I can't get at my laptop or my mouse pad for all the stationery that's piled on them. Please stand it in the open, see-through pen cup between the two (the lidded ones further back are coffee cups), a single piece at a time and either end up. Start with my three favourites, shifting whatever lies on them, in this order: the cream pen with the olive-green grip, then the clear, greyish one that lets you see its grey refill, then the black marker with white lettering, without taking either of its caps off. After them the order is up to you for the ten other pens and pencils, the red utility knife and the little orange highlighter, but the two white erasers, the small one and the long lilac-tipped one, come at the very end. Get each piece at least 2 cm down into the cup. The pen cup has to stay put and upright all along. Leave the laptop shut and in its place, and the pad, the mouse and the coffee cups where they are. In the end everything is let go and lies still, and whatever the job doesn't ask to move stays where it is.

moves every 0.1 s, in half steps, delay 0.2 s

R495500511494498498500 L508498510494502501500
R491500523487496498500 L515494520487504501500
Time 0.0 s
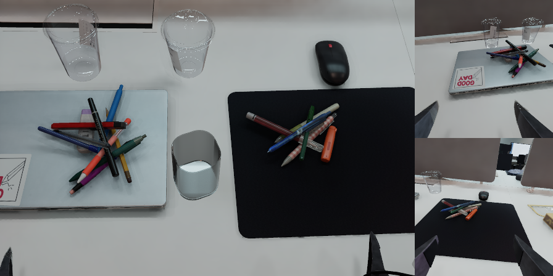C558 R572653311493512599599489509088 L428659306506522597600505492088

R485488543481494496500 L527474541481508503500
R476482559477492494500 L538462558478508504500
R472484568473490493500 L543462564475510504500
R474488569469490493500 L541468563471510504500
R485490543482494495500 L524480539481506503500
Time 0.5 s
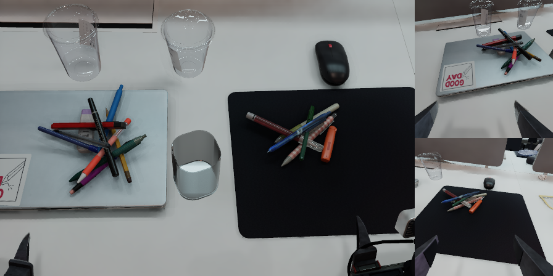C558 R567656322488535593598489516088 L435658315512544589598506484088

R481498541477492494500 L526488533478508504500
R475502553467490494500 L536486542468510504500
R470500564461488493500 L545478554465512505500
R469504561460486491500 L544482548463512504500
R471506555459486493500 L541488543465512505500
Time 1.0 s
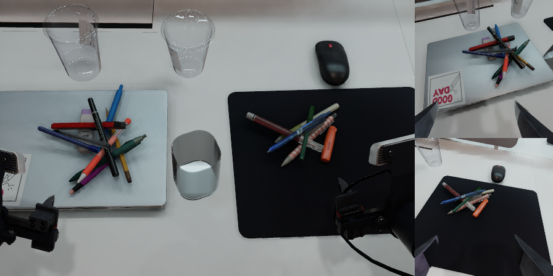C558 R563655336486558580596490525088 L443653328515564575597505476088

R474506548463488494500 L535490537468512504500
R481506531473492496500 L526492523476508503500
R484504523478492497500 L520494514482506502500
R486500524481492496500 L516494511486506502500
R485498521482492497500 L514492512489506502500
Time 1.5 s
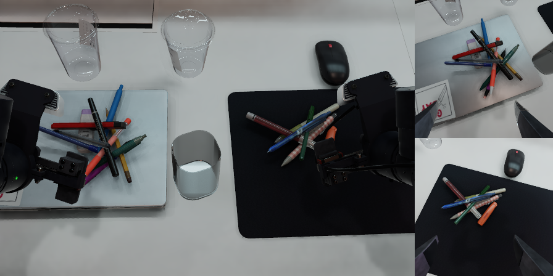C558 R558656347484576563594493533088 L450651336518579559595501469088

R488500514485494497500 L511492508491506503500
R490500510487496498500 L510494507492504501500
R491500506491496499500 L508496503494504501500
R493500507493496500500 L508494503
R491498509491496499500 L508492503497504500500
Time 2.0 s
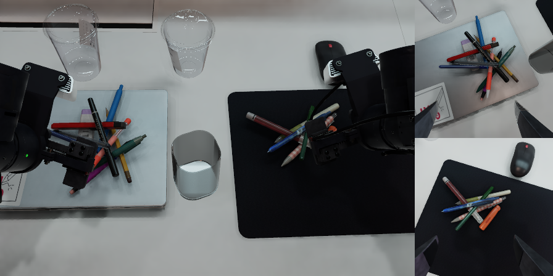C558 R556657353484584552593495537088 L452651339518584551594500467088

R490496510491496499500 L508492506497504500500
R493496507491496499500 L507494505494504501500
R494498501496496499500 L506496502
R495498497 L504496498
R495496497 L504496498
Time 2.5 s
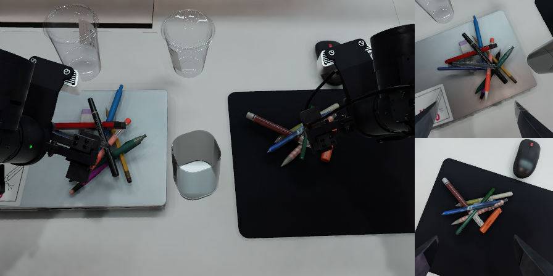C558 R555657356484587547592496538088 L453650340519585549594499466088

R495496497 L503494500
R497498498 L503494500
R498496499 L503496500
hold
hold
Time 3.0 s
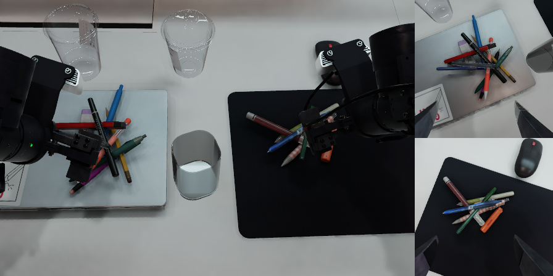C558 R554657355483587547592497539088 L454650340519586548594499465088

hold
hold
R497500500499506502468
R492504501497514500468
R486508502494528501460
R484514506492538501468
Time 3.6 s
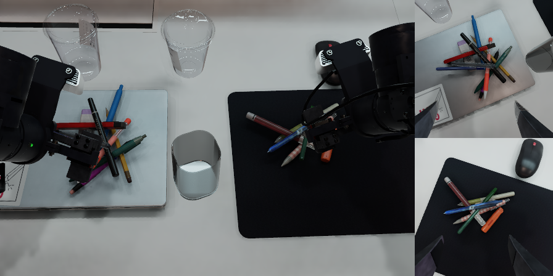C558 R553656355484587547593497537060 L454650340519586548594499465088

R484516506491544503481
R484516506492548501495
R482514505492548501500
R482516505492548501500
R485516504491550503500
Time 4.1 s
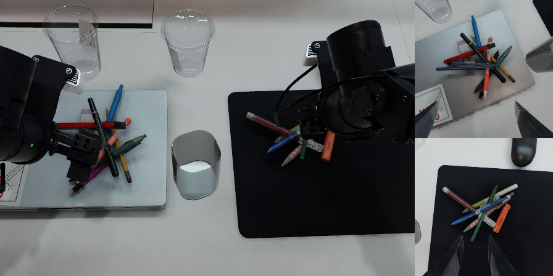C558 R548658356494589545599501512029 L454650340519586548594499465088

R485518504490550500500
R488518504490550500500
R489518502490550500500
R493518500490550500500
R493520500491548499500
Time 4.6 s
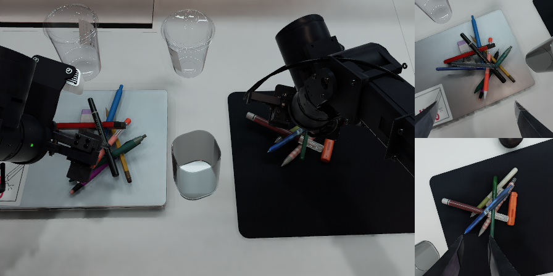C558 R541662357507593537596503473029 L454650340519586548594499465088

R496520499491548499500
R498520499491546499500
R505514496495532497500
R505514496495532497500
R503512500494536498500
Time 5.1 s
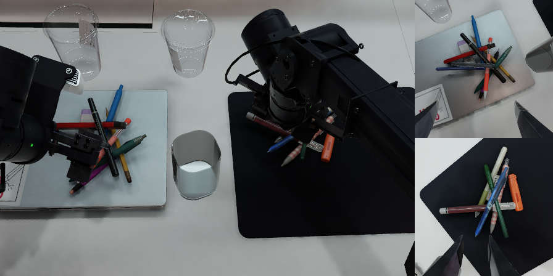C558 R537665356515595527583503444029 L454650340519586548594499465088

R506514499493530495500
R508514496493532495500
R508512496492538497500
R508510496492534497500
R507510493493526495500
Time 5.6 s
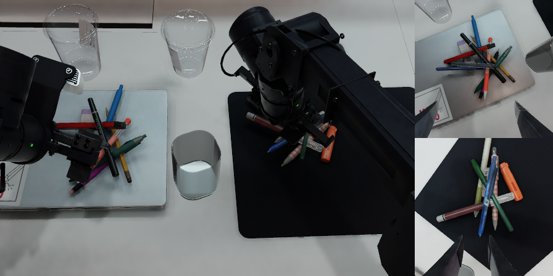C558 R536667357519596520569501427029 L454650340519586548594499465088

R507508493495514497500
R509506494498508496500
R508504496
R507504497
R507504497
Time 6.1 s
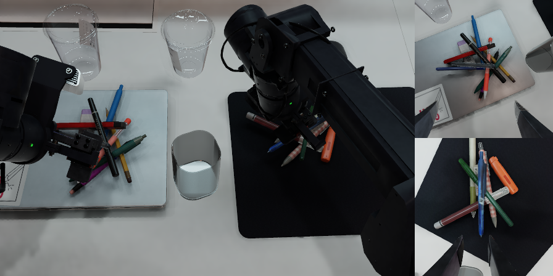C558 R536668356521597514558499419029 L454650340519586548594499465088

R507504497
R507504497
R506502499
R503500500
R503500500
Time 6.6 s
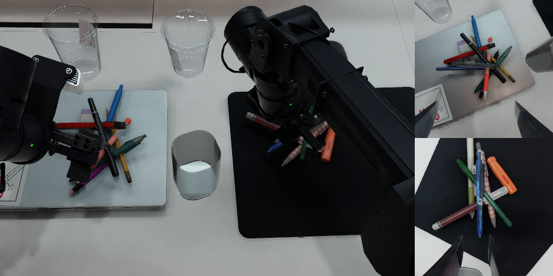C558 R536668356522597514557499418029 L454649340519586548594499465088

hold
hold
R503512502
R507524505
R510534510500498500495
R511540512503498500495
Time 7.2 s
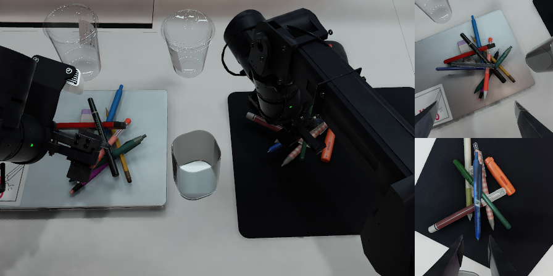C558 R537671355524596513557497418029 L454650340519586548594499465088

R511538512503498500495
R509530511
R505520511
R504516508
R503508507
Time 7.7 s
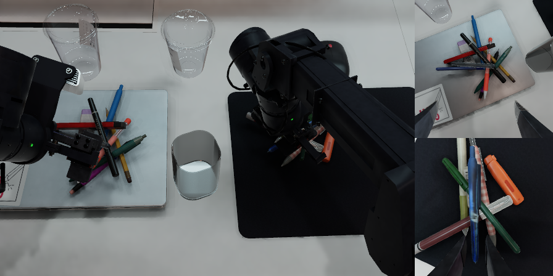C558 R539680357524596513557497418022 L454649340519586548594499465088

R502504504
R502502501500500500495
R502502501500500500495
R502502501500500500492
R502502501500500500492
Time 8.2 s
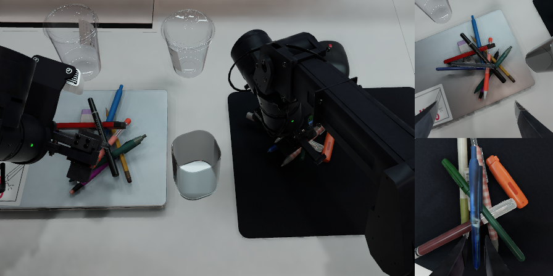C558 R540680358524596514557498418018 L454649340519586548594499465088

R502500501500500500493
R502500501500500500495
R500490500500500500495
R500480500500500500495
R501462496499502502495
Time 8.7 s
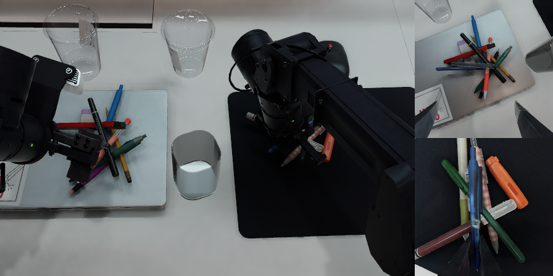C558 R540680358524596514557498418009 L454650340519586548594499465088

R501452491499506502506
R502462477497518505500
R498474464497530508500
R495484458496540512500
R493490454496544512500
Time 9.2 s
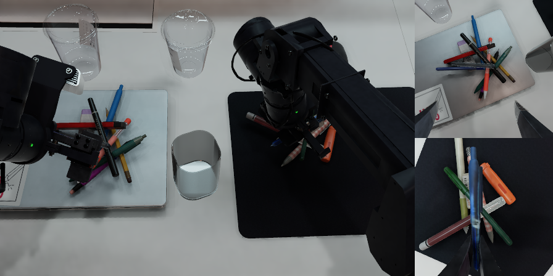C558 R540674356524596511552497414009 L454649340519586548594499465088

R493494451496544512500
R492494453496544512500
R490502454499540512500
R492514453499534512500
R490532459499522509500
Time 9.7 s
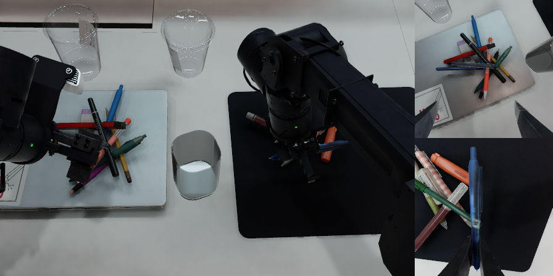C558 R539674344520598501519497402009 L454649340519586548594499465088

R490546466501512506500
R489544480502506504500
R489534492504502505500
R493520500504502505500
R493510500
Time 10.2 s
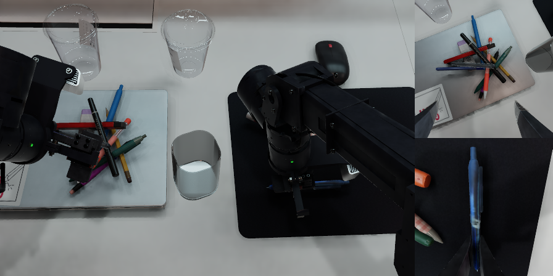C558 R539684337518598498509496401009 L454649340519586548594499465088

R494504498
R494502498
R494502498499500504514
R494502498499500504511
R493490495498500503506
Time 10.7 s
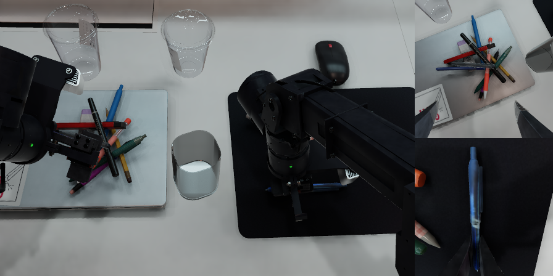C558 R539685338517598500509498400013 L454649340519586548594499465088

R494480491
R498460499496494502500
R503446509499488502500
R508448520500476503508
R514456529499466502508
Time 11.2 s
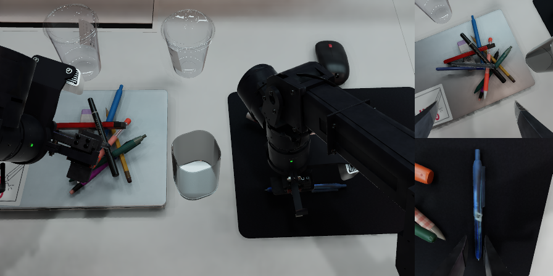C558 R538680338516599499513497401019 L454649340519586548594499465088

R515466535499458502500
R514474532497454500500
R513480531497454500500
R511480530496452502500
R510484531498452503500
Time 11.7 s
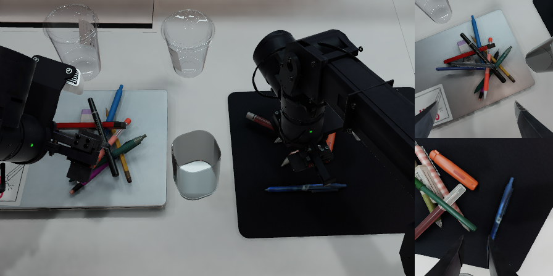C558 R542673346515599504538498408026 L454649340519586548594499465088

R509486528496452502500
R509488528499454502500
R509490526498454503500
R506492526498454503500
R504494525498454503500
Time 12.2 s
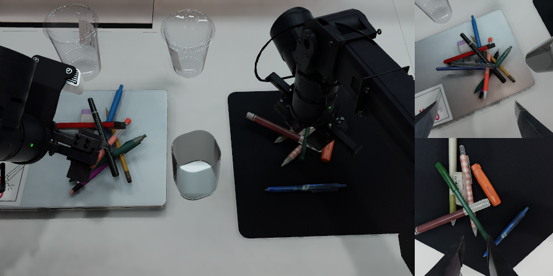C558 R546670353512599507568497427026 L454649340519586548594499465088

R504496515499470502500
R502498514499472502500
R501496516499470502500
R501498516498470503500
R504498512498470503500
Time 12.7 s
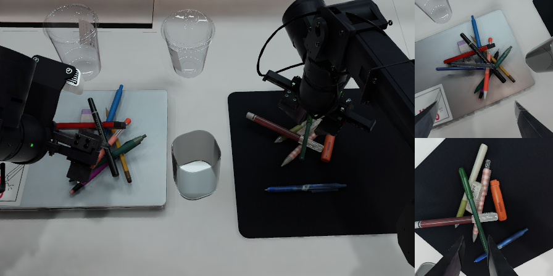C558 R548669359508599508587497451026 L454649340519586548594499465088

R504498512498468503500
R501498513500472503500
R500498510500476503500
R498498510500478503500
R497496508500486503500
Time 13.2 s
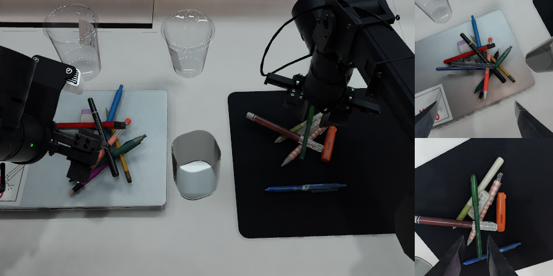C558 R550670362506599508595497470026 L454649340519586548594499465088

R498496503500494503500
R497496500
R496496502
R496496502
R496496502
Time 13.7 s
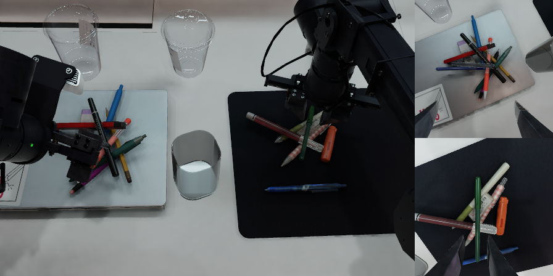C558 R550670362505600508597497475026 L454649340519586548594499465088

R498496503
R499496502
hold
hold
hold
hold
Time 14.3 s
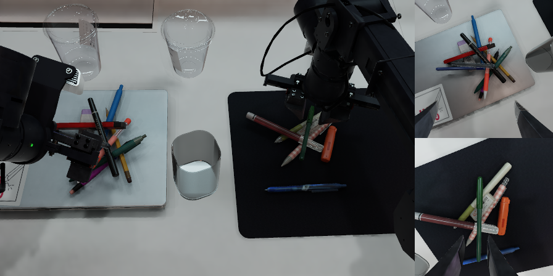C558 R549670363504600508597498476026 L454649340519586548594499465088

R503516502500502500495
R504534505503504500495
R504546508503504500495
R504544512
R502534511
R501532508
R502522504
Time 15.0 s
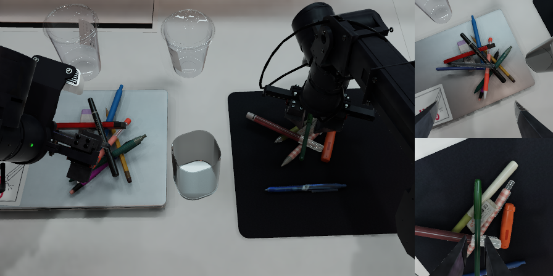C558 R550679364504599510597499475020 L454649340519586548594499465088

R503514502
R504508501498502499495
R503506500498502499495
R503506500498502499492
R501504498498502499493
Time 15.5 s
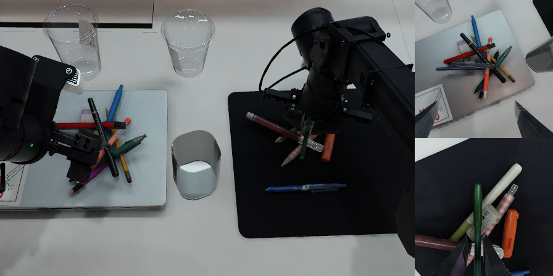C558 R550681364504599510597499474016 L454649340519586548594499465088

R503502500500502500494
R503500500500500500495
R500490500500500500495
R500480500500500500495
R504464498503498500495
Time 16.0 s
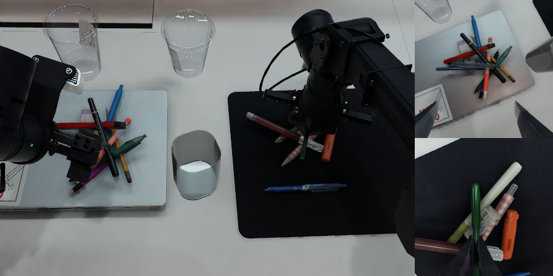C558 R550681364504599509596499474006 L454649340519586548594499465088

R511456495504496498495
R531458490512488496506
R548468487519480497500
R563482490525472496500
R565490494531468495500
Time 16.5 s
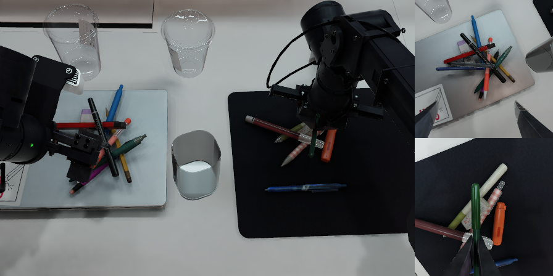C558 R554675362504599513597499478006 L454649340519586548594499465088

R562502495529470496500
R559512500527474497500
R546528500517484500500
R533538501510490500500
R515536503506494502500
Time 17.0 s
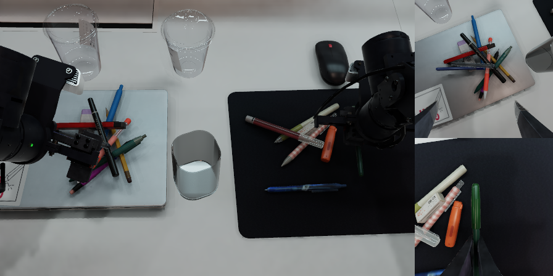C558 R572678358504595531600497496006 L454649340519586548594499465088

R503530507506494502500
R497522508505496503500
R497518505
R495508504
R495502504
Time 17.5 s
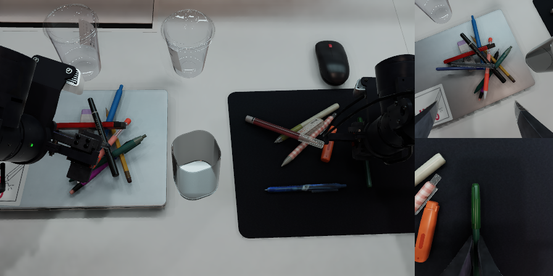C558 R574685358504594533600497498006 L454649340519586548594499465088

R495500504502498501514
R496500502502498501512
R496488502502498501507
R496478502
R488458504500492500507
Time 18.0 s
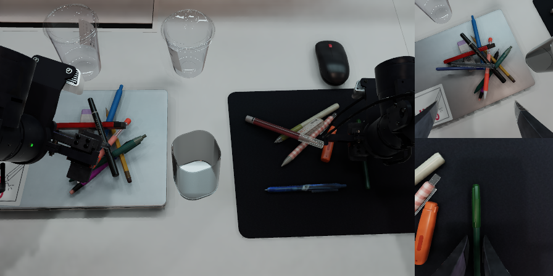C558 R574685358504594533600497498017 L454649340519586548594499465088

R479442505500486500507
R461444507500472500509
R448456505497462500506
R438468505496456499500
R435476506494454498500
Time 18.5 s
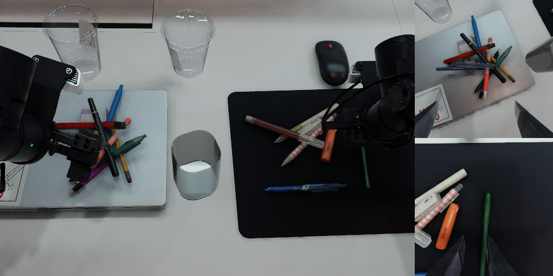C558 R569674360500594534599496512028 L454649340519586548594499465088

R436484504492454497500
R439486506492454497500
R442490506492452497500
R444494503492452497500
R447496502492454497500
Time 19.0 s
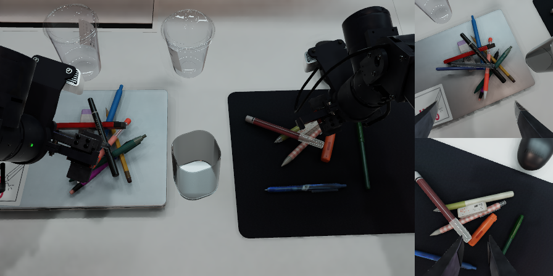C558 R554669364491596528589495546029 L454649340519586548594499465088

R453498501492456497500
R470500498494470498500
R475502497494472498500
R476502500496472499500
R472504498496472499500
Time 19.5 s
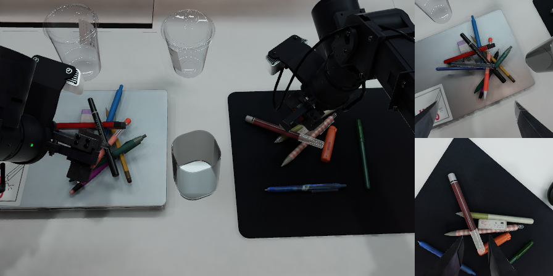C558 R546669367488597521572494569029 L454649340519586548594499465088

R479502495494480501500
R482502497494480501500
R482502497496476499500
R479504495496472499500
R482502495496478499500
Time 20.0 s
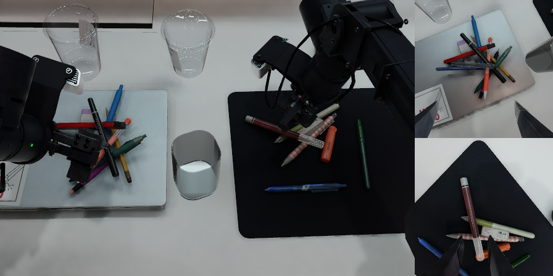C558 R542670368486598516559495580029 L454649340519586548594499465088

R486502495494482501500
R489502495494482501500
R490502493496486502500
R493500493496492502500
R492498494
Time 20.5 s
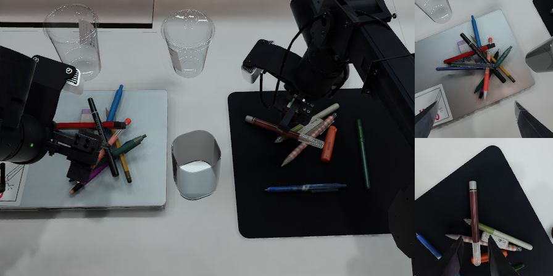C558 R539670368486598512547496588029 L454649340519586548594499465088

R492500494
R493500495
R493500495
R495500497
R497500498
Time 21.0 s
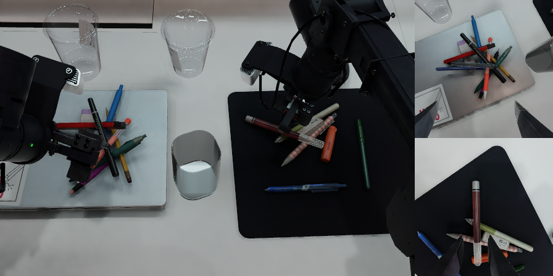C558 R539670368485598511546497589029 L454649340519586548594499465088

hold
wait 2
R497512500
R495524504502500501500
R493538507503498502495
R490544510506498502495
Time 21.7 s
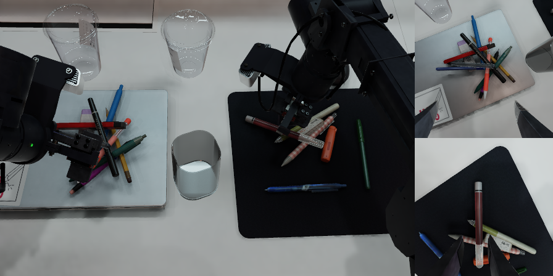C558 R538673367485598510546498589029 L454649340519586548594499465088

R489536512
R489526512
R495520511
R497520508
R499512504
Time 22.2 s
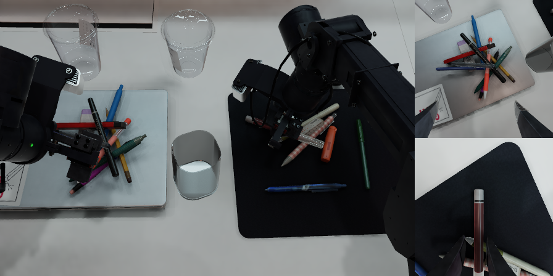C558 R536681368484598511545497590024 L454649340519586548594499465088

R500506503
R500502503500502500495
R502500504500502500495
R500500503500502500492
R502500501500502500492
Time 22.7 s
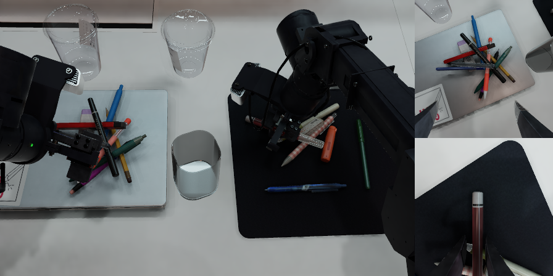C558 R536683369483598512544497590021 L454649340519586548594499465088

R502500501500502500492
R502500501500502500494
R502490501500500500495
R502480501500500500495
R508466499500502500495
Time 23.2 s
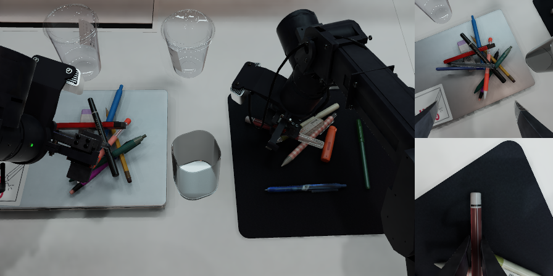C558 R536683369483598512545497589012 L454649340519586548594499465088

R514456498500506500506
R542462500503516502500
R567468503507524505500
R551480507507520505500
R549488507507520505500
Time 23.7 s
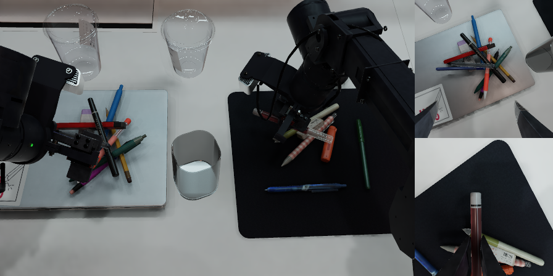C558 R543676368484598513552497585012 L454649340519586548594499465088

R553492505507524507500
R560492508509524509500
R570490512510528507500
R569490509510528507500
R558490508510524507500
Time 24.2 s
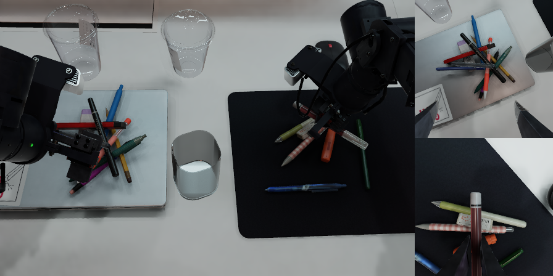C558 R558676369483597520568497573012 L454649340519586548594499465088

R562492509508524506500
R569494509508524506500
R558494508508520506500
R560502508508514503500
R560510508506508502500
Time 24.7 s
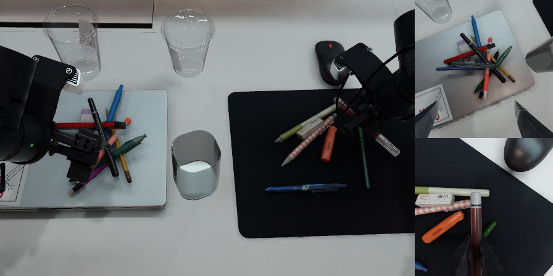C558 R575676369484595527582497558012 L454649340519586548594499465088

R547508506
R544516506
R541528504
R528532502
R518532503
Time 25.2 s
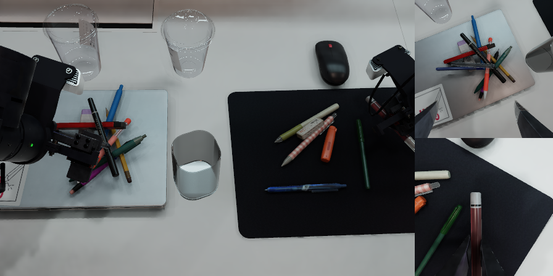C558 R586680370485594530584497554012 L454649340519586548594499465088

R504524505
R498516506
R498508503
R498504503
R499502502502498501514
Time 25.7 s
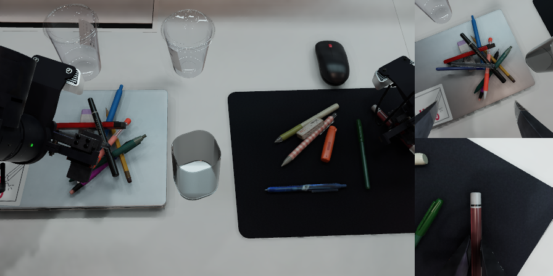C558 R589685370485594530584496554012 L454649340519586548594499465088

R499500502502498501509
R497490500
R497478500
R488458499501494498500
R478442500502488497500
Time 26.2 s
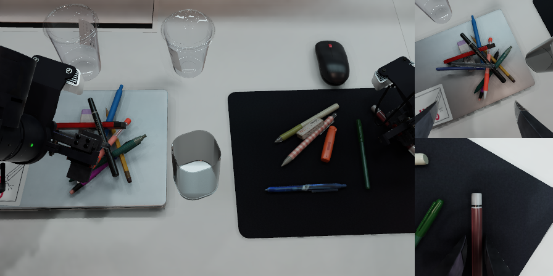C558 R589684370484594530584497554021 L454649340519586548594499465088

R459444496502476494508
R445454491500466490508
R438466488499460487505
R439470489500460486500
R445474491501460484500
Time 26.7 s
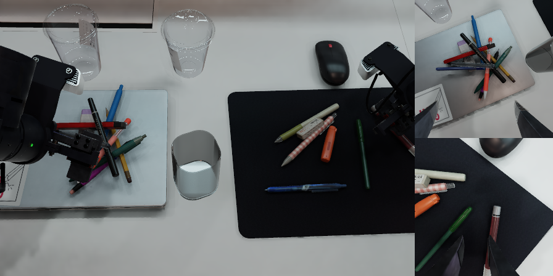C558 R578674370483595527571494570029 L454649340519586548594499465088

R448478491501458484500
R452484491501458484500
R452488491500458486500
R456496494499460484500
R457500492499458484500
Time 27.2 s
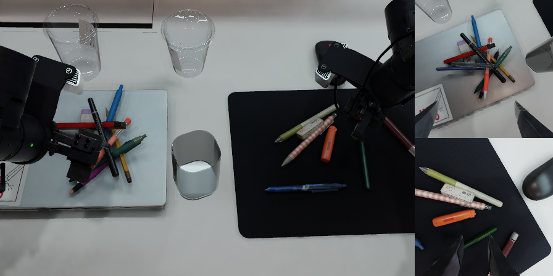C558 R564669369484596523544486589029 L454649340519586548594499465088

R461502493500458483500
R464502492500458483500
R467504494500458483500
R469506495500458483500
R473508496500458483500
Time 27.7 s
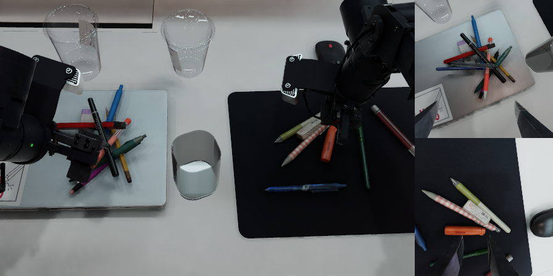C558 R552669368488598518511483598029 L454649340519586548594499465088

R476508496500458483500
R479508495501458484500
R483508496500462486500
R490504498501474488500
R494504498501476488500
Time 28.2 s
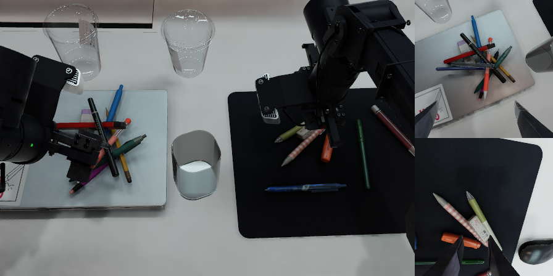C558 R544671368493598516477483596029 L454649340519586548594499465088

R493504500499472487500
R491506499499472487500
R493508495499468487500
R495506497500464486500
R498504499500470486500
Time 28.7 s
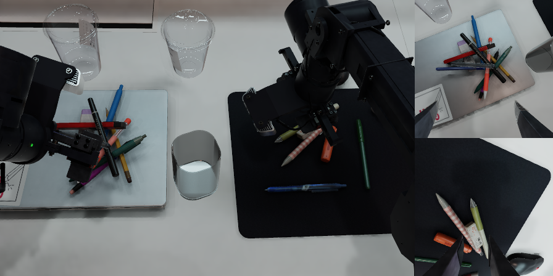C558 R541673368496599515456485589029 L454649340519586548594499465088

R498502499501476488500
R501500498500488493500
R506500499499494494500
R506500499
R506500499
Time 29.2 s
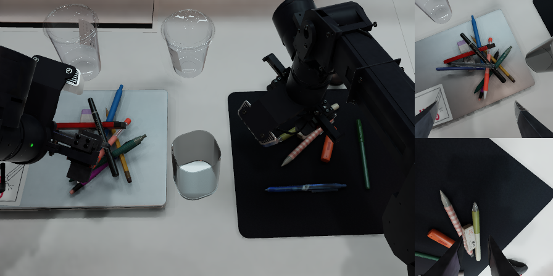C558 R539673368499599515443487581029 L454649340519586548594499465088

R504500498
R504500498
R504500498
hold
hold
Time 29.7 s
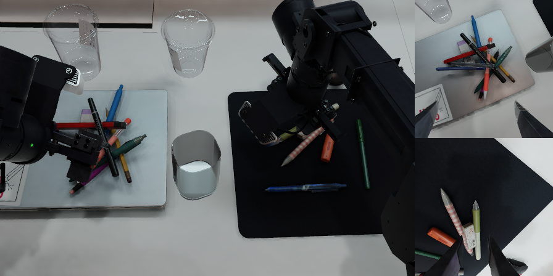C558 R540673368501599515442488581029 L454649340519586548594499465088

hold
R502512501 L498502503502506501495
R500524503499502502500 L498502506500510503495
R501536506500502503495 L500506510502524504495
R501544508502502501495 L501508516503532507495
R499542509503502502495 L502508518501538508495
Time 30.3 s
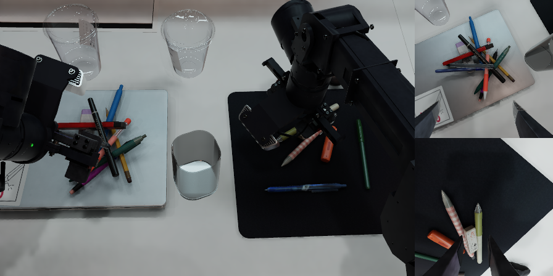C558 R540677367501599514442489581027 L454650341521586547591501458083

R499534512 L506506519501542508495
R500526510 L507508515501542508495
R501520508 L508508510501542508495
R501512506 L509508511501540508495
R500506503 L509510511500540507495
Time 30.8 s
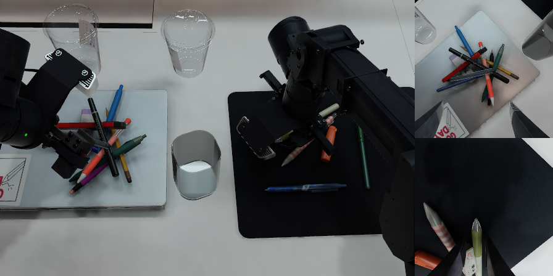C558 R540685368501599515442488581023 L455651346529586541574507433074

R500506503499502502495 L509510509500538507495
R500506503499502502495 L508510506500538507495
R499506504499502502495 L508508506500538507495
R499506502500502503495 L508510506500536507495
R499504502500500503495 L508510503499536504495
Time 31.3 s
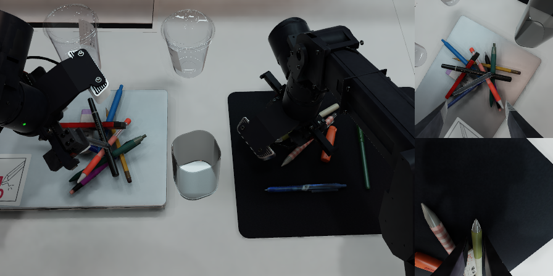C558 R540685368501599515442489581018 L457653349534588534553512416067

R498504503500500503495 L509510501499536504495
R495502507502500501495 L507510500499534504495
R493498510502500501495 L507510500498534506495
R493480510500500500495 L506510499498534506495
R493466507499500502495 L507510497499532504495
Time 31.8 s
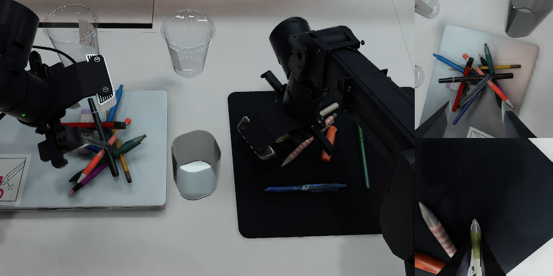C558 R540685369500599515442488581010 L459655351537590525526515405057

R490444498499504504495 L505508496499532504495
R488434489499508509508 L505506496498530503495
R478430482500516517500 L505508496498530503495
R468426480502524526500 L505508493498528503495
R458422483505528531500 L505506493498528503495
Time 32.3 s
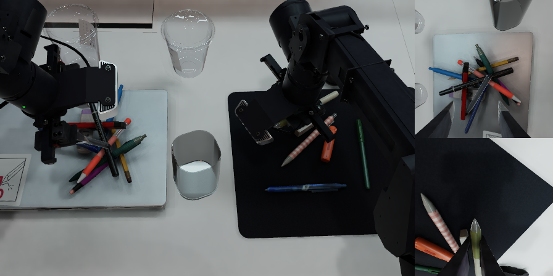C558 R538675370496599515447485584010 L460656352537591517502517401049

R454428482506530533500 L505506493498528503495
R454432485505530535500 L503506492498526503495
R451432490506532536500 L501506491496526502495
R451434490505532535500 L503504492496524502495
R448436491505532535500 L504506491496524502495
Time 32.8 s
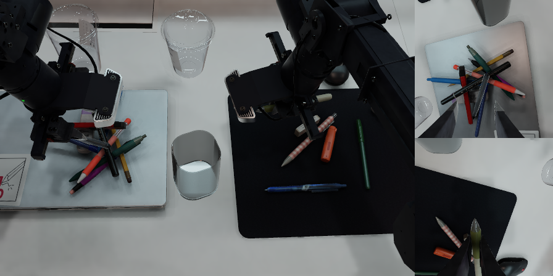C558 R529661367477595522473472592010 L460657353536593510482518403040

R450440492506532536500 L502504490496520502495
R450440495506532536500 L501504491498520503495
R452440498506532536500 L500504493496516502495
R452442498506530536500 L499504492496514502495
R468458500504520525500 L499504492496508502495
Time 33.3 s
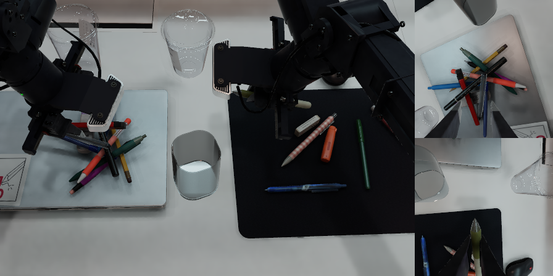C558 R519650365461586533504466594010 L460657353535594505467517407032

R470460501506520523500 L499504492497506500500
R474462499506522523500 L499504492
R471460499506518523500 L499504492
R476460503507518522500 L499504494497504500500
R480468501503516519500 L499504494
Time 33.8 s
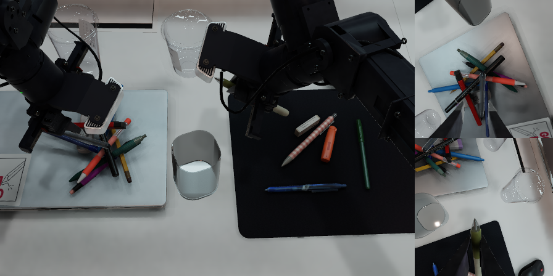C558 R513645364454579541524467591010 L460657353534594504463517409027

R482468502505514518500 L499504494
R484468501506512516500 L501502496
R487470501505510513500
R486470502505512513500
R488470504505512513500
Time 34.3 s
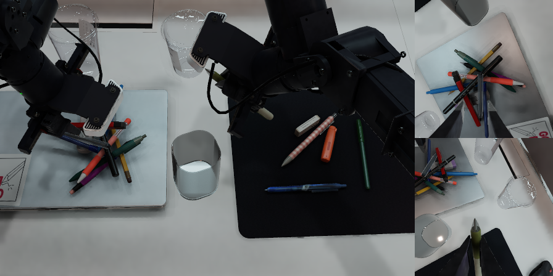C558 R509641364449572547538470588010 L460657352534594502462516409027

R491474503506510509500
R496476502505506506500
R499480502505504503500
R500482503505502503500
R499482504506502502500
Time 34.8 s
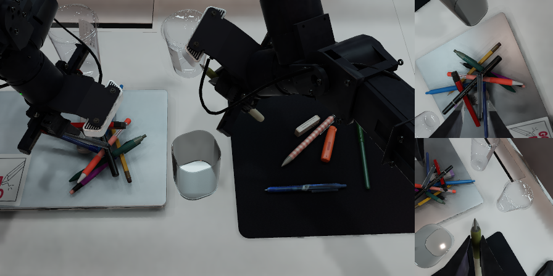C558 R507640363448570550544472585010 L460658352534594502462516409027

R500480503506500502500
R500484503
R499490502
R499494502
R499496502
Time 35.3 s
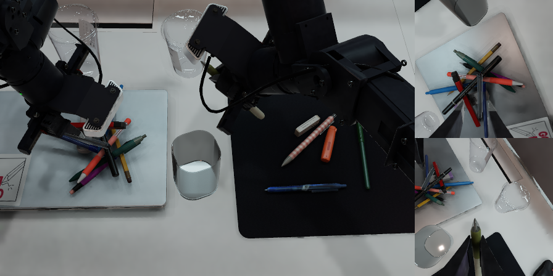C558 R508638364448568551545471584010 L460658352534594502462516409027

hold
hold
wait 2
R498498499500506507509
R496494499501512513500
R490492500500520522500
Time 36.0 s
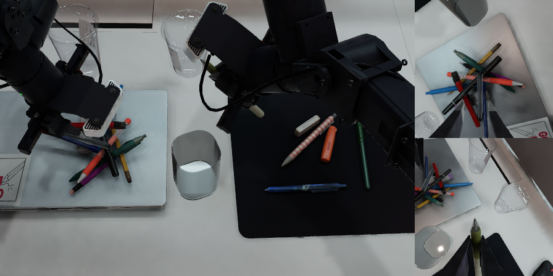C558 R507637364447567552546471584011 L460658352534594502462516409027

R487490501499528529500
R484488501500532532500
R484484501502532533500
R485482504502532533500
R485484504500534534500
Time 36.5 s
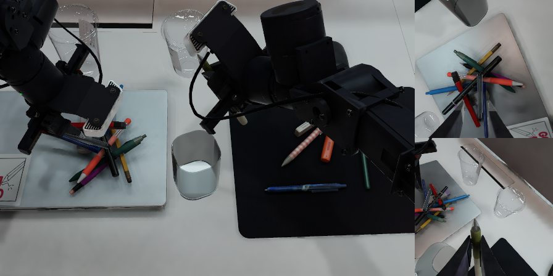C558 R504635363446556563566481573011 L460658352534594502462516409027

R483484503500534534500
R484484501500534534500
R490492500501528527500
R494500501501522523500
R501524496501514513500
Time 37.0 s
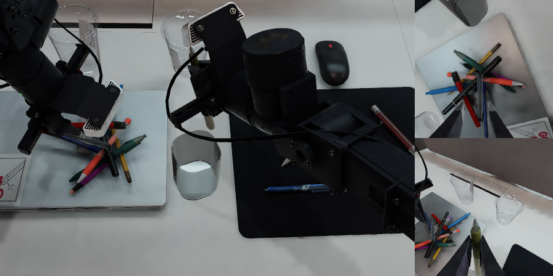C558 R500632362450542576583499555011 L460658352534594502462516409027

R506542492500508507500
R506556487 L503510500499502502500
R508560486 L507522500
R506560485 L512534501499504502495
R508562486 L512542504502504501495
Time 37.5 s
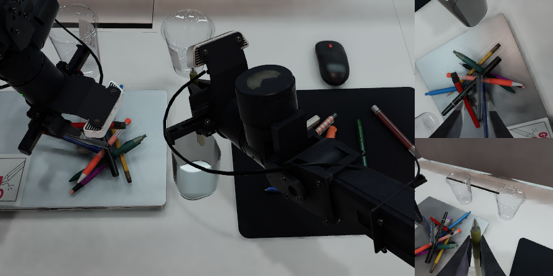C558 R501643359452540578586504551011 L461659351534594501461515409027

R506558487 L510538507502502501495
R505558489 L509528509
R504546491 L506522509
R503540492 L505522506
R503532495 L503518507
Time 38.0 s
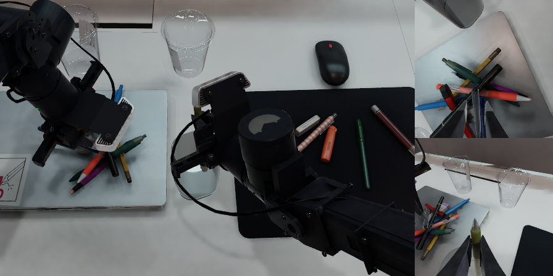C558 R502654355452539578586504551011 L463666351534594499459514410021

R503528495 L503512507
R504518498 L499508504
R503512500 L499506504
R503510500498502499514 L498504503
R504510501497502498508 L497502505
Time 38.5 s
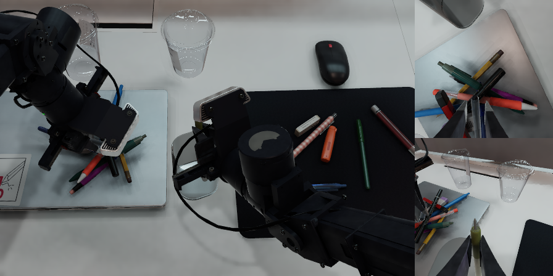C558 R502658354452538579586504551011 L464669351534594499458514410021

R509508491 L497502505
R514504480 L498500506
R527484465 L497500505502498501495
R535464456499504502500 L498500503502500501495
R546466462492514504507 L499500502502500501495
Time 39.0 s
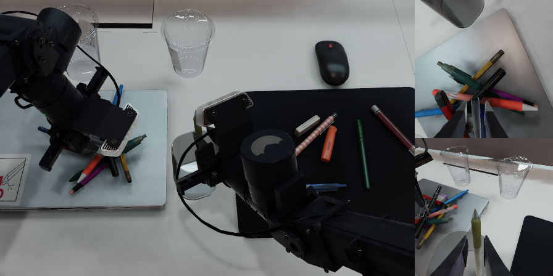C558 R505658350452540578586504551019 L464670351534594500459515410019

R552478471485522504507 L497500500500500503495
R560498481477530506506 L497500500500500503495
R564512486473534508500 L497500498499500502495
R565520491472536509500 L502498497500500500495
R564520496473538508500 L505496493500500500495
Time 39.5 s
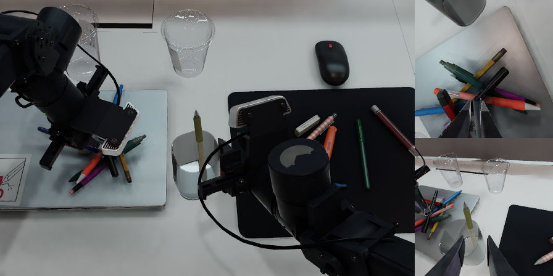C558 R516652344463546581593513535027 L464669352533594501459515410010

R560520498474538509500 L509484491500500500495
R557516498476538510500 L511470491500500500495
R554518499475538512500 L507454493500498497495
R553520501473538511500 L502442497501496496509
R552522499474538509500 L504444498501490491500
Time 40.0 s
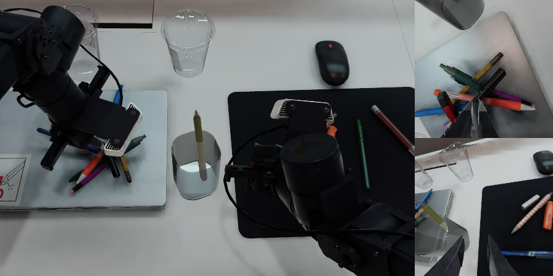C558 R530656342482560578597525503027 L465666351532595500459514410008

R550526498474538509500 L508448499502484487500
R548528497474538509500 L516452501503480482500
R546528498474538509500 L521456505504476481500
R541528497474538509500 L521460508504476481500
R539528496474538509500 L521462508504476481500
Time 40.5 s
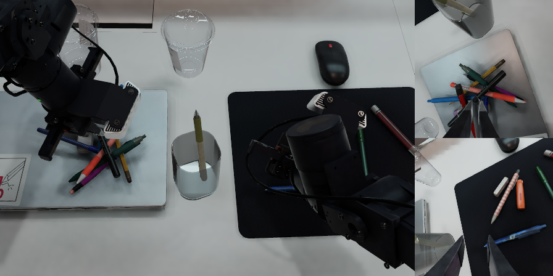C558 R540661342498573568590531470027 L467656350538592506471518406008

R538528495474538509500 L521462508505478482500
R536528494473538508500 L521462508505480482500
R533526491473538508500 L520464509504480483500
R531526490473538511500 L520466507504482483500
R528526488473536511500 L518470505503486485500
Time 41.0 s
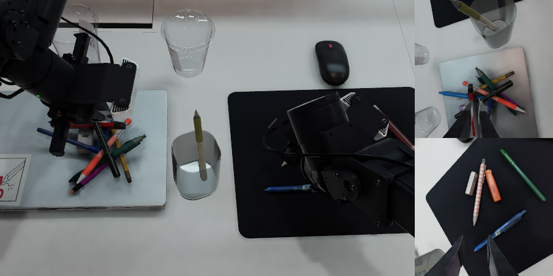C558 R546665342508584554577529443027 L469650352544588515489522403008

R525524488473536511500 L518472505505488486500
R522522486473536511500 L517478504504490488500
R520520485473536511500 L517480504505494489500
R515516486479524505500 L512484504504498491500
R513514485479524505500 L512484504503498492500
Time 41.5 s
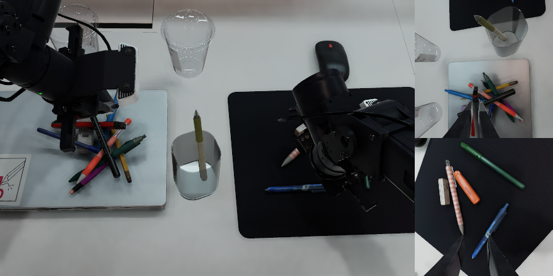C558 R551670341513594533552522417027 L471646353548585522503524403008

R512514486477530508500 L510484502503498492500
R512512486481522506500 L510484502505500493500
R511512484479524505500 L510486502505500493500
R510510485477530508500 L510488502502500494500
R509512484473534511500 L510488502502502494500
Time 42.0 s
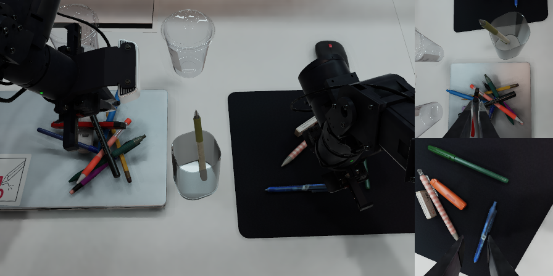C558 R552672340512597520535515408027 L471645353549584523505524403008

R511510481472536509500 L509488501503502495500
R508506481477528506500 L507492500
R505504482481520503500 L504494501
R504502483486510502500 L502496501
R504504483490506500500
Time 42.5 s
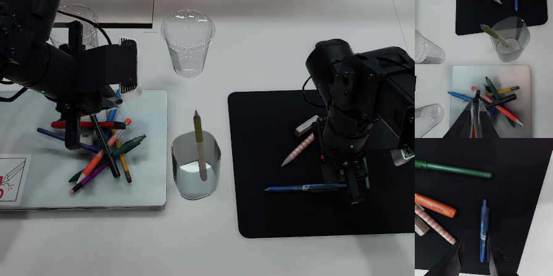C558 R553673340507600503511502401027 L473644353550583524505525403008

R505502486494502498500
R505502489
R505502489
R507502490
R506502492
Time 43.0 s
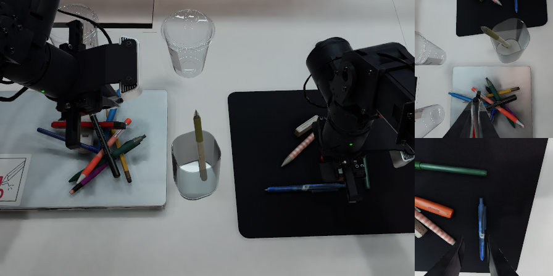C558 R552673339507600501509500400027 L473643353551583524505525403008

R503502492
R502502497
hold
hold
hold
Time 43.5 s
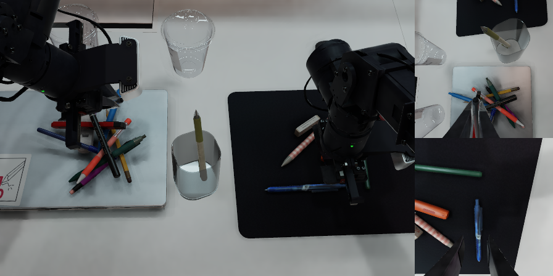C558 R553673338507600499509498400027 L473643353551583524505525403008

L506492502501492496500
L509486504501484491500
L517476507503474485500
L525470510504466481500
L527462514505460479500
L525458517505458479500
L525458517504458481500
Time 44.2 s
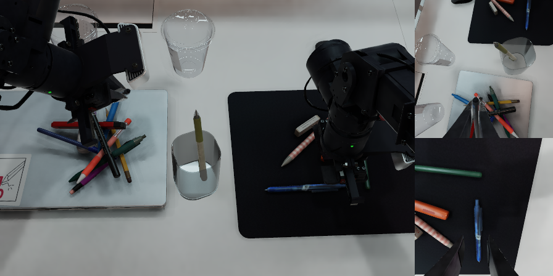C558 R553673338507600499509498400027 L477637354554575537528525407008

L525460517504458481500
L525462517505458479500
L522462518506458477500
L521462519508458479500
L521464519508458479500
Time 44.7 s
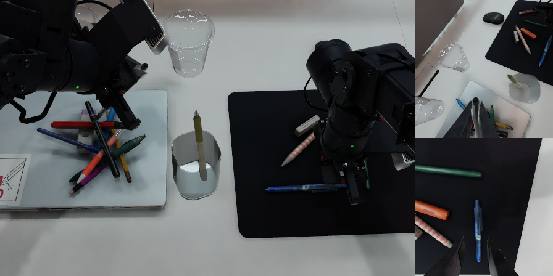C558 R553673338507600499509498400027 L483627357552565556558521421008

L521466519507458476500
L519470518507458476500
L517474517507458476500
L516476516509458477500
L511480515510458475500
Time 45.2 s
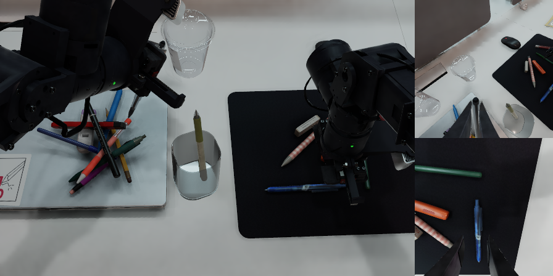C558 R553673338507600499509498400027 L489621359545554571579513440008

L510484514510458475500
L509488516508458474500
L507492515508458474500
L505504513508458474500
L505510511509458477500
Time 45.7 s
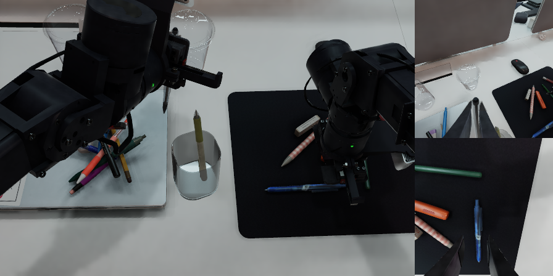C558 R553673338507600499509498400027 L494617361529541586595497469008

L503514507508466481500
L498520503508474486500
L498540496505482493500
L502558490502490497500
L505570486503494500500
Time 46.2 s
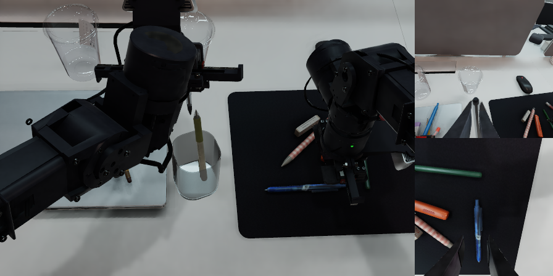C558 R553673338507600499509498400027 L495622360516534593598485489008

L505570486503494500500
L503542492503494500500
L503540492503494500500
L500550490504494501500
L502568487503494502500
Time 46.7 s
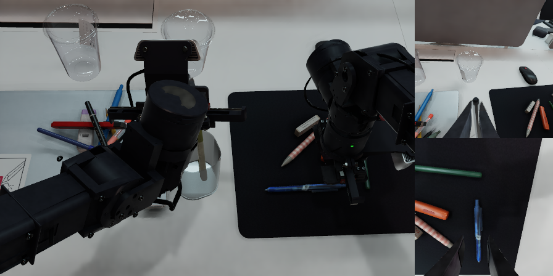C558 R553673338507600499509498400027 L497636357516535592598484489008

L503568485503494500500
L504556488503494500500
L502550490504494501500
L499542492504494501500
L497536493503494500500
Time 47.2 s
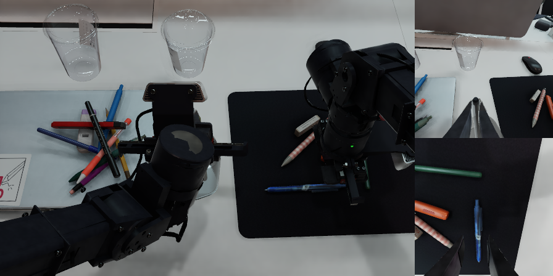C558 R553673338507600499509498400027 L499651352515535592598485489008

L497526498503494500500
L497522498
L496514499
L496506499
L493506500500496503514
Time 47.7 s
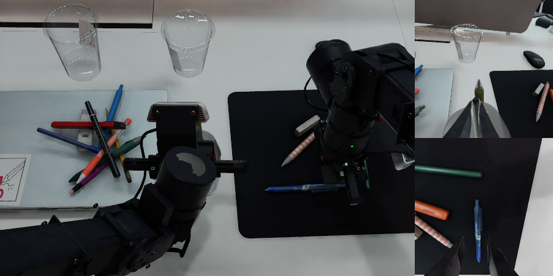C558 R553673338507600499509498400027 L499657351515534593598484490008

L493506500500496503507
L492502490
L490498479
L485476463
L480460452499494502500
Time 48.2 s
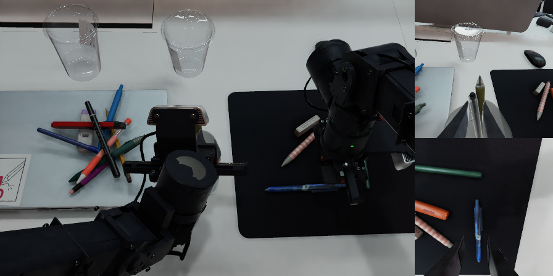C558 R553673338507600499509498400027 L499657349515535593598484490016

L460458467489490502511
L444466483478486504511
L431484508468484504508
L426498522462484503500
L448510515471488504500
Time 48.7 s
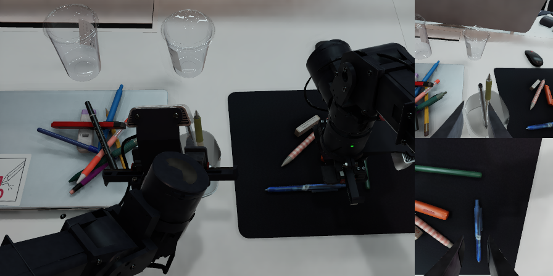C558 R553673338507600499509498400027 L491647343510544589599483497027

L453514516471490504500
L447514524467488502500
L454514521474490502500
L455524520471490504500
L454528527464490502500
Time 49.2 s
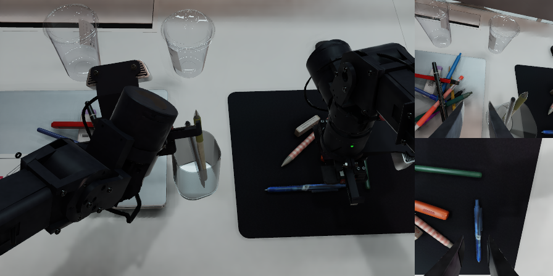C558 R553673338507600499509498400027 L477648350501563577598484512028

L444530532459486503500
L447532524461486504500
L464528509471490504500
L475526504473492503500
L475522507474492502500
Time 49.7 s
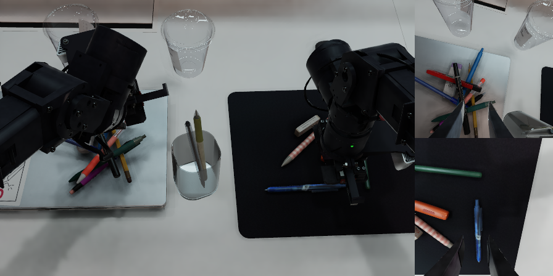C558 R553673338507600499509498400027 L467653357495581558596488525028

L477522506474492502500
L477518501481494503500
L483514500481494503500
L486514500479494502500
L484516499477494501500
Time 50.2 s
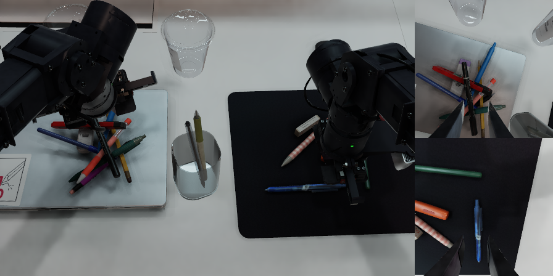C558 R553673338507600499509498400027 L464655359493589546595492531028

L483516496477494501500
L486512495485494504500
L487512494485496504500
L488510496483494503500
L490510493486496502500
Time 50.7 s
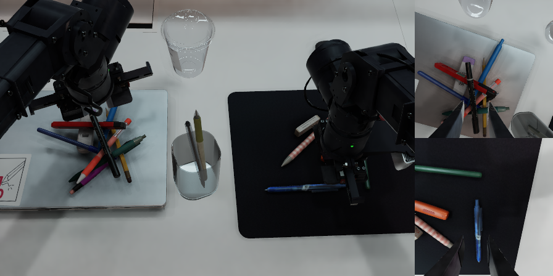C558 R553673338507600499509498400027 L462657361492594533593495536028

L491508489491498503500
L493504493
L493504495
L493504495
L493504495
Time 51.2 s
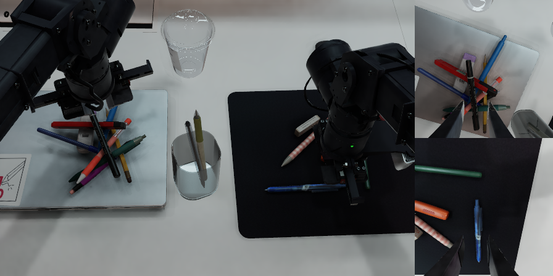C558 R553673338507600499509498400027 L462658360492596528593497536028

L495504497
L496502499
hold
hold
hold
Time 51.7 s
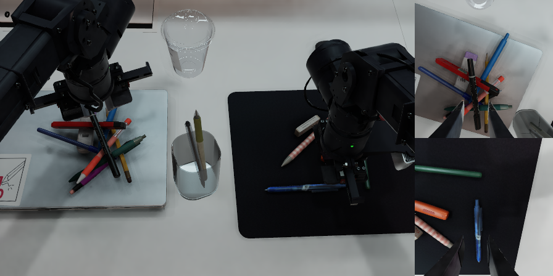C558 R553673338507600499509498400027 L462658360491596527593498537028

hold
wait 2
L496512502498498499500
L491524506498494499500
L488540511497492498495
L486548512495490497495
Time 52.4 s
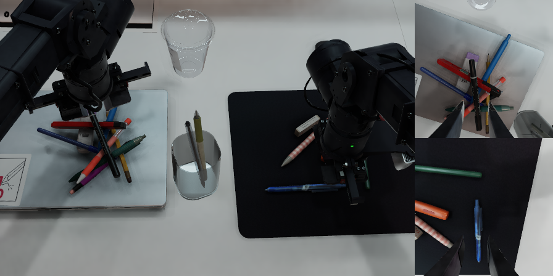C558 R553673338507600499509498400027 L460660360490596526592499538028

L492544511497494498495
L499538512
L503528509
L505522506
L505512503
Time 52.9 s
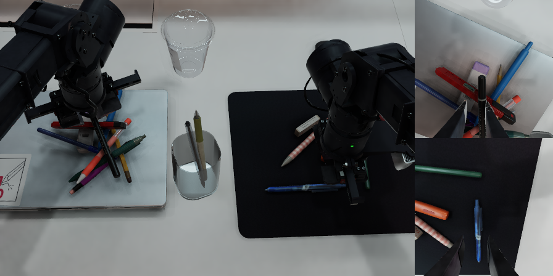C558 R553673338507600499509498400027 L457669363489597523590500543022

L505506503
L504502501500500497495
L504502501500500497495
L506500499500500497495
L506500499500500497495
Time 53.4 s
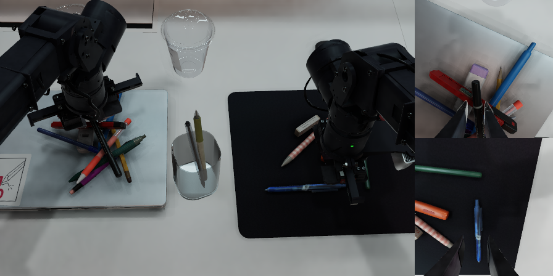C558 R553673338507600499509498400027 L457671363489597523590500543018

L503500500501500498495
L502500501501500498495
L503492500501500498495
L502482497501500498495
L505462493501502498495
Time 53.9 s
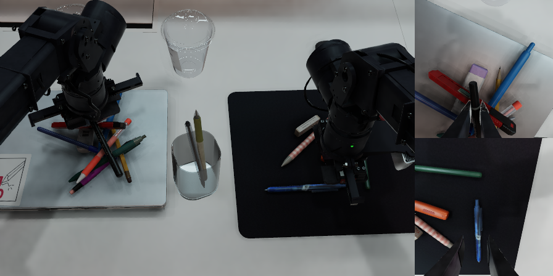C558 R553673338507600499509498400027 L457671363489597524590499543010

L506442492503502500495
L515422489512504504495
L522412486517506507508
L528406491528508509500
L527408492534508511500
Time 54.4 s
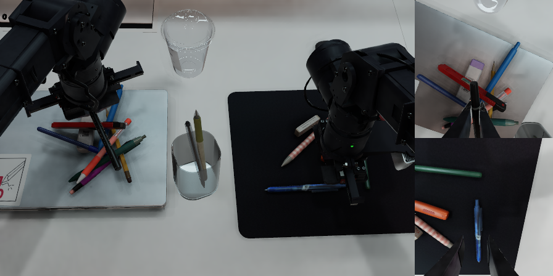C558 R553673338507600499509498400027 L460658362490595529591497541010

L527416497536508511500
L529426501536508511500
L519446504528504509500
L512460504521502508500
L502478504513500506500
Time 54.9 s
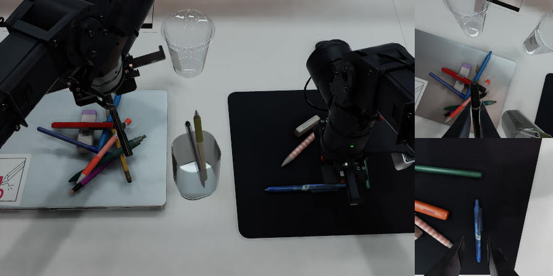C558 R553673338507600499509498400027 L468641360487584552594494533010

L498486503508500503500
L498492503
L498492503
L498492503
L496492502
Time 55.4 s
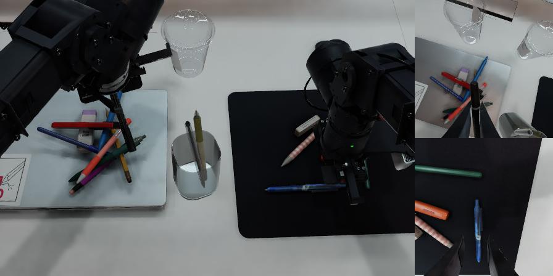C558 R553673338507600499509498400027 L468639360486582555594494533010

L496494502
L499496502
hold
hold
hold
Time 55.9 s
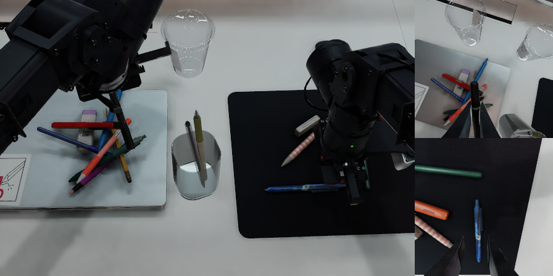C558 R553673338507600499509498400027 L468638360485581556594494533010

L510488500509502501509
L520474499517504504500
L536454501528506505500
L543444501537506506500
L548442502541504507500
L548444504544504506500
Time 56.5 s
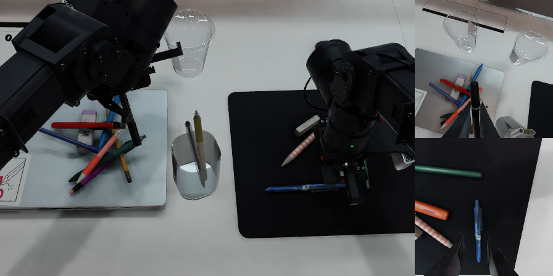C558 R553673338507600499509498400027 L474632360485571569596493528010

L545454505543504508500
L543458505543504508500
L541468504543504508500
L538474505544504506500
L534484504540502506500
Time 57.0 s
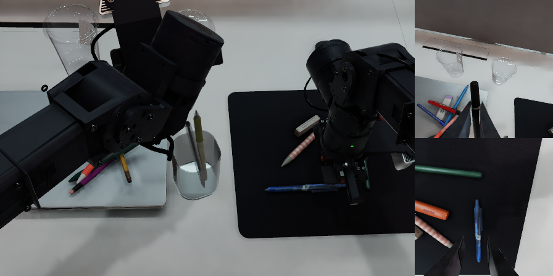C558 R553673338507600499509498400027 L484623360484546587597493522010

L528490502537502504500
L518510498523502502500
L513524492513502499500
L512544486506500499500
L514560483
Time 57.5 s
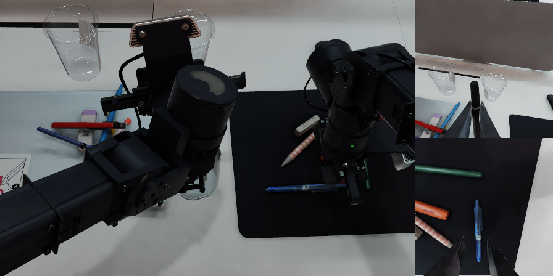C558 R553673338507600499509498400027 L490625359484522596598493518010

L514546488
R504512501 L511550488
R509524501 L512556486
R513538502499500502495 L513568485
R514546505499498502495 L514568483
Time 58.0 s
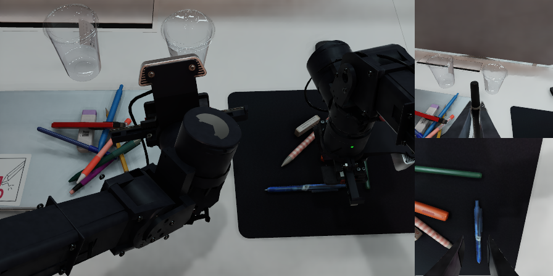C558 R553674338507600499509498400027 L491636355484521596598494518010

R509542504 L513560485
R503534502 L512558486
R500528503 L510548490
R499524502 L509540491
R497518500 L507528493
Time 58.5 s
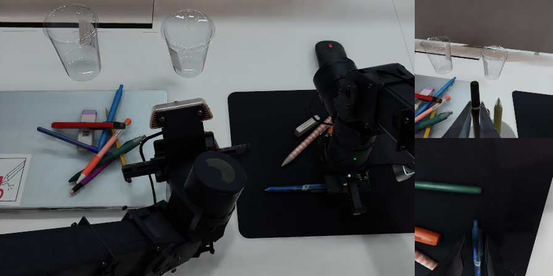C558 R557683338508600498509497400023 L493652351484521596598494517010

R497514500 L506524495
R497510500 L504514498
R497510500 L503510500
R497510500 L504506501500502497514
R497508500 L504506501500502497507
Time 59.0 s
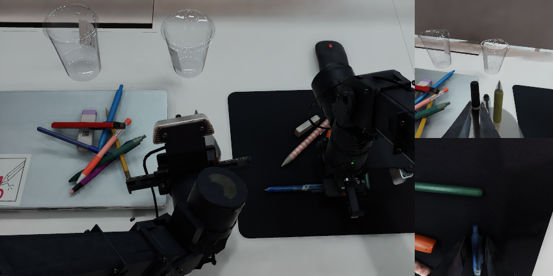C558 R557685338508600498509498400023 L494656350484521597598493518010

R497508500 L505502489
R497508500 L507498476
R497508500502500501495 L504478459500500497500
R497508500500500500495 L498460450498498496500
R499508502502500501495 L471464465489492488513
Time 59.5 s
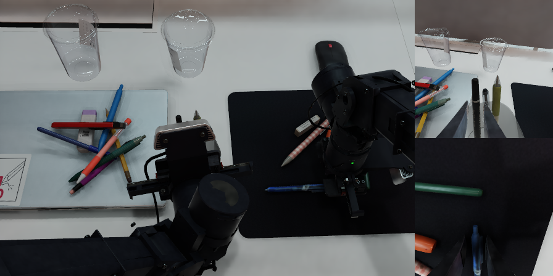C558 R557685338508600498509497400022 L495655347485521597598493517017

R499508502502500501495 L448476483481488482513
R498508503502500501495 L432494504474486477509
R498508503502500501495 L428504516472484473500
R498508503502500501495 L455512512479490481500
R498498503502500501495 L456514514479490478500
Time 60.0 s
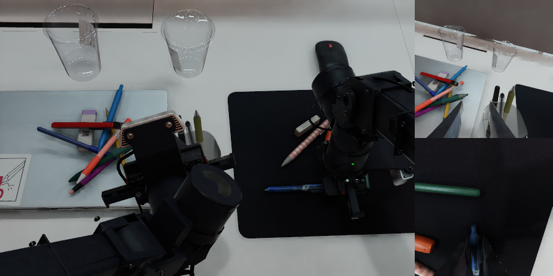C558 R557685338507600498509497400013 L483647343480535591594481528031

R498488503502500501495 L450512519475490473500
R495466504502496501495 L437510527471484468500
R492446501503494500495 L437516527471484468500
R484438501509484497495 L444522524470484467500
R477440501515474493495 L450522523470484467500
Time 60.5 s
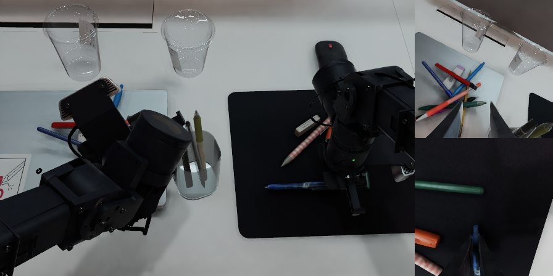C558 R556681339507600499510499400008 L469649349478555581584469544031

R474444506518468491509 L455522522470484469500
R472446509521466490500 L457530519467484470500
R472446512524464490500 L461530517468484468500
R471446514527464489500 L466530518468484468500
R470448511525466488500 L468530514468482468500
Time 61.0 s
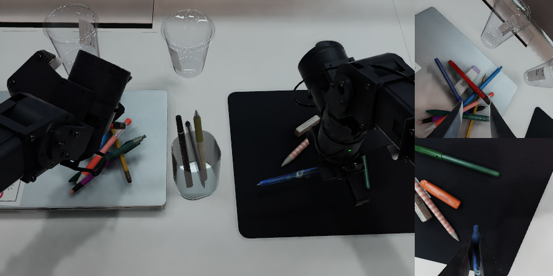C558 R550668340511598515533511406009 L457653355484575564567461563031

R469448513525466488500 L470530511468482468500
R469448513525466488500 L474530509467482467500
R469448513527468489500 L478528507468482465500
R469450513527468489500 L481528503467482467500
R466450513527468489500 L484524501468482468500
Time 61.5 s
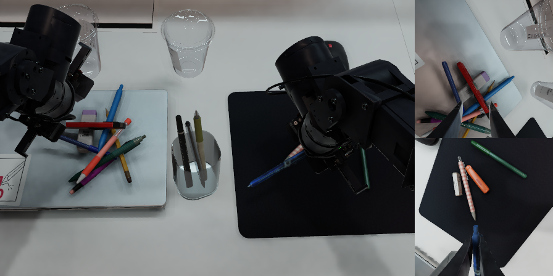C558 R543657342512592537558524422009 L449658360496590544546463580031

R466450513527468489500 L487524498468482468500
R466450513527470489500 L491522496467482467500
R480466511519480494500 L496516492477488477500
R483470510519484494500 L500514490479490478500
R482470509519482494500 L499510494479488478500
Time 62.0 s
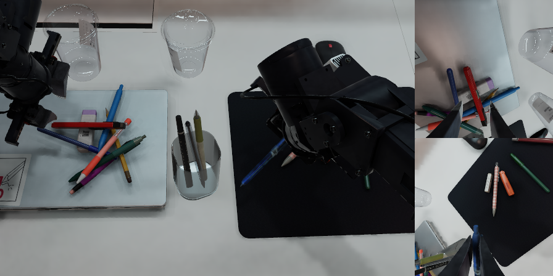C558 R536647344507584554576531442009 L444663362511596526526472592031

R478464511519482494500 L502512494479488478500
R486474510512490496500 L501510488483492486500
R487478508512492496500 L500504490485494487500
R487478508514490498500 L503504492486492485500
R487476508514490498500 L504506491484492484500
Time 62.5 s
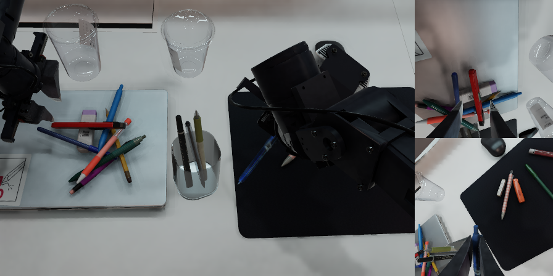C558 R533644346505579561582531453009 L444664363520596517517479596031

R487476508512490496500 L501506491484492484500
R488480506511492498500 L502506490485494487500
R488480506511492498500 L504506491483492486500
R490480508511492498500 L505504489484492484500
R494482505510494500500 L505502489486494488500
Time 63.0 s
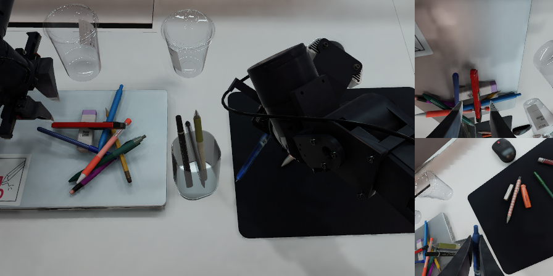C558 R531641346502575566586532461009 L444665363528595511510486598031

R497486505506498502500 L504500491491496491500
R497490505 L505502489495498494500
R497490505 L507502490493498495500
R497490505 L506496495
R497492505 L505496493
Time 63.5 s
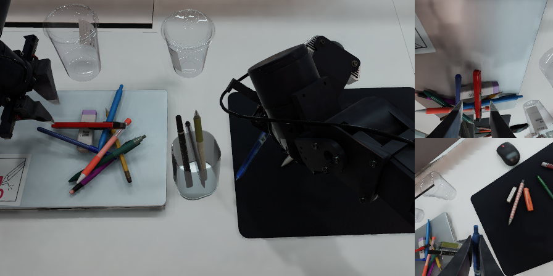C558 R530640347501573568587532463009 L443666363531595508507490599031

R498494503 L503504492
R498494503 L502504494
R499496502
hold
hold
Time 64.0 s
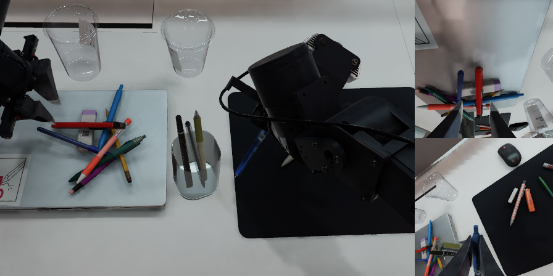C558 R530639347501573569587533464009 L444665362532594506506491599031

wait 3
R489490502507494497500
R478480504512486496500
R462466510521478495500
R451460514526472491500
R441456518530468489500
R440456519530468489500
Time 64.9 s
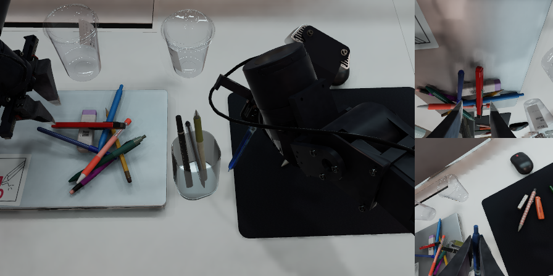C558 R523633349494564577592534479009 L444665362533594506506491599031

R442458520530468489500
R442462520530468489500
R443472519530468489500
R444478517529468486500
R450484516531466487500
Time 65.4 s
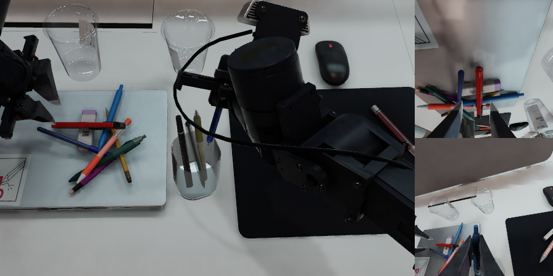C558 R511622355478544587596528510009 L444665362533594506506491599031

R453488516531466487500
R459494513532466486500
R465496512532468486500
R472502509531470487500
R475506504527472489500
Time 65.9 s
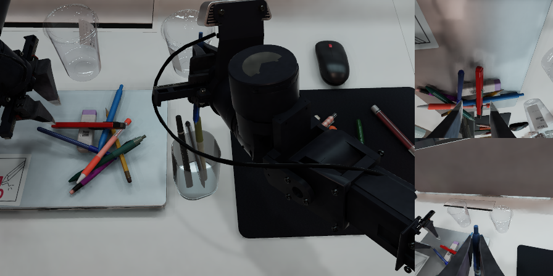C558 R502619359461526588592511537009 L444665362533594506506491599031

R485524497517482493500
R491538491509488497500
R498558486503494500500
R500570483
R498552486
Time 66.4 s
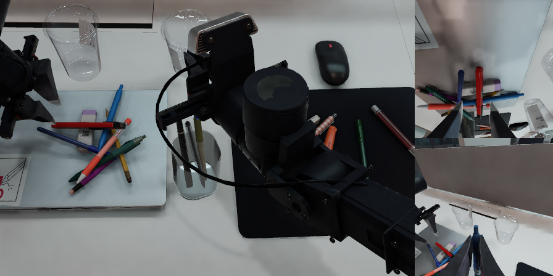C558 R500625358453518586588501548009 L444665362533594506506491599031

R496550488 L503512502507500505500
R499556487 L505522503511500508500
R501572484 L502528511518500513495
R501570484 L507528517521500512495
R500560486 L507524517516500509500
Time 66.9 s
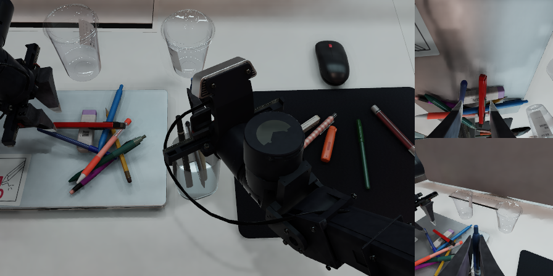C558 R501641355452519586587501549009 L444670361529595509506489599030

R502556487 L504520515510500507500
R501546488 L502514511507498505500
R500540490 L501514508
R499530492 L503510507
R497524493 L501506506
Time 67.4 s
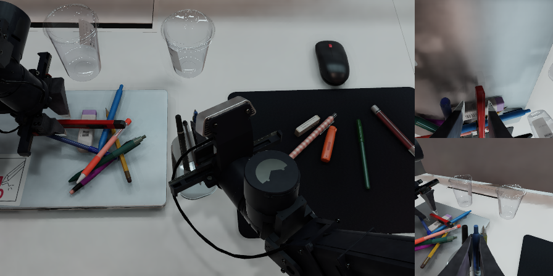C558 R502653352452518586587501549009 L446676363527595514507483598027

R498514496 L499506504
R498508496 L499504504
R498506496500498500514 L498504503
R500506497500498500509 L498502503
R504502488 L498502503
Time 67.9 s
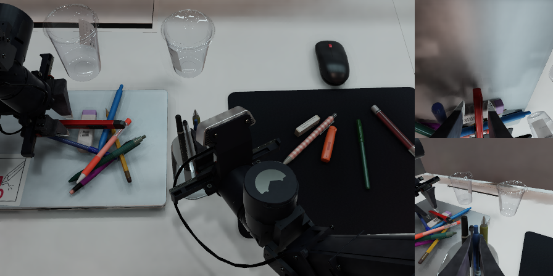C558 R502655351452517586587501549014 L447677363527595515506483598027

R510500478
R521480466498498499500 L499502502502500501495
R533466460497498498500 L500500500502500501495
R552470471490498493509 L500498500502500501495
R565486487482496487509 L500496500500500500495
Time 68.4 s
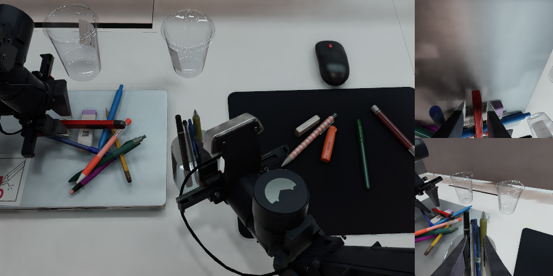C558 R506651346452517586587501549018 L446677364526595516507482598023

R551502494484496489505 L500496500500500500495
R547516499479494488500 L500496500500500500495
R558520508478494487500 L500498500500500500495
R564514513478494487500 L500498500500500500495
R560516512478494487500 L498490499500500500495
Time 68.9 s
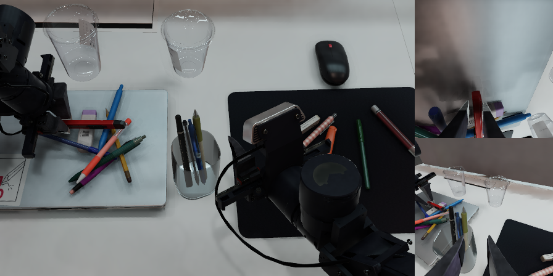C558 R521649346454531583587500548026 L446677364525595516507482598014

R561520513478492487500 L497482498500500500495
R557520513479492488500 L497480498500500500495
R557520513478494487500 L500464497503502502495
R557520516478492487500 L501448496505504503495
R554524513479494488500 L501446496505504503495
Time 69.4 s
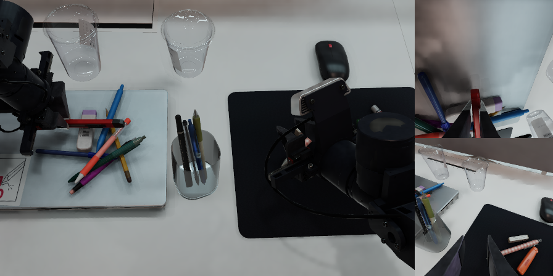C558 R537651351457548577587498549026 L446674363525596516507482598010

R554528513478494490500 L511444491509510511509
R556528517476492488500 L521438488513514516500
R551524514478494490500 L526440491515514518500
R550526513478494490500 L526440494516516519500
R553528515475494490500 L527442492518516523500
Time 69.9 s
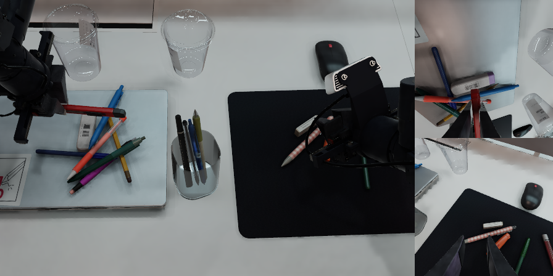C558 R551654357462562569586496550026 L449661362519596522514476596010

R548526512477494491500 L525448493516516519500
R546528510477494491500 L529446493520516521500
R551528514474494489500 L532446493521518527500
R539524507479496492500 L522458496517514521500
R540528506477496491500 L529456496518516523500
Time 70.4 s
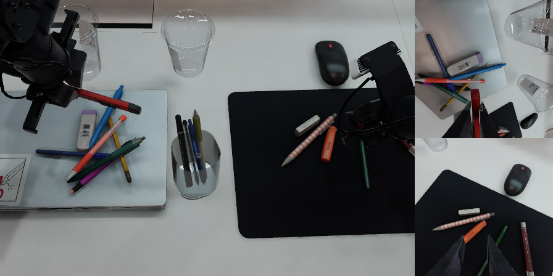C558 R566660363469577556585496552026 L457646360506594535532465588010

R548530512475496487500 L535452495521518527500
R555534512470498484500 L539444496526520533500
R551534507469498485500 L546446493527522531500
R542532503470498487500 L542456495528522534500
R536530501470498487500 L540458501528520534500
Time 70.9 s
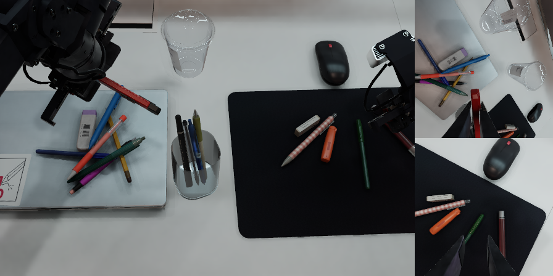C558 R579665369479588542584495554026 L467635358495587549553461575010

R531526497470500487500 L542462503528520534500
R526524494471500489500 L540464501528520534500
R514516490479500495500 L523478506520514521500
R509514487483500496500 L521480505520512521500
R507510490485500497500 L524480504521512522500
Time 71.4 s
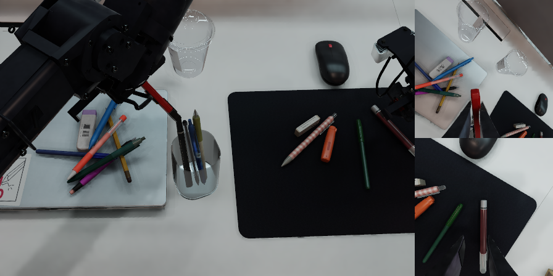C558 R586670371489596525583495555026 L478628357487574566573463557010

R506510492487500498500 L523480506520512521500
R502510490488500499500 L524482504516512519500
R501508488490500500500 L515484506516508519500
R500506490492500501500 L515486503516508516500
R498506489492500501500 L514486505514508515500
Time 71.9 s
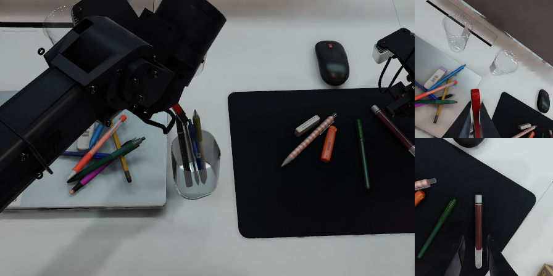C558 R588671371493598520583495555026 L482625357483565574582468547010

R497506491493500500500 L511486505512506511500
R497506491493500500500 L511488505512506511500
R497506491493500503500 L512488504514506512500
R499504492 L509488504512504511500
R498502496 L504488505508502506500
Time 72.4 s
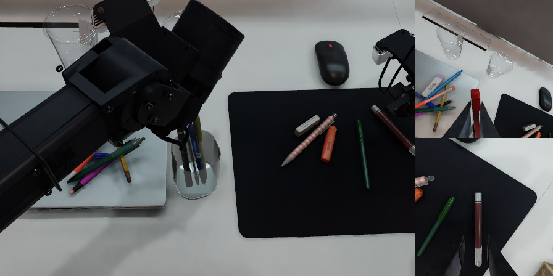C558 R588671370494598517583496555026 L486624357483557580589474538010

L498492506
L497494505
L498494503
L498494503
L498494503
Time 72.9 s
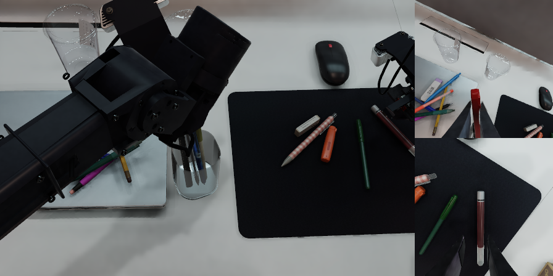C558 R588672370493598516583497555026 L487624357483555582590475536010

L499496502
hold
hold
L508492499505502506500
L518484495510506514500
L529484493517514521500
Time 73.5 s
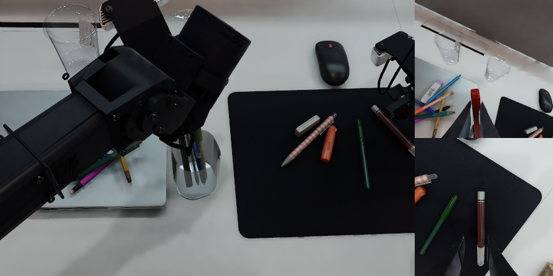C558 R588672370493598516583497555026 L487623357481553583590475536010

L532488496519518528500
L529498501524518529500
L522506503522518528500
L516518501516512519500
L514526498509506509500
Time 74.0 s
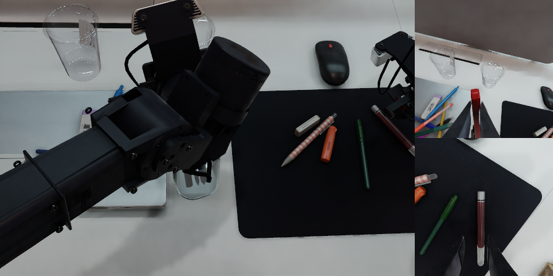C558 R588672370493598516583497555026 L493623356484537592597491521010

L512546489
L513562485
L511548488
R497512508 L511546488
R495524514 L511562488
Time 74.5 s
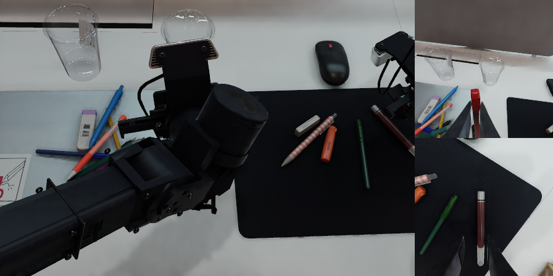C558 R588672370493598516583497555026 L495633354484533593598496518010

R493536524498502499500 L513576485
R489542529 L513574485
R490540522 L512566486
R497532515 L511562488
R500524510 L510554490
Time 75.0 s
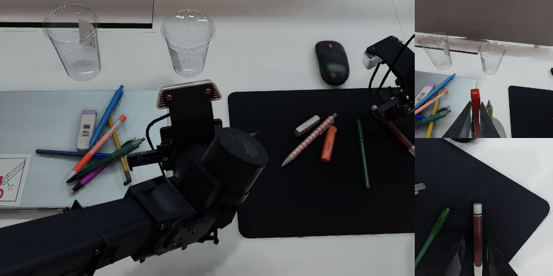C558 R586680374492599514583499555026 L496648350484533593598496518010

R500524507 L509546491
R501520506 L506536495
R502516504 L506528495
R500510503 L505518496
R502506501 L506512499
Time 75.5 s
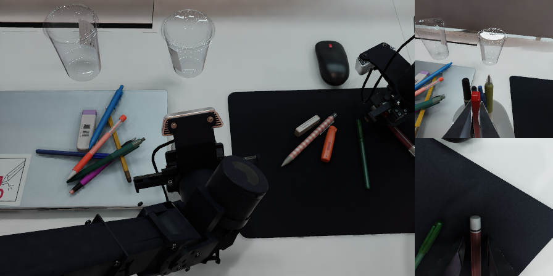C558 R586685375492599515584498555026 L497656349484532593598495518009

R502506501 L503508500500502497514
R502506501 L503508500498502499512
R502506501 L505506489498502499507
R502504501 L508500479
R502504501501502496495 L507484459
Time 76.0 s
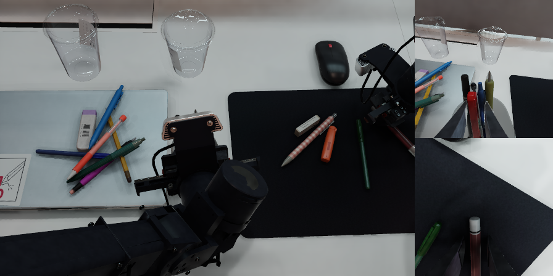C558 R586685376492599515584498555026 L497657348485532594598494518020

R502504501500502497495 L503466446497502500500
R500504500500500497495 L484454453489506502506
R498504499500500500495 L466454462481510503506
R498504499500500500495 L448472481469516505505
R500504500498500499495 L440490495464520506500
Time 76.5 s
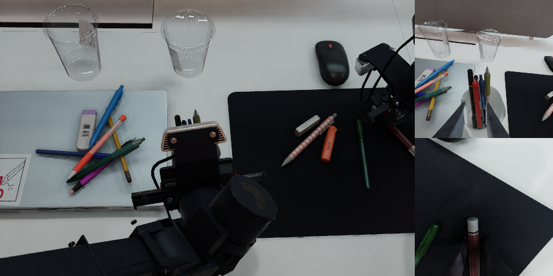C558 R586685376494599516584497554019 L496647338489536593599494514026

R501494498498500499495 L436510511460524509500
R502484497498500499495 L440520516462526510500
R499462494502500501495 L445528523462528510500
R495442494503500502495 L449528528463528508500
R477424491514500508495 L458530529467528506500
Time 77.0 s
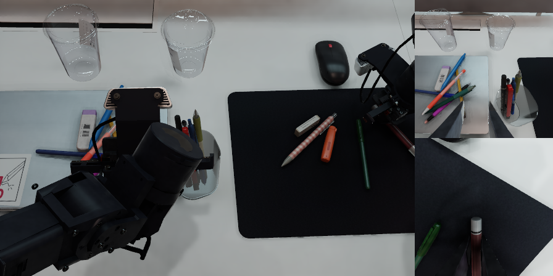C558 R586684375494599514584498554012 L480647342499560580600501501028

R460416491521500512495 L464532526468528507500
R461432500521500512509 L479530517474522506500
R458440500522502513500 L485528511477520506500
R450440495523502516500 L485526514478520504500
R450432499527502517500 L482528515476520503500
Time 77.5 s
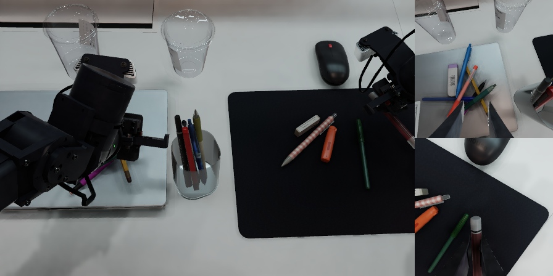C558 R579672373488596524584497554012 L470651349507575565599504485028

R441430500527500517500 L482528515475518504500
R441432498527500517500 L486526512475520504500
R442434499526502516500 L487526508475520504500
R441432500526502516500 L489524505476520503500
R441432498526502516500 L491524503477520506500
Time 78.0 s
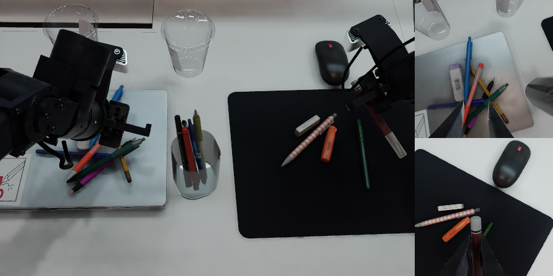C558 R568660371479590539585497553012 L465656354510584553597504474028

R442434496525500517500 L493522503478520504500
R439434496526500518500 L496522499476518503500
R437434495527502517500 L497518498476518503500
R439434496526502516500 L496518495476518503500
R447438499524502514500 L499516492478516504500
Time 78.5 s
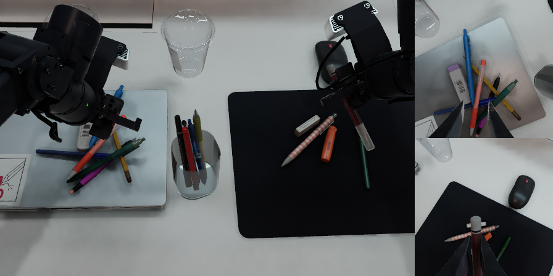C558 R554649368470579553585497552012 L463659357512592538592504461028

R458448500521502512500 L500512490482514502500
R466454500518502510500 L501510488484512501500
R472458502516502509500 L502508490487510501500
R479462502514504508500 L504508491488508499500
R486468502511504505500 L504508491491506499500
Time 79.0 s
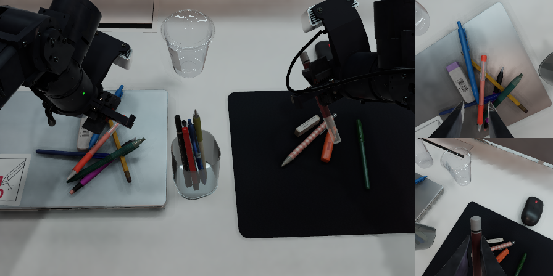C558 R541640367463568563585499552012 L461661358511596526588503452028

R488470504512502504500 L504508491492504497500
R489472502512502504500 L505506493492504497500
R489472502511502505500 L505506493492504497500
R488468504511502505500 L504506491491504499500
R488470504511502505500 L502504494493502500500
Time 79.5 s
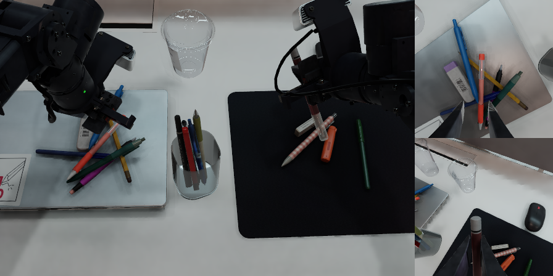C558 R537638366462564566586499551012 L462661357511597522586501449028

R491472503509500504500 L502502497
R498476503508500503500
R500478503506502502500
R499478504506502502500
R499478504506500502500
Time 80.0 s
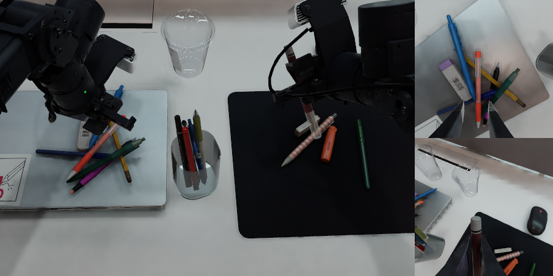C558 R536636366461562568586499551012 L462662356512597520586500449028

R502478504506500502500
R500480503506500502500
R500486503
R500494503
hold
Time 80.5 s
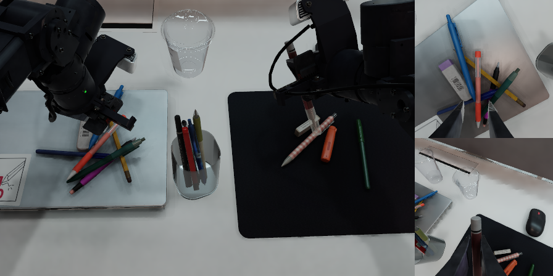C558 R536634366460560569586498551012 L462662356512597519586500448028

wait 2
R480488498507500505500
R461474497513500509500
R444464493518500513500
R440462492520502514500
R440462492520504514500
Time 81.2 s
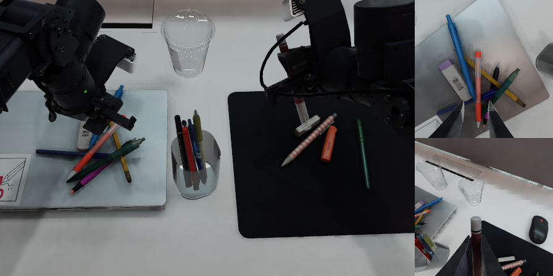C558 R529629366457553573585499552012 L462662356512597519586500448028

R437464493521504515500
R438466491523504516500
R442468492523504516500
R440472492528506519500
R435478491533506523500
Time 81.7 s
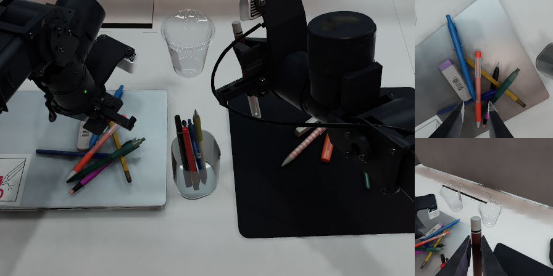C558 R512621363451534580585500552012 L462662356512597519586500448028

R459488496521506515500
R474500502518506513500
R479510502521508515500
R482532495515504510500
R496540492508504506500
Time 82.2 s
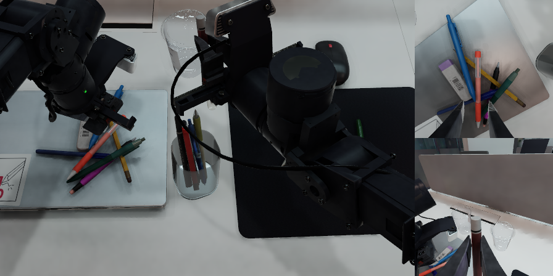C558 R502619361450511586586501550012 L462662356512597519586500448028

R507556490503504502500
R506572487
R504554491
R506548492 L504512508501502498500
R507556490 L509524518
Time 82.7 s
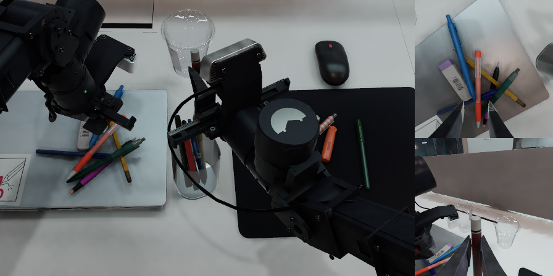C558 R501631358450508586586501550012 L462662356512597519586500448028

R506574487 L517538529502502497495
R506572487 L518544534505502496495
R505562489 L515538530505502496495
R505558489 L513532524505502496500
R507550490 L507528515
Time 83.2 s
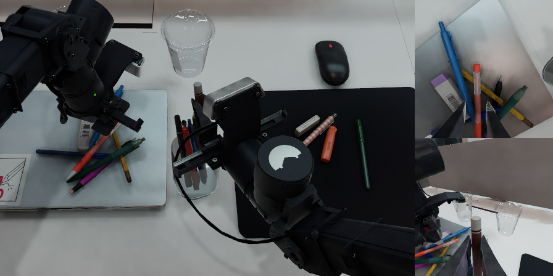C558 R502644356450507586586501550012 L464670361513597519585499447023

R506542492 L505524511
R503530495 L504520508
R503526495 L504516505
R505518496 L502510504
R504512498 L500506503
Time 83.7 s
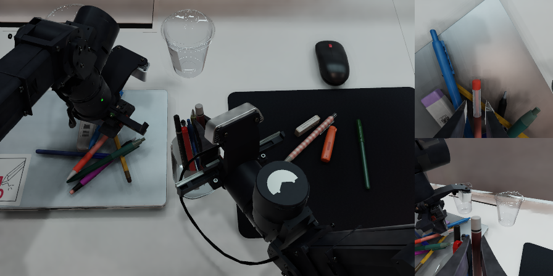C558 R503653354450506586586501550012 L466676364515597521585498447022

R503508500498502499514 L500504503
R503508500498502499507
R510506490
R515502479
R527480465500500497500 L502502501500500500495
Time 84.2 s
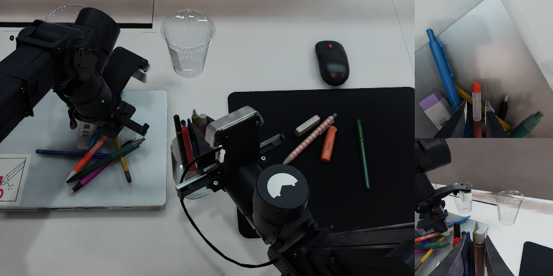C558 R504654353450507586586501550020 L466676364515597521585498447022

R534462455 L500500500500500500495
R539472469498492486507 L500500500500500500495
R541490483496484475507 L500498500502500501495
R544512496494476467506 L500498500502500501495
R540526501492470463500 L500498500500498500495
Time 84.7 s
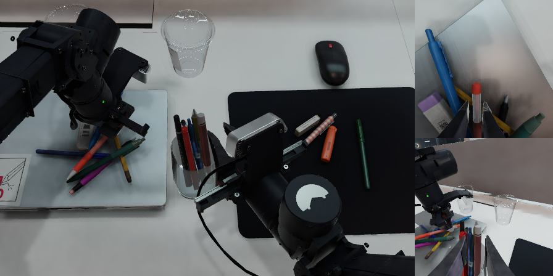C558 R512646346447509584584496553025 L466677364515597521585498447015

R537532504493468461500 L498490499500498500495
R535530505495468462500 L497482498499500502495
R533532508495468462500 L496464495502498501495
R533532508495466462500 L497450493503498500495
R533536508495466462500 L503438492510496500495
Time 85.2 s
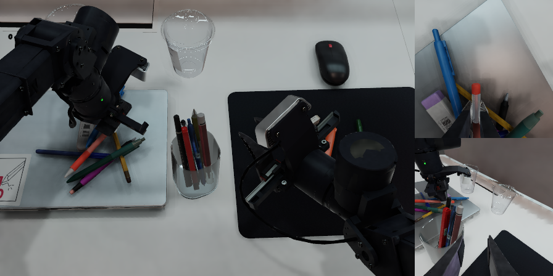C558 R521649349436526572569478569027 L465675364515597521585498447010

R531542507492468463500 L509432494516492499509
R530542506492468463500 L519432494521490498500
R530540506492468463500 L522436496525488496500
R527542504492466463500 L523436499528486495500
R526542501491466464500 L522436500528486495500
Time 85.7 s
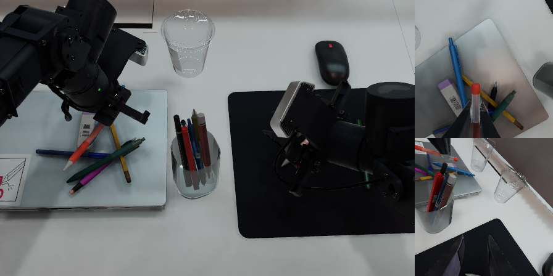C558 R529654355431548554540463584027 L468660361515593532587503451010

R524542497491466464500 L520442502528486495500
R524540497492466465500 L519446501525486496500
R524538497491468464500 L518448503525488496500
R524538497491470464500 L518450503523488494500
R523536494491470464500 L516454501522488496500
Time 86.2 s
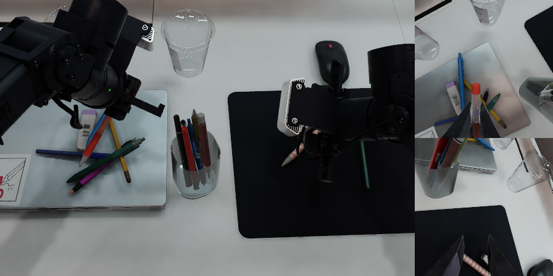C558 R534660359436566538510458590027 L472649360515586549591508459010

R523536492491468464500 L513458502521488495500
R521532490492468463500 L512464504518490495500
R520532489490470462500 L509468504517492497500
R515530489489470463500 L508474503514494498500
R515528486490472466500 L506478502511494498500
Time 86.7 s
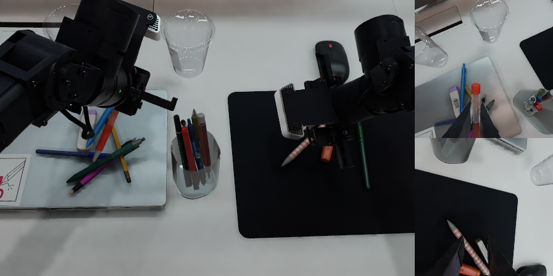C558 R539666361450583524478462590027 L476641360513578561593511466010

R511520484490480476500 L504482505508494499500
R511518484490478476500 L502486504506496499500
R514518488490474469500 L502486504507496497500
R513520485489470463500 L502484504507496497500
R513518482489470463500 L503484502507496497500
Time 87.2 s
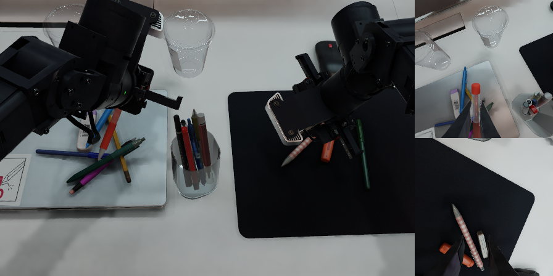C558 R541670362467593514454471584027 L477639360512575565594512469010

R513516482489472463500 L503488502506498499500
R514514483489472463500 L502488504
R513512482489476470500 L500490503
R511508481489482478500 L500490503
R510506482492490487500 L500490503
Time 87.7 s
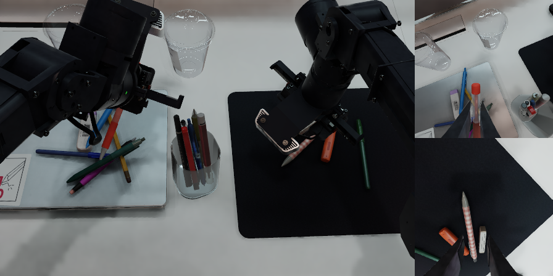C558 R541672362492600506430490571027 L477638360512574566594512469010

R509506484493496493500 L500492503
R506506485492498497500 L500494503
R505504486492498497500 L500496503
R505504486492500497500
R506504485492500497500
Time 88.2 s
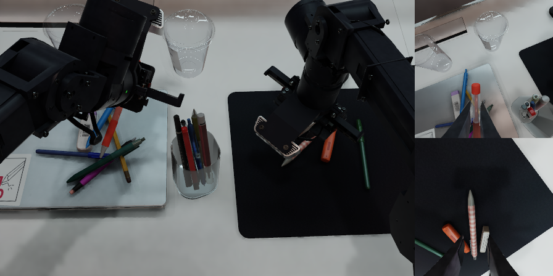C558 R542673362497600505427494568027 L477637360512573567595512470010

R505504489
R505504493
R502502497
hold
hold
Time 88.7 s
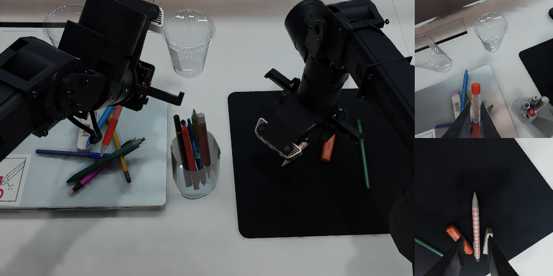C558 R542673360497600503427496568027 L477637360512573567595512470010

hold
hold
L503494495508496499500
L509486491515492496500
L515470489527488492500
L517456490537484489500
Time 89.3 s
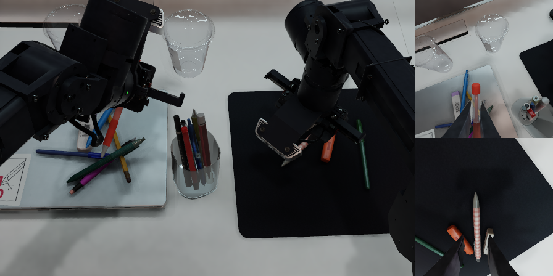C558 R542673360498600502427497568027 L478636359511570570595513472010

L517450493542480488500
L518448495544480486500
L517450497541480487500
L514450498541480487500
L514454498541478487500
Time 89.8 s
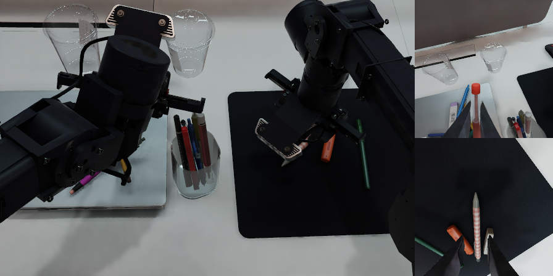C558 R542673360498600502427497568027 L483627357505545589599512489010

L514456498541478487500
L517460497541478487500
L517470500540478489500
L519484501538480490500
L519492501537480489500
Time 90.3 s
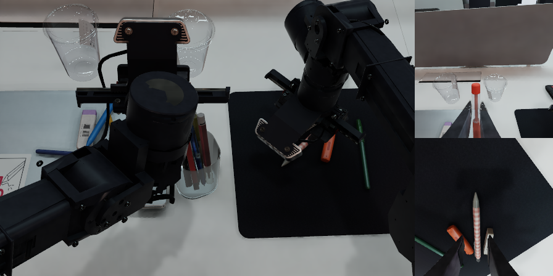C558 R542673360498600502427497568027 L488618356492514599600502508010

L514508498527486492500
L510520492518492495500
L507544490508496499500
L509564484
L506550487
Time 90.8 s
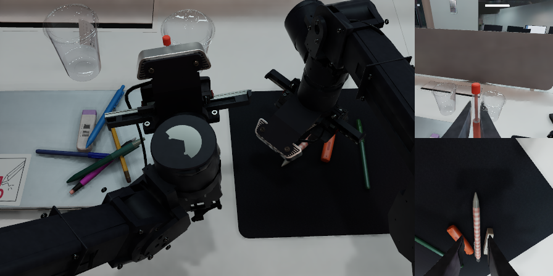C558 R542673360498600502427497568027 L491621355482496598598493518010

R500512497 L505548489
R500524497 L506560487
R498516499 L507550490
R496516502504500501495 L505546489
R496526499504500501495 L505552489
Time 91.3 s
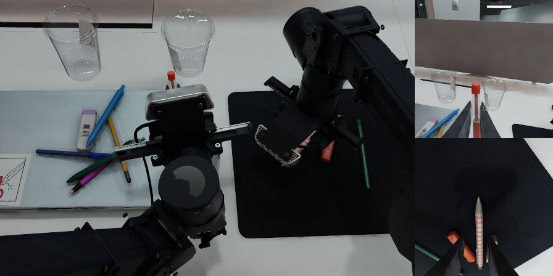C558 R543677359498600500427499568027 L492636352481496598598494519010

R494528501504500501495 L508570486
R495522504 L508566486
R497516505 L504550488
R497512505 L502546490
R498508503 L505552489494504508500
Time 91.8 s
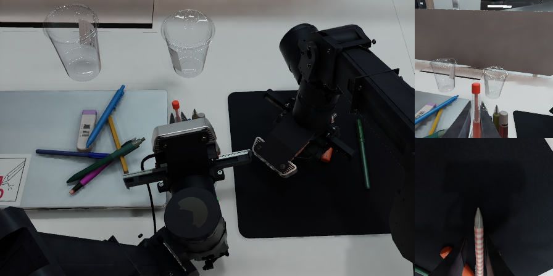C558 R542685358498600501427498568021 L493646350480494598598490519010

R498506503 L507556490491504513500
R499504502 L509552491489504516500
R497504500 L509550491487504518500
R496504502 L510550492486504520514
R499504502 L509550491486504520507
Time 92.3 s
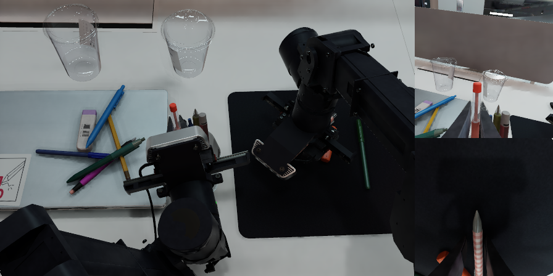C558 R542685359498600502427497568021 L492646349479491597597484519011

R499504502 L506530485490504515500
R496504502 L503502478497502505500
R496504502502500501495 L505484462
R499504502502500501495 L504464452497502500500
R498504503502500501495 L486456461489506502508
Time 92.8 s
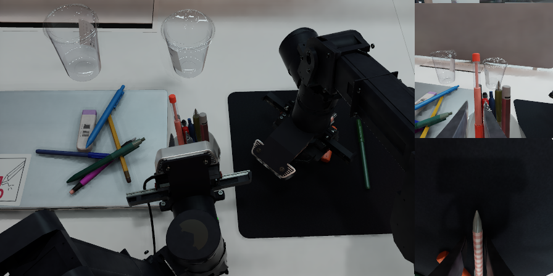C558 R542685359498600502427497568020 L494653345482496598598494518018

R495504504500500503495 L468462475482510502508
R495504504500500503495 L451484500474516502508
R495504504500500503495 L443506516466520503500
R496492502500500503495 L442526528463520504500
R496480502500500503495 L447536531463522504500
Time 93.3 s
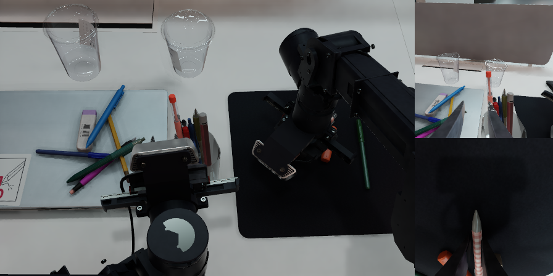C558 R543685359499600503427497568011 L485643340490510599599496511028

R494458498499502504495 L453546533463522504500
R496438495498506506495 L456544535464520502500
R490432490497516515495 L460544536466518500500
R484430489497524525509 L464540534467518502500
R476430488498530530500 L468538532469518503500
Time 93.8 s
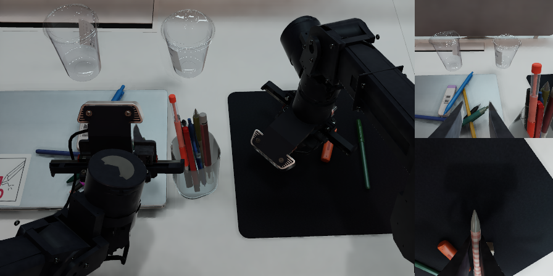C558 R540678360494600503429493571009 L472651349502537593600499498028

R474432489499532533500 L471538528469518503500
R470432491499532536500 L476538524468518504500
R467434492499532536500 L478536521469518505500
R466434493499532536500 L483534517471516507500
R466432493499532536500 L485530514471516507500
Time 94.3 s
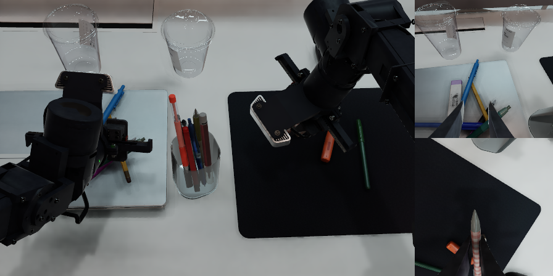C558 R536665359472596506450480584010 L465658356510557582599498489028

R463430494498532538500 L486526510471514507500
R463432494498530538500 L489522505472514505500
R462432495498530538500 L492520501474512506500
R462430495498532538500 L493516500474512506500
R461430497500532539500 L497514498478510507500
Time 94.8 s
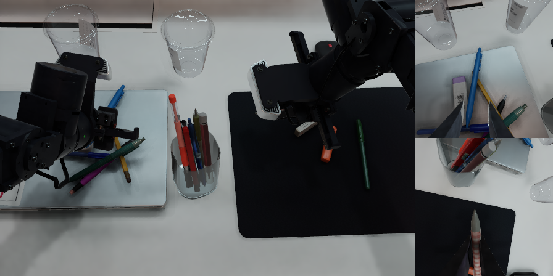C558 R528651358449584516481471594010 L461664360515574565598498480028

R462436498500528534500 L499512494482508505500
R470450498501518527500 L498508496489506502500
R475458497501514523500 L498504496493506500500
R478462497501514520500 L500504497494504501500
R478460497502512518500
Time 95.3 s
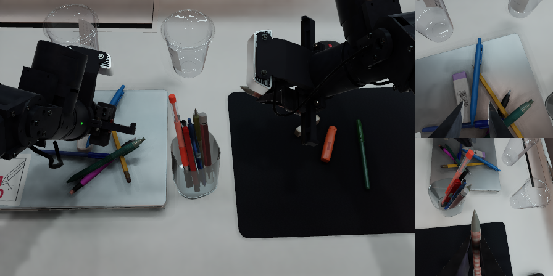C558 R522641358436572527507470595010 L460665360515582556597499476028

R481462496501510516500
R485468497501508516500 L500502500497504500500
R488474496502504511500
R490474498502504511500
R488472496502506511500
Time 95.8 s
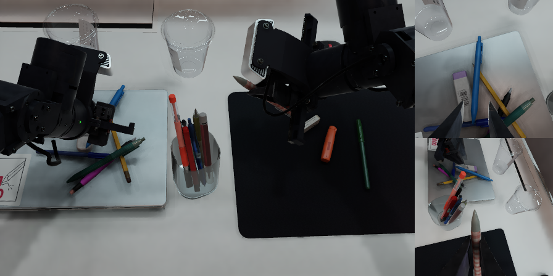C558 R519637358432566532518472594010 L460665360515583554597499474028

R485470497502506511500 L500500500497500500500
R488472496503504509500
R492480497503502507500
R497482498
R497484498
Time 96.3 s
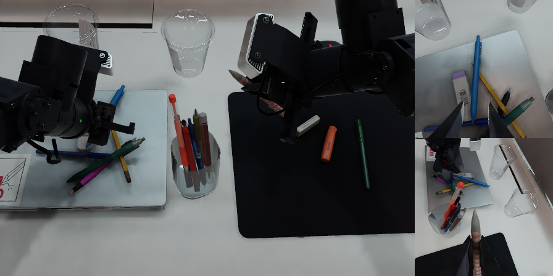C558 R517635357430563535523473594010 L460665360515584553597499474028

R497484498
R497484498
R497486498
R498490499
R498494499
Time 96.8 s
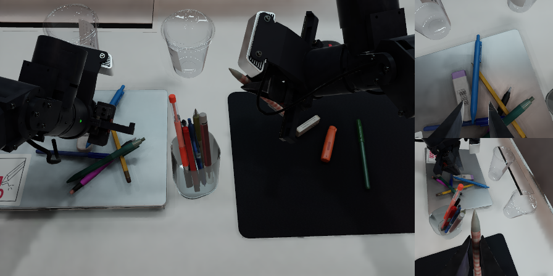C558 R517634357430561535523473593010 L460665360515584553597499474028

R500496500
hold
hold
hold
hold
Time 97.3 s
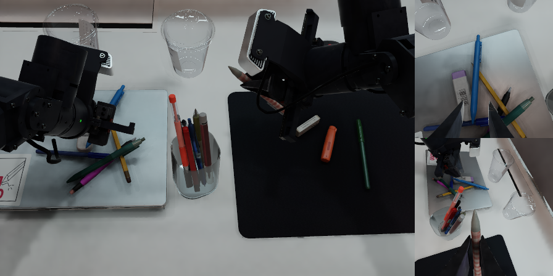C558 R517633357429561536523472593010 L460665360515584553597499474028

R491492499500506507500
R483482500501514513500
R470466501502524521500
R463456504501532527500
R458450507501538530500
R459448510501540530500
R462450510501540530500
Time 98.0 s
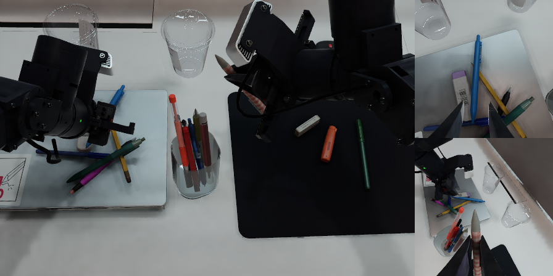C558 R509625355427548548543477588010 L460665360515584553597499474028

R466454510500540532500
R470460511500540532500
R473464511502540533500
R480472511502540533500
R485478511503540531500
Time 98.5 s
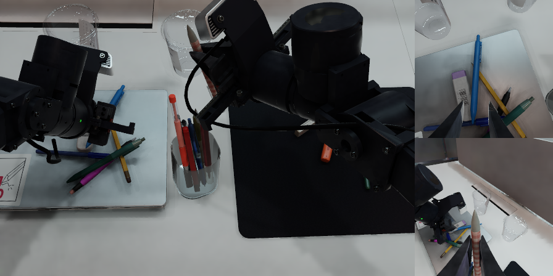C558 R499615355433531567569491572010 L460665360515584553597499474028

R496498509501530523500
R505512506501522516500
R510542500501514508500
R511558495502508504500
R508544499502506501500
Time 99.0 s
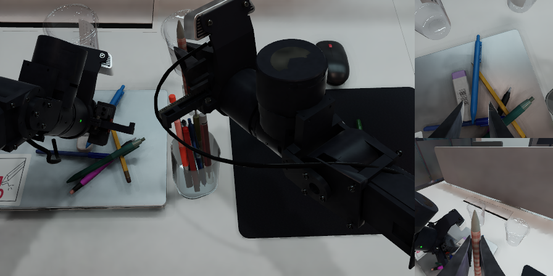C558 R497618354442522578581502559010 L460665360515584553597499474028

R508542499504506501500
R509556494504506501500
R508556496
R507556497 L495508494500502500500
R508562496 L490518490500504500500
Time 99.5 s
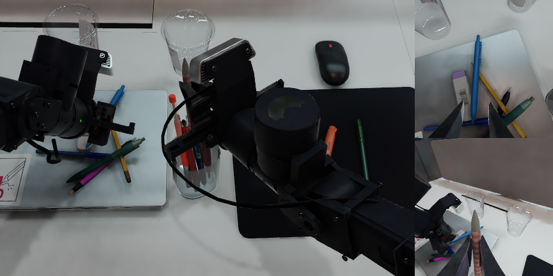C558 R498631352442522579581503559010 L460665360515584553597499474028

R509574494 L486526488500508500495
R509570494 L489524492503508500495
R509562497 L496520499506506499495
R508560496 L501516508506504499500
R508548496 L505510513
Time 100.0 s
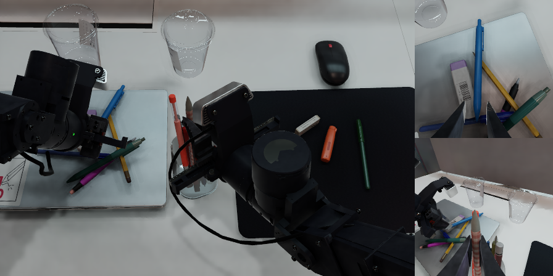C558 R499647349442522579581503559010 L457672358516585551596499471023

R508540499 L505516513
R509528501 L505514511
R509526501 L504508508
R508514503 L502504504
R508508503 L500504503
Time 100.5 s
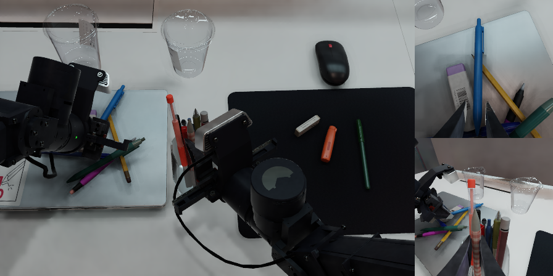C558 R500656347442521579581503559010 L458675360517584552595499470022

R507504505500504500514 L502504501
R507504505500504500508 L502504501
R513502495 L501504498
R519498487 L501504498
R533480474 L500504500500500500495
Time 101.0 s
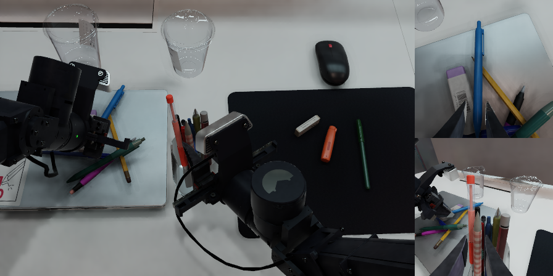C558 R500657347442521579581503559019 L458675360517583552595499470022

R544466465498506499500 L498502499500500500495
R561472479489508495506 L500502497497500500495
R574486495481512492506 L500504497497500500495
R560504501481508492500 L500502497497500500495
R557518506479508492500 L500502497497500500495
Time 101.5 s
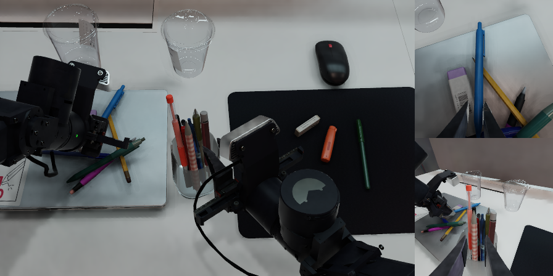C558 R509649342445522580583504556022 L458675361517583553595499470016

R564522513475508490500 L500502497497500500495
R568516518475510490500 L501502496500500500495
R565518519474510492500 L499494494500500500495
R567524520472510491500 L499486492500500500495
R561524518477508491500 L499482492497500500495
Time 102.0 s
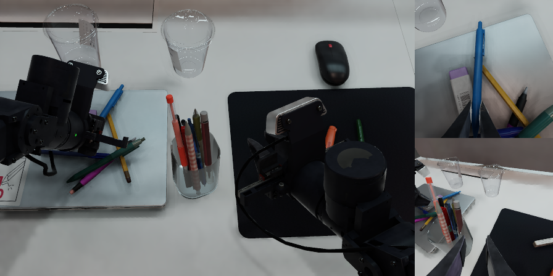C558 R526651345454540579588508548024 L457675361517583553596499471010

R561524518477510491500 L499464492502502504509
R563526522475510490500 L500446493507504505500
R553526518477508491500 L502444497509504504500
R553530518475508490500 L506440502514510512500
R558532521472508491500 L509438501520516521500
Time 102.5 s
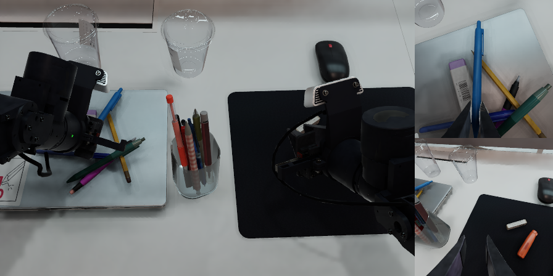C558 R542655351464556574592510537024 L457669357517585550595500468010

R546526515479508492500 L508448506517512517500
R544528511477508491500 L507448507520514521500
R549530517474508489500 L509444504522520528500
R561534521472512488500 L516432501525526530500
R556538517469512488500 L515428503525526530500
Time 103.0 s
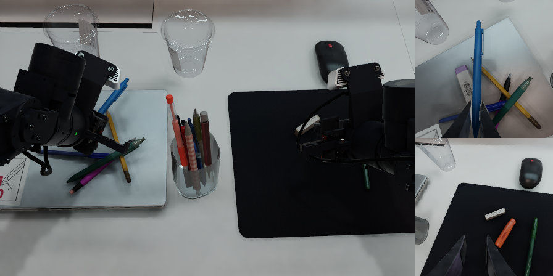C558 R553659356472570565595511529024 L460661356511582556588519456010

R551536514469512488500 L512432501524526532500
R548534512469512488500 L512434501523526533500
R543532508472512488500 L514436500520528534500
R540530506472512488500 L513436499522528532500
R537528504474512489500 L514438498520528531500
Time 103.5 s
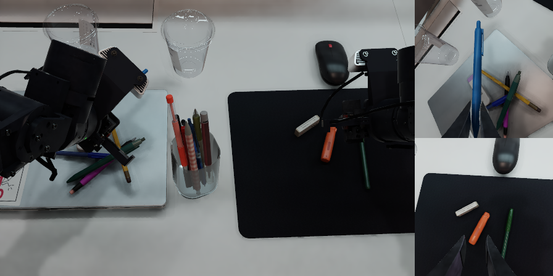C558 R563664361482583553598510518024 L464650354506576564570542443010

R533526501474512489500 L514440498519528533500
R530524499474512489500 L514442498518530534500
R527524497474512489500 L512442496516530533500
R523522494475512490500 L514442498517530531500
R522520493477510491500 L514444498515530530500
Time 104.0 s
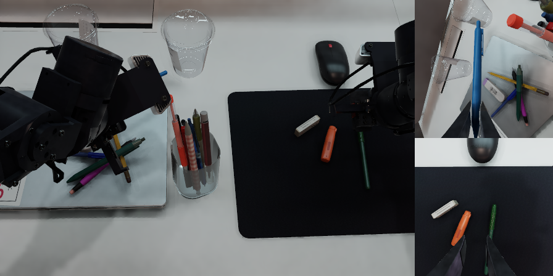C558 R570669364493593537600504508024 L468639352504571570537564433010

R520516492479510492500 L514444498514530532500
R518514491479510492500 L512446496513528534500
R514512490481508492500 L513448495512530532500
R511510488483506493500 L515450496510530531500
R510510490486504495500 L514452498510528531500
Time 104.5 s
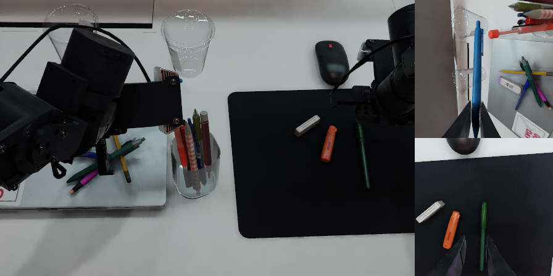C558 R573671364499597524600501501024 L473631350505569573501573431010

R510508490489504495500 L513456499509526528500
R507508490493504495500 L507468500507518522500
R507506490493502495500 L506474502505514518500
R506506492495502497500 L509474501506514516500
R506506492495500497500 L509472501506514516500
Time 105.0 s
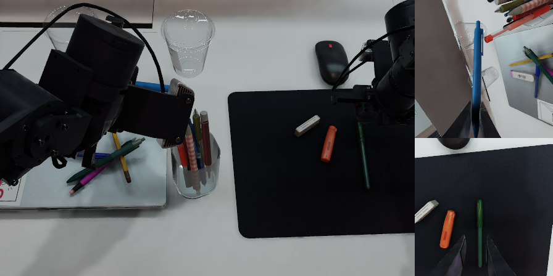C558 R574671364501598520600500499024 L476625349506568573474572435010

R505506493 L506472502505512513500
R503506495496500499500 L505474503505512513500
R502504497 L506476502505512513500
L505480503505506506500
L502484504506502502500
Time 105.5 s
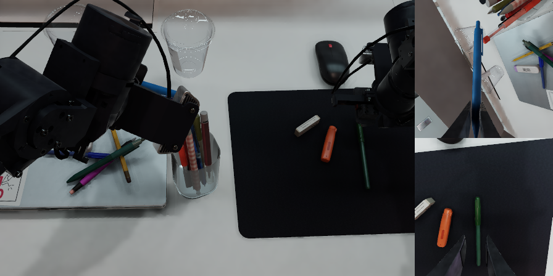C558 R575673362502599517600498499024 L478622348506569572456567439010

L499486504506498499500
L501486506506498499500
L501486506506498499500
L501484506507498497500
L499486504507498497500
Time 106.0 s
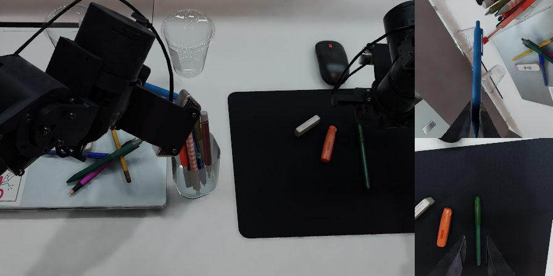C558 R575672363502598517600498499024 L478622348506569572454566440010

L500490503
L500492500
L500498500
hold
hold
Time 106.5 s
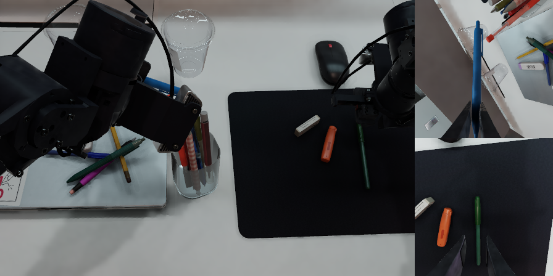C558 R575672363502598517600498499024 L478620349506567574455568442010

L503496502504506505500
L506494502508512510500
L513490502512520521500
L518486503515526528500
L520486502515530530500
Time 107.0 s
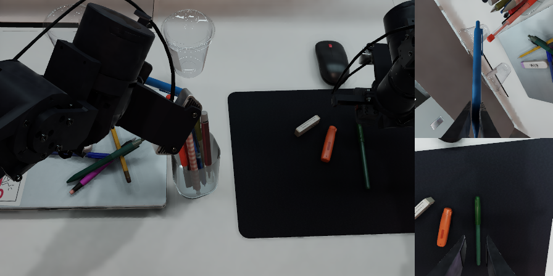C558 R575672363502598517600498499024 L479620349507565576448567447010

L522486500512532532500
L523486499508532535500
L523486499505532535500
L523490499499530536500
L522496496495530538500
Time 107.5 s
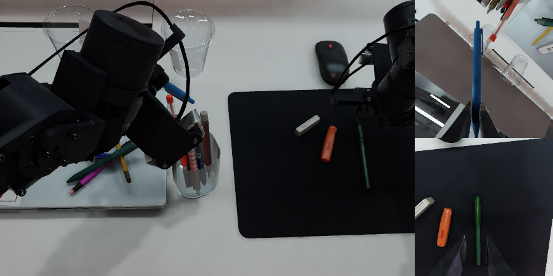C558 R575672363502598517600498499024 L484616348511560579423555469010

L522498496491530538500
L522498496488530538500
L524496497487528540500
L524496497484528540500
L522496500483524539500
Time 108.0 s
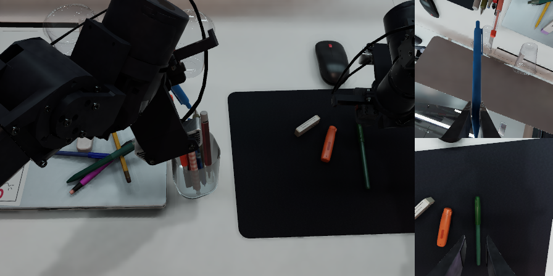C558 R575672363502598517600498499024 L490612349510566575406531486010

L518496503481522538500
L511522495483516527500
L500550486487508518500
L505564486494504508500
L510562490
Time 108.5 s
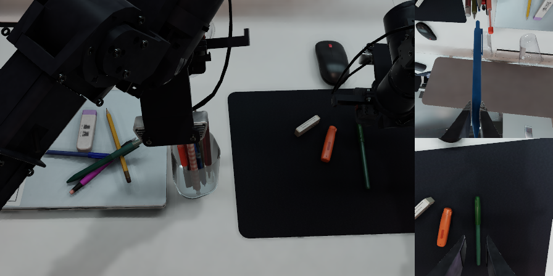C558 R575672363502598517600498499024 L493614349503575566400507497010

L508542496
L507544497
L506558495
L506548495
R500512507 L507546497
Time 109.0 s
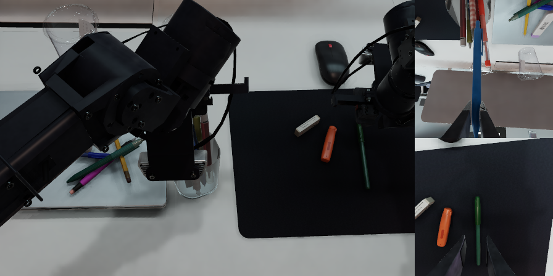C558 R575672363502598517600498499024 L495628346503575566400506498010

R500522514501502498500 L505552496
R500536522 L506564495
R501542527 L507566493
R501538523503502500496 L506558495
R501530516 L505552496
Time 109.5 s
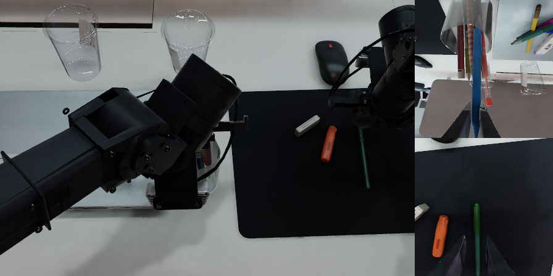C558 R575679365502599517600498499024 L496644345503576565400506498010

R500524510 L504542498
R501524506 L504534498
R502520504 L503526500
R501514506 L501524498
R500508503 L500516500
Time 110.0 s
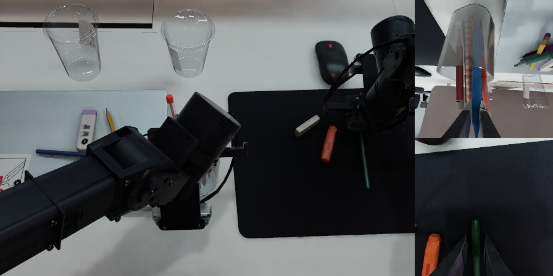C558 R575685368502598518600498499020 L497653343504575566400507498010

R502506501 L500510500
R502506501 L500506500499500502514
R502506501 L500506500499500502507
R502506501 L499498492
R502506501 L498486486
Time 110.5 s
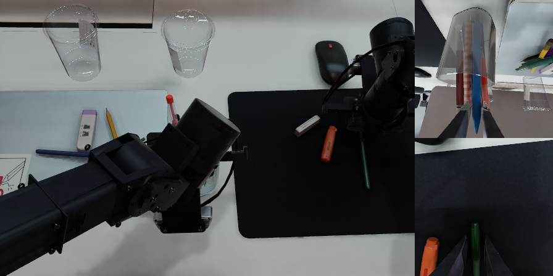C558 R575685368502598518600498499020 L497655343504574567400507498020

R502504501501500498495 L496466475497498500500
R502504501501500498495 L493452471
R499504502500500500495 L492458473
R499504502500500500495 L484470477495492494507
R497504500500500500495 L481478482490488490507
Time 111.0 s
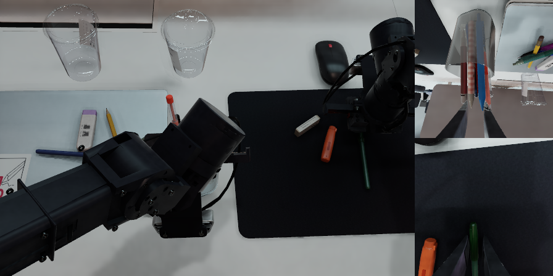C558 R575685368503598518600497498015 L497648339504575566400508498018

R498504499499500502495 L483478486491488489500
R497504498499500502495 L482490490489488488505
R497504498499500502495 L480498493489488488505
R497504498497500500495 L482500495490488486500
R498504496497500500495 L485498494490488486500
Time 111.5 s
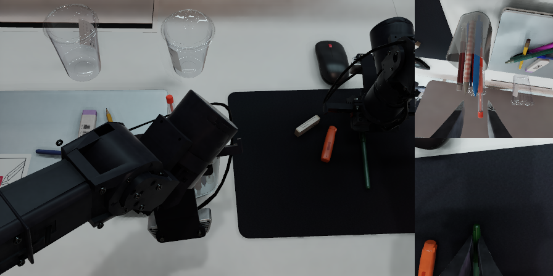C558 R576685369504598519600497498006 L494644336504578562402515488028

R498504496499500502495 L485502494489488488500
R497504498499500502509 L483504493488490489500
R497504498 L489500495493494493500
R497504498 L496498495496498495500
R497504498 L501498496
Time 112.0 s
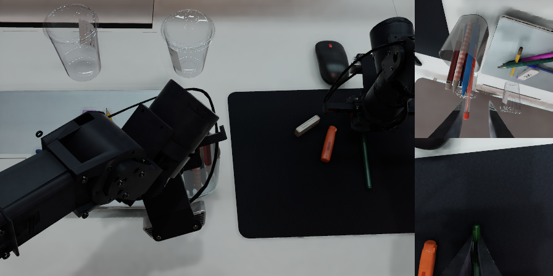C558 R576685369504598519600497498006 L490645336505581559405522478029

R498502496 L501500496
R497502498 L500500497
R497502498
R498502496
R498502496
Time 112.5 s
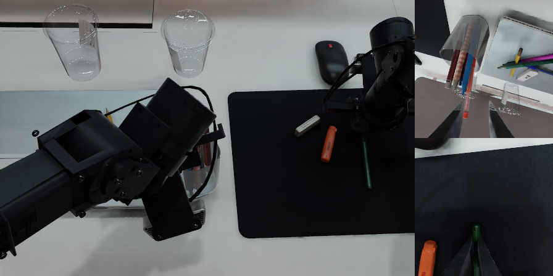C558 R576685369504598519600497498006 L490644336506581558405523477029

R497502498
R496492495 L493500500498496496500
R497482493 L487500498494490491500
R491458489500498503500 L472506498490482483500
R485434487503498502500 L462512498484476477500
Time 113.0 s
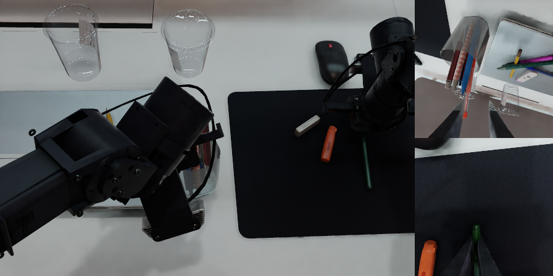C558 R575685368503598518600497498006 L489644335507582557406525475029

R474416492518498503500 L460514499483474476500
R465412498528498502500 L464516499483474476500
R470430501523498502500 L475516497487480481500
R466434503526498501500 L477516498487482481500
R462432498529496501500 L474516499485480480500
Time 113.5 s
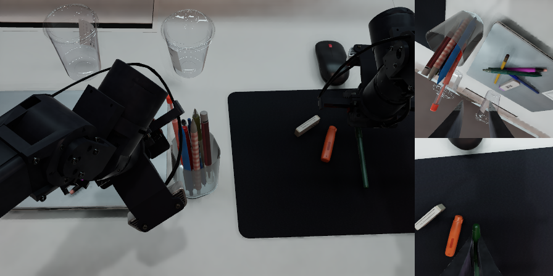C558 R568672365500596526600500501006 L479646337510586550419537454029

R466432503529498501500 L476514500488482482500
R464430506530498502500 L474518499487480481500
R462432503530500502500 L473520501484478477500
R469438503527500499500 L480516501488482482500
R465436505529500501500 L479514502488480479500
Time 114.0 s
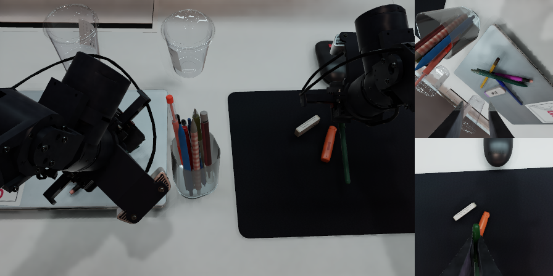C558 R559663363496591540600503505006 L474648337516589544432542439029

R462434503530500502500 L475518504486476475500
R472442505526500501500 L486514502489484480500
R469438505526500501500 L482516505488482479500
R464436502529500501500 L479518505486476475500
R456428501532500503500 L475524504482472470500
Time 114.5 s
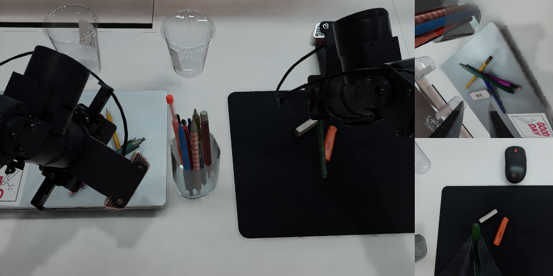C558 R548653362492583555600504509006 L467652337523590538452544424029

R456426504534500504500 L477524506482472470500
R463432504532502503500 L482524505480472469500
R464434502530500502500 L484524506480472469500
R469438503529502503500 L487526505480472469500
R475442504527502504500 L489524505482472470500
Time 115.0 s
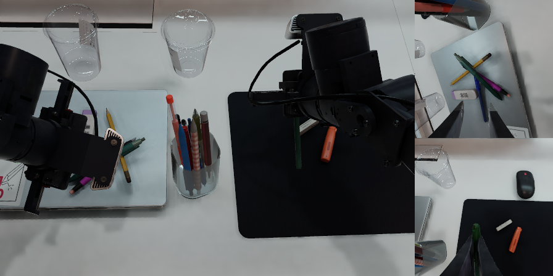C558 R537643360488572569599504513006 L461656339534588533479541411029

R488454506519504504500 L498518503488482479500
R494458505516504501500 L498516503486482478500
R492458504516504501500 L495520504484478474500
R495462504515504503500 L500516500488484479500
R499464504515504503500 L498516503488482479500
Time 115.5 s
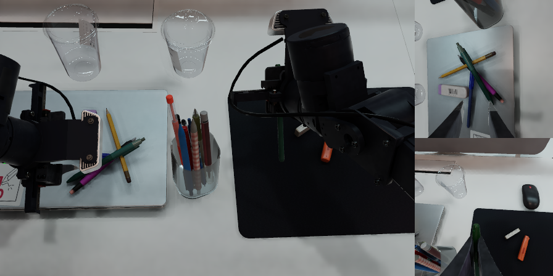C558 R530637360486564576599503516006 L457660340545584530507530405029

R501466506513504502500 L499514504487480476500
R501464506512504501500 L503514502488484479500
R503466507512504501500 L500514503486482478500
R504466505512504501500 L500516503484476474500
R504466505510504502500 L502512501488484479500
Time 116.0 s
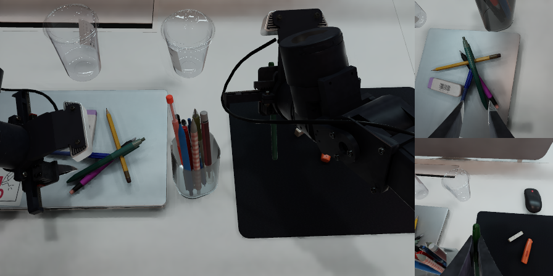C558 R528636359485561578599503516006 L456662341552580530525519405029

R505468506510504502500 L503508502488484479500
R505470506510504502500 L503510502486478475500
R505470506509504501500 L503512502486480475500
R505470506509504501500 L505508503489484480500
R508472506509504501500 L506504502494492488500
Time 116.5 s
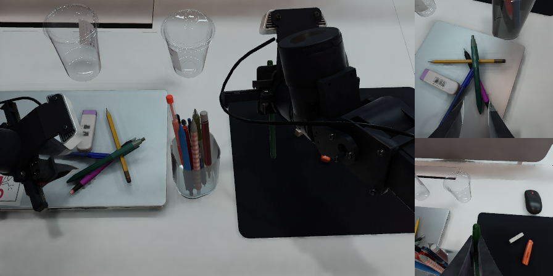C558 R528635360485560578599504517006 L455664341559574532544504410029

R505476503507502500500 L506504499497498493500
R502484504 L504504498
R502494504 L504504498
R502498501 L503502500
L503502500
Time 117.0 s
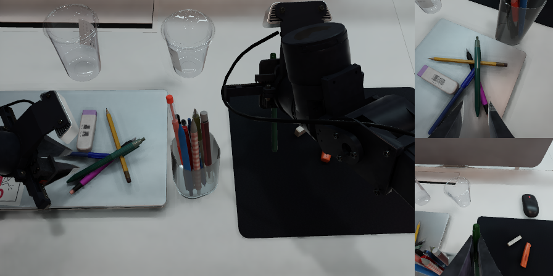C558 R528632360486557581599503515006 L455664342561572533547500412029

L503504500
L503504500
hold
hold
hold
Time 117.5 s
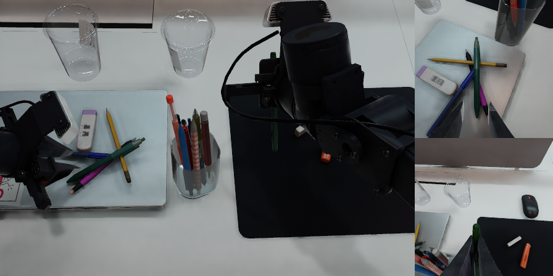C558 R528632360485557581599503516006 L455665342562572532547499412029

R487488498508500503500
R473476496517498504500
R454458492525494506500
R445448491531494505500
R451452493527494504500
R454454492528494505500
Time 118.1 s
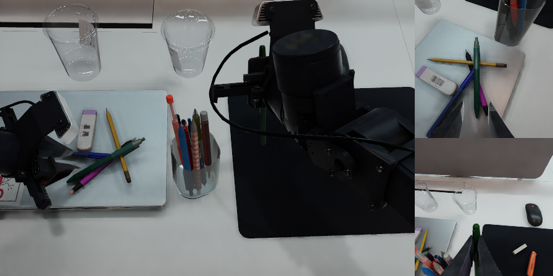C558 R521625359482544588598503519006 L455665342562572532547499412029

R450452492531494505500
R454460492527494504500
R457462495531494505500
R456470494535494505500
R457478492535494505500
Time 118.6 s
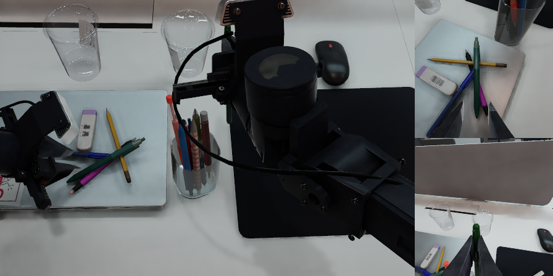C558 R511614358476522595597502524006 L455665342562572532547499412029

R466486493534494504500
R483512493522496503500
R491534491512498501500
R495556489
R496570488
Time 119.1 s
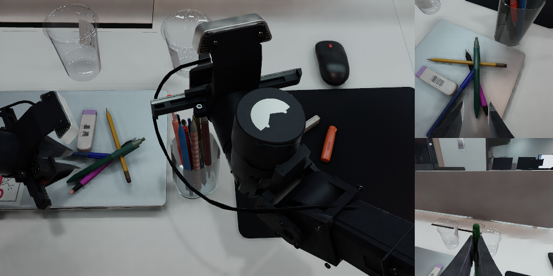C558 R505613356473502596596499527006 L455665342562572532547499412029

R497554491
R497554491
R498562489
R497554491
R497550491 L505510503
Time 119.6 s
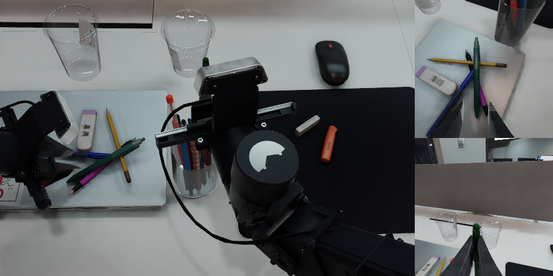C558 R505629353473501596596499527006 L455665342562572532547499412029

R496554488 L507522507499500502500
R496574488 L512534511498498503495
R498570489 L515540513498498503495
R498562489 L514536515499498504495
R498556489 L511528515
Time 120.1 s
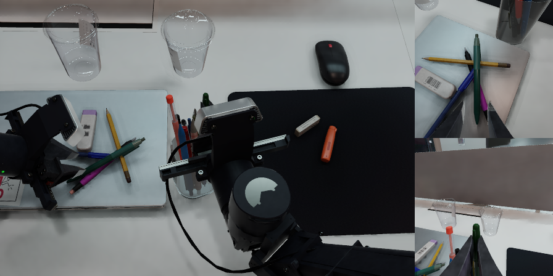C558 R506643351473501596596498527006 L457670343562572531547498412025

R498546489 L511520512
R499540492 L510518510
R497530493 L506514509
R497526493 L504510508
R496516495 L501506506
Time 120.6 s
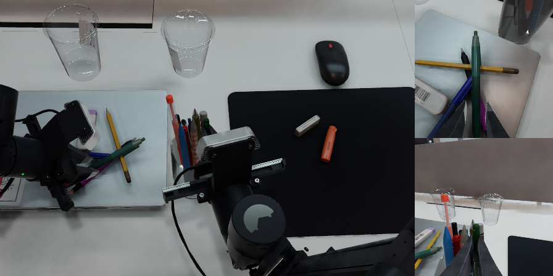C558 R506653349473500596596499527006 L460676345561573531547498412023

R496510495 L499502504
R498508496498498499514 L498502503
R497508498498498499510 L498502503
R499504487 L498502503
R503502478
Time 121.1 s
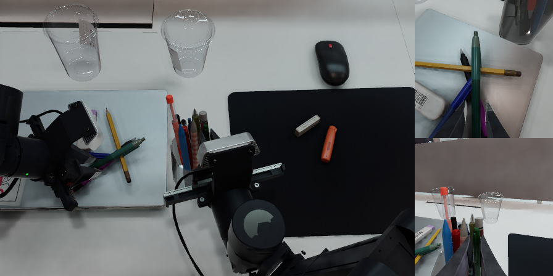C558 R506654349473500596596499527017 L461676346561573531547499412023

R511484464497498500500 L499500502500498500495
R518468454 L499498502500498500495
R532474461491504499512 L499498502500500500495
R545488470482510497512 L500500500500500500495
R561512489475516497512 L500500500500500500495
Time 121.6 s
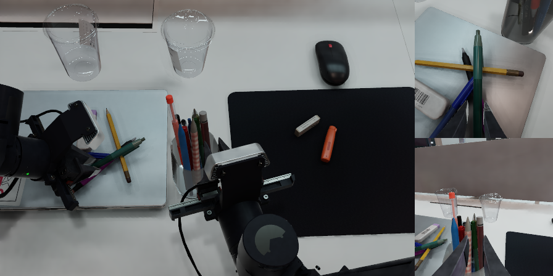C558 R510649341473501596596500527021 L460676346560573532548499412017

R570530500471518497506 L498500499500500500495
R547532503478512497500 L498500499500500500495
R545534505480512498500 L497490498500500500495
R555538509477514498500 L493480495500500500495
R567542515471516499500 L489462492500502503495
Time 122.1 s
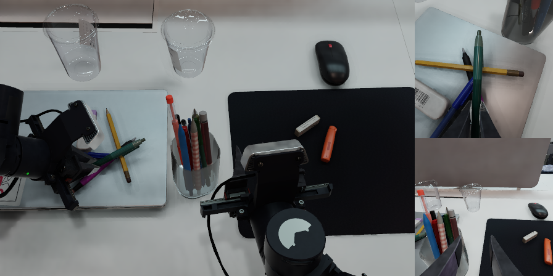C558 R522650340484515597599502516033 L460676346560573532548499412010

R562546516471516499500 L487446491504504505495
R555544516473514501500 L490446493507512515509
R552542517473514501500 L495454494508518523500
R546540518474514502500 L500462493509522528500
R543540515474514502500 L504464491510526531500
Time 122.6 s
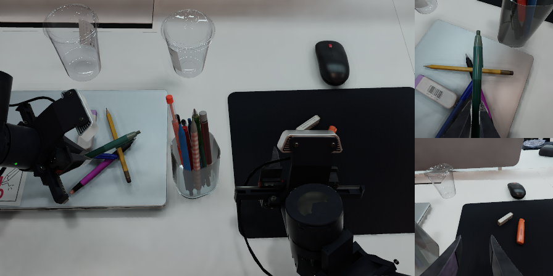C558 R539659344499536593600502500033 L458666345556577531543505410010

R539540515476512500500 L505462493512528532500
R535538512476512500500 L503462495513528534500
R531536512477512501500 L505464493513526534500
R529534511477512501500 L505466493513526534500
R526532508479512502500 L505464496513526534500
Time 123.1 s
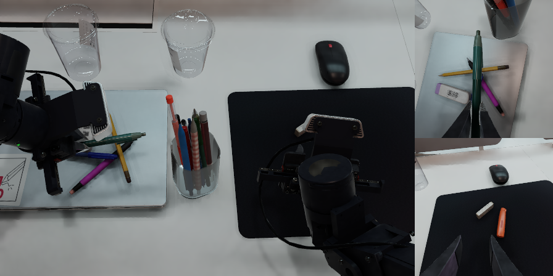C558 R548666348509551586599502488033 L460657345542586529520522405010

R523530506480512501500 L504462498513526534500
R519526504480510501500 L505464496512526535500
R518524503482510502500 L505470496510524534500
R515522503482510502500 L507470497510524534500
R512522501483510500500 L507468497512524535500
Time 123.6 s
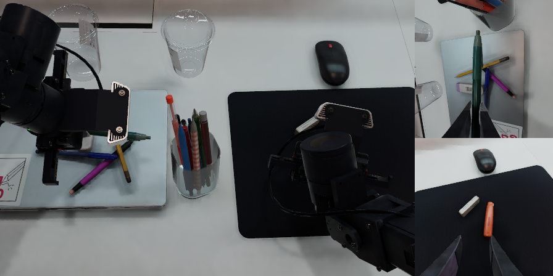C558 R554670351517561577598500479033 L463647345525591532492535407010

R508518499484508501500 L508466499512526535500
R509516497487508501500 L508466499512526535500
R508514496490506500500 L510468500512524535500
R505512496490504500500 L510468500512524535500
R505510496492504501500 L512468501514524536500
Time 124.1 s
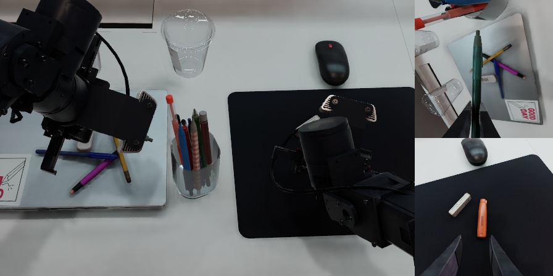C558 R556673351521568570596498473033 L467639345508592538464539415010

R504510498493504500500 L512468501514524536500
R502510497493502500500 L516468501514524536500
R502508497494502501500 L518468503514524536500
R502508497 L520466502514524536500
R501508496 L519468501513522534500
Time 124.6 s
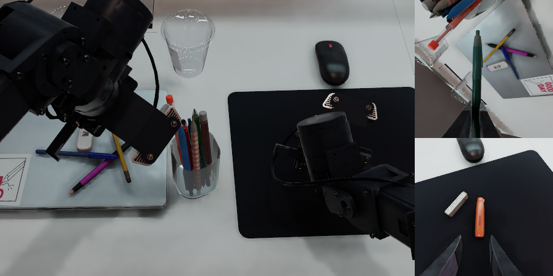C558 R557673351522570568596498471033 L473631346494587548438535429010

R501506496 L509480501509514526500
R501504498 L506484502508510520500
L508484503506510519500
L510484502507510517500
L507488500506508516500
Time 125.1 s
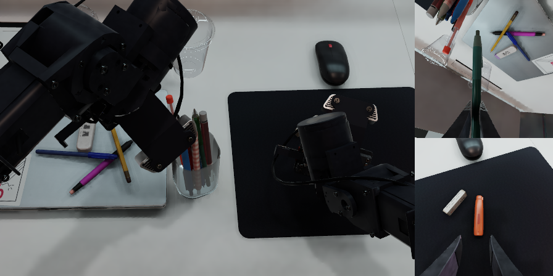C558 R557674351522571567596498471033 L477626346486581556424528441010

L503488502505506513500
L506488502505506513500
L506488502505506513500
L504490501504506512500
L499494502503504509500
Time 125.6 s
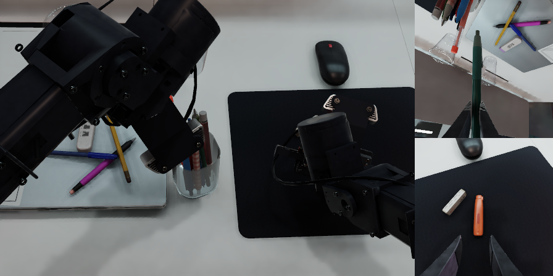C558 R557674351522571567596498471033 L480624347483578560418523447010

L494496501503500507500
L497496500
L497498500
L496498499
L496498499
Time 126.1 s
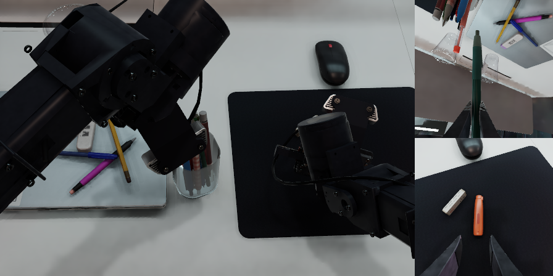C558 R557674351522571567596498471033 L481623347482577561417521449010

hold
hold
hold
hold
L510496502506508502500
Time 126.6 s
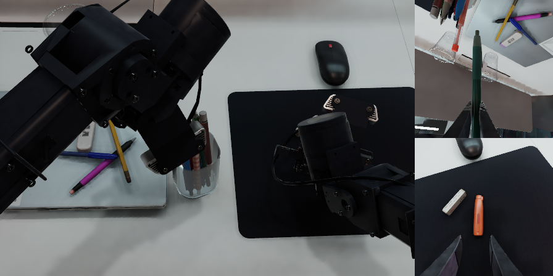C558 R557674351522571567596498471033 L480623347480576562417520449010

L521494505511516505500
L543480508516526509500
L556470507520532514500
L562468509515534520500
L561466511510534524500
L547482513506526523500
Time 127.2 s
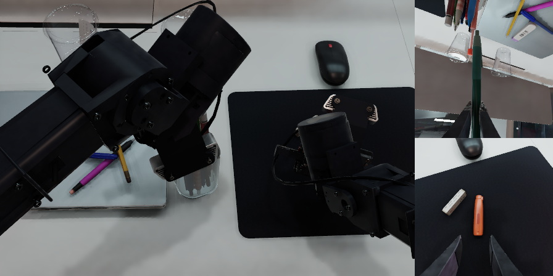C558 R557674351522571567596498471033 L490620347487569571406515468010

L532502510500518522500
L518534503499508512500
L509558494
L510566492
L511558495505500493500
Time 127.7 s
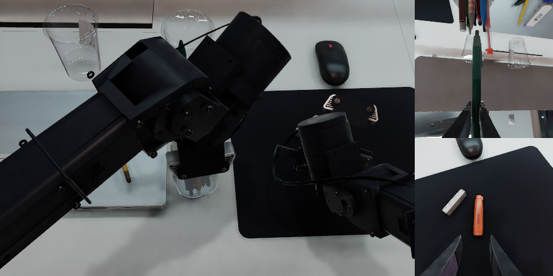C558 R557674351522571567596498471033 L497626347486568572402501481010

L508538499505500493500
L508542499505498493500
L509552497505498493500
L508536499505498493500
L508532499505500493500
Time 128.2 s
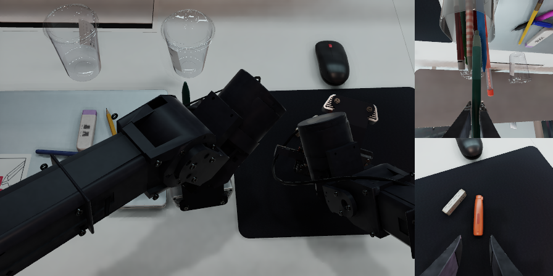C558 R557674351522571567596498471033 L498641345487568573402500482010

L508542499506500495500
L508556496
L509556497
L507544500503498495500
L507538500
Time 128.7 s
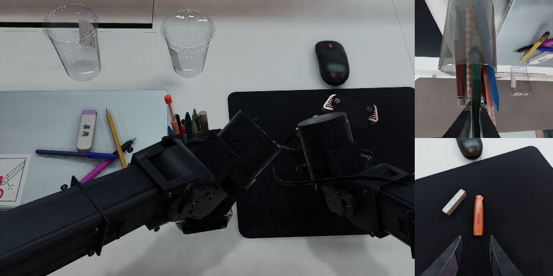C558 R557674351522571567596498471033 L499654343488567574402502482010

L506528502
L506522502
L503510502
L503502502
L502498504502498497514
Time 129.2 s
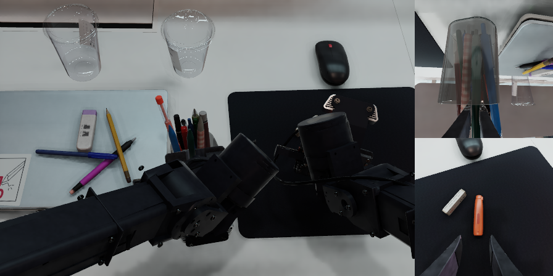C558 R557674351522571567596498471033 L499661343488567574402502482010

L502498504502498497508
L503488495
L505478486
L502458470500498497500
L496438461496496495500
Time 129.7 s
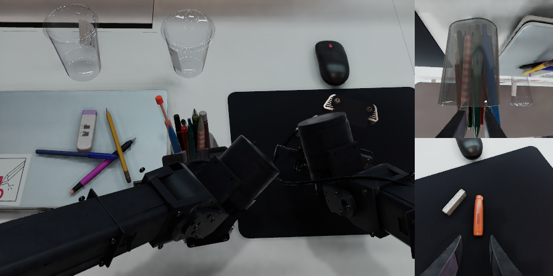C558 R557674351522571567596498471033 L500660341488566574402502481018

L467448467489490488508
L440468478484484481507
L428492491477482477505
L424506501476482476500
L444510503480488479500
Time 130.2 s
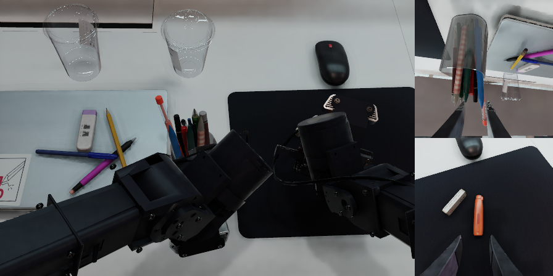C558 R557674351522571567596498471033 L494650335489572569404509475025

L447510507480488479500
L443512509478486475500
L448510508480488479500
L446512511480486479500
L445516513478486475500
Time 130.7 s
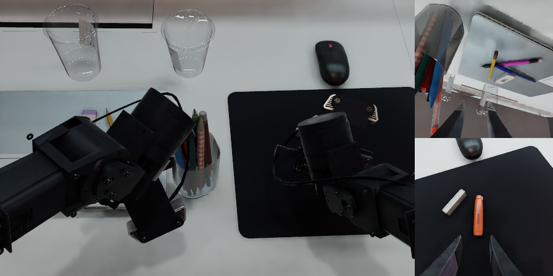C558 R557674351522571567596498471033 L475652339493583555412520458026

L453514511482488477500
L452514513482488477500
L449516513479486473500
L462512510482490477500
L460516516482486477500
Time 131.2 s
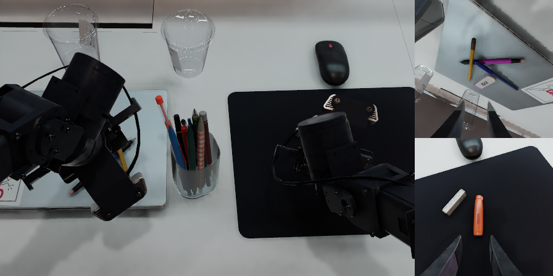C558 R557674351522571567596498471033 L462655342502591542422527444026

L457520516476484471500
L447524519473480469500
L449522518471480468500
L461522514472480466500
L468520512474480464500
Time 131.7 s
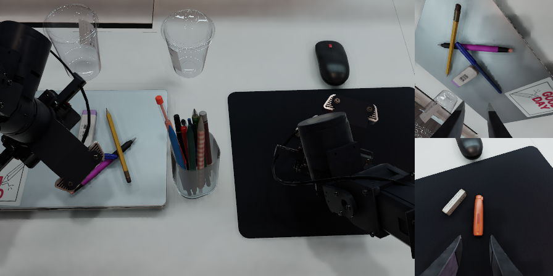C558 R557674351522571567596498471033 L447660348513595527438529427026

L472520509474478464500
L478516507474478464500
L490510500481486475500
L496506499481488475500
L496506502481486475500
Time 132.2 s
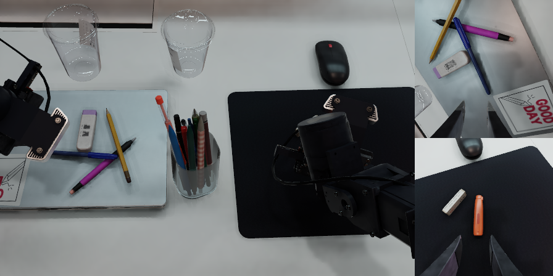C558 R557674351522571567596498471033 L438665352530594514458526413026

L498508499483486476500
L494506498483484476500
L500502500482484473500
L500502500481484475500
L502500497487490481500
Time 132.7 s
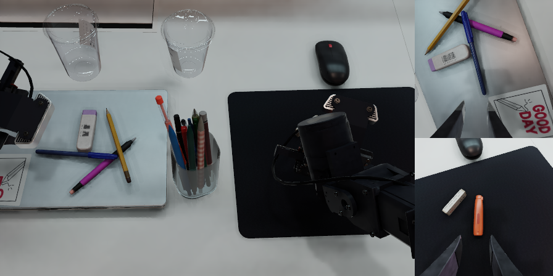C558 R557674351522571567596498471033 L436667353542590507471520406026

L505498496484488477500
L504498498479482471500
L502500497479480471500
L505498496483484476500
L509492497491492484500
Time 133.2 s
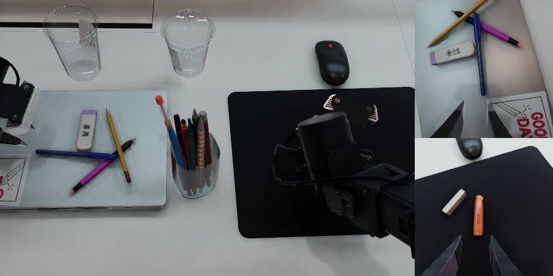C558 R557674351522571567596498471033 L434669354554584501485511402026

L511492495495496489500
L509492497497498491500
L509492497499498492500
L509492497499498492500
L508492499499498492500
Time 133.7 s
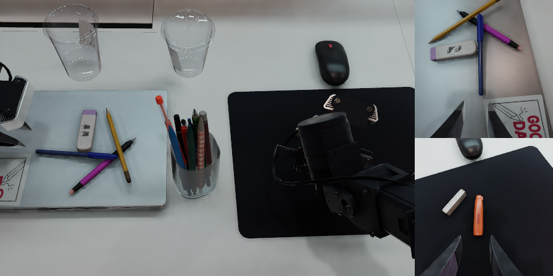C558 R557674351522571567596498471033 L434669354557582501489509401026

L508492499499500494500
L504496498
hold
hold
hold
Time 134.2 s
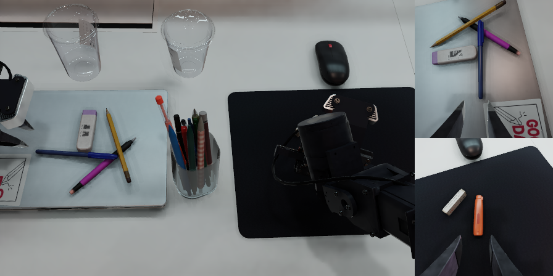C558 R557674351522571567596498471033 L435668354559580501489508401026

L503512500
L503524500
L506540502500498500495
L509546504500498500495
L514542505
L519534504
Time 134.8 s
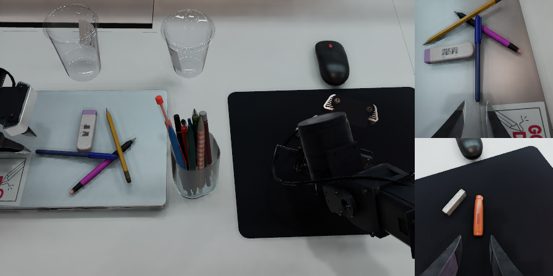C558 R557674351522571567596498471033 L436674353560580500490507401022

L517526504
L511520505
L505512503
L503506502
L502506501502500501495
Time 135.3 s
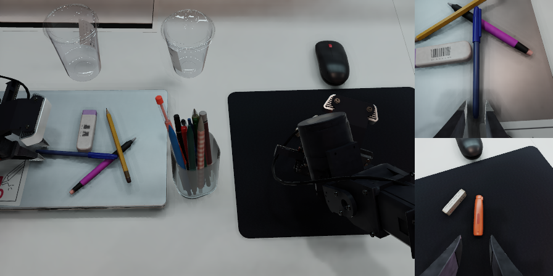C558 R557674351522571567596498471033 L439679353560580500491508401022

L500506500502500501495
L499506502500500503495
L498506503500502503495
L496506502500502503495
L497506500500500503495
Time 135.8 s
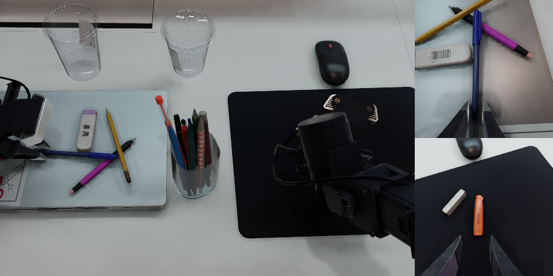C558 R557674351522571567596498471033 L440679353561579501491508401014

L493494500500500503495
L490484500500500503495
L487462501504502505495
L490442498505506503495
L502434494514512508495
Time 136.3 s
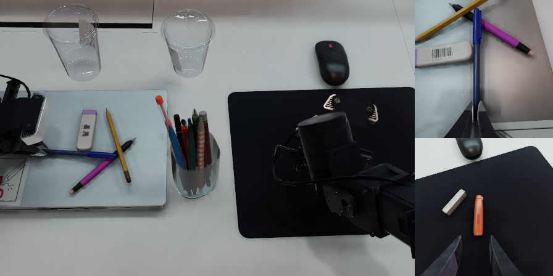C558 R557674351522571567596498471033 L438677354559581501490508401006

L512436489522518513495
L518442491527522517508
L529446493531524519500
L528448495532524520500
L527446497532524520500
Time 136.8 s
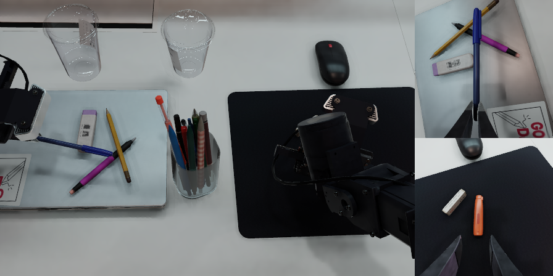C558 R557674351522571567596498471033 L440666352550586506477520405006

L528444495531526522500
L531444495531526522500
L533444494531524522500
L533444494530524523500
L535442495530524523500
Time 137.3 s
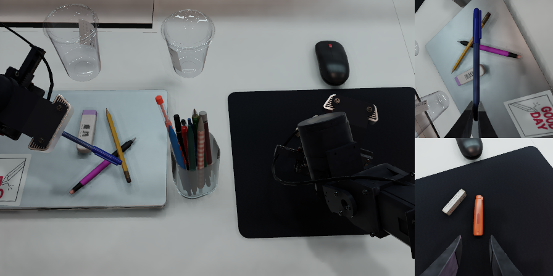C558 R557674351522571567596498471033 L448653351535591521452537421007

L536442494530524523500
L538442495530524523500
L541442494531524526500
L544440496531524526500
L547434499532524525500
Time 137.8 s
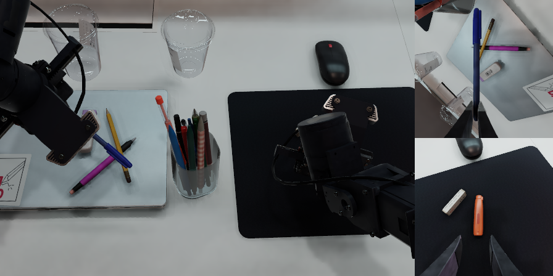C558 R557674351522571567596498471033 L457642349524591534431540439007

L547434499530522523500
L547436499529522525500
L537450499522516520500
L526462498517512514500
L510480500509506509500
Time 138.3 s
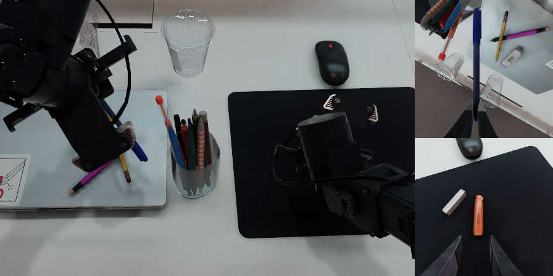C558 R557674351522571567596498471033 L470628348514585551413535465007

L502488501505502503500
L499492502
L499492502
L499492502
L500492500
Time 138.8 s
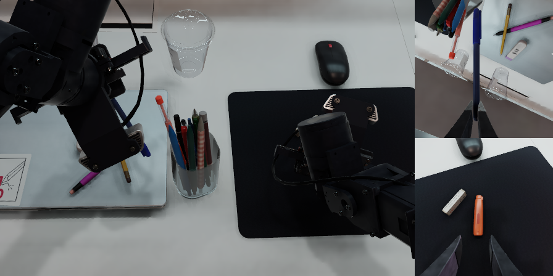C558 R557674351522571567596498471033 L472626348512583554411533468007

L500494500
L500494500
L500496500
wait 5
L519488501504504505509
L537474504509510511500
L561458504515514520500
L571450503517516529500
L571462503520514534500
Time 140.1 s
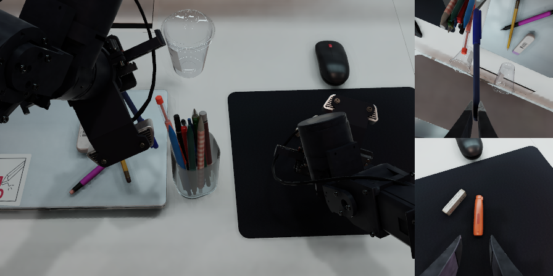C558 R557674351522571567596498471033 L478620349511580559408530476007

L564482503522510535500
L550506505522506535500
L540518506522504532500
L521530508515500520500
L512538504510500510500
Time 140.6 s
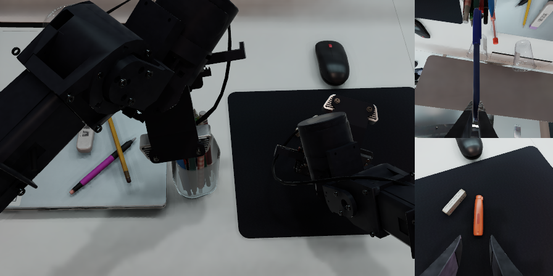C558 R557674351522571567596498471033 L494616349498570572401509489007

L504552498505498503500
L506556495
L505540496
L505540496
L503548495505498496500
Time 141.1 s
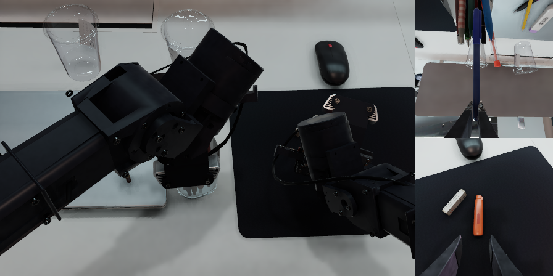C558 R557674351522571567596498471033 L496630348495568573401503490007

L506562495
L507562497
L507554497
L505550496
L502542497
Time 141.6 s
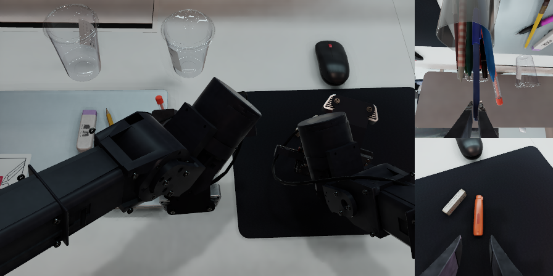C558 R557674351522571567596498471033 L497644346495567574401504490007

L501534498
L501526498
L501522498
L502514501
L500508503
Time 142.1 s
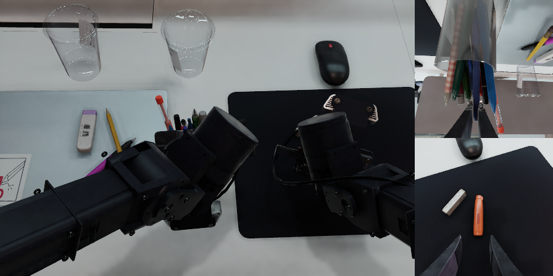C558 R557674351522571567596498471033 L497652344496567575401505490007

L499504502500498500514
L499504502500498500509
L500494493
L499484484
L500462468498498499500
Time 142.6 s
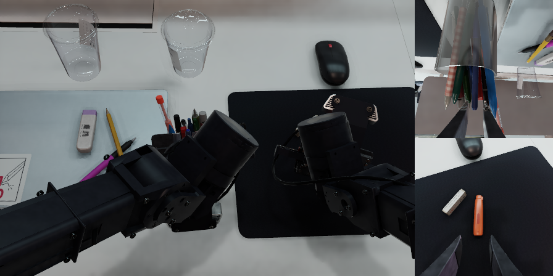C558 R557674351522571567596498471033 L497652344496566575401505490016

L498442457500494497500
L492448465499484487505
L487468476498476482505
L482484490497470476507
L483490496497466473505
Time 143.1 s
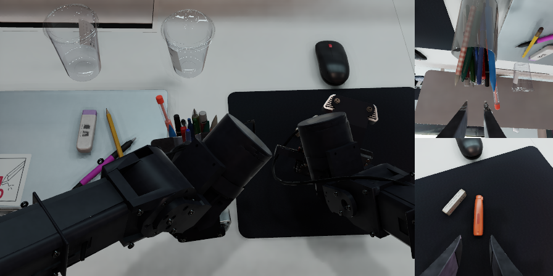C558 R557674351522571567596498471033 L498643338495567574402510485019

L484494499496464471500
L482498502496464471500
L480500501496464471500
L482500502496462471500
L483502500495462469500
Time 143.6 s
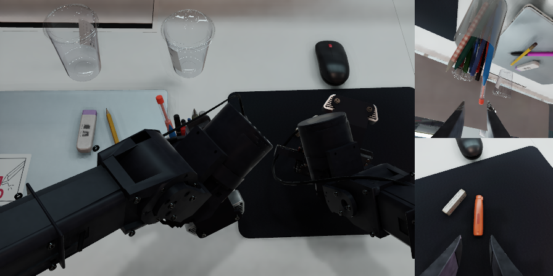C558 R557674351522571567596498471033 L495640338491569571416533457025

L483504500493464471500
L488504499495478482500
L488504499495478482500
L486504500495474479500
L487504501494478484500
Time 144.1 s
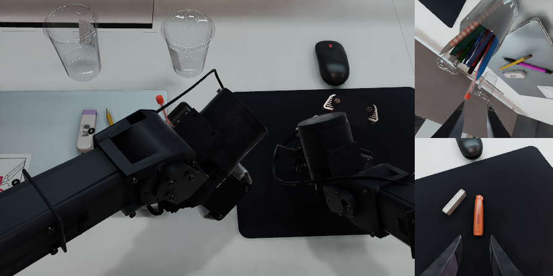C558 R557674351522571567596498471033 L492640339488572568435546439025

L490506500496484488500
L491506499495486489500
L495504497496490492500
L498504496498496496500
L500504497
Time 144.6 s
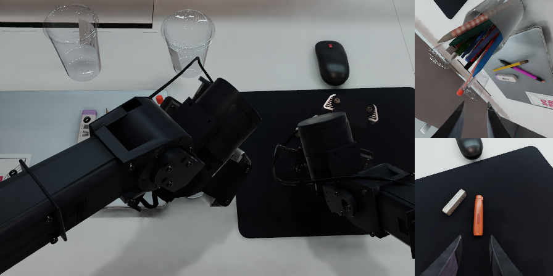C558 R557674351522571567596498471033 L489639339486575565450551430025

L500504497
hold
hold
hold
hold
hold
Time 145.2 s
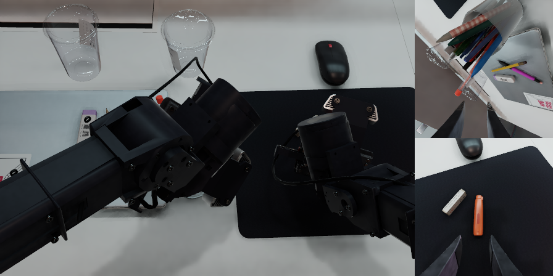C558 R557674351522571567596498471033 L489640339486575565450551430025

hold
L496500502498494496500
L493500503497488493500
L488502504498478486500
L482508505495470482500
L479508505494466477500
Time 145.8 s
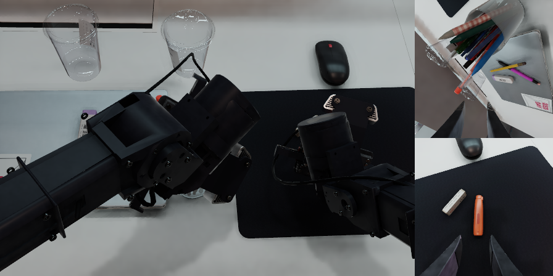C558 R557674351522571567596498471033 L488639339486576563458553427025

L479506505494464477500
L481506506494464477500
L478510507494464477500
L478510507494462477500
L480510508494462477500
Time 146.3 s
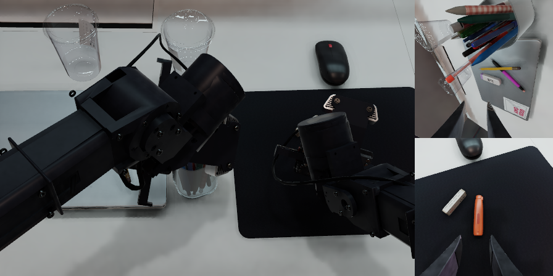C558 R557674351522571567596498471033 L483640341483581556491556417025

L480510508494462477500
L477510508493462478500
L477512508493462478500
L477512508493462478500
L479514510493462478500
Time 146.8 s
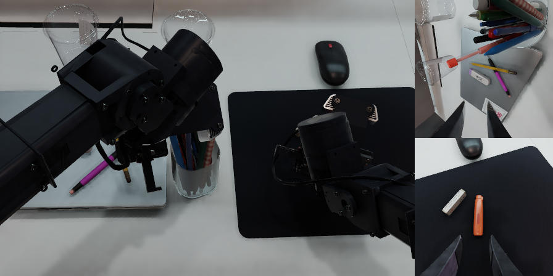C558 R557674351522571567596498471033 L478641343483585550523552418025

L479514510493462478500
L479514510493462478500
L479514510492462480500
L480514511492462480500
L480516511492462480500
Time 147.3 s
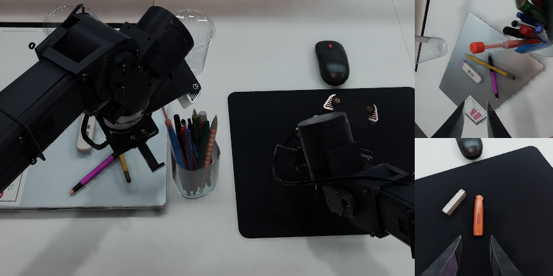C558 R557674351522571567596498471033 L472643347485590540559541430025

L480518511492462480500
L480518511492462480500
L480520511492462480500
L483520510492462480500
L485520511492462480500
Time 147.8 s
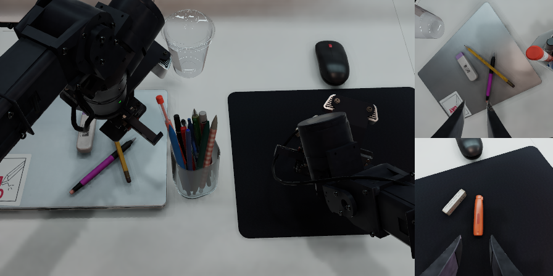C558 R557674351522571567596498471033 L467646349490594532583526450025

L485522511489462480500
L486524512489462480500
L488524511489462480500
L489524512489462480500
L492526511489462480500
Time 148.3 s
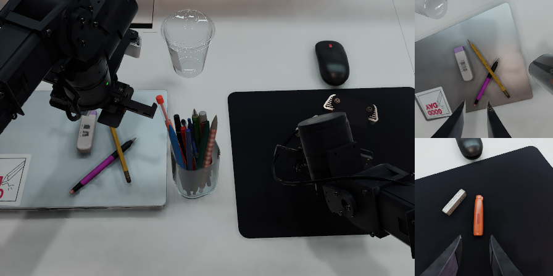C558 R557674351522571567596498471033 L464651352497597524597509477025

L495530511489462480500
L498530510492462480500
L502532514492462480500
L504536515492462480500
L504526508494476488500
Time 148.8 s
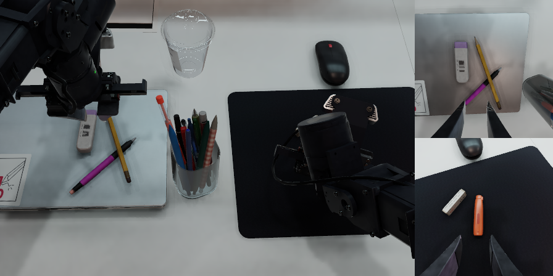C558 R557674351522571567596498471033 L462657355506598519599493508025

L507522507495482489500
L507522507494482491500
L508526506494484491500
L508524503496486492500
L507516505497488493500
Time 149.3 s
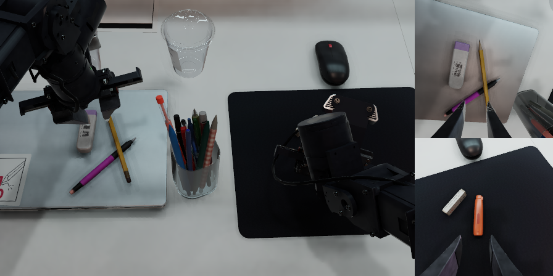C558 R557674351522571567596498471033 L462661357510598517596486525025

L507514505497490493500
L507516505496490495500
L505518503496490495500
L502514501497494498500
L502508501
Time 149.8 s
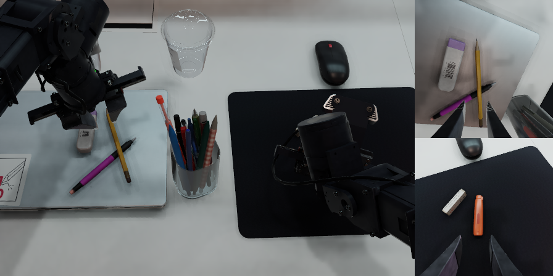C558 R557674351522571567596498471033 L464665358514598516592481535025

L500506500
L500506500
L500506500
L500506500
L500504500
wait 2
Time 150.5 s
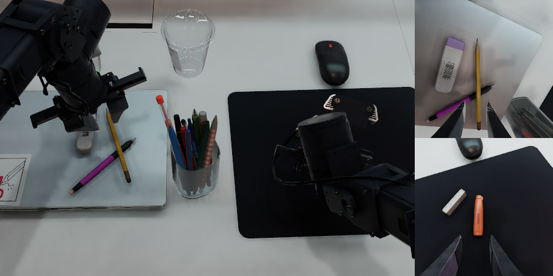C558 R557674351522571567596498471033 L465666358514598515591481536025

hold
L500512507
L500524514
L501540520499500502495
L500548524499502502495
L502544518500502500495
L504536512
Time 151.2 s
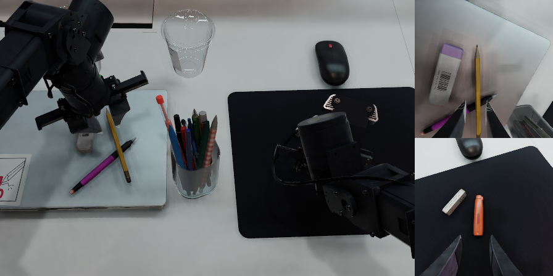C558 R557674351522571567596498471033 L465673361514598514591482536021

L504526508
L504524505
L502514501
L500506500
L500506500502500501495
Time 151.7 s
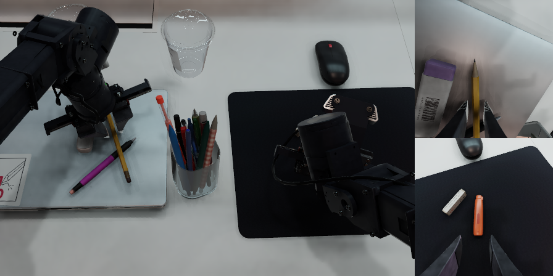C558 R557674351522571567596498471033 L465679363514598514591482536019

L500504500502500501495
L499504502500500500495
L502504501500500500495
L500504500500500500495
L500504500500500500495
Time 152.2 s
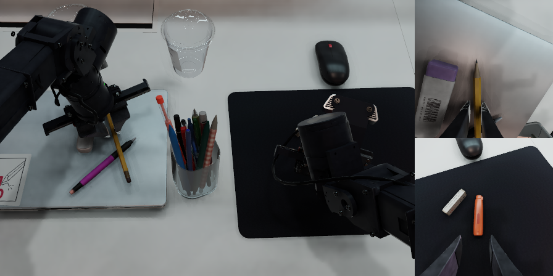C558 R557674351522571567596498471033 L465679363514598514591481537012

L501494498500500500495
L500486497500500500495
L499464494502500501495
L499444492502500501495
L505420489508500503508
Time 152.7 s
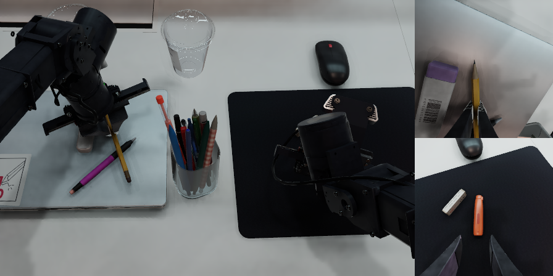C558 R557674351522571567596498471033 L465678363514598514591482537007

L510404485514500505500
L523396482521498508500
L528394478525498510500
L530398477526496511500
L528406478526496511500
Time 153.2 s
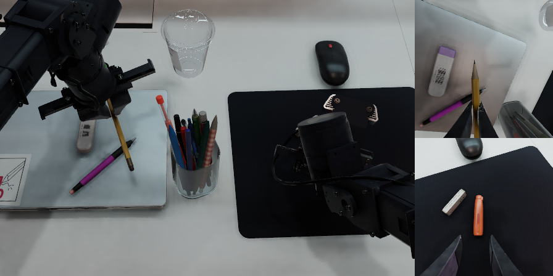C558 R557674351522571567596498471033 L469658360511596527592480533007

L519426484523496509500
L512444489517496507500
L502470497511496505500
L494484498505496503500
L493488500
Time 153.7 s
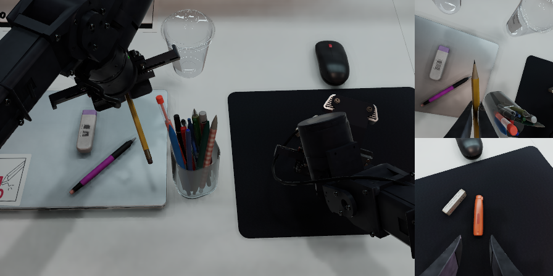C558 R557674351522571567596498471033 L476645357505591540593481531007

L493488500
L493488500
L493488500
L494490501
L497492500
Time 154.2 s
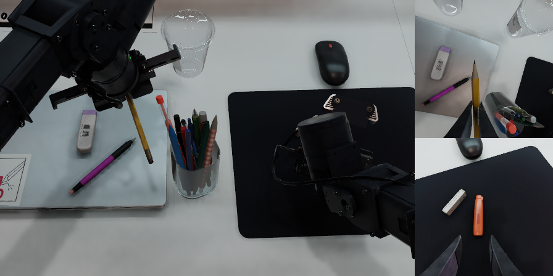C558 R557674351522571567596498471033 L475644357504591541593481532007

L498496499
hold
hold
hold
hold
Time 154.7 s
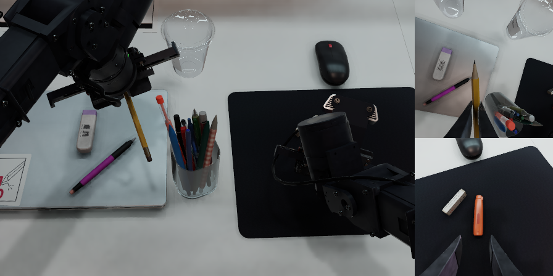C558 R557674351522571567596498471033 L475643357504591542593481532007

L502494497508500503509
L506488495515502506500
L515474496529502511500
L519466497539502515500
L522460496543502515500
L523458499544502514500
L524456500544500514500
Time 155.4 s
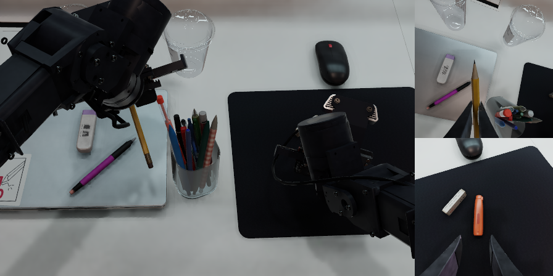C558 R557674351522571567596498471033 L476639354497582557595484528008

L524456500544500514500
L526454498544500514500
L526454498544500514500
L527454499544500514500
L528456498544498514500
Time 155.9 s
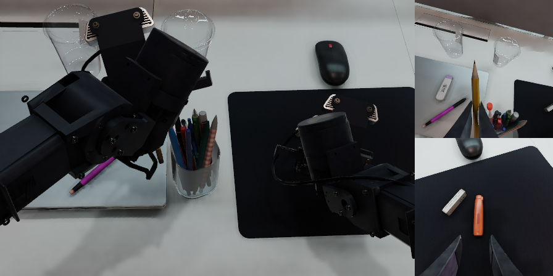C558 R557674351522571567596498471033 L482629352489556582597488521008

L527458497544498514500
L527460497544498514500
L527462497545498512500
L527466497546498510500
L525476496544500511500
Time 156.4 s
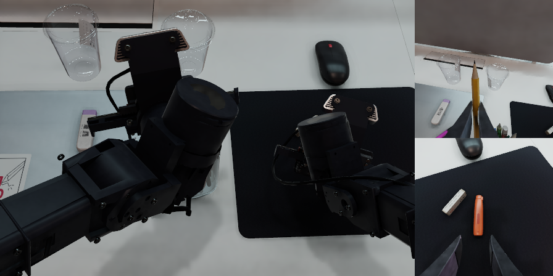C558 R557674351522571567596498471033 L488622350484524596598493518008

L527486497542500510500
L522506496529500508500
L515518493517500504500
L510542492509502501500
L512566489
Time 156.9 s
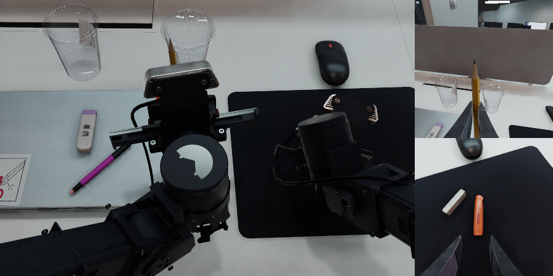C558 R557674351522571567596498471033 L493622349482498598598495518008

L510550492
R500512500 L510546492
R499524502498500499500 L510556492
R500538503498500499495 L512574489
R504544505500500497495 L511570491
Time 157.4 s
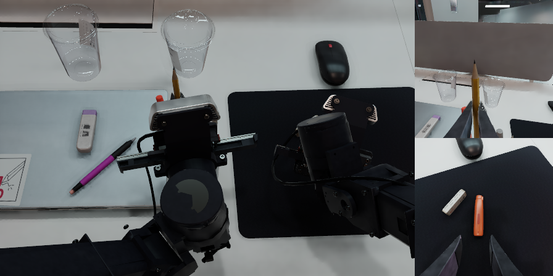C558 R557676351522571566596497471033 L493635348482496598598495518008

R505534511 L509560491
R506522516 L509558491
R505514518 L509550491
R503514517 L507542493
R500510514 L503532495
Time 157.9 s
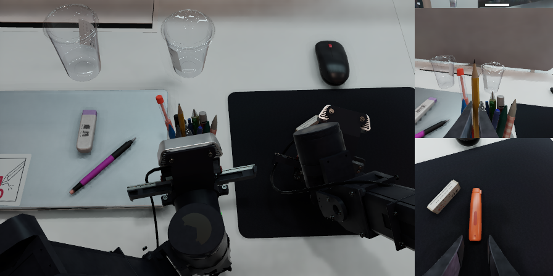C558 R558684353524572566595496470028 L495650346483496598598495517008

R500506510 L503526495
R499506504 L504514498
R499506502 L504508498
R498506499 L504504498499502502514
R497506498 L504504498499502502507
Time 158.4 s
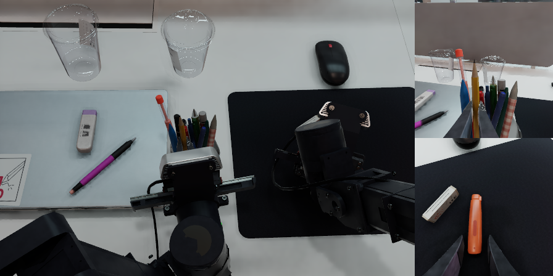C558 R559685356524571567595496470028 L495654345482496598598494517008

R497506498 L506500487
R497508498 L510496475
R498506496497498500495 L507476459
R498506496497498500495 L504460449497504500500
R498506496497500500495 L485464463489510502511
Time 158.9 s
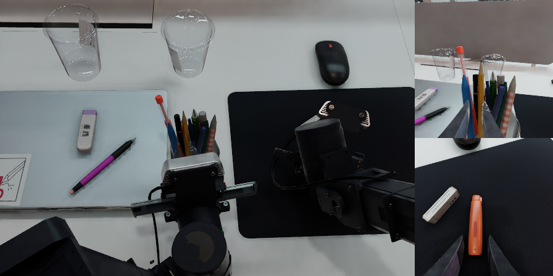C558 R559685356524570567595496470026 L496654341482497598598496517015

R498504496497500500495 L468480480479516505511
R498504496499500502495 L458502500471522507509
R498504496499498502495 L455516512467526509500
R497496493499498502495 L457528516464528509500
R495486489497498500495 L460528519465528508500
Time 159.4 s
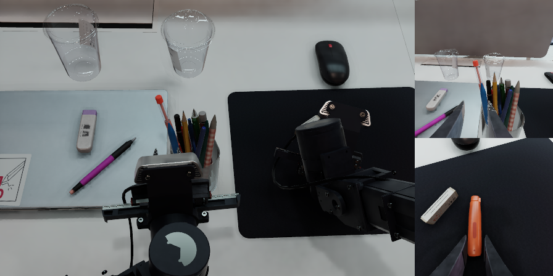C558 R559685356525570567595496469018 L487647337494511599600501506028

R489464480497502505495 L463528518464528506500
R488444479498506506495 L467528519464528506500
R482430487499514512495 L471528517465528508500
R477432491496522519509 L475524519467528509500
R472438488492528526500 L479522517467528509500
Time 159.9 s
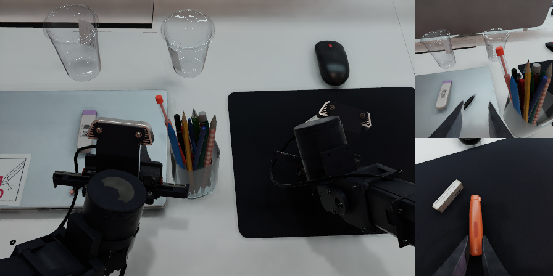C558 R556678352521575563595499469015 L476652342510538592599504487028

R470442487489530529500 L480522515467526509500
R468442487491530530500 L482524512468526507500
R466444489489532529500 L482524512468526507500
R464446489489532529500 L486528510468526507500
R464450489489532529500 L487528508468526507500
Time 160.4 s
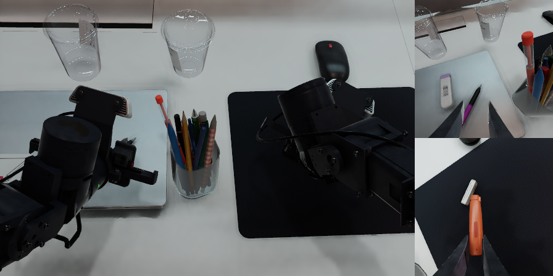C558 R546666348514585550585516449015 L470656347523561576595503468028

R465454490488532528500 L489526505468524507500
R464454492488530528500 L491524503468524507500
R464454492489530529500 L492524501469524505500
R463454494488530531500 L493524500469524505500
R463456494489530529500 L494522498472524505500
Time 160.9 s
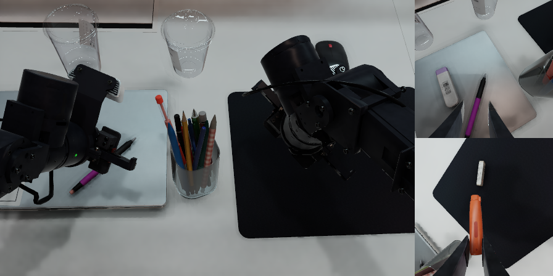C558 R535657345502593537566527430015 L465660350530578555589499454028

R463458494488530528500 L495522497472522505500
R462460495488530528500 L496520495472522505500
R463462496489530529500 L497518493471520504500
R465464495489530529500 L499516492472520502500
R465462498488530531500 L499514492473520503500
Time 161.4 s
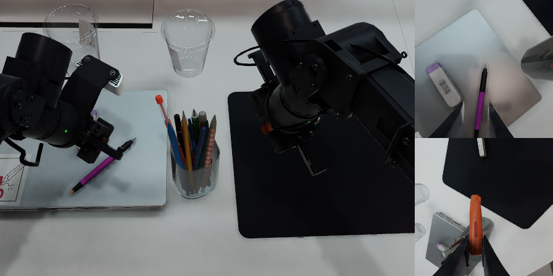C558 R524648343485595527541531414015 L463664352532589533581493442028

R467464499489530529500 L500512490476518503500
R473470501490526525500 L502510490480514501500
R482476502495520518500 L502508490484510499500
R484478501497518515500 L504504491488508499500
R488478504498516513500 L503504492491506499500
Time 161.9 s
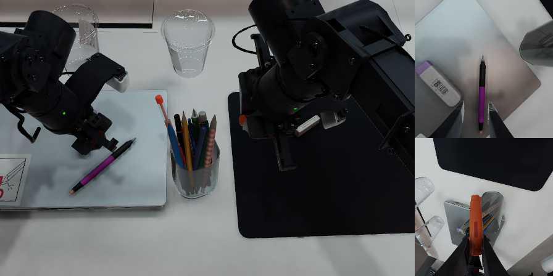C558 R516643342471593522518528406015 L463666351531593517575486436028

R487478505498514513500 L505504493492504497500
R487480505499512512500 L505504493494504498500
R491484506501510508500 L505502496495504497500
R491484506501510508500 L505502496495504497500
R490482508500512510500 L502502497494504498500
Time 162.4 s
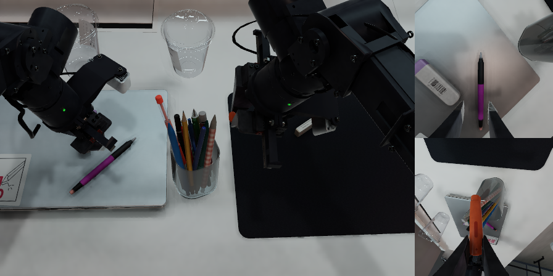C558 R512640341463591520505523403015 L463666351531594512574484434028

R493484507501510508500
R497486508504506505500
R501488508506502502500
R503488507507502500500
R503488507506502499500
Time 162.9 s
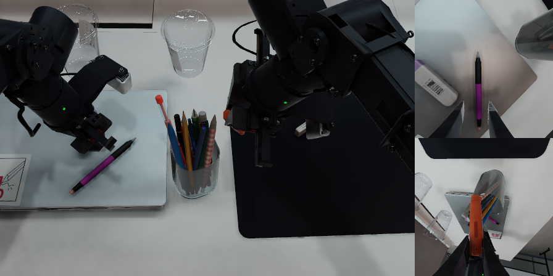C558 R510639341459589519499521402015 L463667350532594509572482434028

R504486508506502499500
R504488505506502499500
R505496503
R503496502
hold
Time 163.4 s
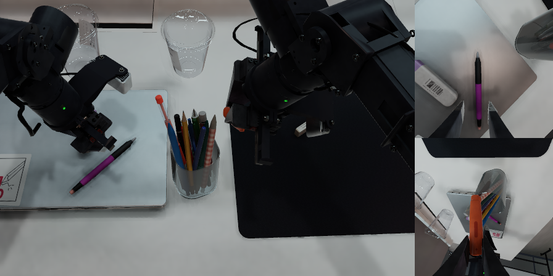C558 R510638342459589521499522403015 L463667350532594509572481433028

hold
hold
R498494499498506506500
R496490499496512512500
R490486498492520521500
R482484495489524526500
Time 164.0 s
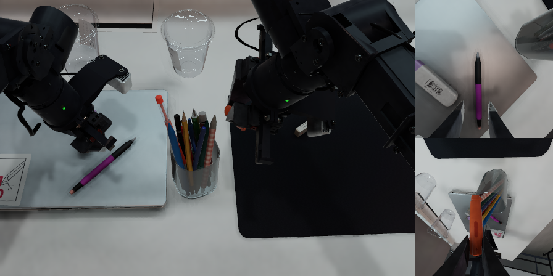C558 R510637342459588522496523403015 L463667350532594509572481433028

R476482496485526531500
R475484497484526533500
R471488499485524536500
R470488501485524536500
R475498504491518528500
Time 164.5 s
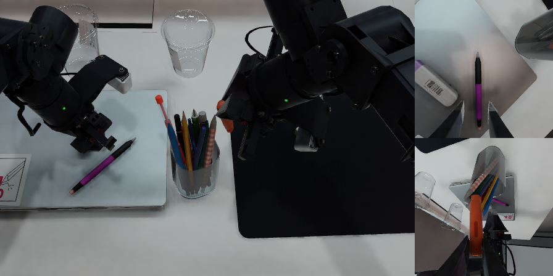C558 R506634341444580524471509405015 L463667350532594509572481433028

R482510505493512520500
R489536502495504511500 L510512507
R494556498497500508500 L518522513
R497568498 L525534520503498500495
R497566500 L533536526503498500495
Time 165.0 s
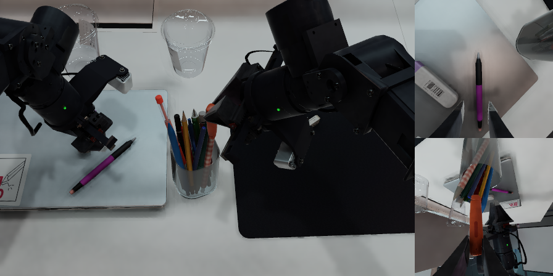C558 R503638342438574526462500408015 L463668351532594508572481434028

R496560502 L528534522503498500495
R494558501 L519532515
R494550501 L512526511
R494546501 L510526507
R494536501 L507520505
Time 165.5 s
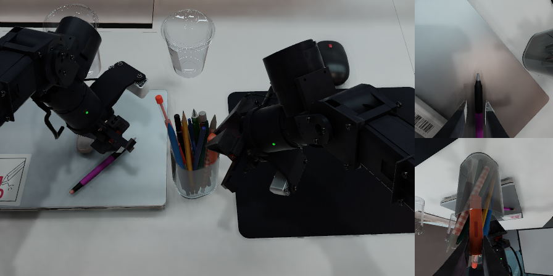C558 R504655341437573526461500408015 L469676355533594509572481434022

R494526501 L504516505
R494512501 L500510503
R494508498 L502510501
R495506497499498502514 L502510501
R495506497499498502507 L502508501
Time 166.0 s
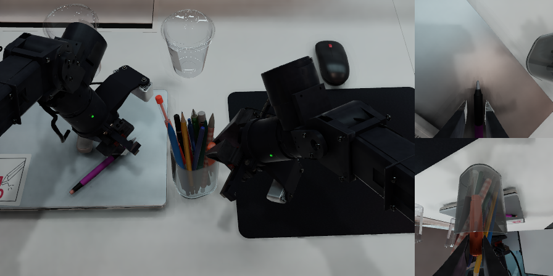C558 R504660342437573527461500408015 L470679356533594509572481434022

R502494494 L502508501
R509484491 L502510501
R526462487498496499500 L502508501500498503495
R538444487500496497500 L500508500500498503495
R527460489 L501508498500500503495
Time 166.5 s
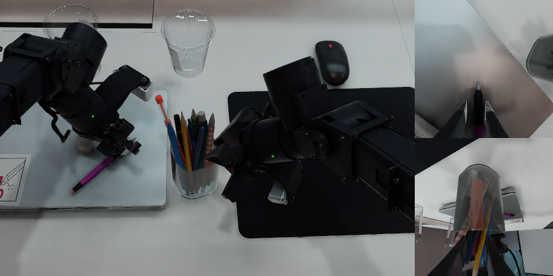C558 R505658341437573526461500408023 L470679356533594510573481434021

R530482499499490487504 L502506497499500502495
R542494510499482477500 L502506497499500502495
R553508525501478467500 L503506495497500500495
R554526528501476460500 L502506494497500500495
R548538526500474458500 L500496493497500500495
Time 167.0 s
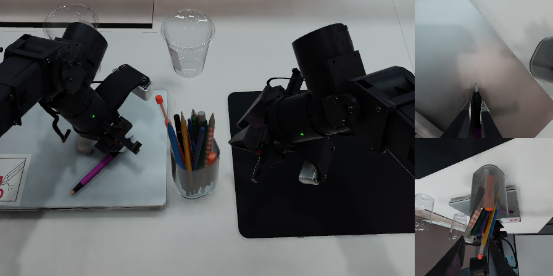C558 R515650344444579524469506405026 L469679357532594511573483434011

R545538526501472460500 L499484492497502500495
R543540525501472460500 L497462491500500500495
R542540524501472460500 L496440495504498498508
R540540523499474460500 L500420503517492497500
R537540524499474460500 L505412503525488496500
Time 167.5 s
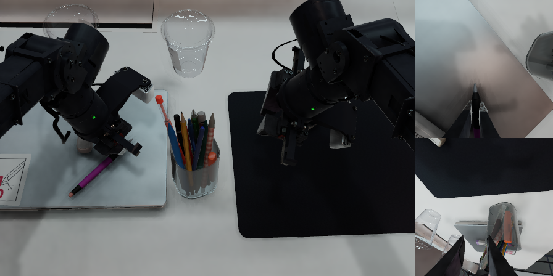C558 R525658352466593517491515402026 L469676354531595509573482434010

R538538522499472460500 L512418504529484496500
R538536519500472458500 L514424508532480496500
R535534517499470460500 L513426509532480496500
R533532516499470460500 L511426512532480496500
R524520507498480474500 L505448513522486496500
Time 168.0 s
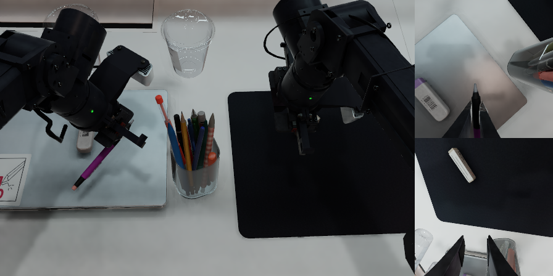C558 R533665358489598514514516402026 L472661353532591528579491439010

R523516506498482474500 L504454512519488497500
R520516509498482472500 L502456511519488497500
R520520507498482472500 L503454509519490497500
R520518502497482473500 L504456512519490497500
R521512505498480474500 L502462511517490497500
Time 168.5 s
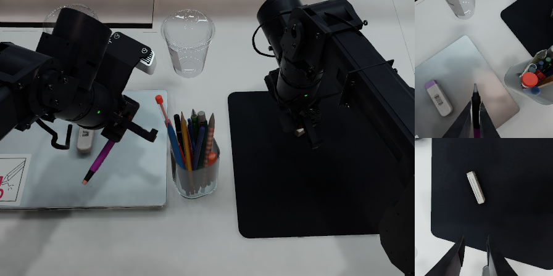C558 R538670361509599514533510406026 L475652354531584544584498445010

R520512507498482474500 L500462510515490496500
R513510502497488481500 L499468509512492496500
R513508502497486476500 L499470509511494498500
R516508501498480472500 L499470509513494499500
R516510501497482473500 L499472509511494498500
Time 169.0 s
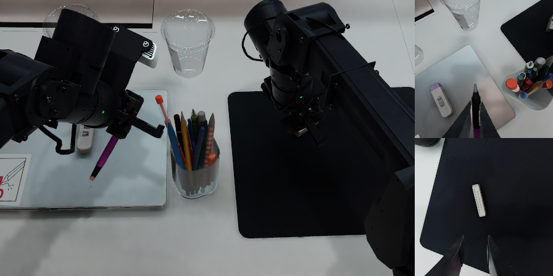C558 R541672363522596516545505411026 L477648354529581550586500449010

R516508501496480471500 L498472510511496498500
R516508501498476464500 L496474509509496497500
R513504499498478467500 L496476509508496499500
R509502501498482474500 L496478509508496499500
R510502500499490484500 L496478509508496499500
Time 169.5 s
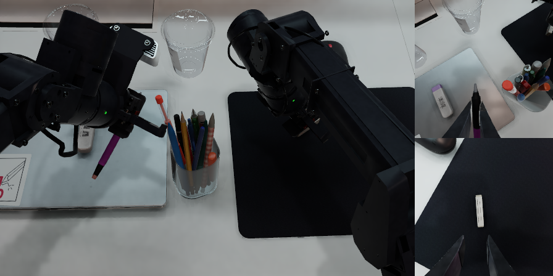C558 R543673364538590521559493420026 L477647354529580553587501450010

R510504500499496492500 L496478509508496499500
R508502499499498494500 L494478508507498497500
R506498499 L495484507
R506498499 L498490503
R507496500 L500492503
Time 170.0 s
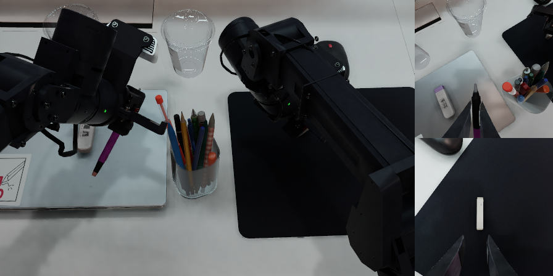C558 R544674364541588522562490422026 L477645354529579555587502451010

R506496499 L500494503
R504498498
hold
hold
hold
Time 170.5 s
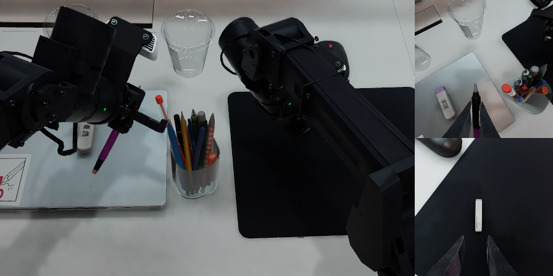C558 R545673364543588522562489422026 L477644354529578556587502451010

L502490497507494500500
L503482492514490500500
L508468489524482497500
L512460486531478495500
L516454491536476494500
L518454495536474494500
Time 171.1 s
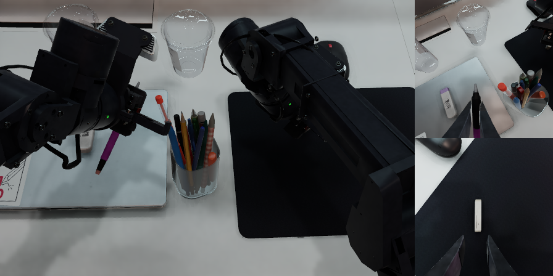C558 R545673364543588522562489423026 L478638352525569568591507459010

L520456499535474492500
L520458499536474491500
L520460502537474492500
L523460502537474492500
L525462503537474489500
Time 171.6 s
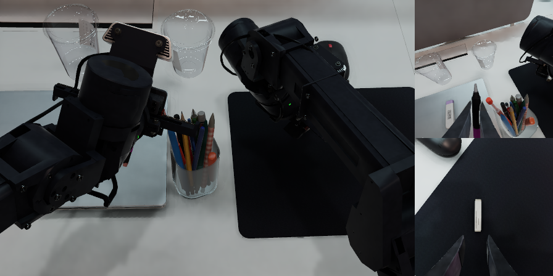C558 R545673364543588522562489423026 L483629351515548587597512477010

L524468504536474491500
L524474504536474491500
L527476504536474491500
L527482504536474491500
L525486503536476491500
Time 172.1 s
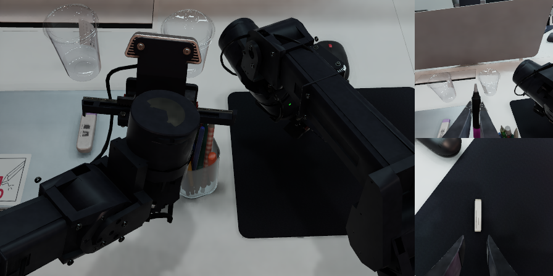C558 R545673364543588522562489423026 L491620351501519598600508498010

L523494499533478491500
L522502496530480492500
L515520493519486497500
L506532492511492498500
L502552490
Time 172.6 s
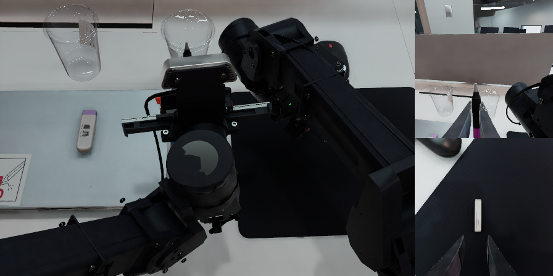C558 R545673364543588522562489423026 L497619352483492598599498517010

L505574486
L505558489
R500512500 L505554489
R500524497501502498500 L505562489
R500536500501502498495 L506580487
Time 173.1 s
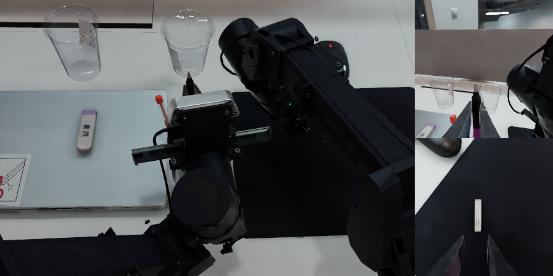C558 R545674364543588522562488423026 L497630350481489598598496519010

R500540503501504498495 L506578487
R504534508 L504570488499502502509
R509534509 L504566488
R511532508 L502554490
R511528508 L502546490
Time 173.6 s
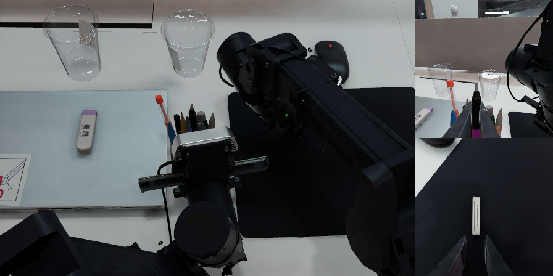C558 R545681364545587522561488422022 L498646347481490598598497518010

R510524507 L503536492
R507520505 L502530494
R502516504 L502522494
R502514504 L503520495497500505500
R503512502 L503520495495500507514
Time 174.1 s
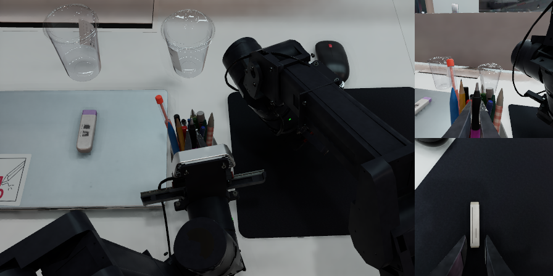C558 R547683365545587522561488421022 L498651346481489598598495518010

R502510501 L503520495495500507507
R502510501 L505514486495502507500
R502510501 L504508476495502507500
R502508501500500500495 L506488460497500505504
R502504501500500500495 L501466450496500502500
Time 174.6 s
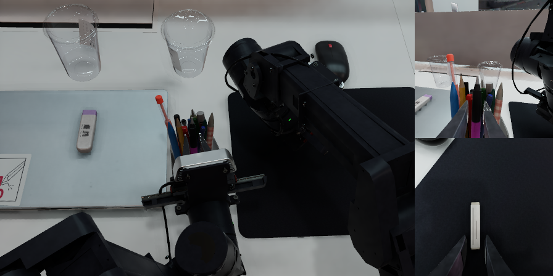C558 R547684365545587521561488421022 L499654344482490598598497518017

R501504498500500500495 L479462454488504499518
R501504496497500500495 L456470465481506499516
R501502496497500500495 L439496487476506500515
R501502496497500500495 L433518502471508499508
R500502497499500502495 L448524508476508500500
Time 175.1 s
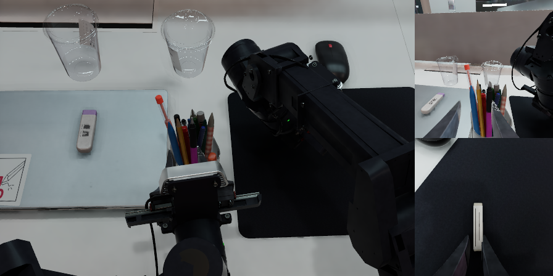C558 R547685365545586523561489421013 L493645335485499599599498515039

R495494497499500502495 L450530512476508500500
R493486495499500502495 L444534517474510499500
R493482495499500502495 L450530516477508498500
R488464499502502504495 L449532521477506498500
R483448496504502505509 L450538523473508501500
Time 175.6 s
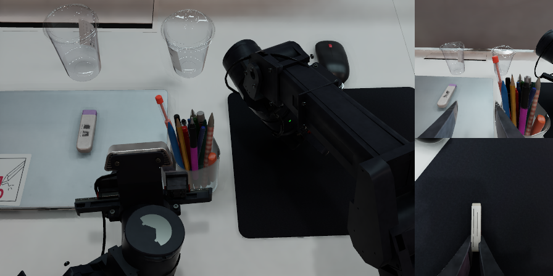C558 R547684364545587520561486422008 L478649339490518598599500511043

R483456496504502505500 L459532520478506500500
R478452490503508517500 L459534520477508498500
R472444488505516528500 L456538525474510499500
R465438483506522536500 L450540526471508499500
R464440482505524538500 L458538525470508498500
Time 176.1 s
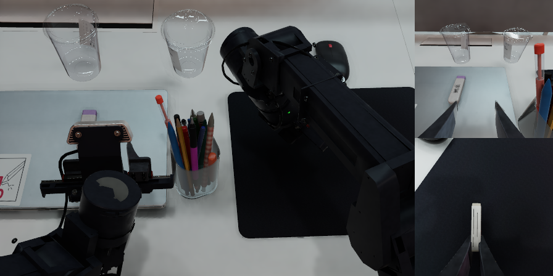C558 R543676361537591517558491419009 L467656345496536593600500505043

R460444480503524541500 L465532522471506499500
R460446480503522541500 L472530519471506499500
R459446481503524541500 L475532514470506501500
R459446481501524540500 L480530511472506502500
R458450480501524540500 L484526506474506502500
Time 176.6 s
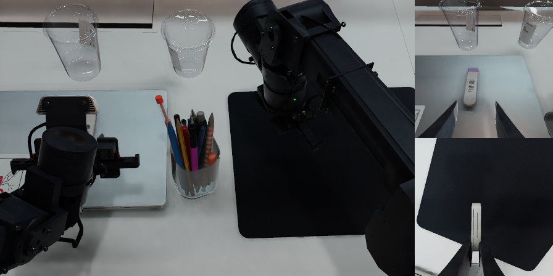C558 R534665356510599513543507410009 L458662351499556583600499502043

R458448483501524540500 L486524502474504502500
R457448485503524541500 L489520502476504500500
R456450486502524543500 L493518500477504501500
R456452489502524543500 L494514498480502501500
R456452489502524543500 L495512497482502502500
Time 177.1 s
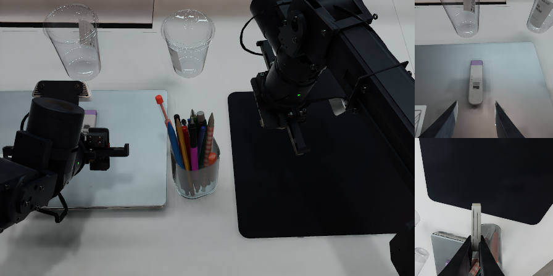C558 R524655350483598510522514404009 L455666353502570572600498499043

R456454489502522543500 L497512498486502502500
R457452492502522543500 L498510496489502502500
R459456493501522540500 L498508496492502501500
R462460495501520537500 L497506498493500500500
R470466498503516531500 L497506498
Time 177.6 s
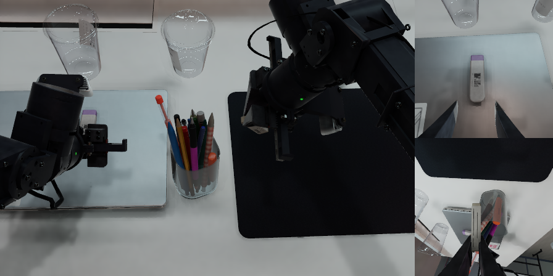C558 R516648346457589513500515401009 L454667353502576565600499498043

R473468501503514527500 L498506499
R477470501504512522500 L500506497
R477470501504510522500 L500506497
R478470500504508522500 L498504499
R480474501505506518500 L498504499
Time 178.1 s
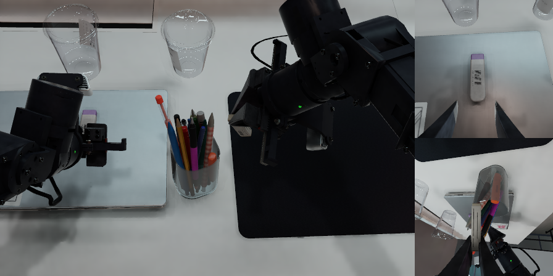C558 R511645344445582517488512401009 L454667353502577564600499498043

R482474502505506518500
R480474501505508518500
R482474502504506515500
R485476504505502511500
R491480503505500506500
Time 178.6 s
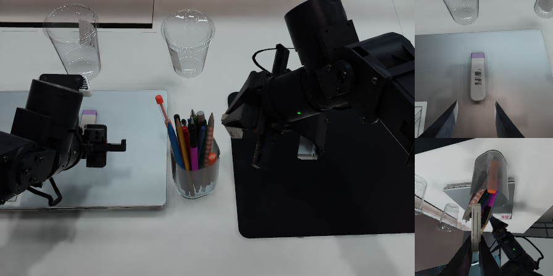C558 R508642343437575520480509403009 L454668353502577563600499498043

R493482503504498505500
R492482504504498505500
R492482504505500506500
R495490504
R497492500
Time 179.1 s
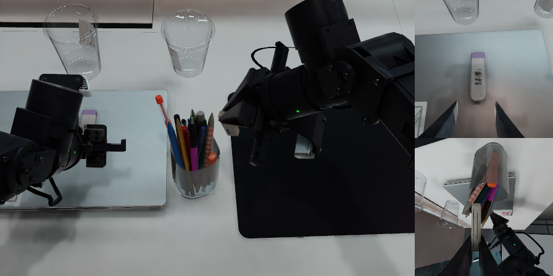C558 R508641344436574521479510403009 L454668353502577563600499498043

R497496500
hold
hold
hold
hold
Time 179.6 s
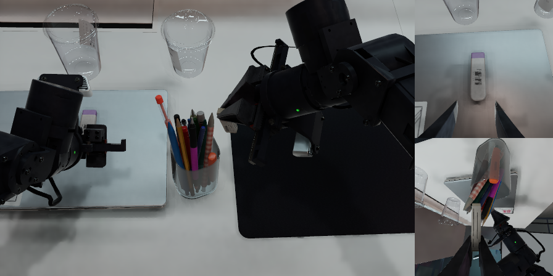C558 R507640344435573522479511403009 L454668353502577563600499498043

hold
R505496493499506502500
R508492489498514506500
R500486486498526513500
R492486487499534519500
R481486492501536523500
R474484499504538525500
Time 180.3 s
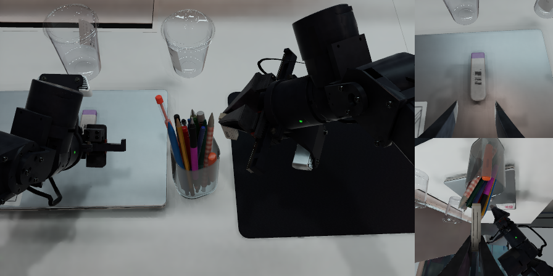C558 R507638340433568529467507406009 L454668353502577563600499498043

R473486508506538526500
R475488514508536527500
R487500518508528520500 L502512501497500500500
R493510517505520513500 L502524501
R500534514504512508500 L500536503497498500495
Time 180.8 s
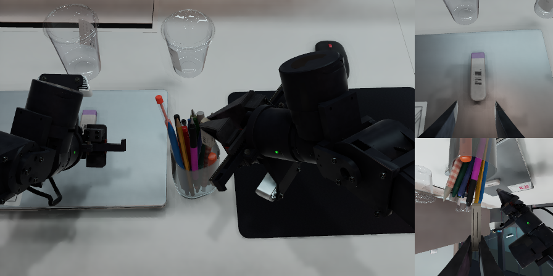C558 R500637339430554547444501417009 L454668353502578563600499498043

R500556510503506502500 L500540507498498499495
R501568508 L499536512500498500495
R501572508 L500526514
R503564509 L500518514
R503556509 L500514514
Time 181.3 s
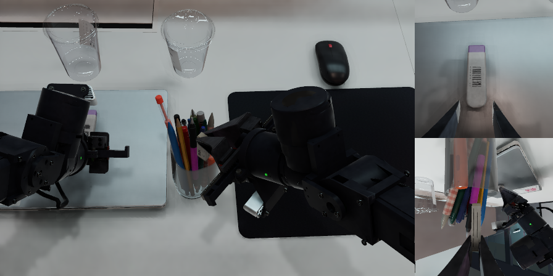C558 R500649339431552550441499419009 L454676354501579561600499499037

R505548506 L501510513
R504528508 L502506511
R501512508 L500504507
R503508507 L499504502
R503504507503504500514 L500504500
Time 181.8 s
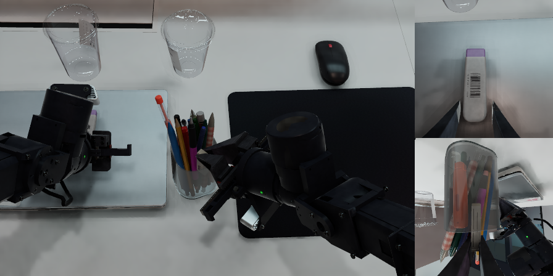C558 R500659340431551551441499419009 L454679357501578562600499500037

R503504507501504498508 L500504500
R512496501 L498504499
R519488494 L500504497
R533468481502500497500 L500504497500500500495
R543454474503498495500 L500504497500500500495
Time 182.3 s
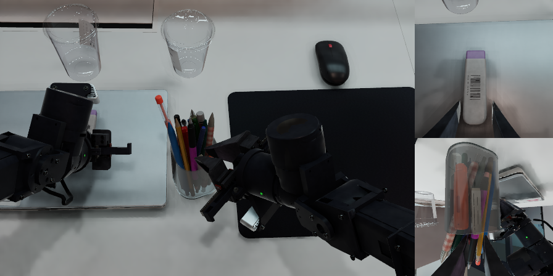C558 R501657339431551552440500420017 L454679357501578562600499499037

R528470481 L500504497498500499495
R525480486510490490500 L500504497498500499495
R529482486517484483500 L501504496497500500495
R531474490525478478500 L501502496497500500495
R529480493527476475500 L500502497497500500495
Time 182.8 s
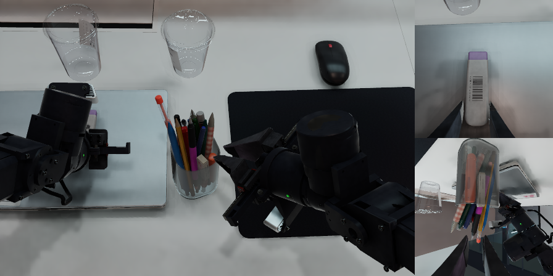C558 R508649335431550552444509418017 L453679357500578563600499500028

R527482497528474473500 L499492494498500499495
R527480497531474473500 L500482490498500499495
R527482497531474473500 L501460484499504504495
R528484498531474473500 L503438485503504507508
R527484499530474475500 L513422492507514515500
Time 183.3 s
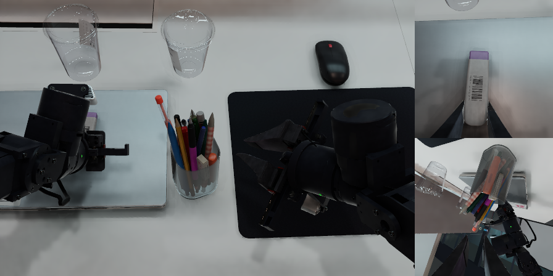C558 R515645334431552551462534414017 L453678355501580560600499499025

R526484498530474475500 L518420498508520523500
R526486498531472473500 L523424499507526532500
R526486498531472473500 L523428499506528533500
R524488500533474474500 L523428499505530535500
R523488499532474476500 L522428500506530536500
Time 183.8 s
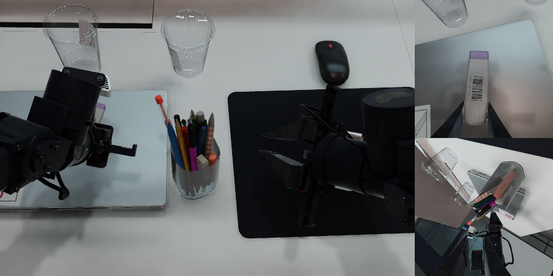C558 R522642334432554549491560421017 L459663352499580560597515481025

R523488502530474475500 L522432500506530536500
R523488502531472473500 L522436500505530535500
R523490499531472473507 L520438502505530535500
R523492499530474475507 L522444500503530534500
R522490500532474476512 L522446500503530534500
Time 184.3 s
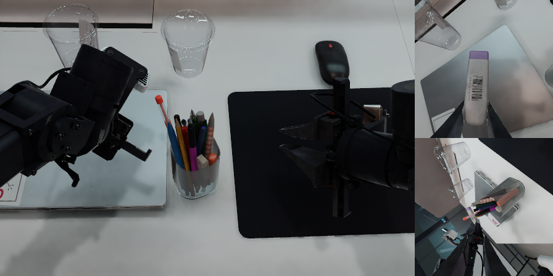C558 R529640334433556549518576438020 L465650351494579561582539458025

R522490500532474476508 L523448502503530534500
R520490499533472474509 L522450503504530537500
R520490499533472474506 L520452502504530537500
R520492499530474475508 L520456499502530536500
R519492501530474475505 L522456500502530536500
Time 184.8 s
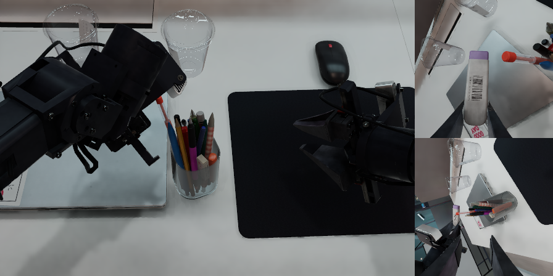C558 R535638335434556549543582463036 L472640351490578562555556438025

R519492501530474475508 L522460500502528536500
R519492501532472476506 L520462499502528536500
R517494500530472475508 L520464499500530534500
R516494501530474475505 L520464499500530534500
R516496501529474476507 L519468497500530534500
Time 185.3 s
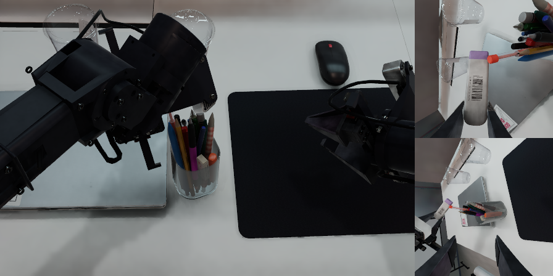C558 R540636336435557550563577493048 L479634350486577563522564426025

R516496501529474476505 L519470497500530534500
R514496500529474476508 L521472498500530534500
R514496500529474476506 L519474497500528534500
R514496500529474476508 L521478495500528534500
R512496501529472476505 L518480495500530534500
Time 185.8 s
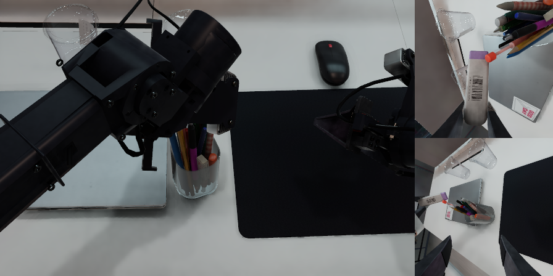C558 R544635337437558551575563522059 L485630349483575563486562423025

R512496501529472476507 L518480495500530534500
R512496501529474476505 L518480495500528534500
R510496500529474476508 L518482495500528534500
R510496500529474476506 L518486495499530536500
R510496500528474478508 L516486494500530534500
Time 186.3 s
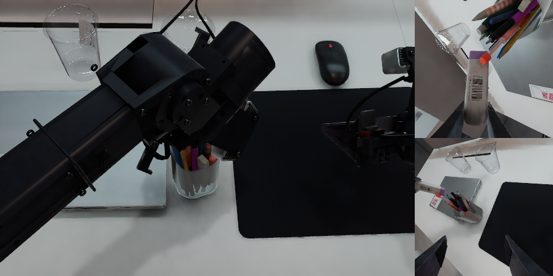C558 R548633338438558552578540548070 L490629346479574564453550427025

R507496500528474478505 L516486494500528534500
R506496499527476479507 L515488496500526534500
R504498501525478481505 L512490496500524532500
R504498501518482485500 L507488497501518523500
R503496500516484487505 L506486499502518521500
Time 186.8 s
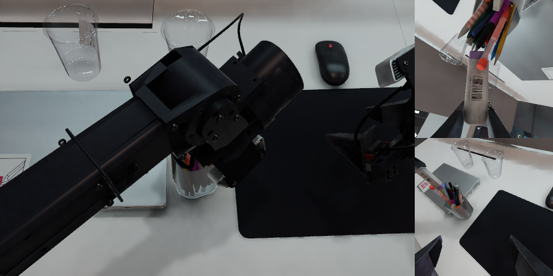C558 R550632338438558554572514568082 L495631344476571566426531440025

R503496500518482485505 L508488499502520526500
R501498498515486489500 L508488499502518521500
R501498498511488491500 L506488499503514517500
R501500498509490494500 L503486502504512515500
R501500498505494496500 L502482504506506509500
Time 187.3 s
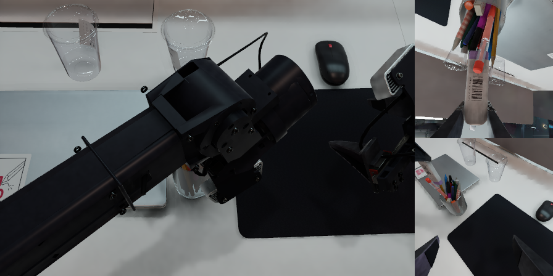C558 R550631339439558554565498576086 L497632343474570567415516451025

L500484503508502503500
L498484503507500500500
L499482504507500500500
L499478504508498499500
L499478504508498499500
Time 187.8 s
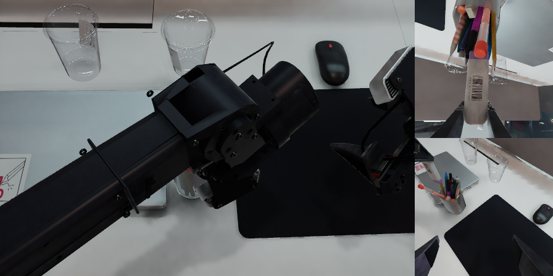C558 R550631339439557554564495577086 L497632343474569567412511454025

L499486502
L499490502
L499492502
L500494500
hold
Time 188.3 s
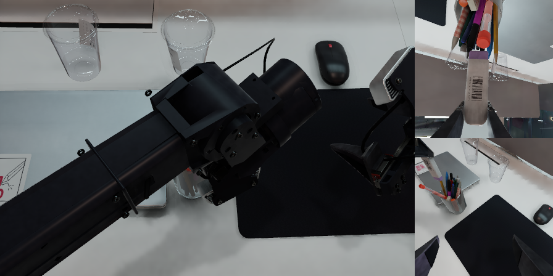C558 R550631338438557554563496577086 L497630343473567569412513454025

hold
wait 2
L514498498501504506490
L531496495501510513490
L546504483501514523490
L552510475502516528490
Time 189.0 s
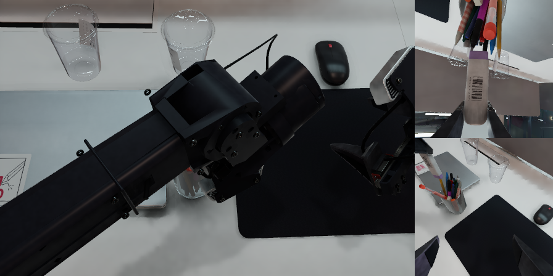C558 R550631338438557554563496577086 L499628343474566571412514455025

L545510456509510526490
L536510442513504519490
L523514436515500513490
L514518434518498510490
L492514445514496508490
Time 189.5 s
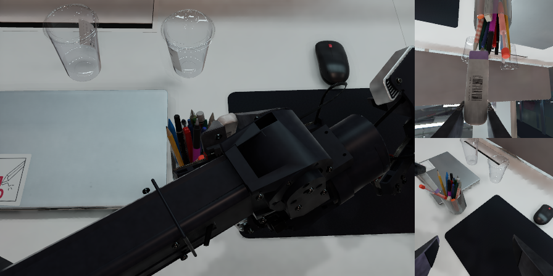C558 R550631338438557554563496577086 L511629332471555578407502464025

L476506454512496504490
L462504481504498501490
L462504503
L472502527495500497490
L480506540490500498490
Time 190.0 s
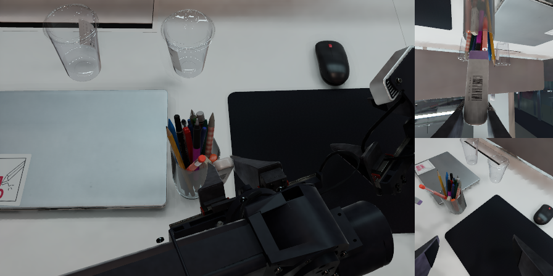C558 R550631338438557554563496577086 L507631323470549582407503464025

L481508545484500499490
L482510543484502499490
L486508541484504499490
L487508542485504497490
L493508527488504499490
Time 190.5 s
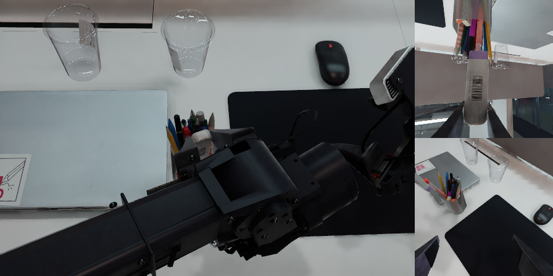C558 R550631338438557554563496577086 L501631333470556577408503462025

L494510523488502499490
L497510522488504499490
L493514524488502499490
L495514518490502500490
L498514513490502500490
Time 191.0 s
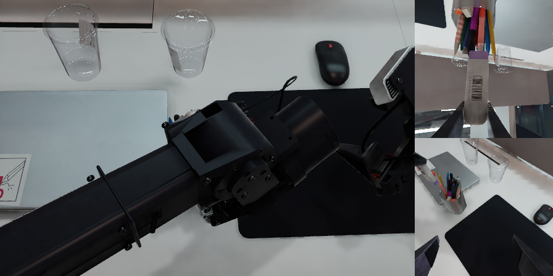C558 R550631338438557554563496577086 L499630340472561574407504462025

L500512510490504500490
L498512510490502500490
L502508501490502500490
L507506490487502501490
L508508489489502502490
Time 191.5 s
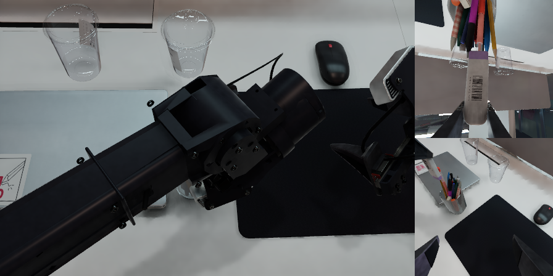C558 R550631338438557554563496577086 L498629343473564572408505462025

L503514492492502501490
L501516496494502501490
L502514497
L501506498
L501506498
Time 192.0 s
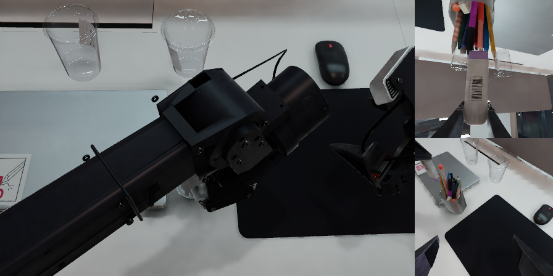C558 R550631338438557554563496577086 L498630342473566570407502462025

L501504498
hold
hold
hold
L500518500
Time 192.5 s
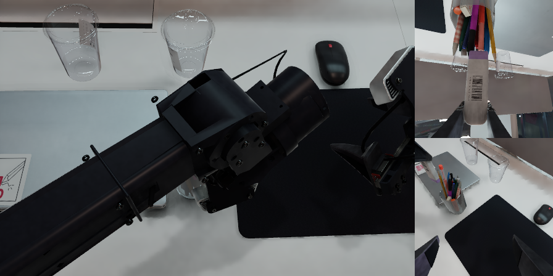C558 R550631338438557554563496577086 L499630341474567569407503463025

L500534500
L503554502499500502490
L506564502
L506546502
L505536503
L503536502
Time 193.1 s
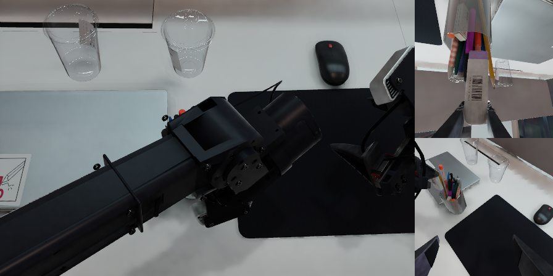C558 R550631338438557554563496577086 L499643341472568568407500463025

L502538501
L503522502
L503516502
L502520501
L501520498
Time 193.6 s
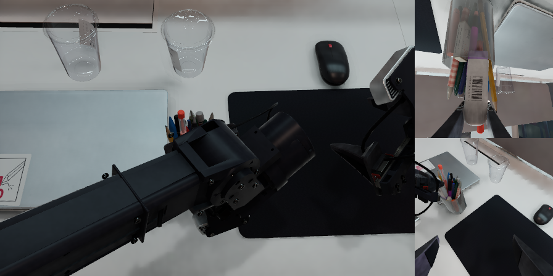C558 R550631338438557554563496577086 L499649341473568569407501463025

L502518501
L502516501
L502510501
L502512501
L502514501
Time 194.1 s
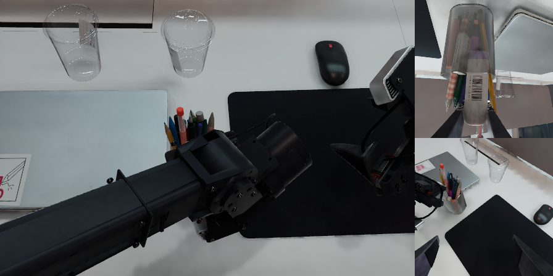C558 R550631338438557554563496577086 L499653341473568569407501463025

L502512501
L500508500
L500506500
hold
hold
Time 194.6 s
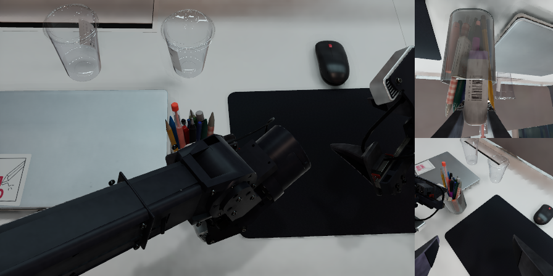C558 R550631338438557554563496577086 L499655341474568569407502463025

hold
L500502500500498500514
L500502500500498500512
L500502500499500502508
hold
L503490492
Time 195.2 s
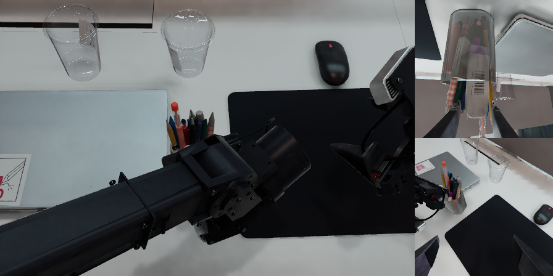C558 R550631338438557554563496577086 L499655341473568569407502463036

L505482486
L508462471501498498500
L509444460501498496500
L491444464498494486509
L475452473494488477509
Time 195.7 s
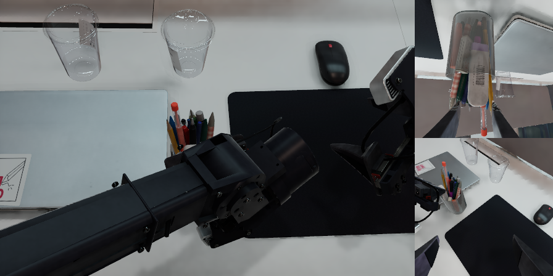C558 R550631338438557554563496577086 L501651338474568568407501462036

L465468483488486468515
L458482487486484464511
L456486489487484459516
L461484493488484458511
L469484493488484458516
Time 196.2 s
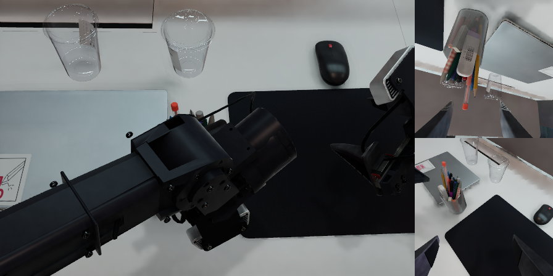C558 R550631338438557554563496577086 L492642333483578561415520451059

L473486493489486460511
L483490493492490470506
L486492495494492477511
L489492495495494479510
L488492496495494479505
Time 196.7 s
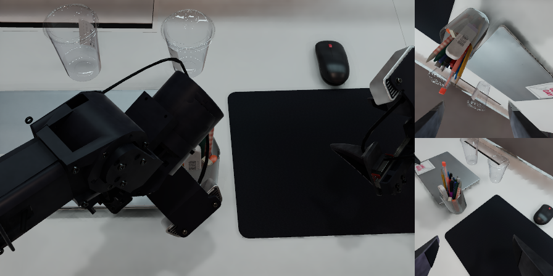C558 R550631338438557554563496577086 L485638331498584554428536441078

L492492497497494481500
L494494498497496483500
L494492498496496485505
L495492497497496483505
L495494497498496486500
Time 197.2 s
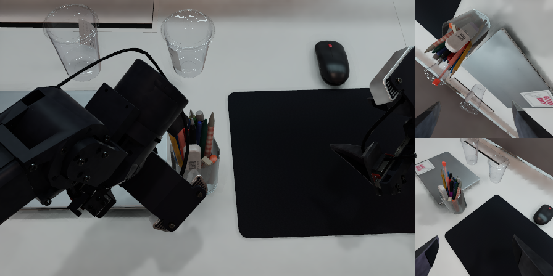C558 R550631338438557554563496577086 L481637331505586551435542436085

L500496497499498492500
L504498498499500494500
L506498499
L506498499
L504498501
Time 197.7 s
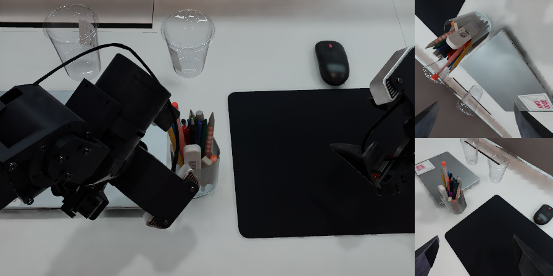C558 R550631338438557554563496577086 L480636330508586550438544434087

L504498501
L503496500
hold
hold
hold
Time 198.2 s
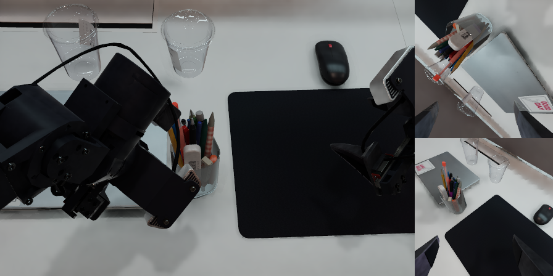C558 R550631338438557554563496577086 L480636330509586550439544435087

hold
hold
hold
hold
hold
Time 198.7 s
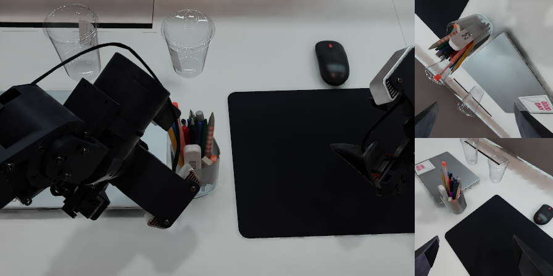C558 R550631338438557554563496577086 L480636330509586550439545435087

hold
hold
hold
hold
hold
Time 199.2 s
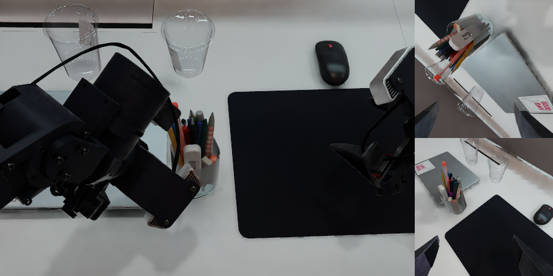C558 R550631338438557554563496577086 L480636330509586550439545435087

hold
hold
hold
hold
hold
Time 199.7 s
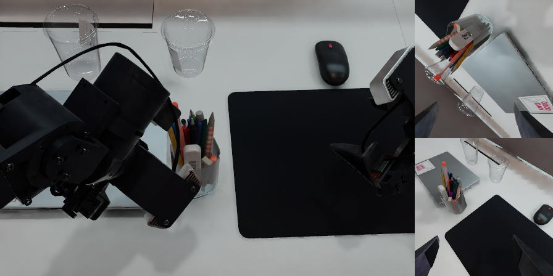C558 R550631338438557554563496577086 L480636330509586550439545435087

done
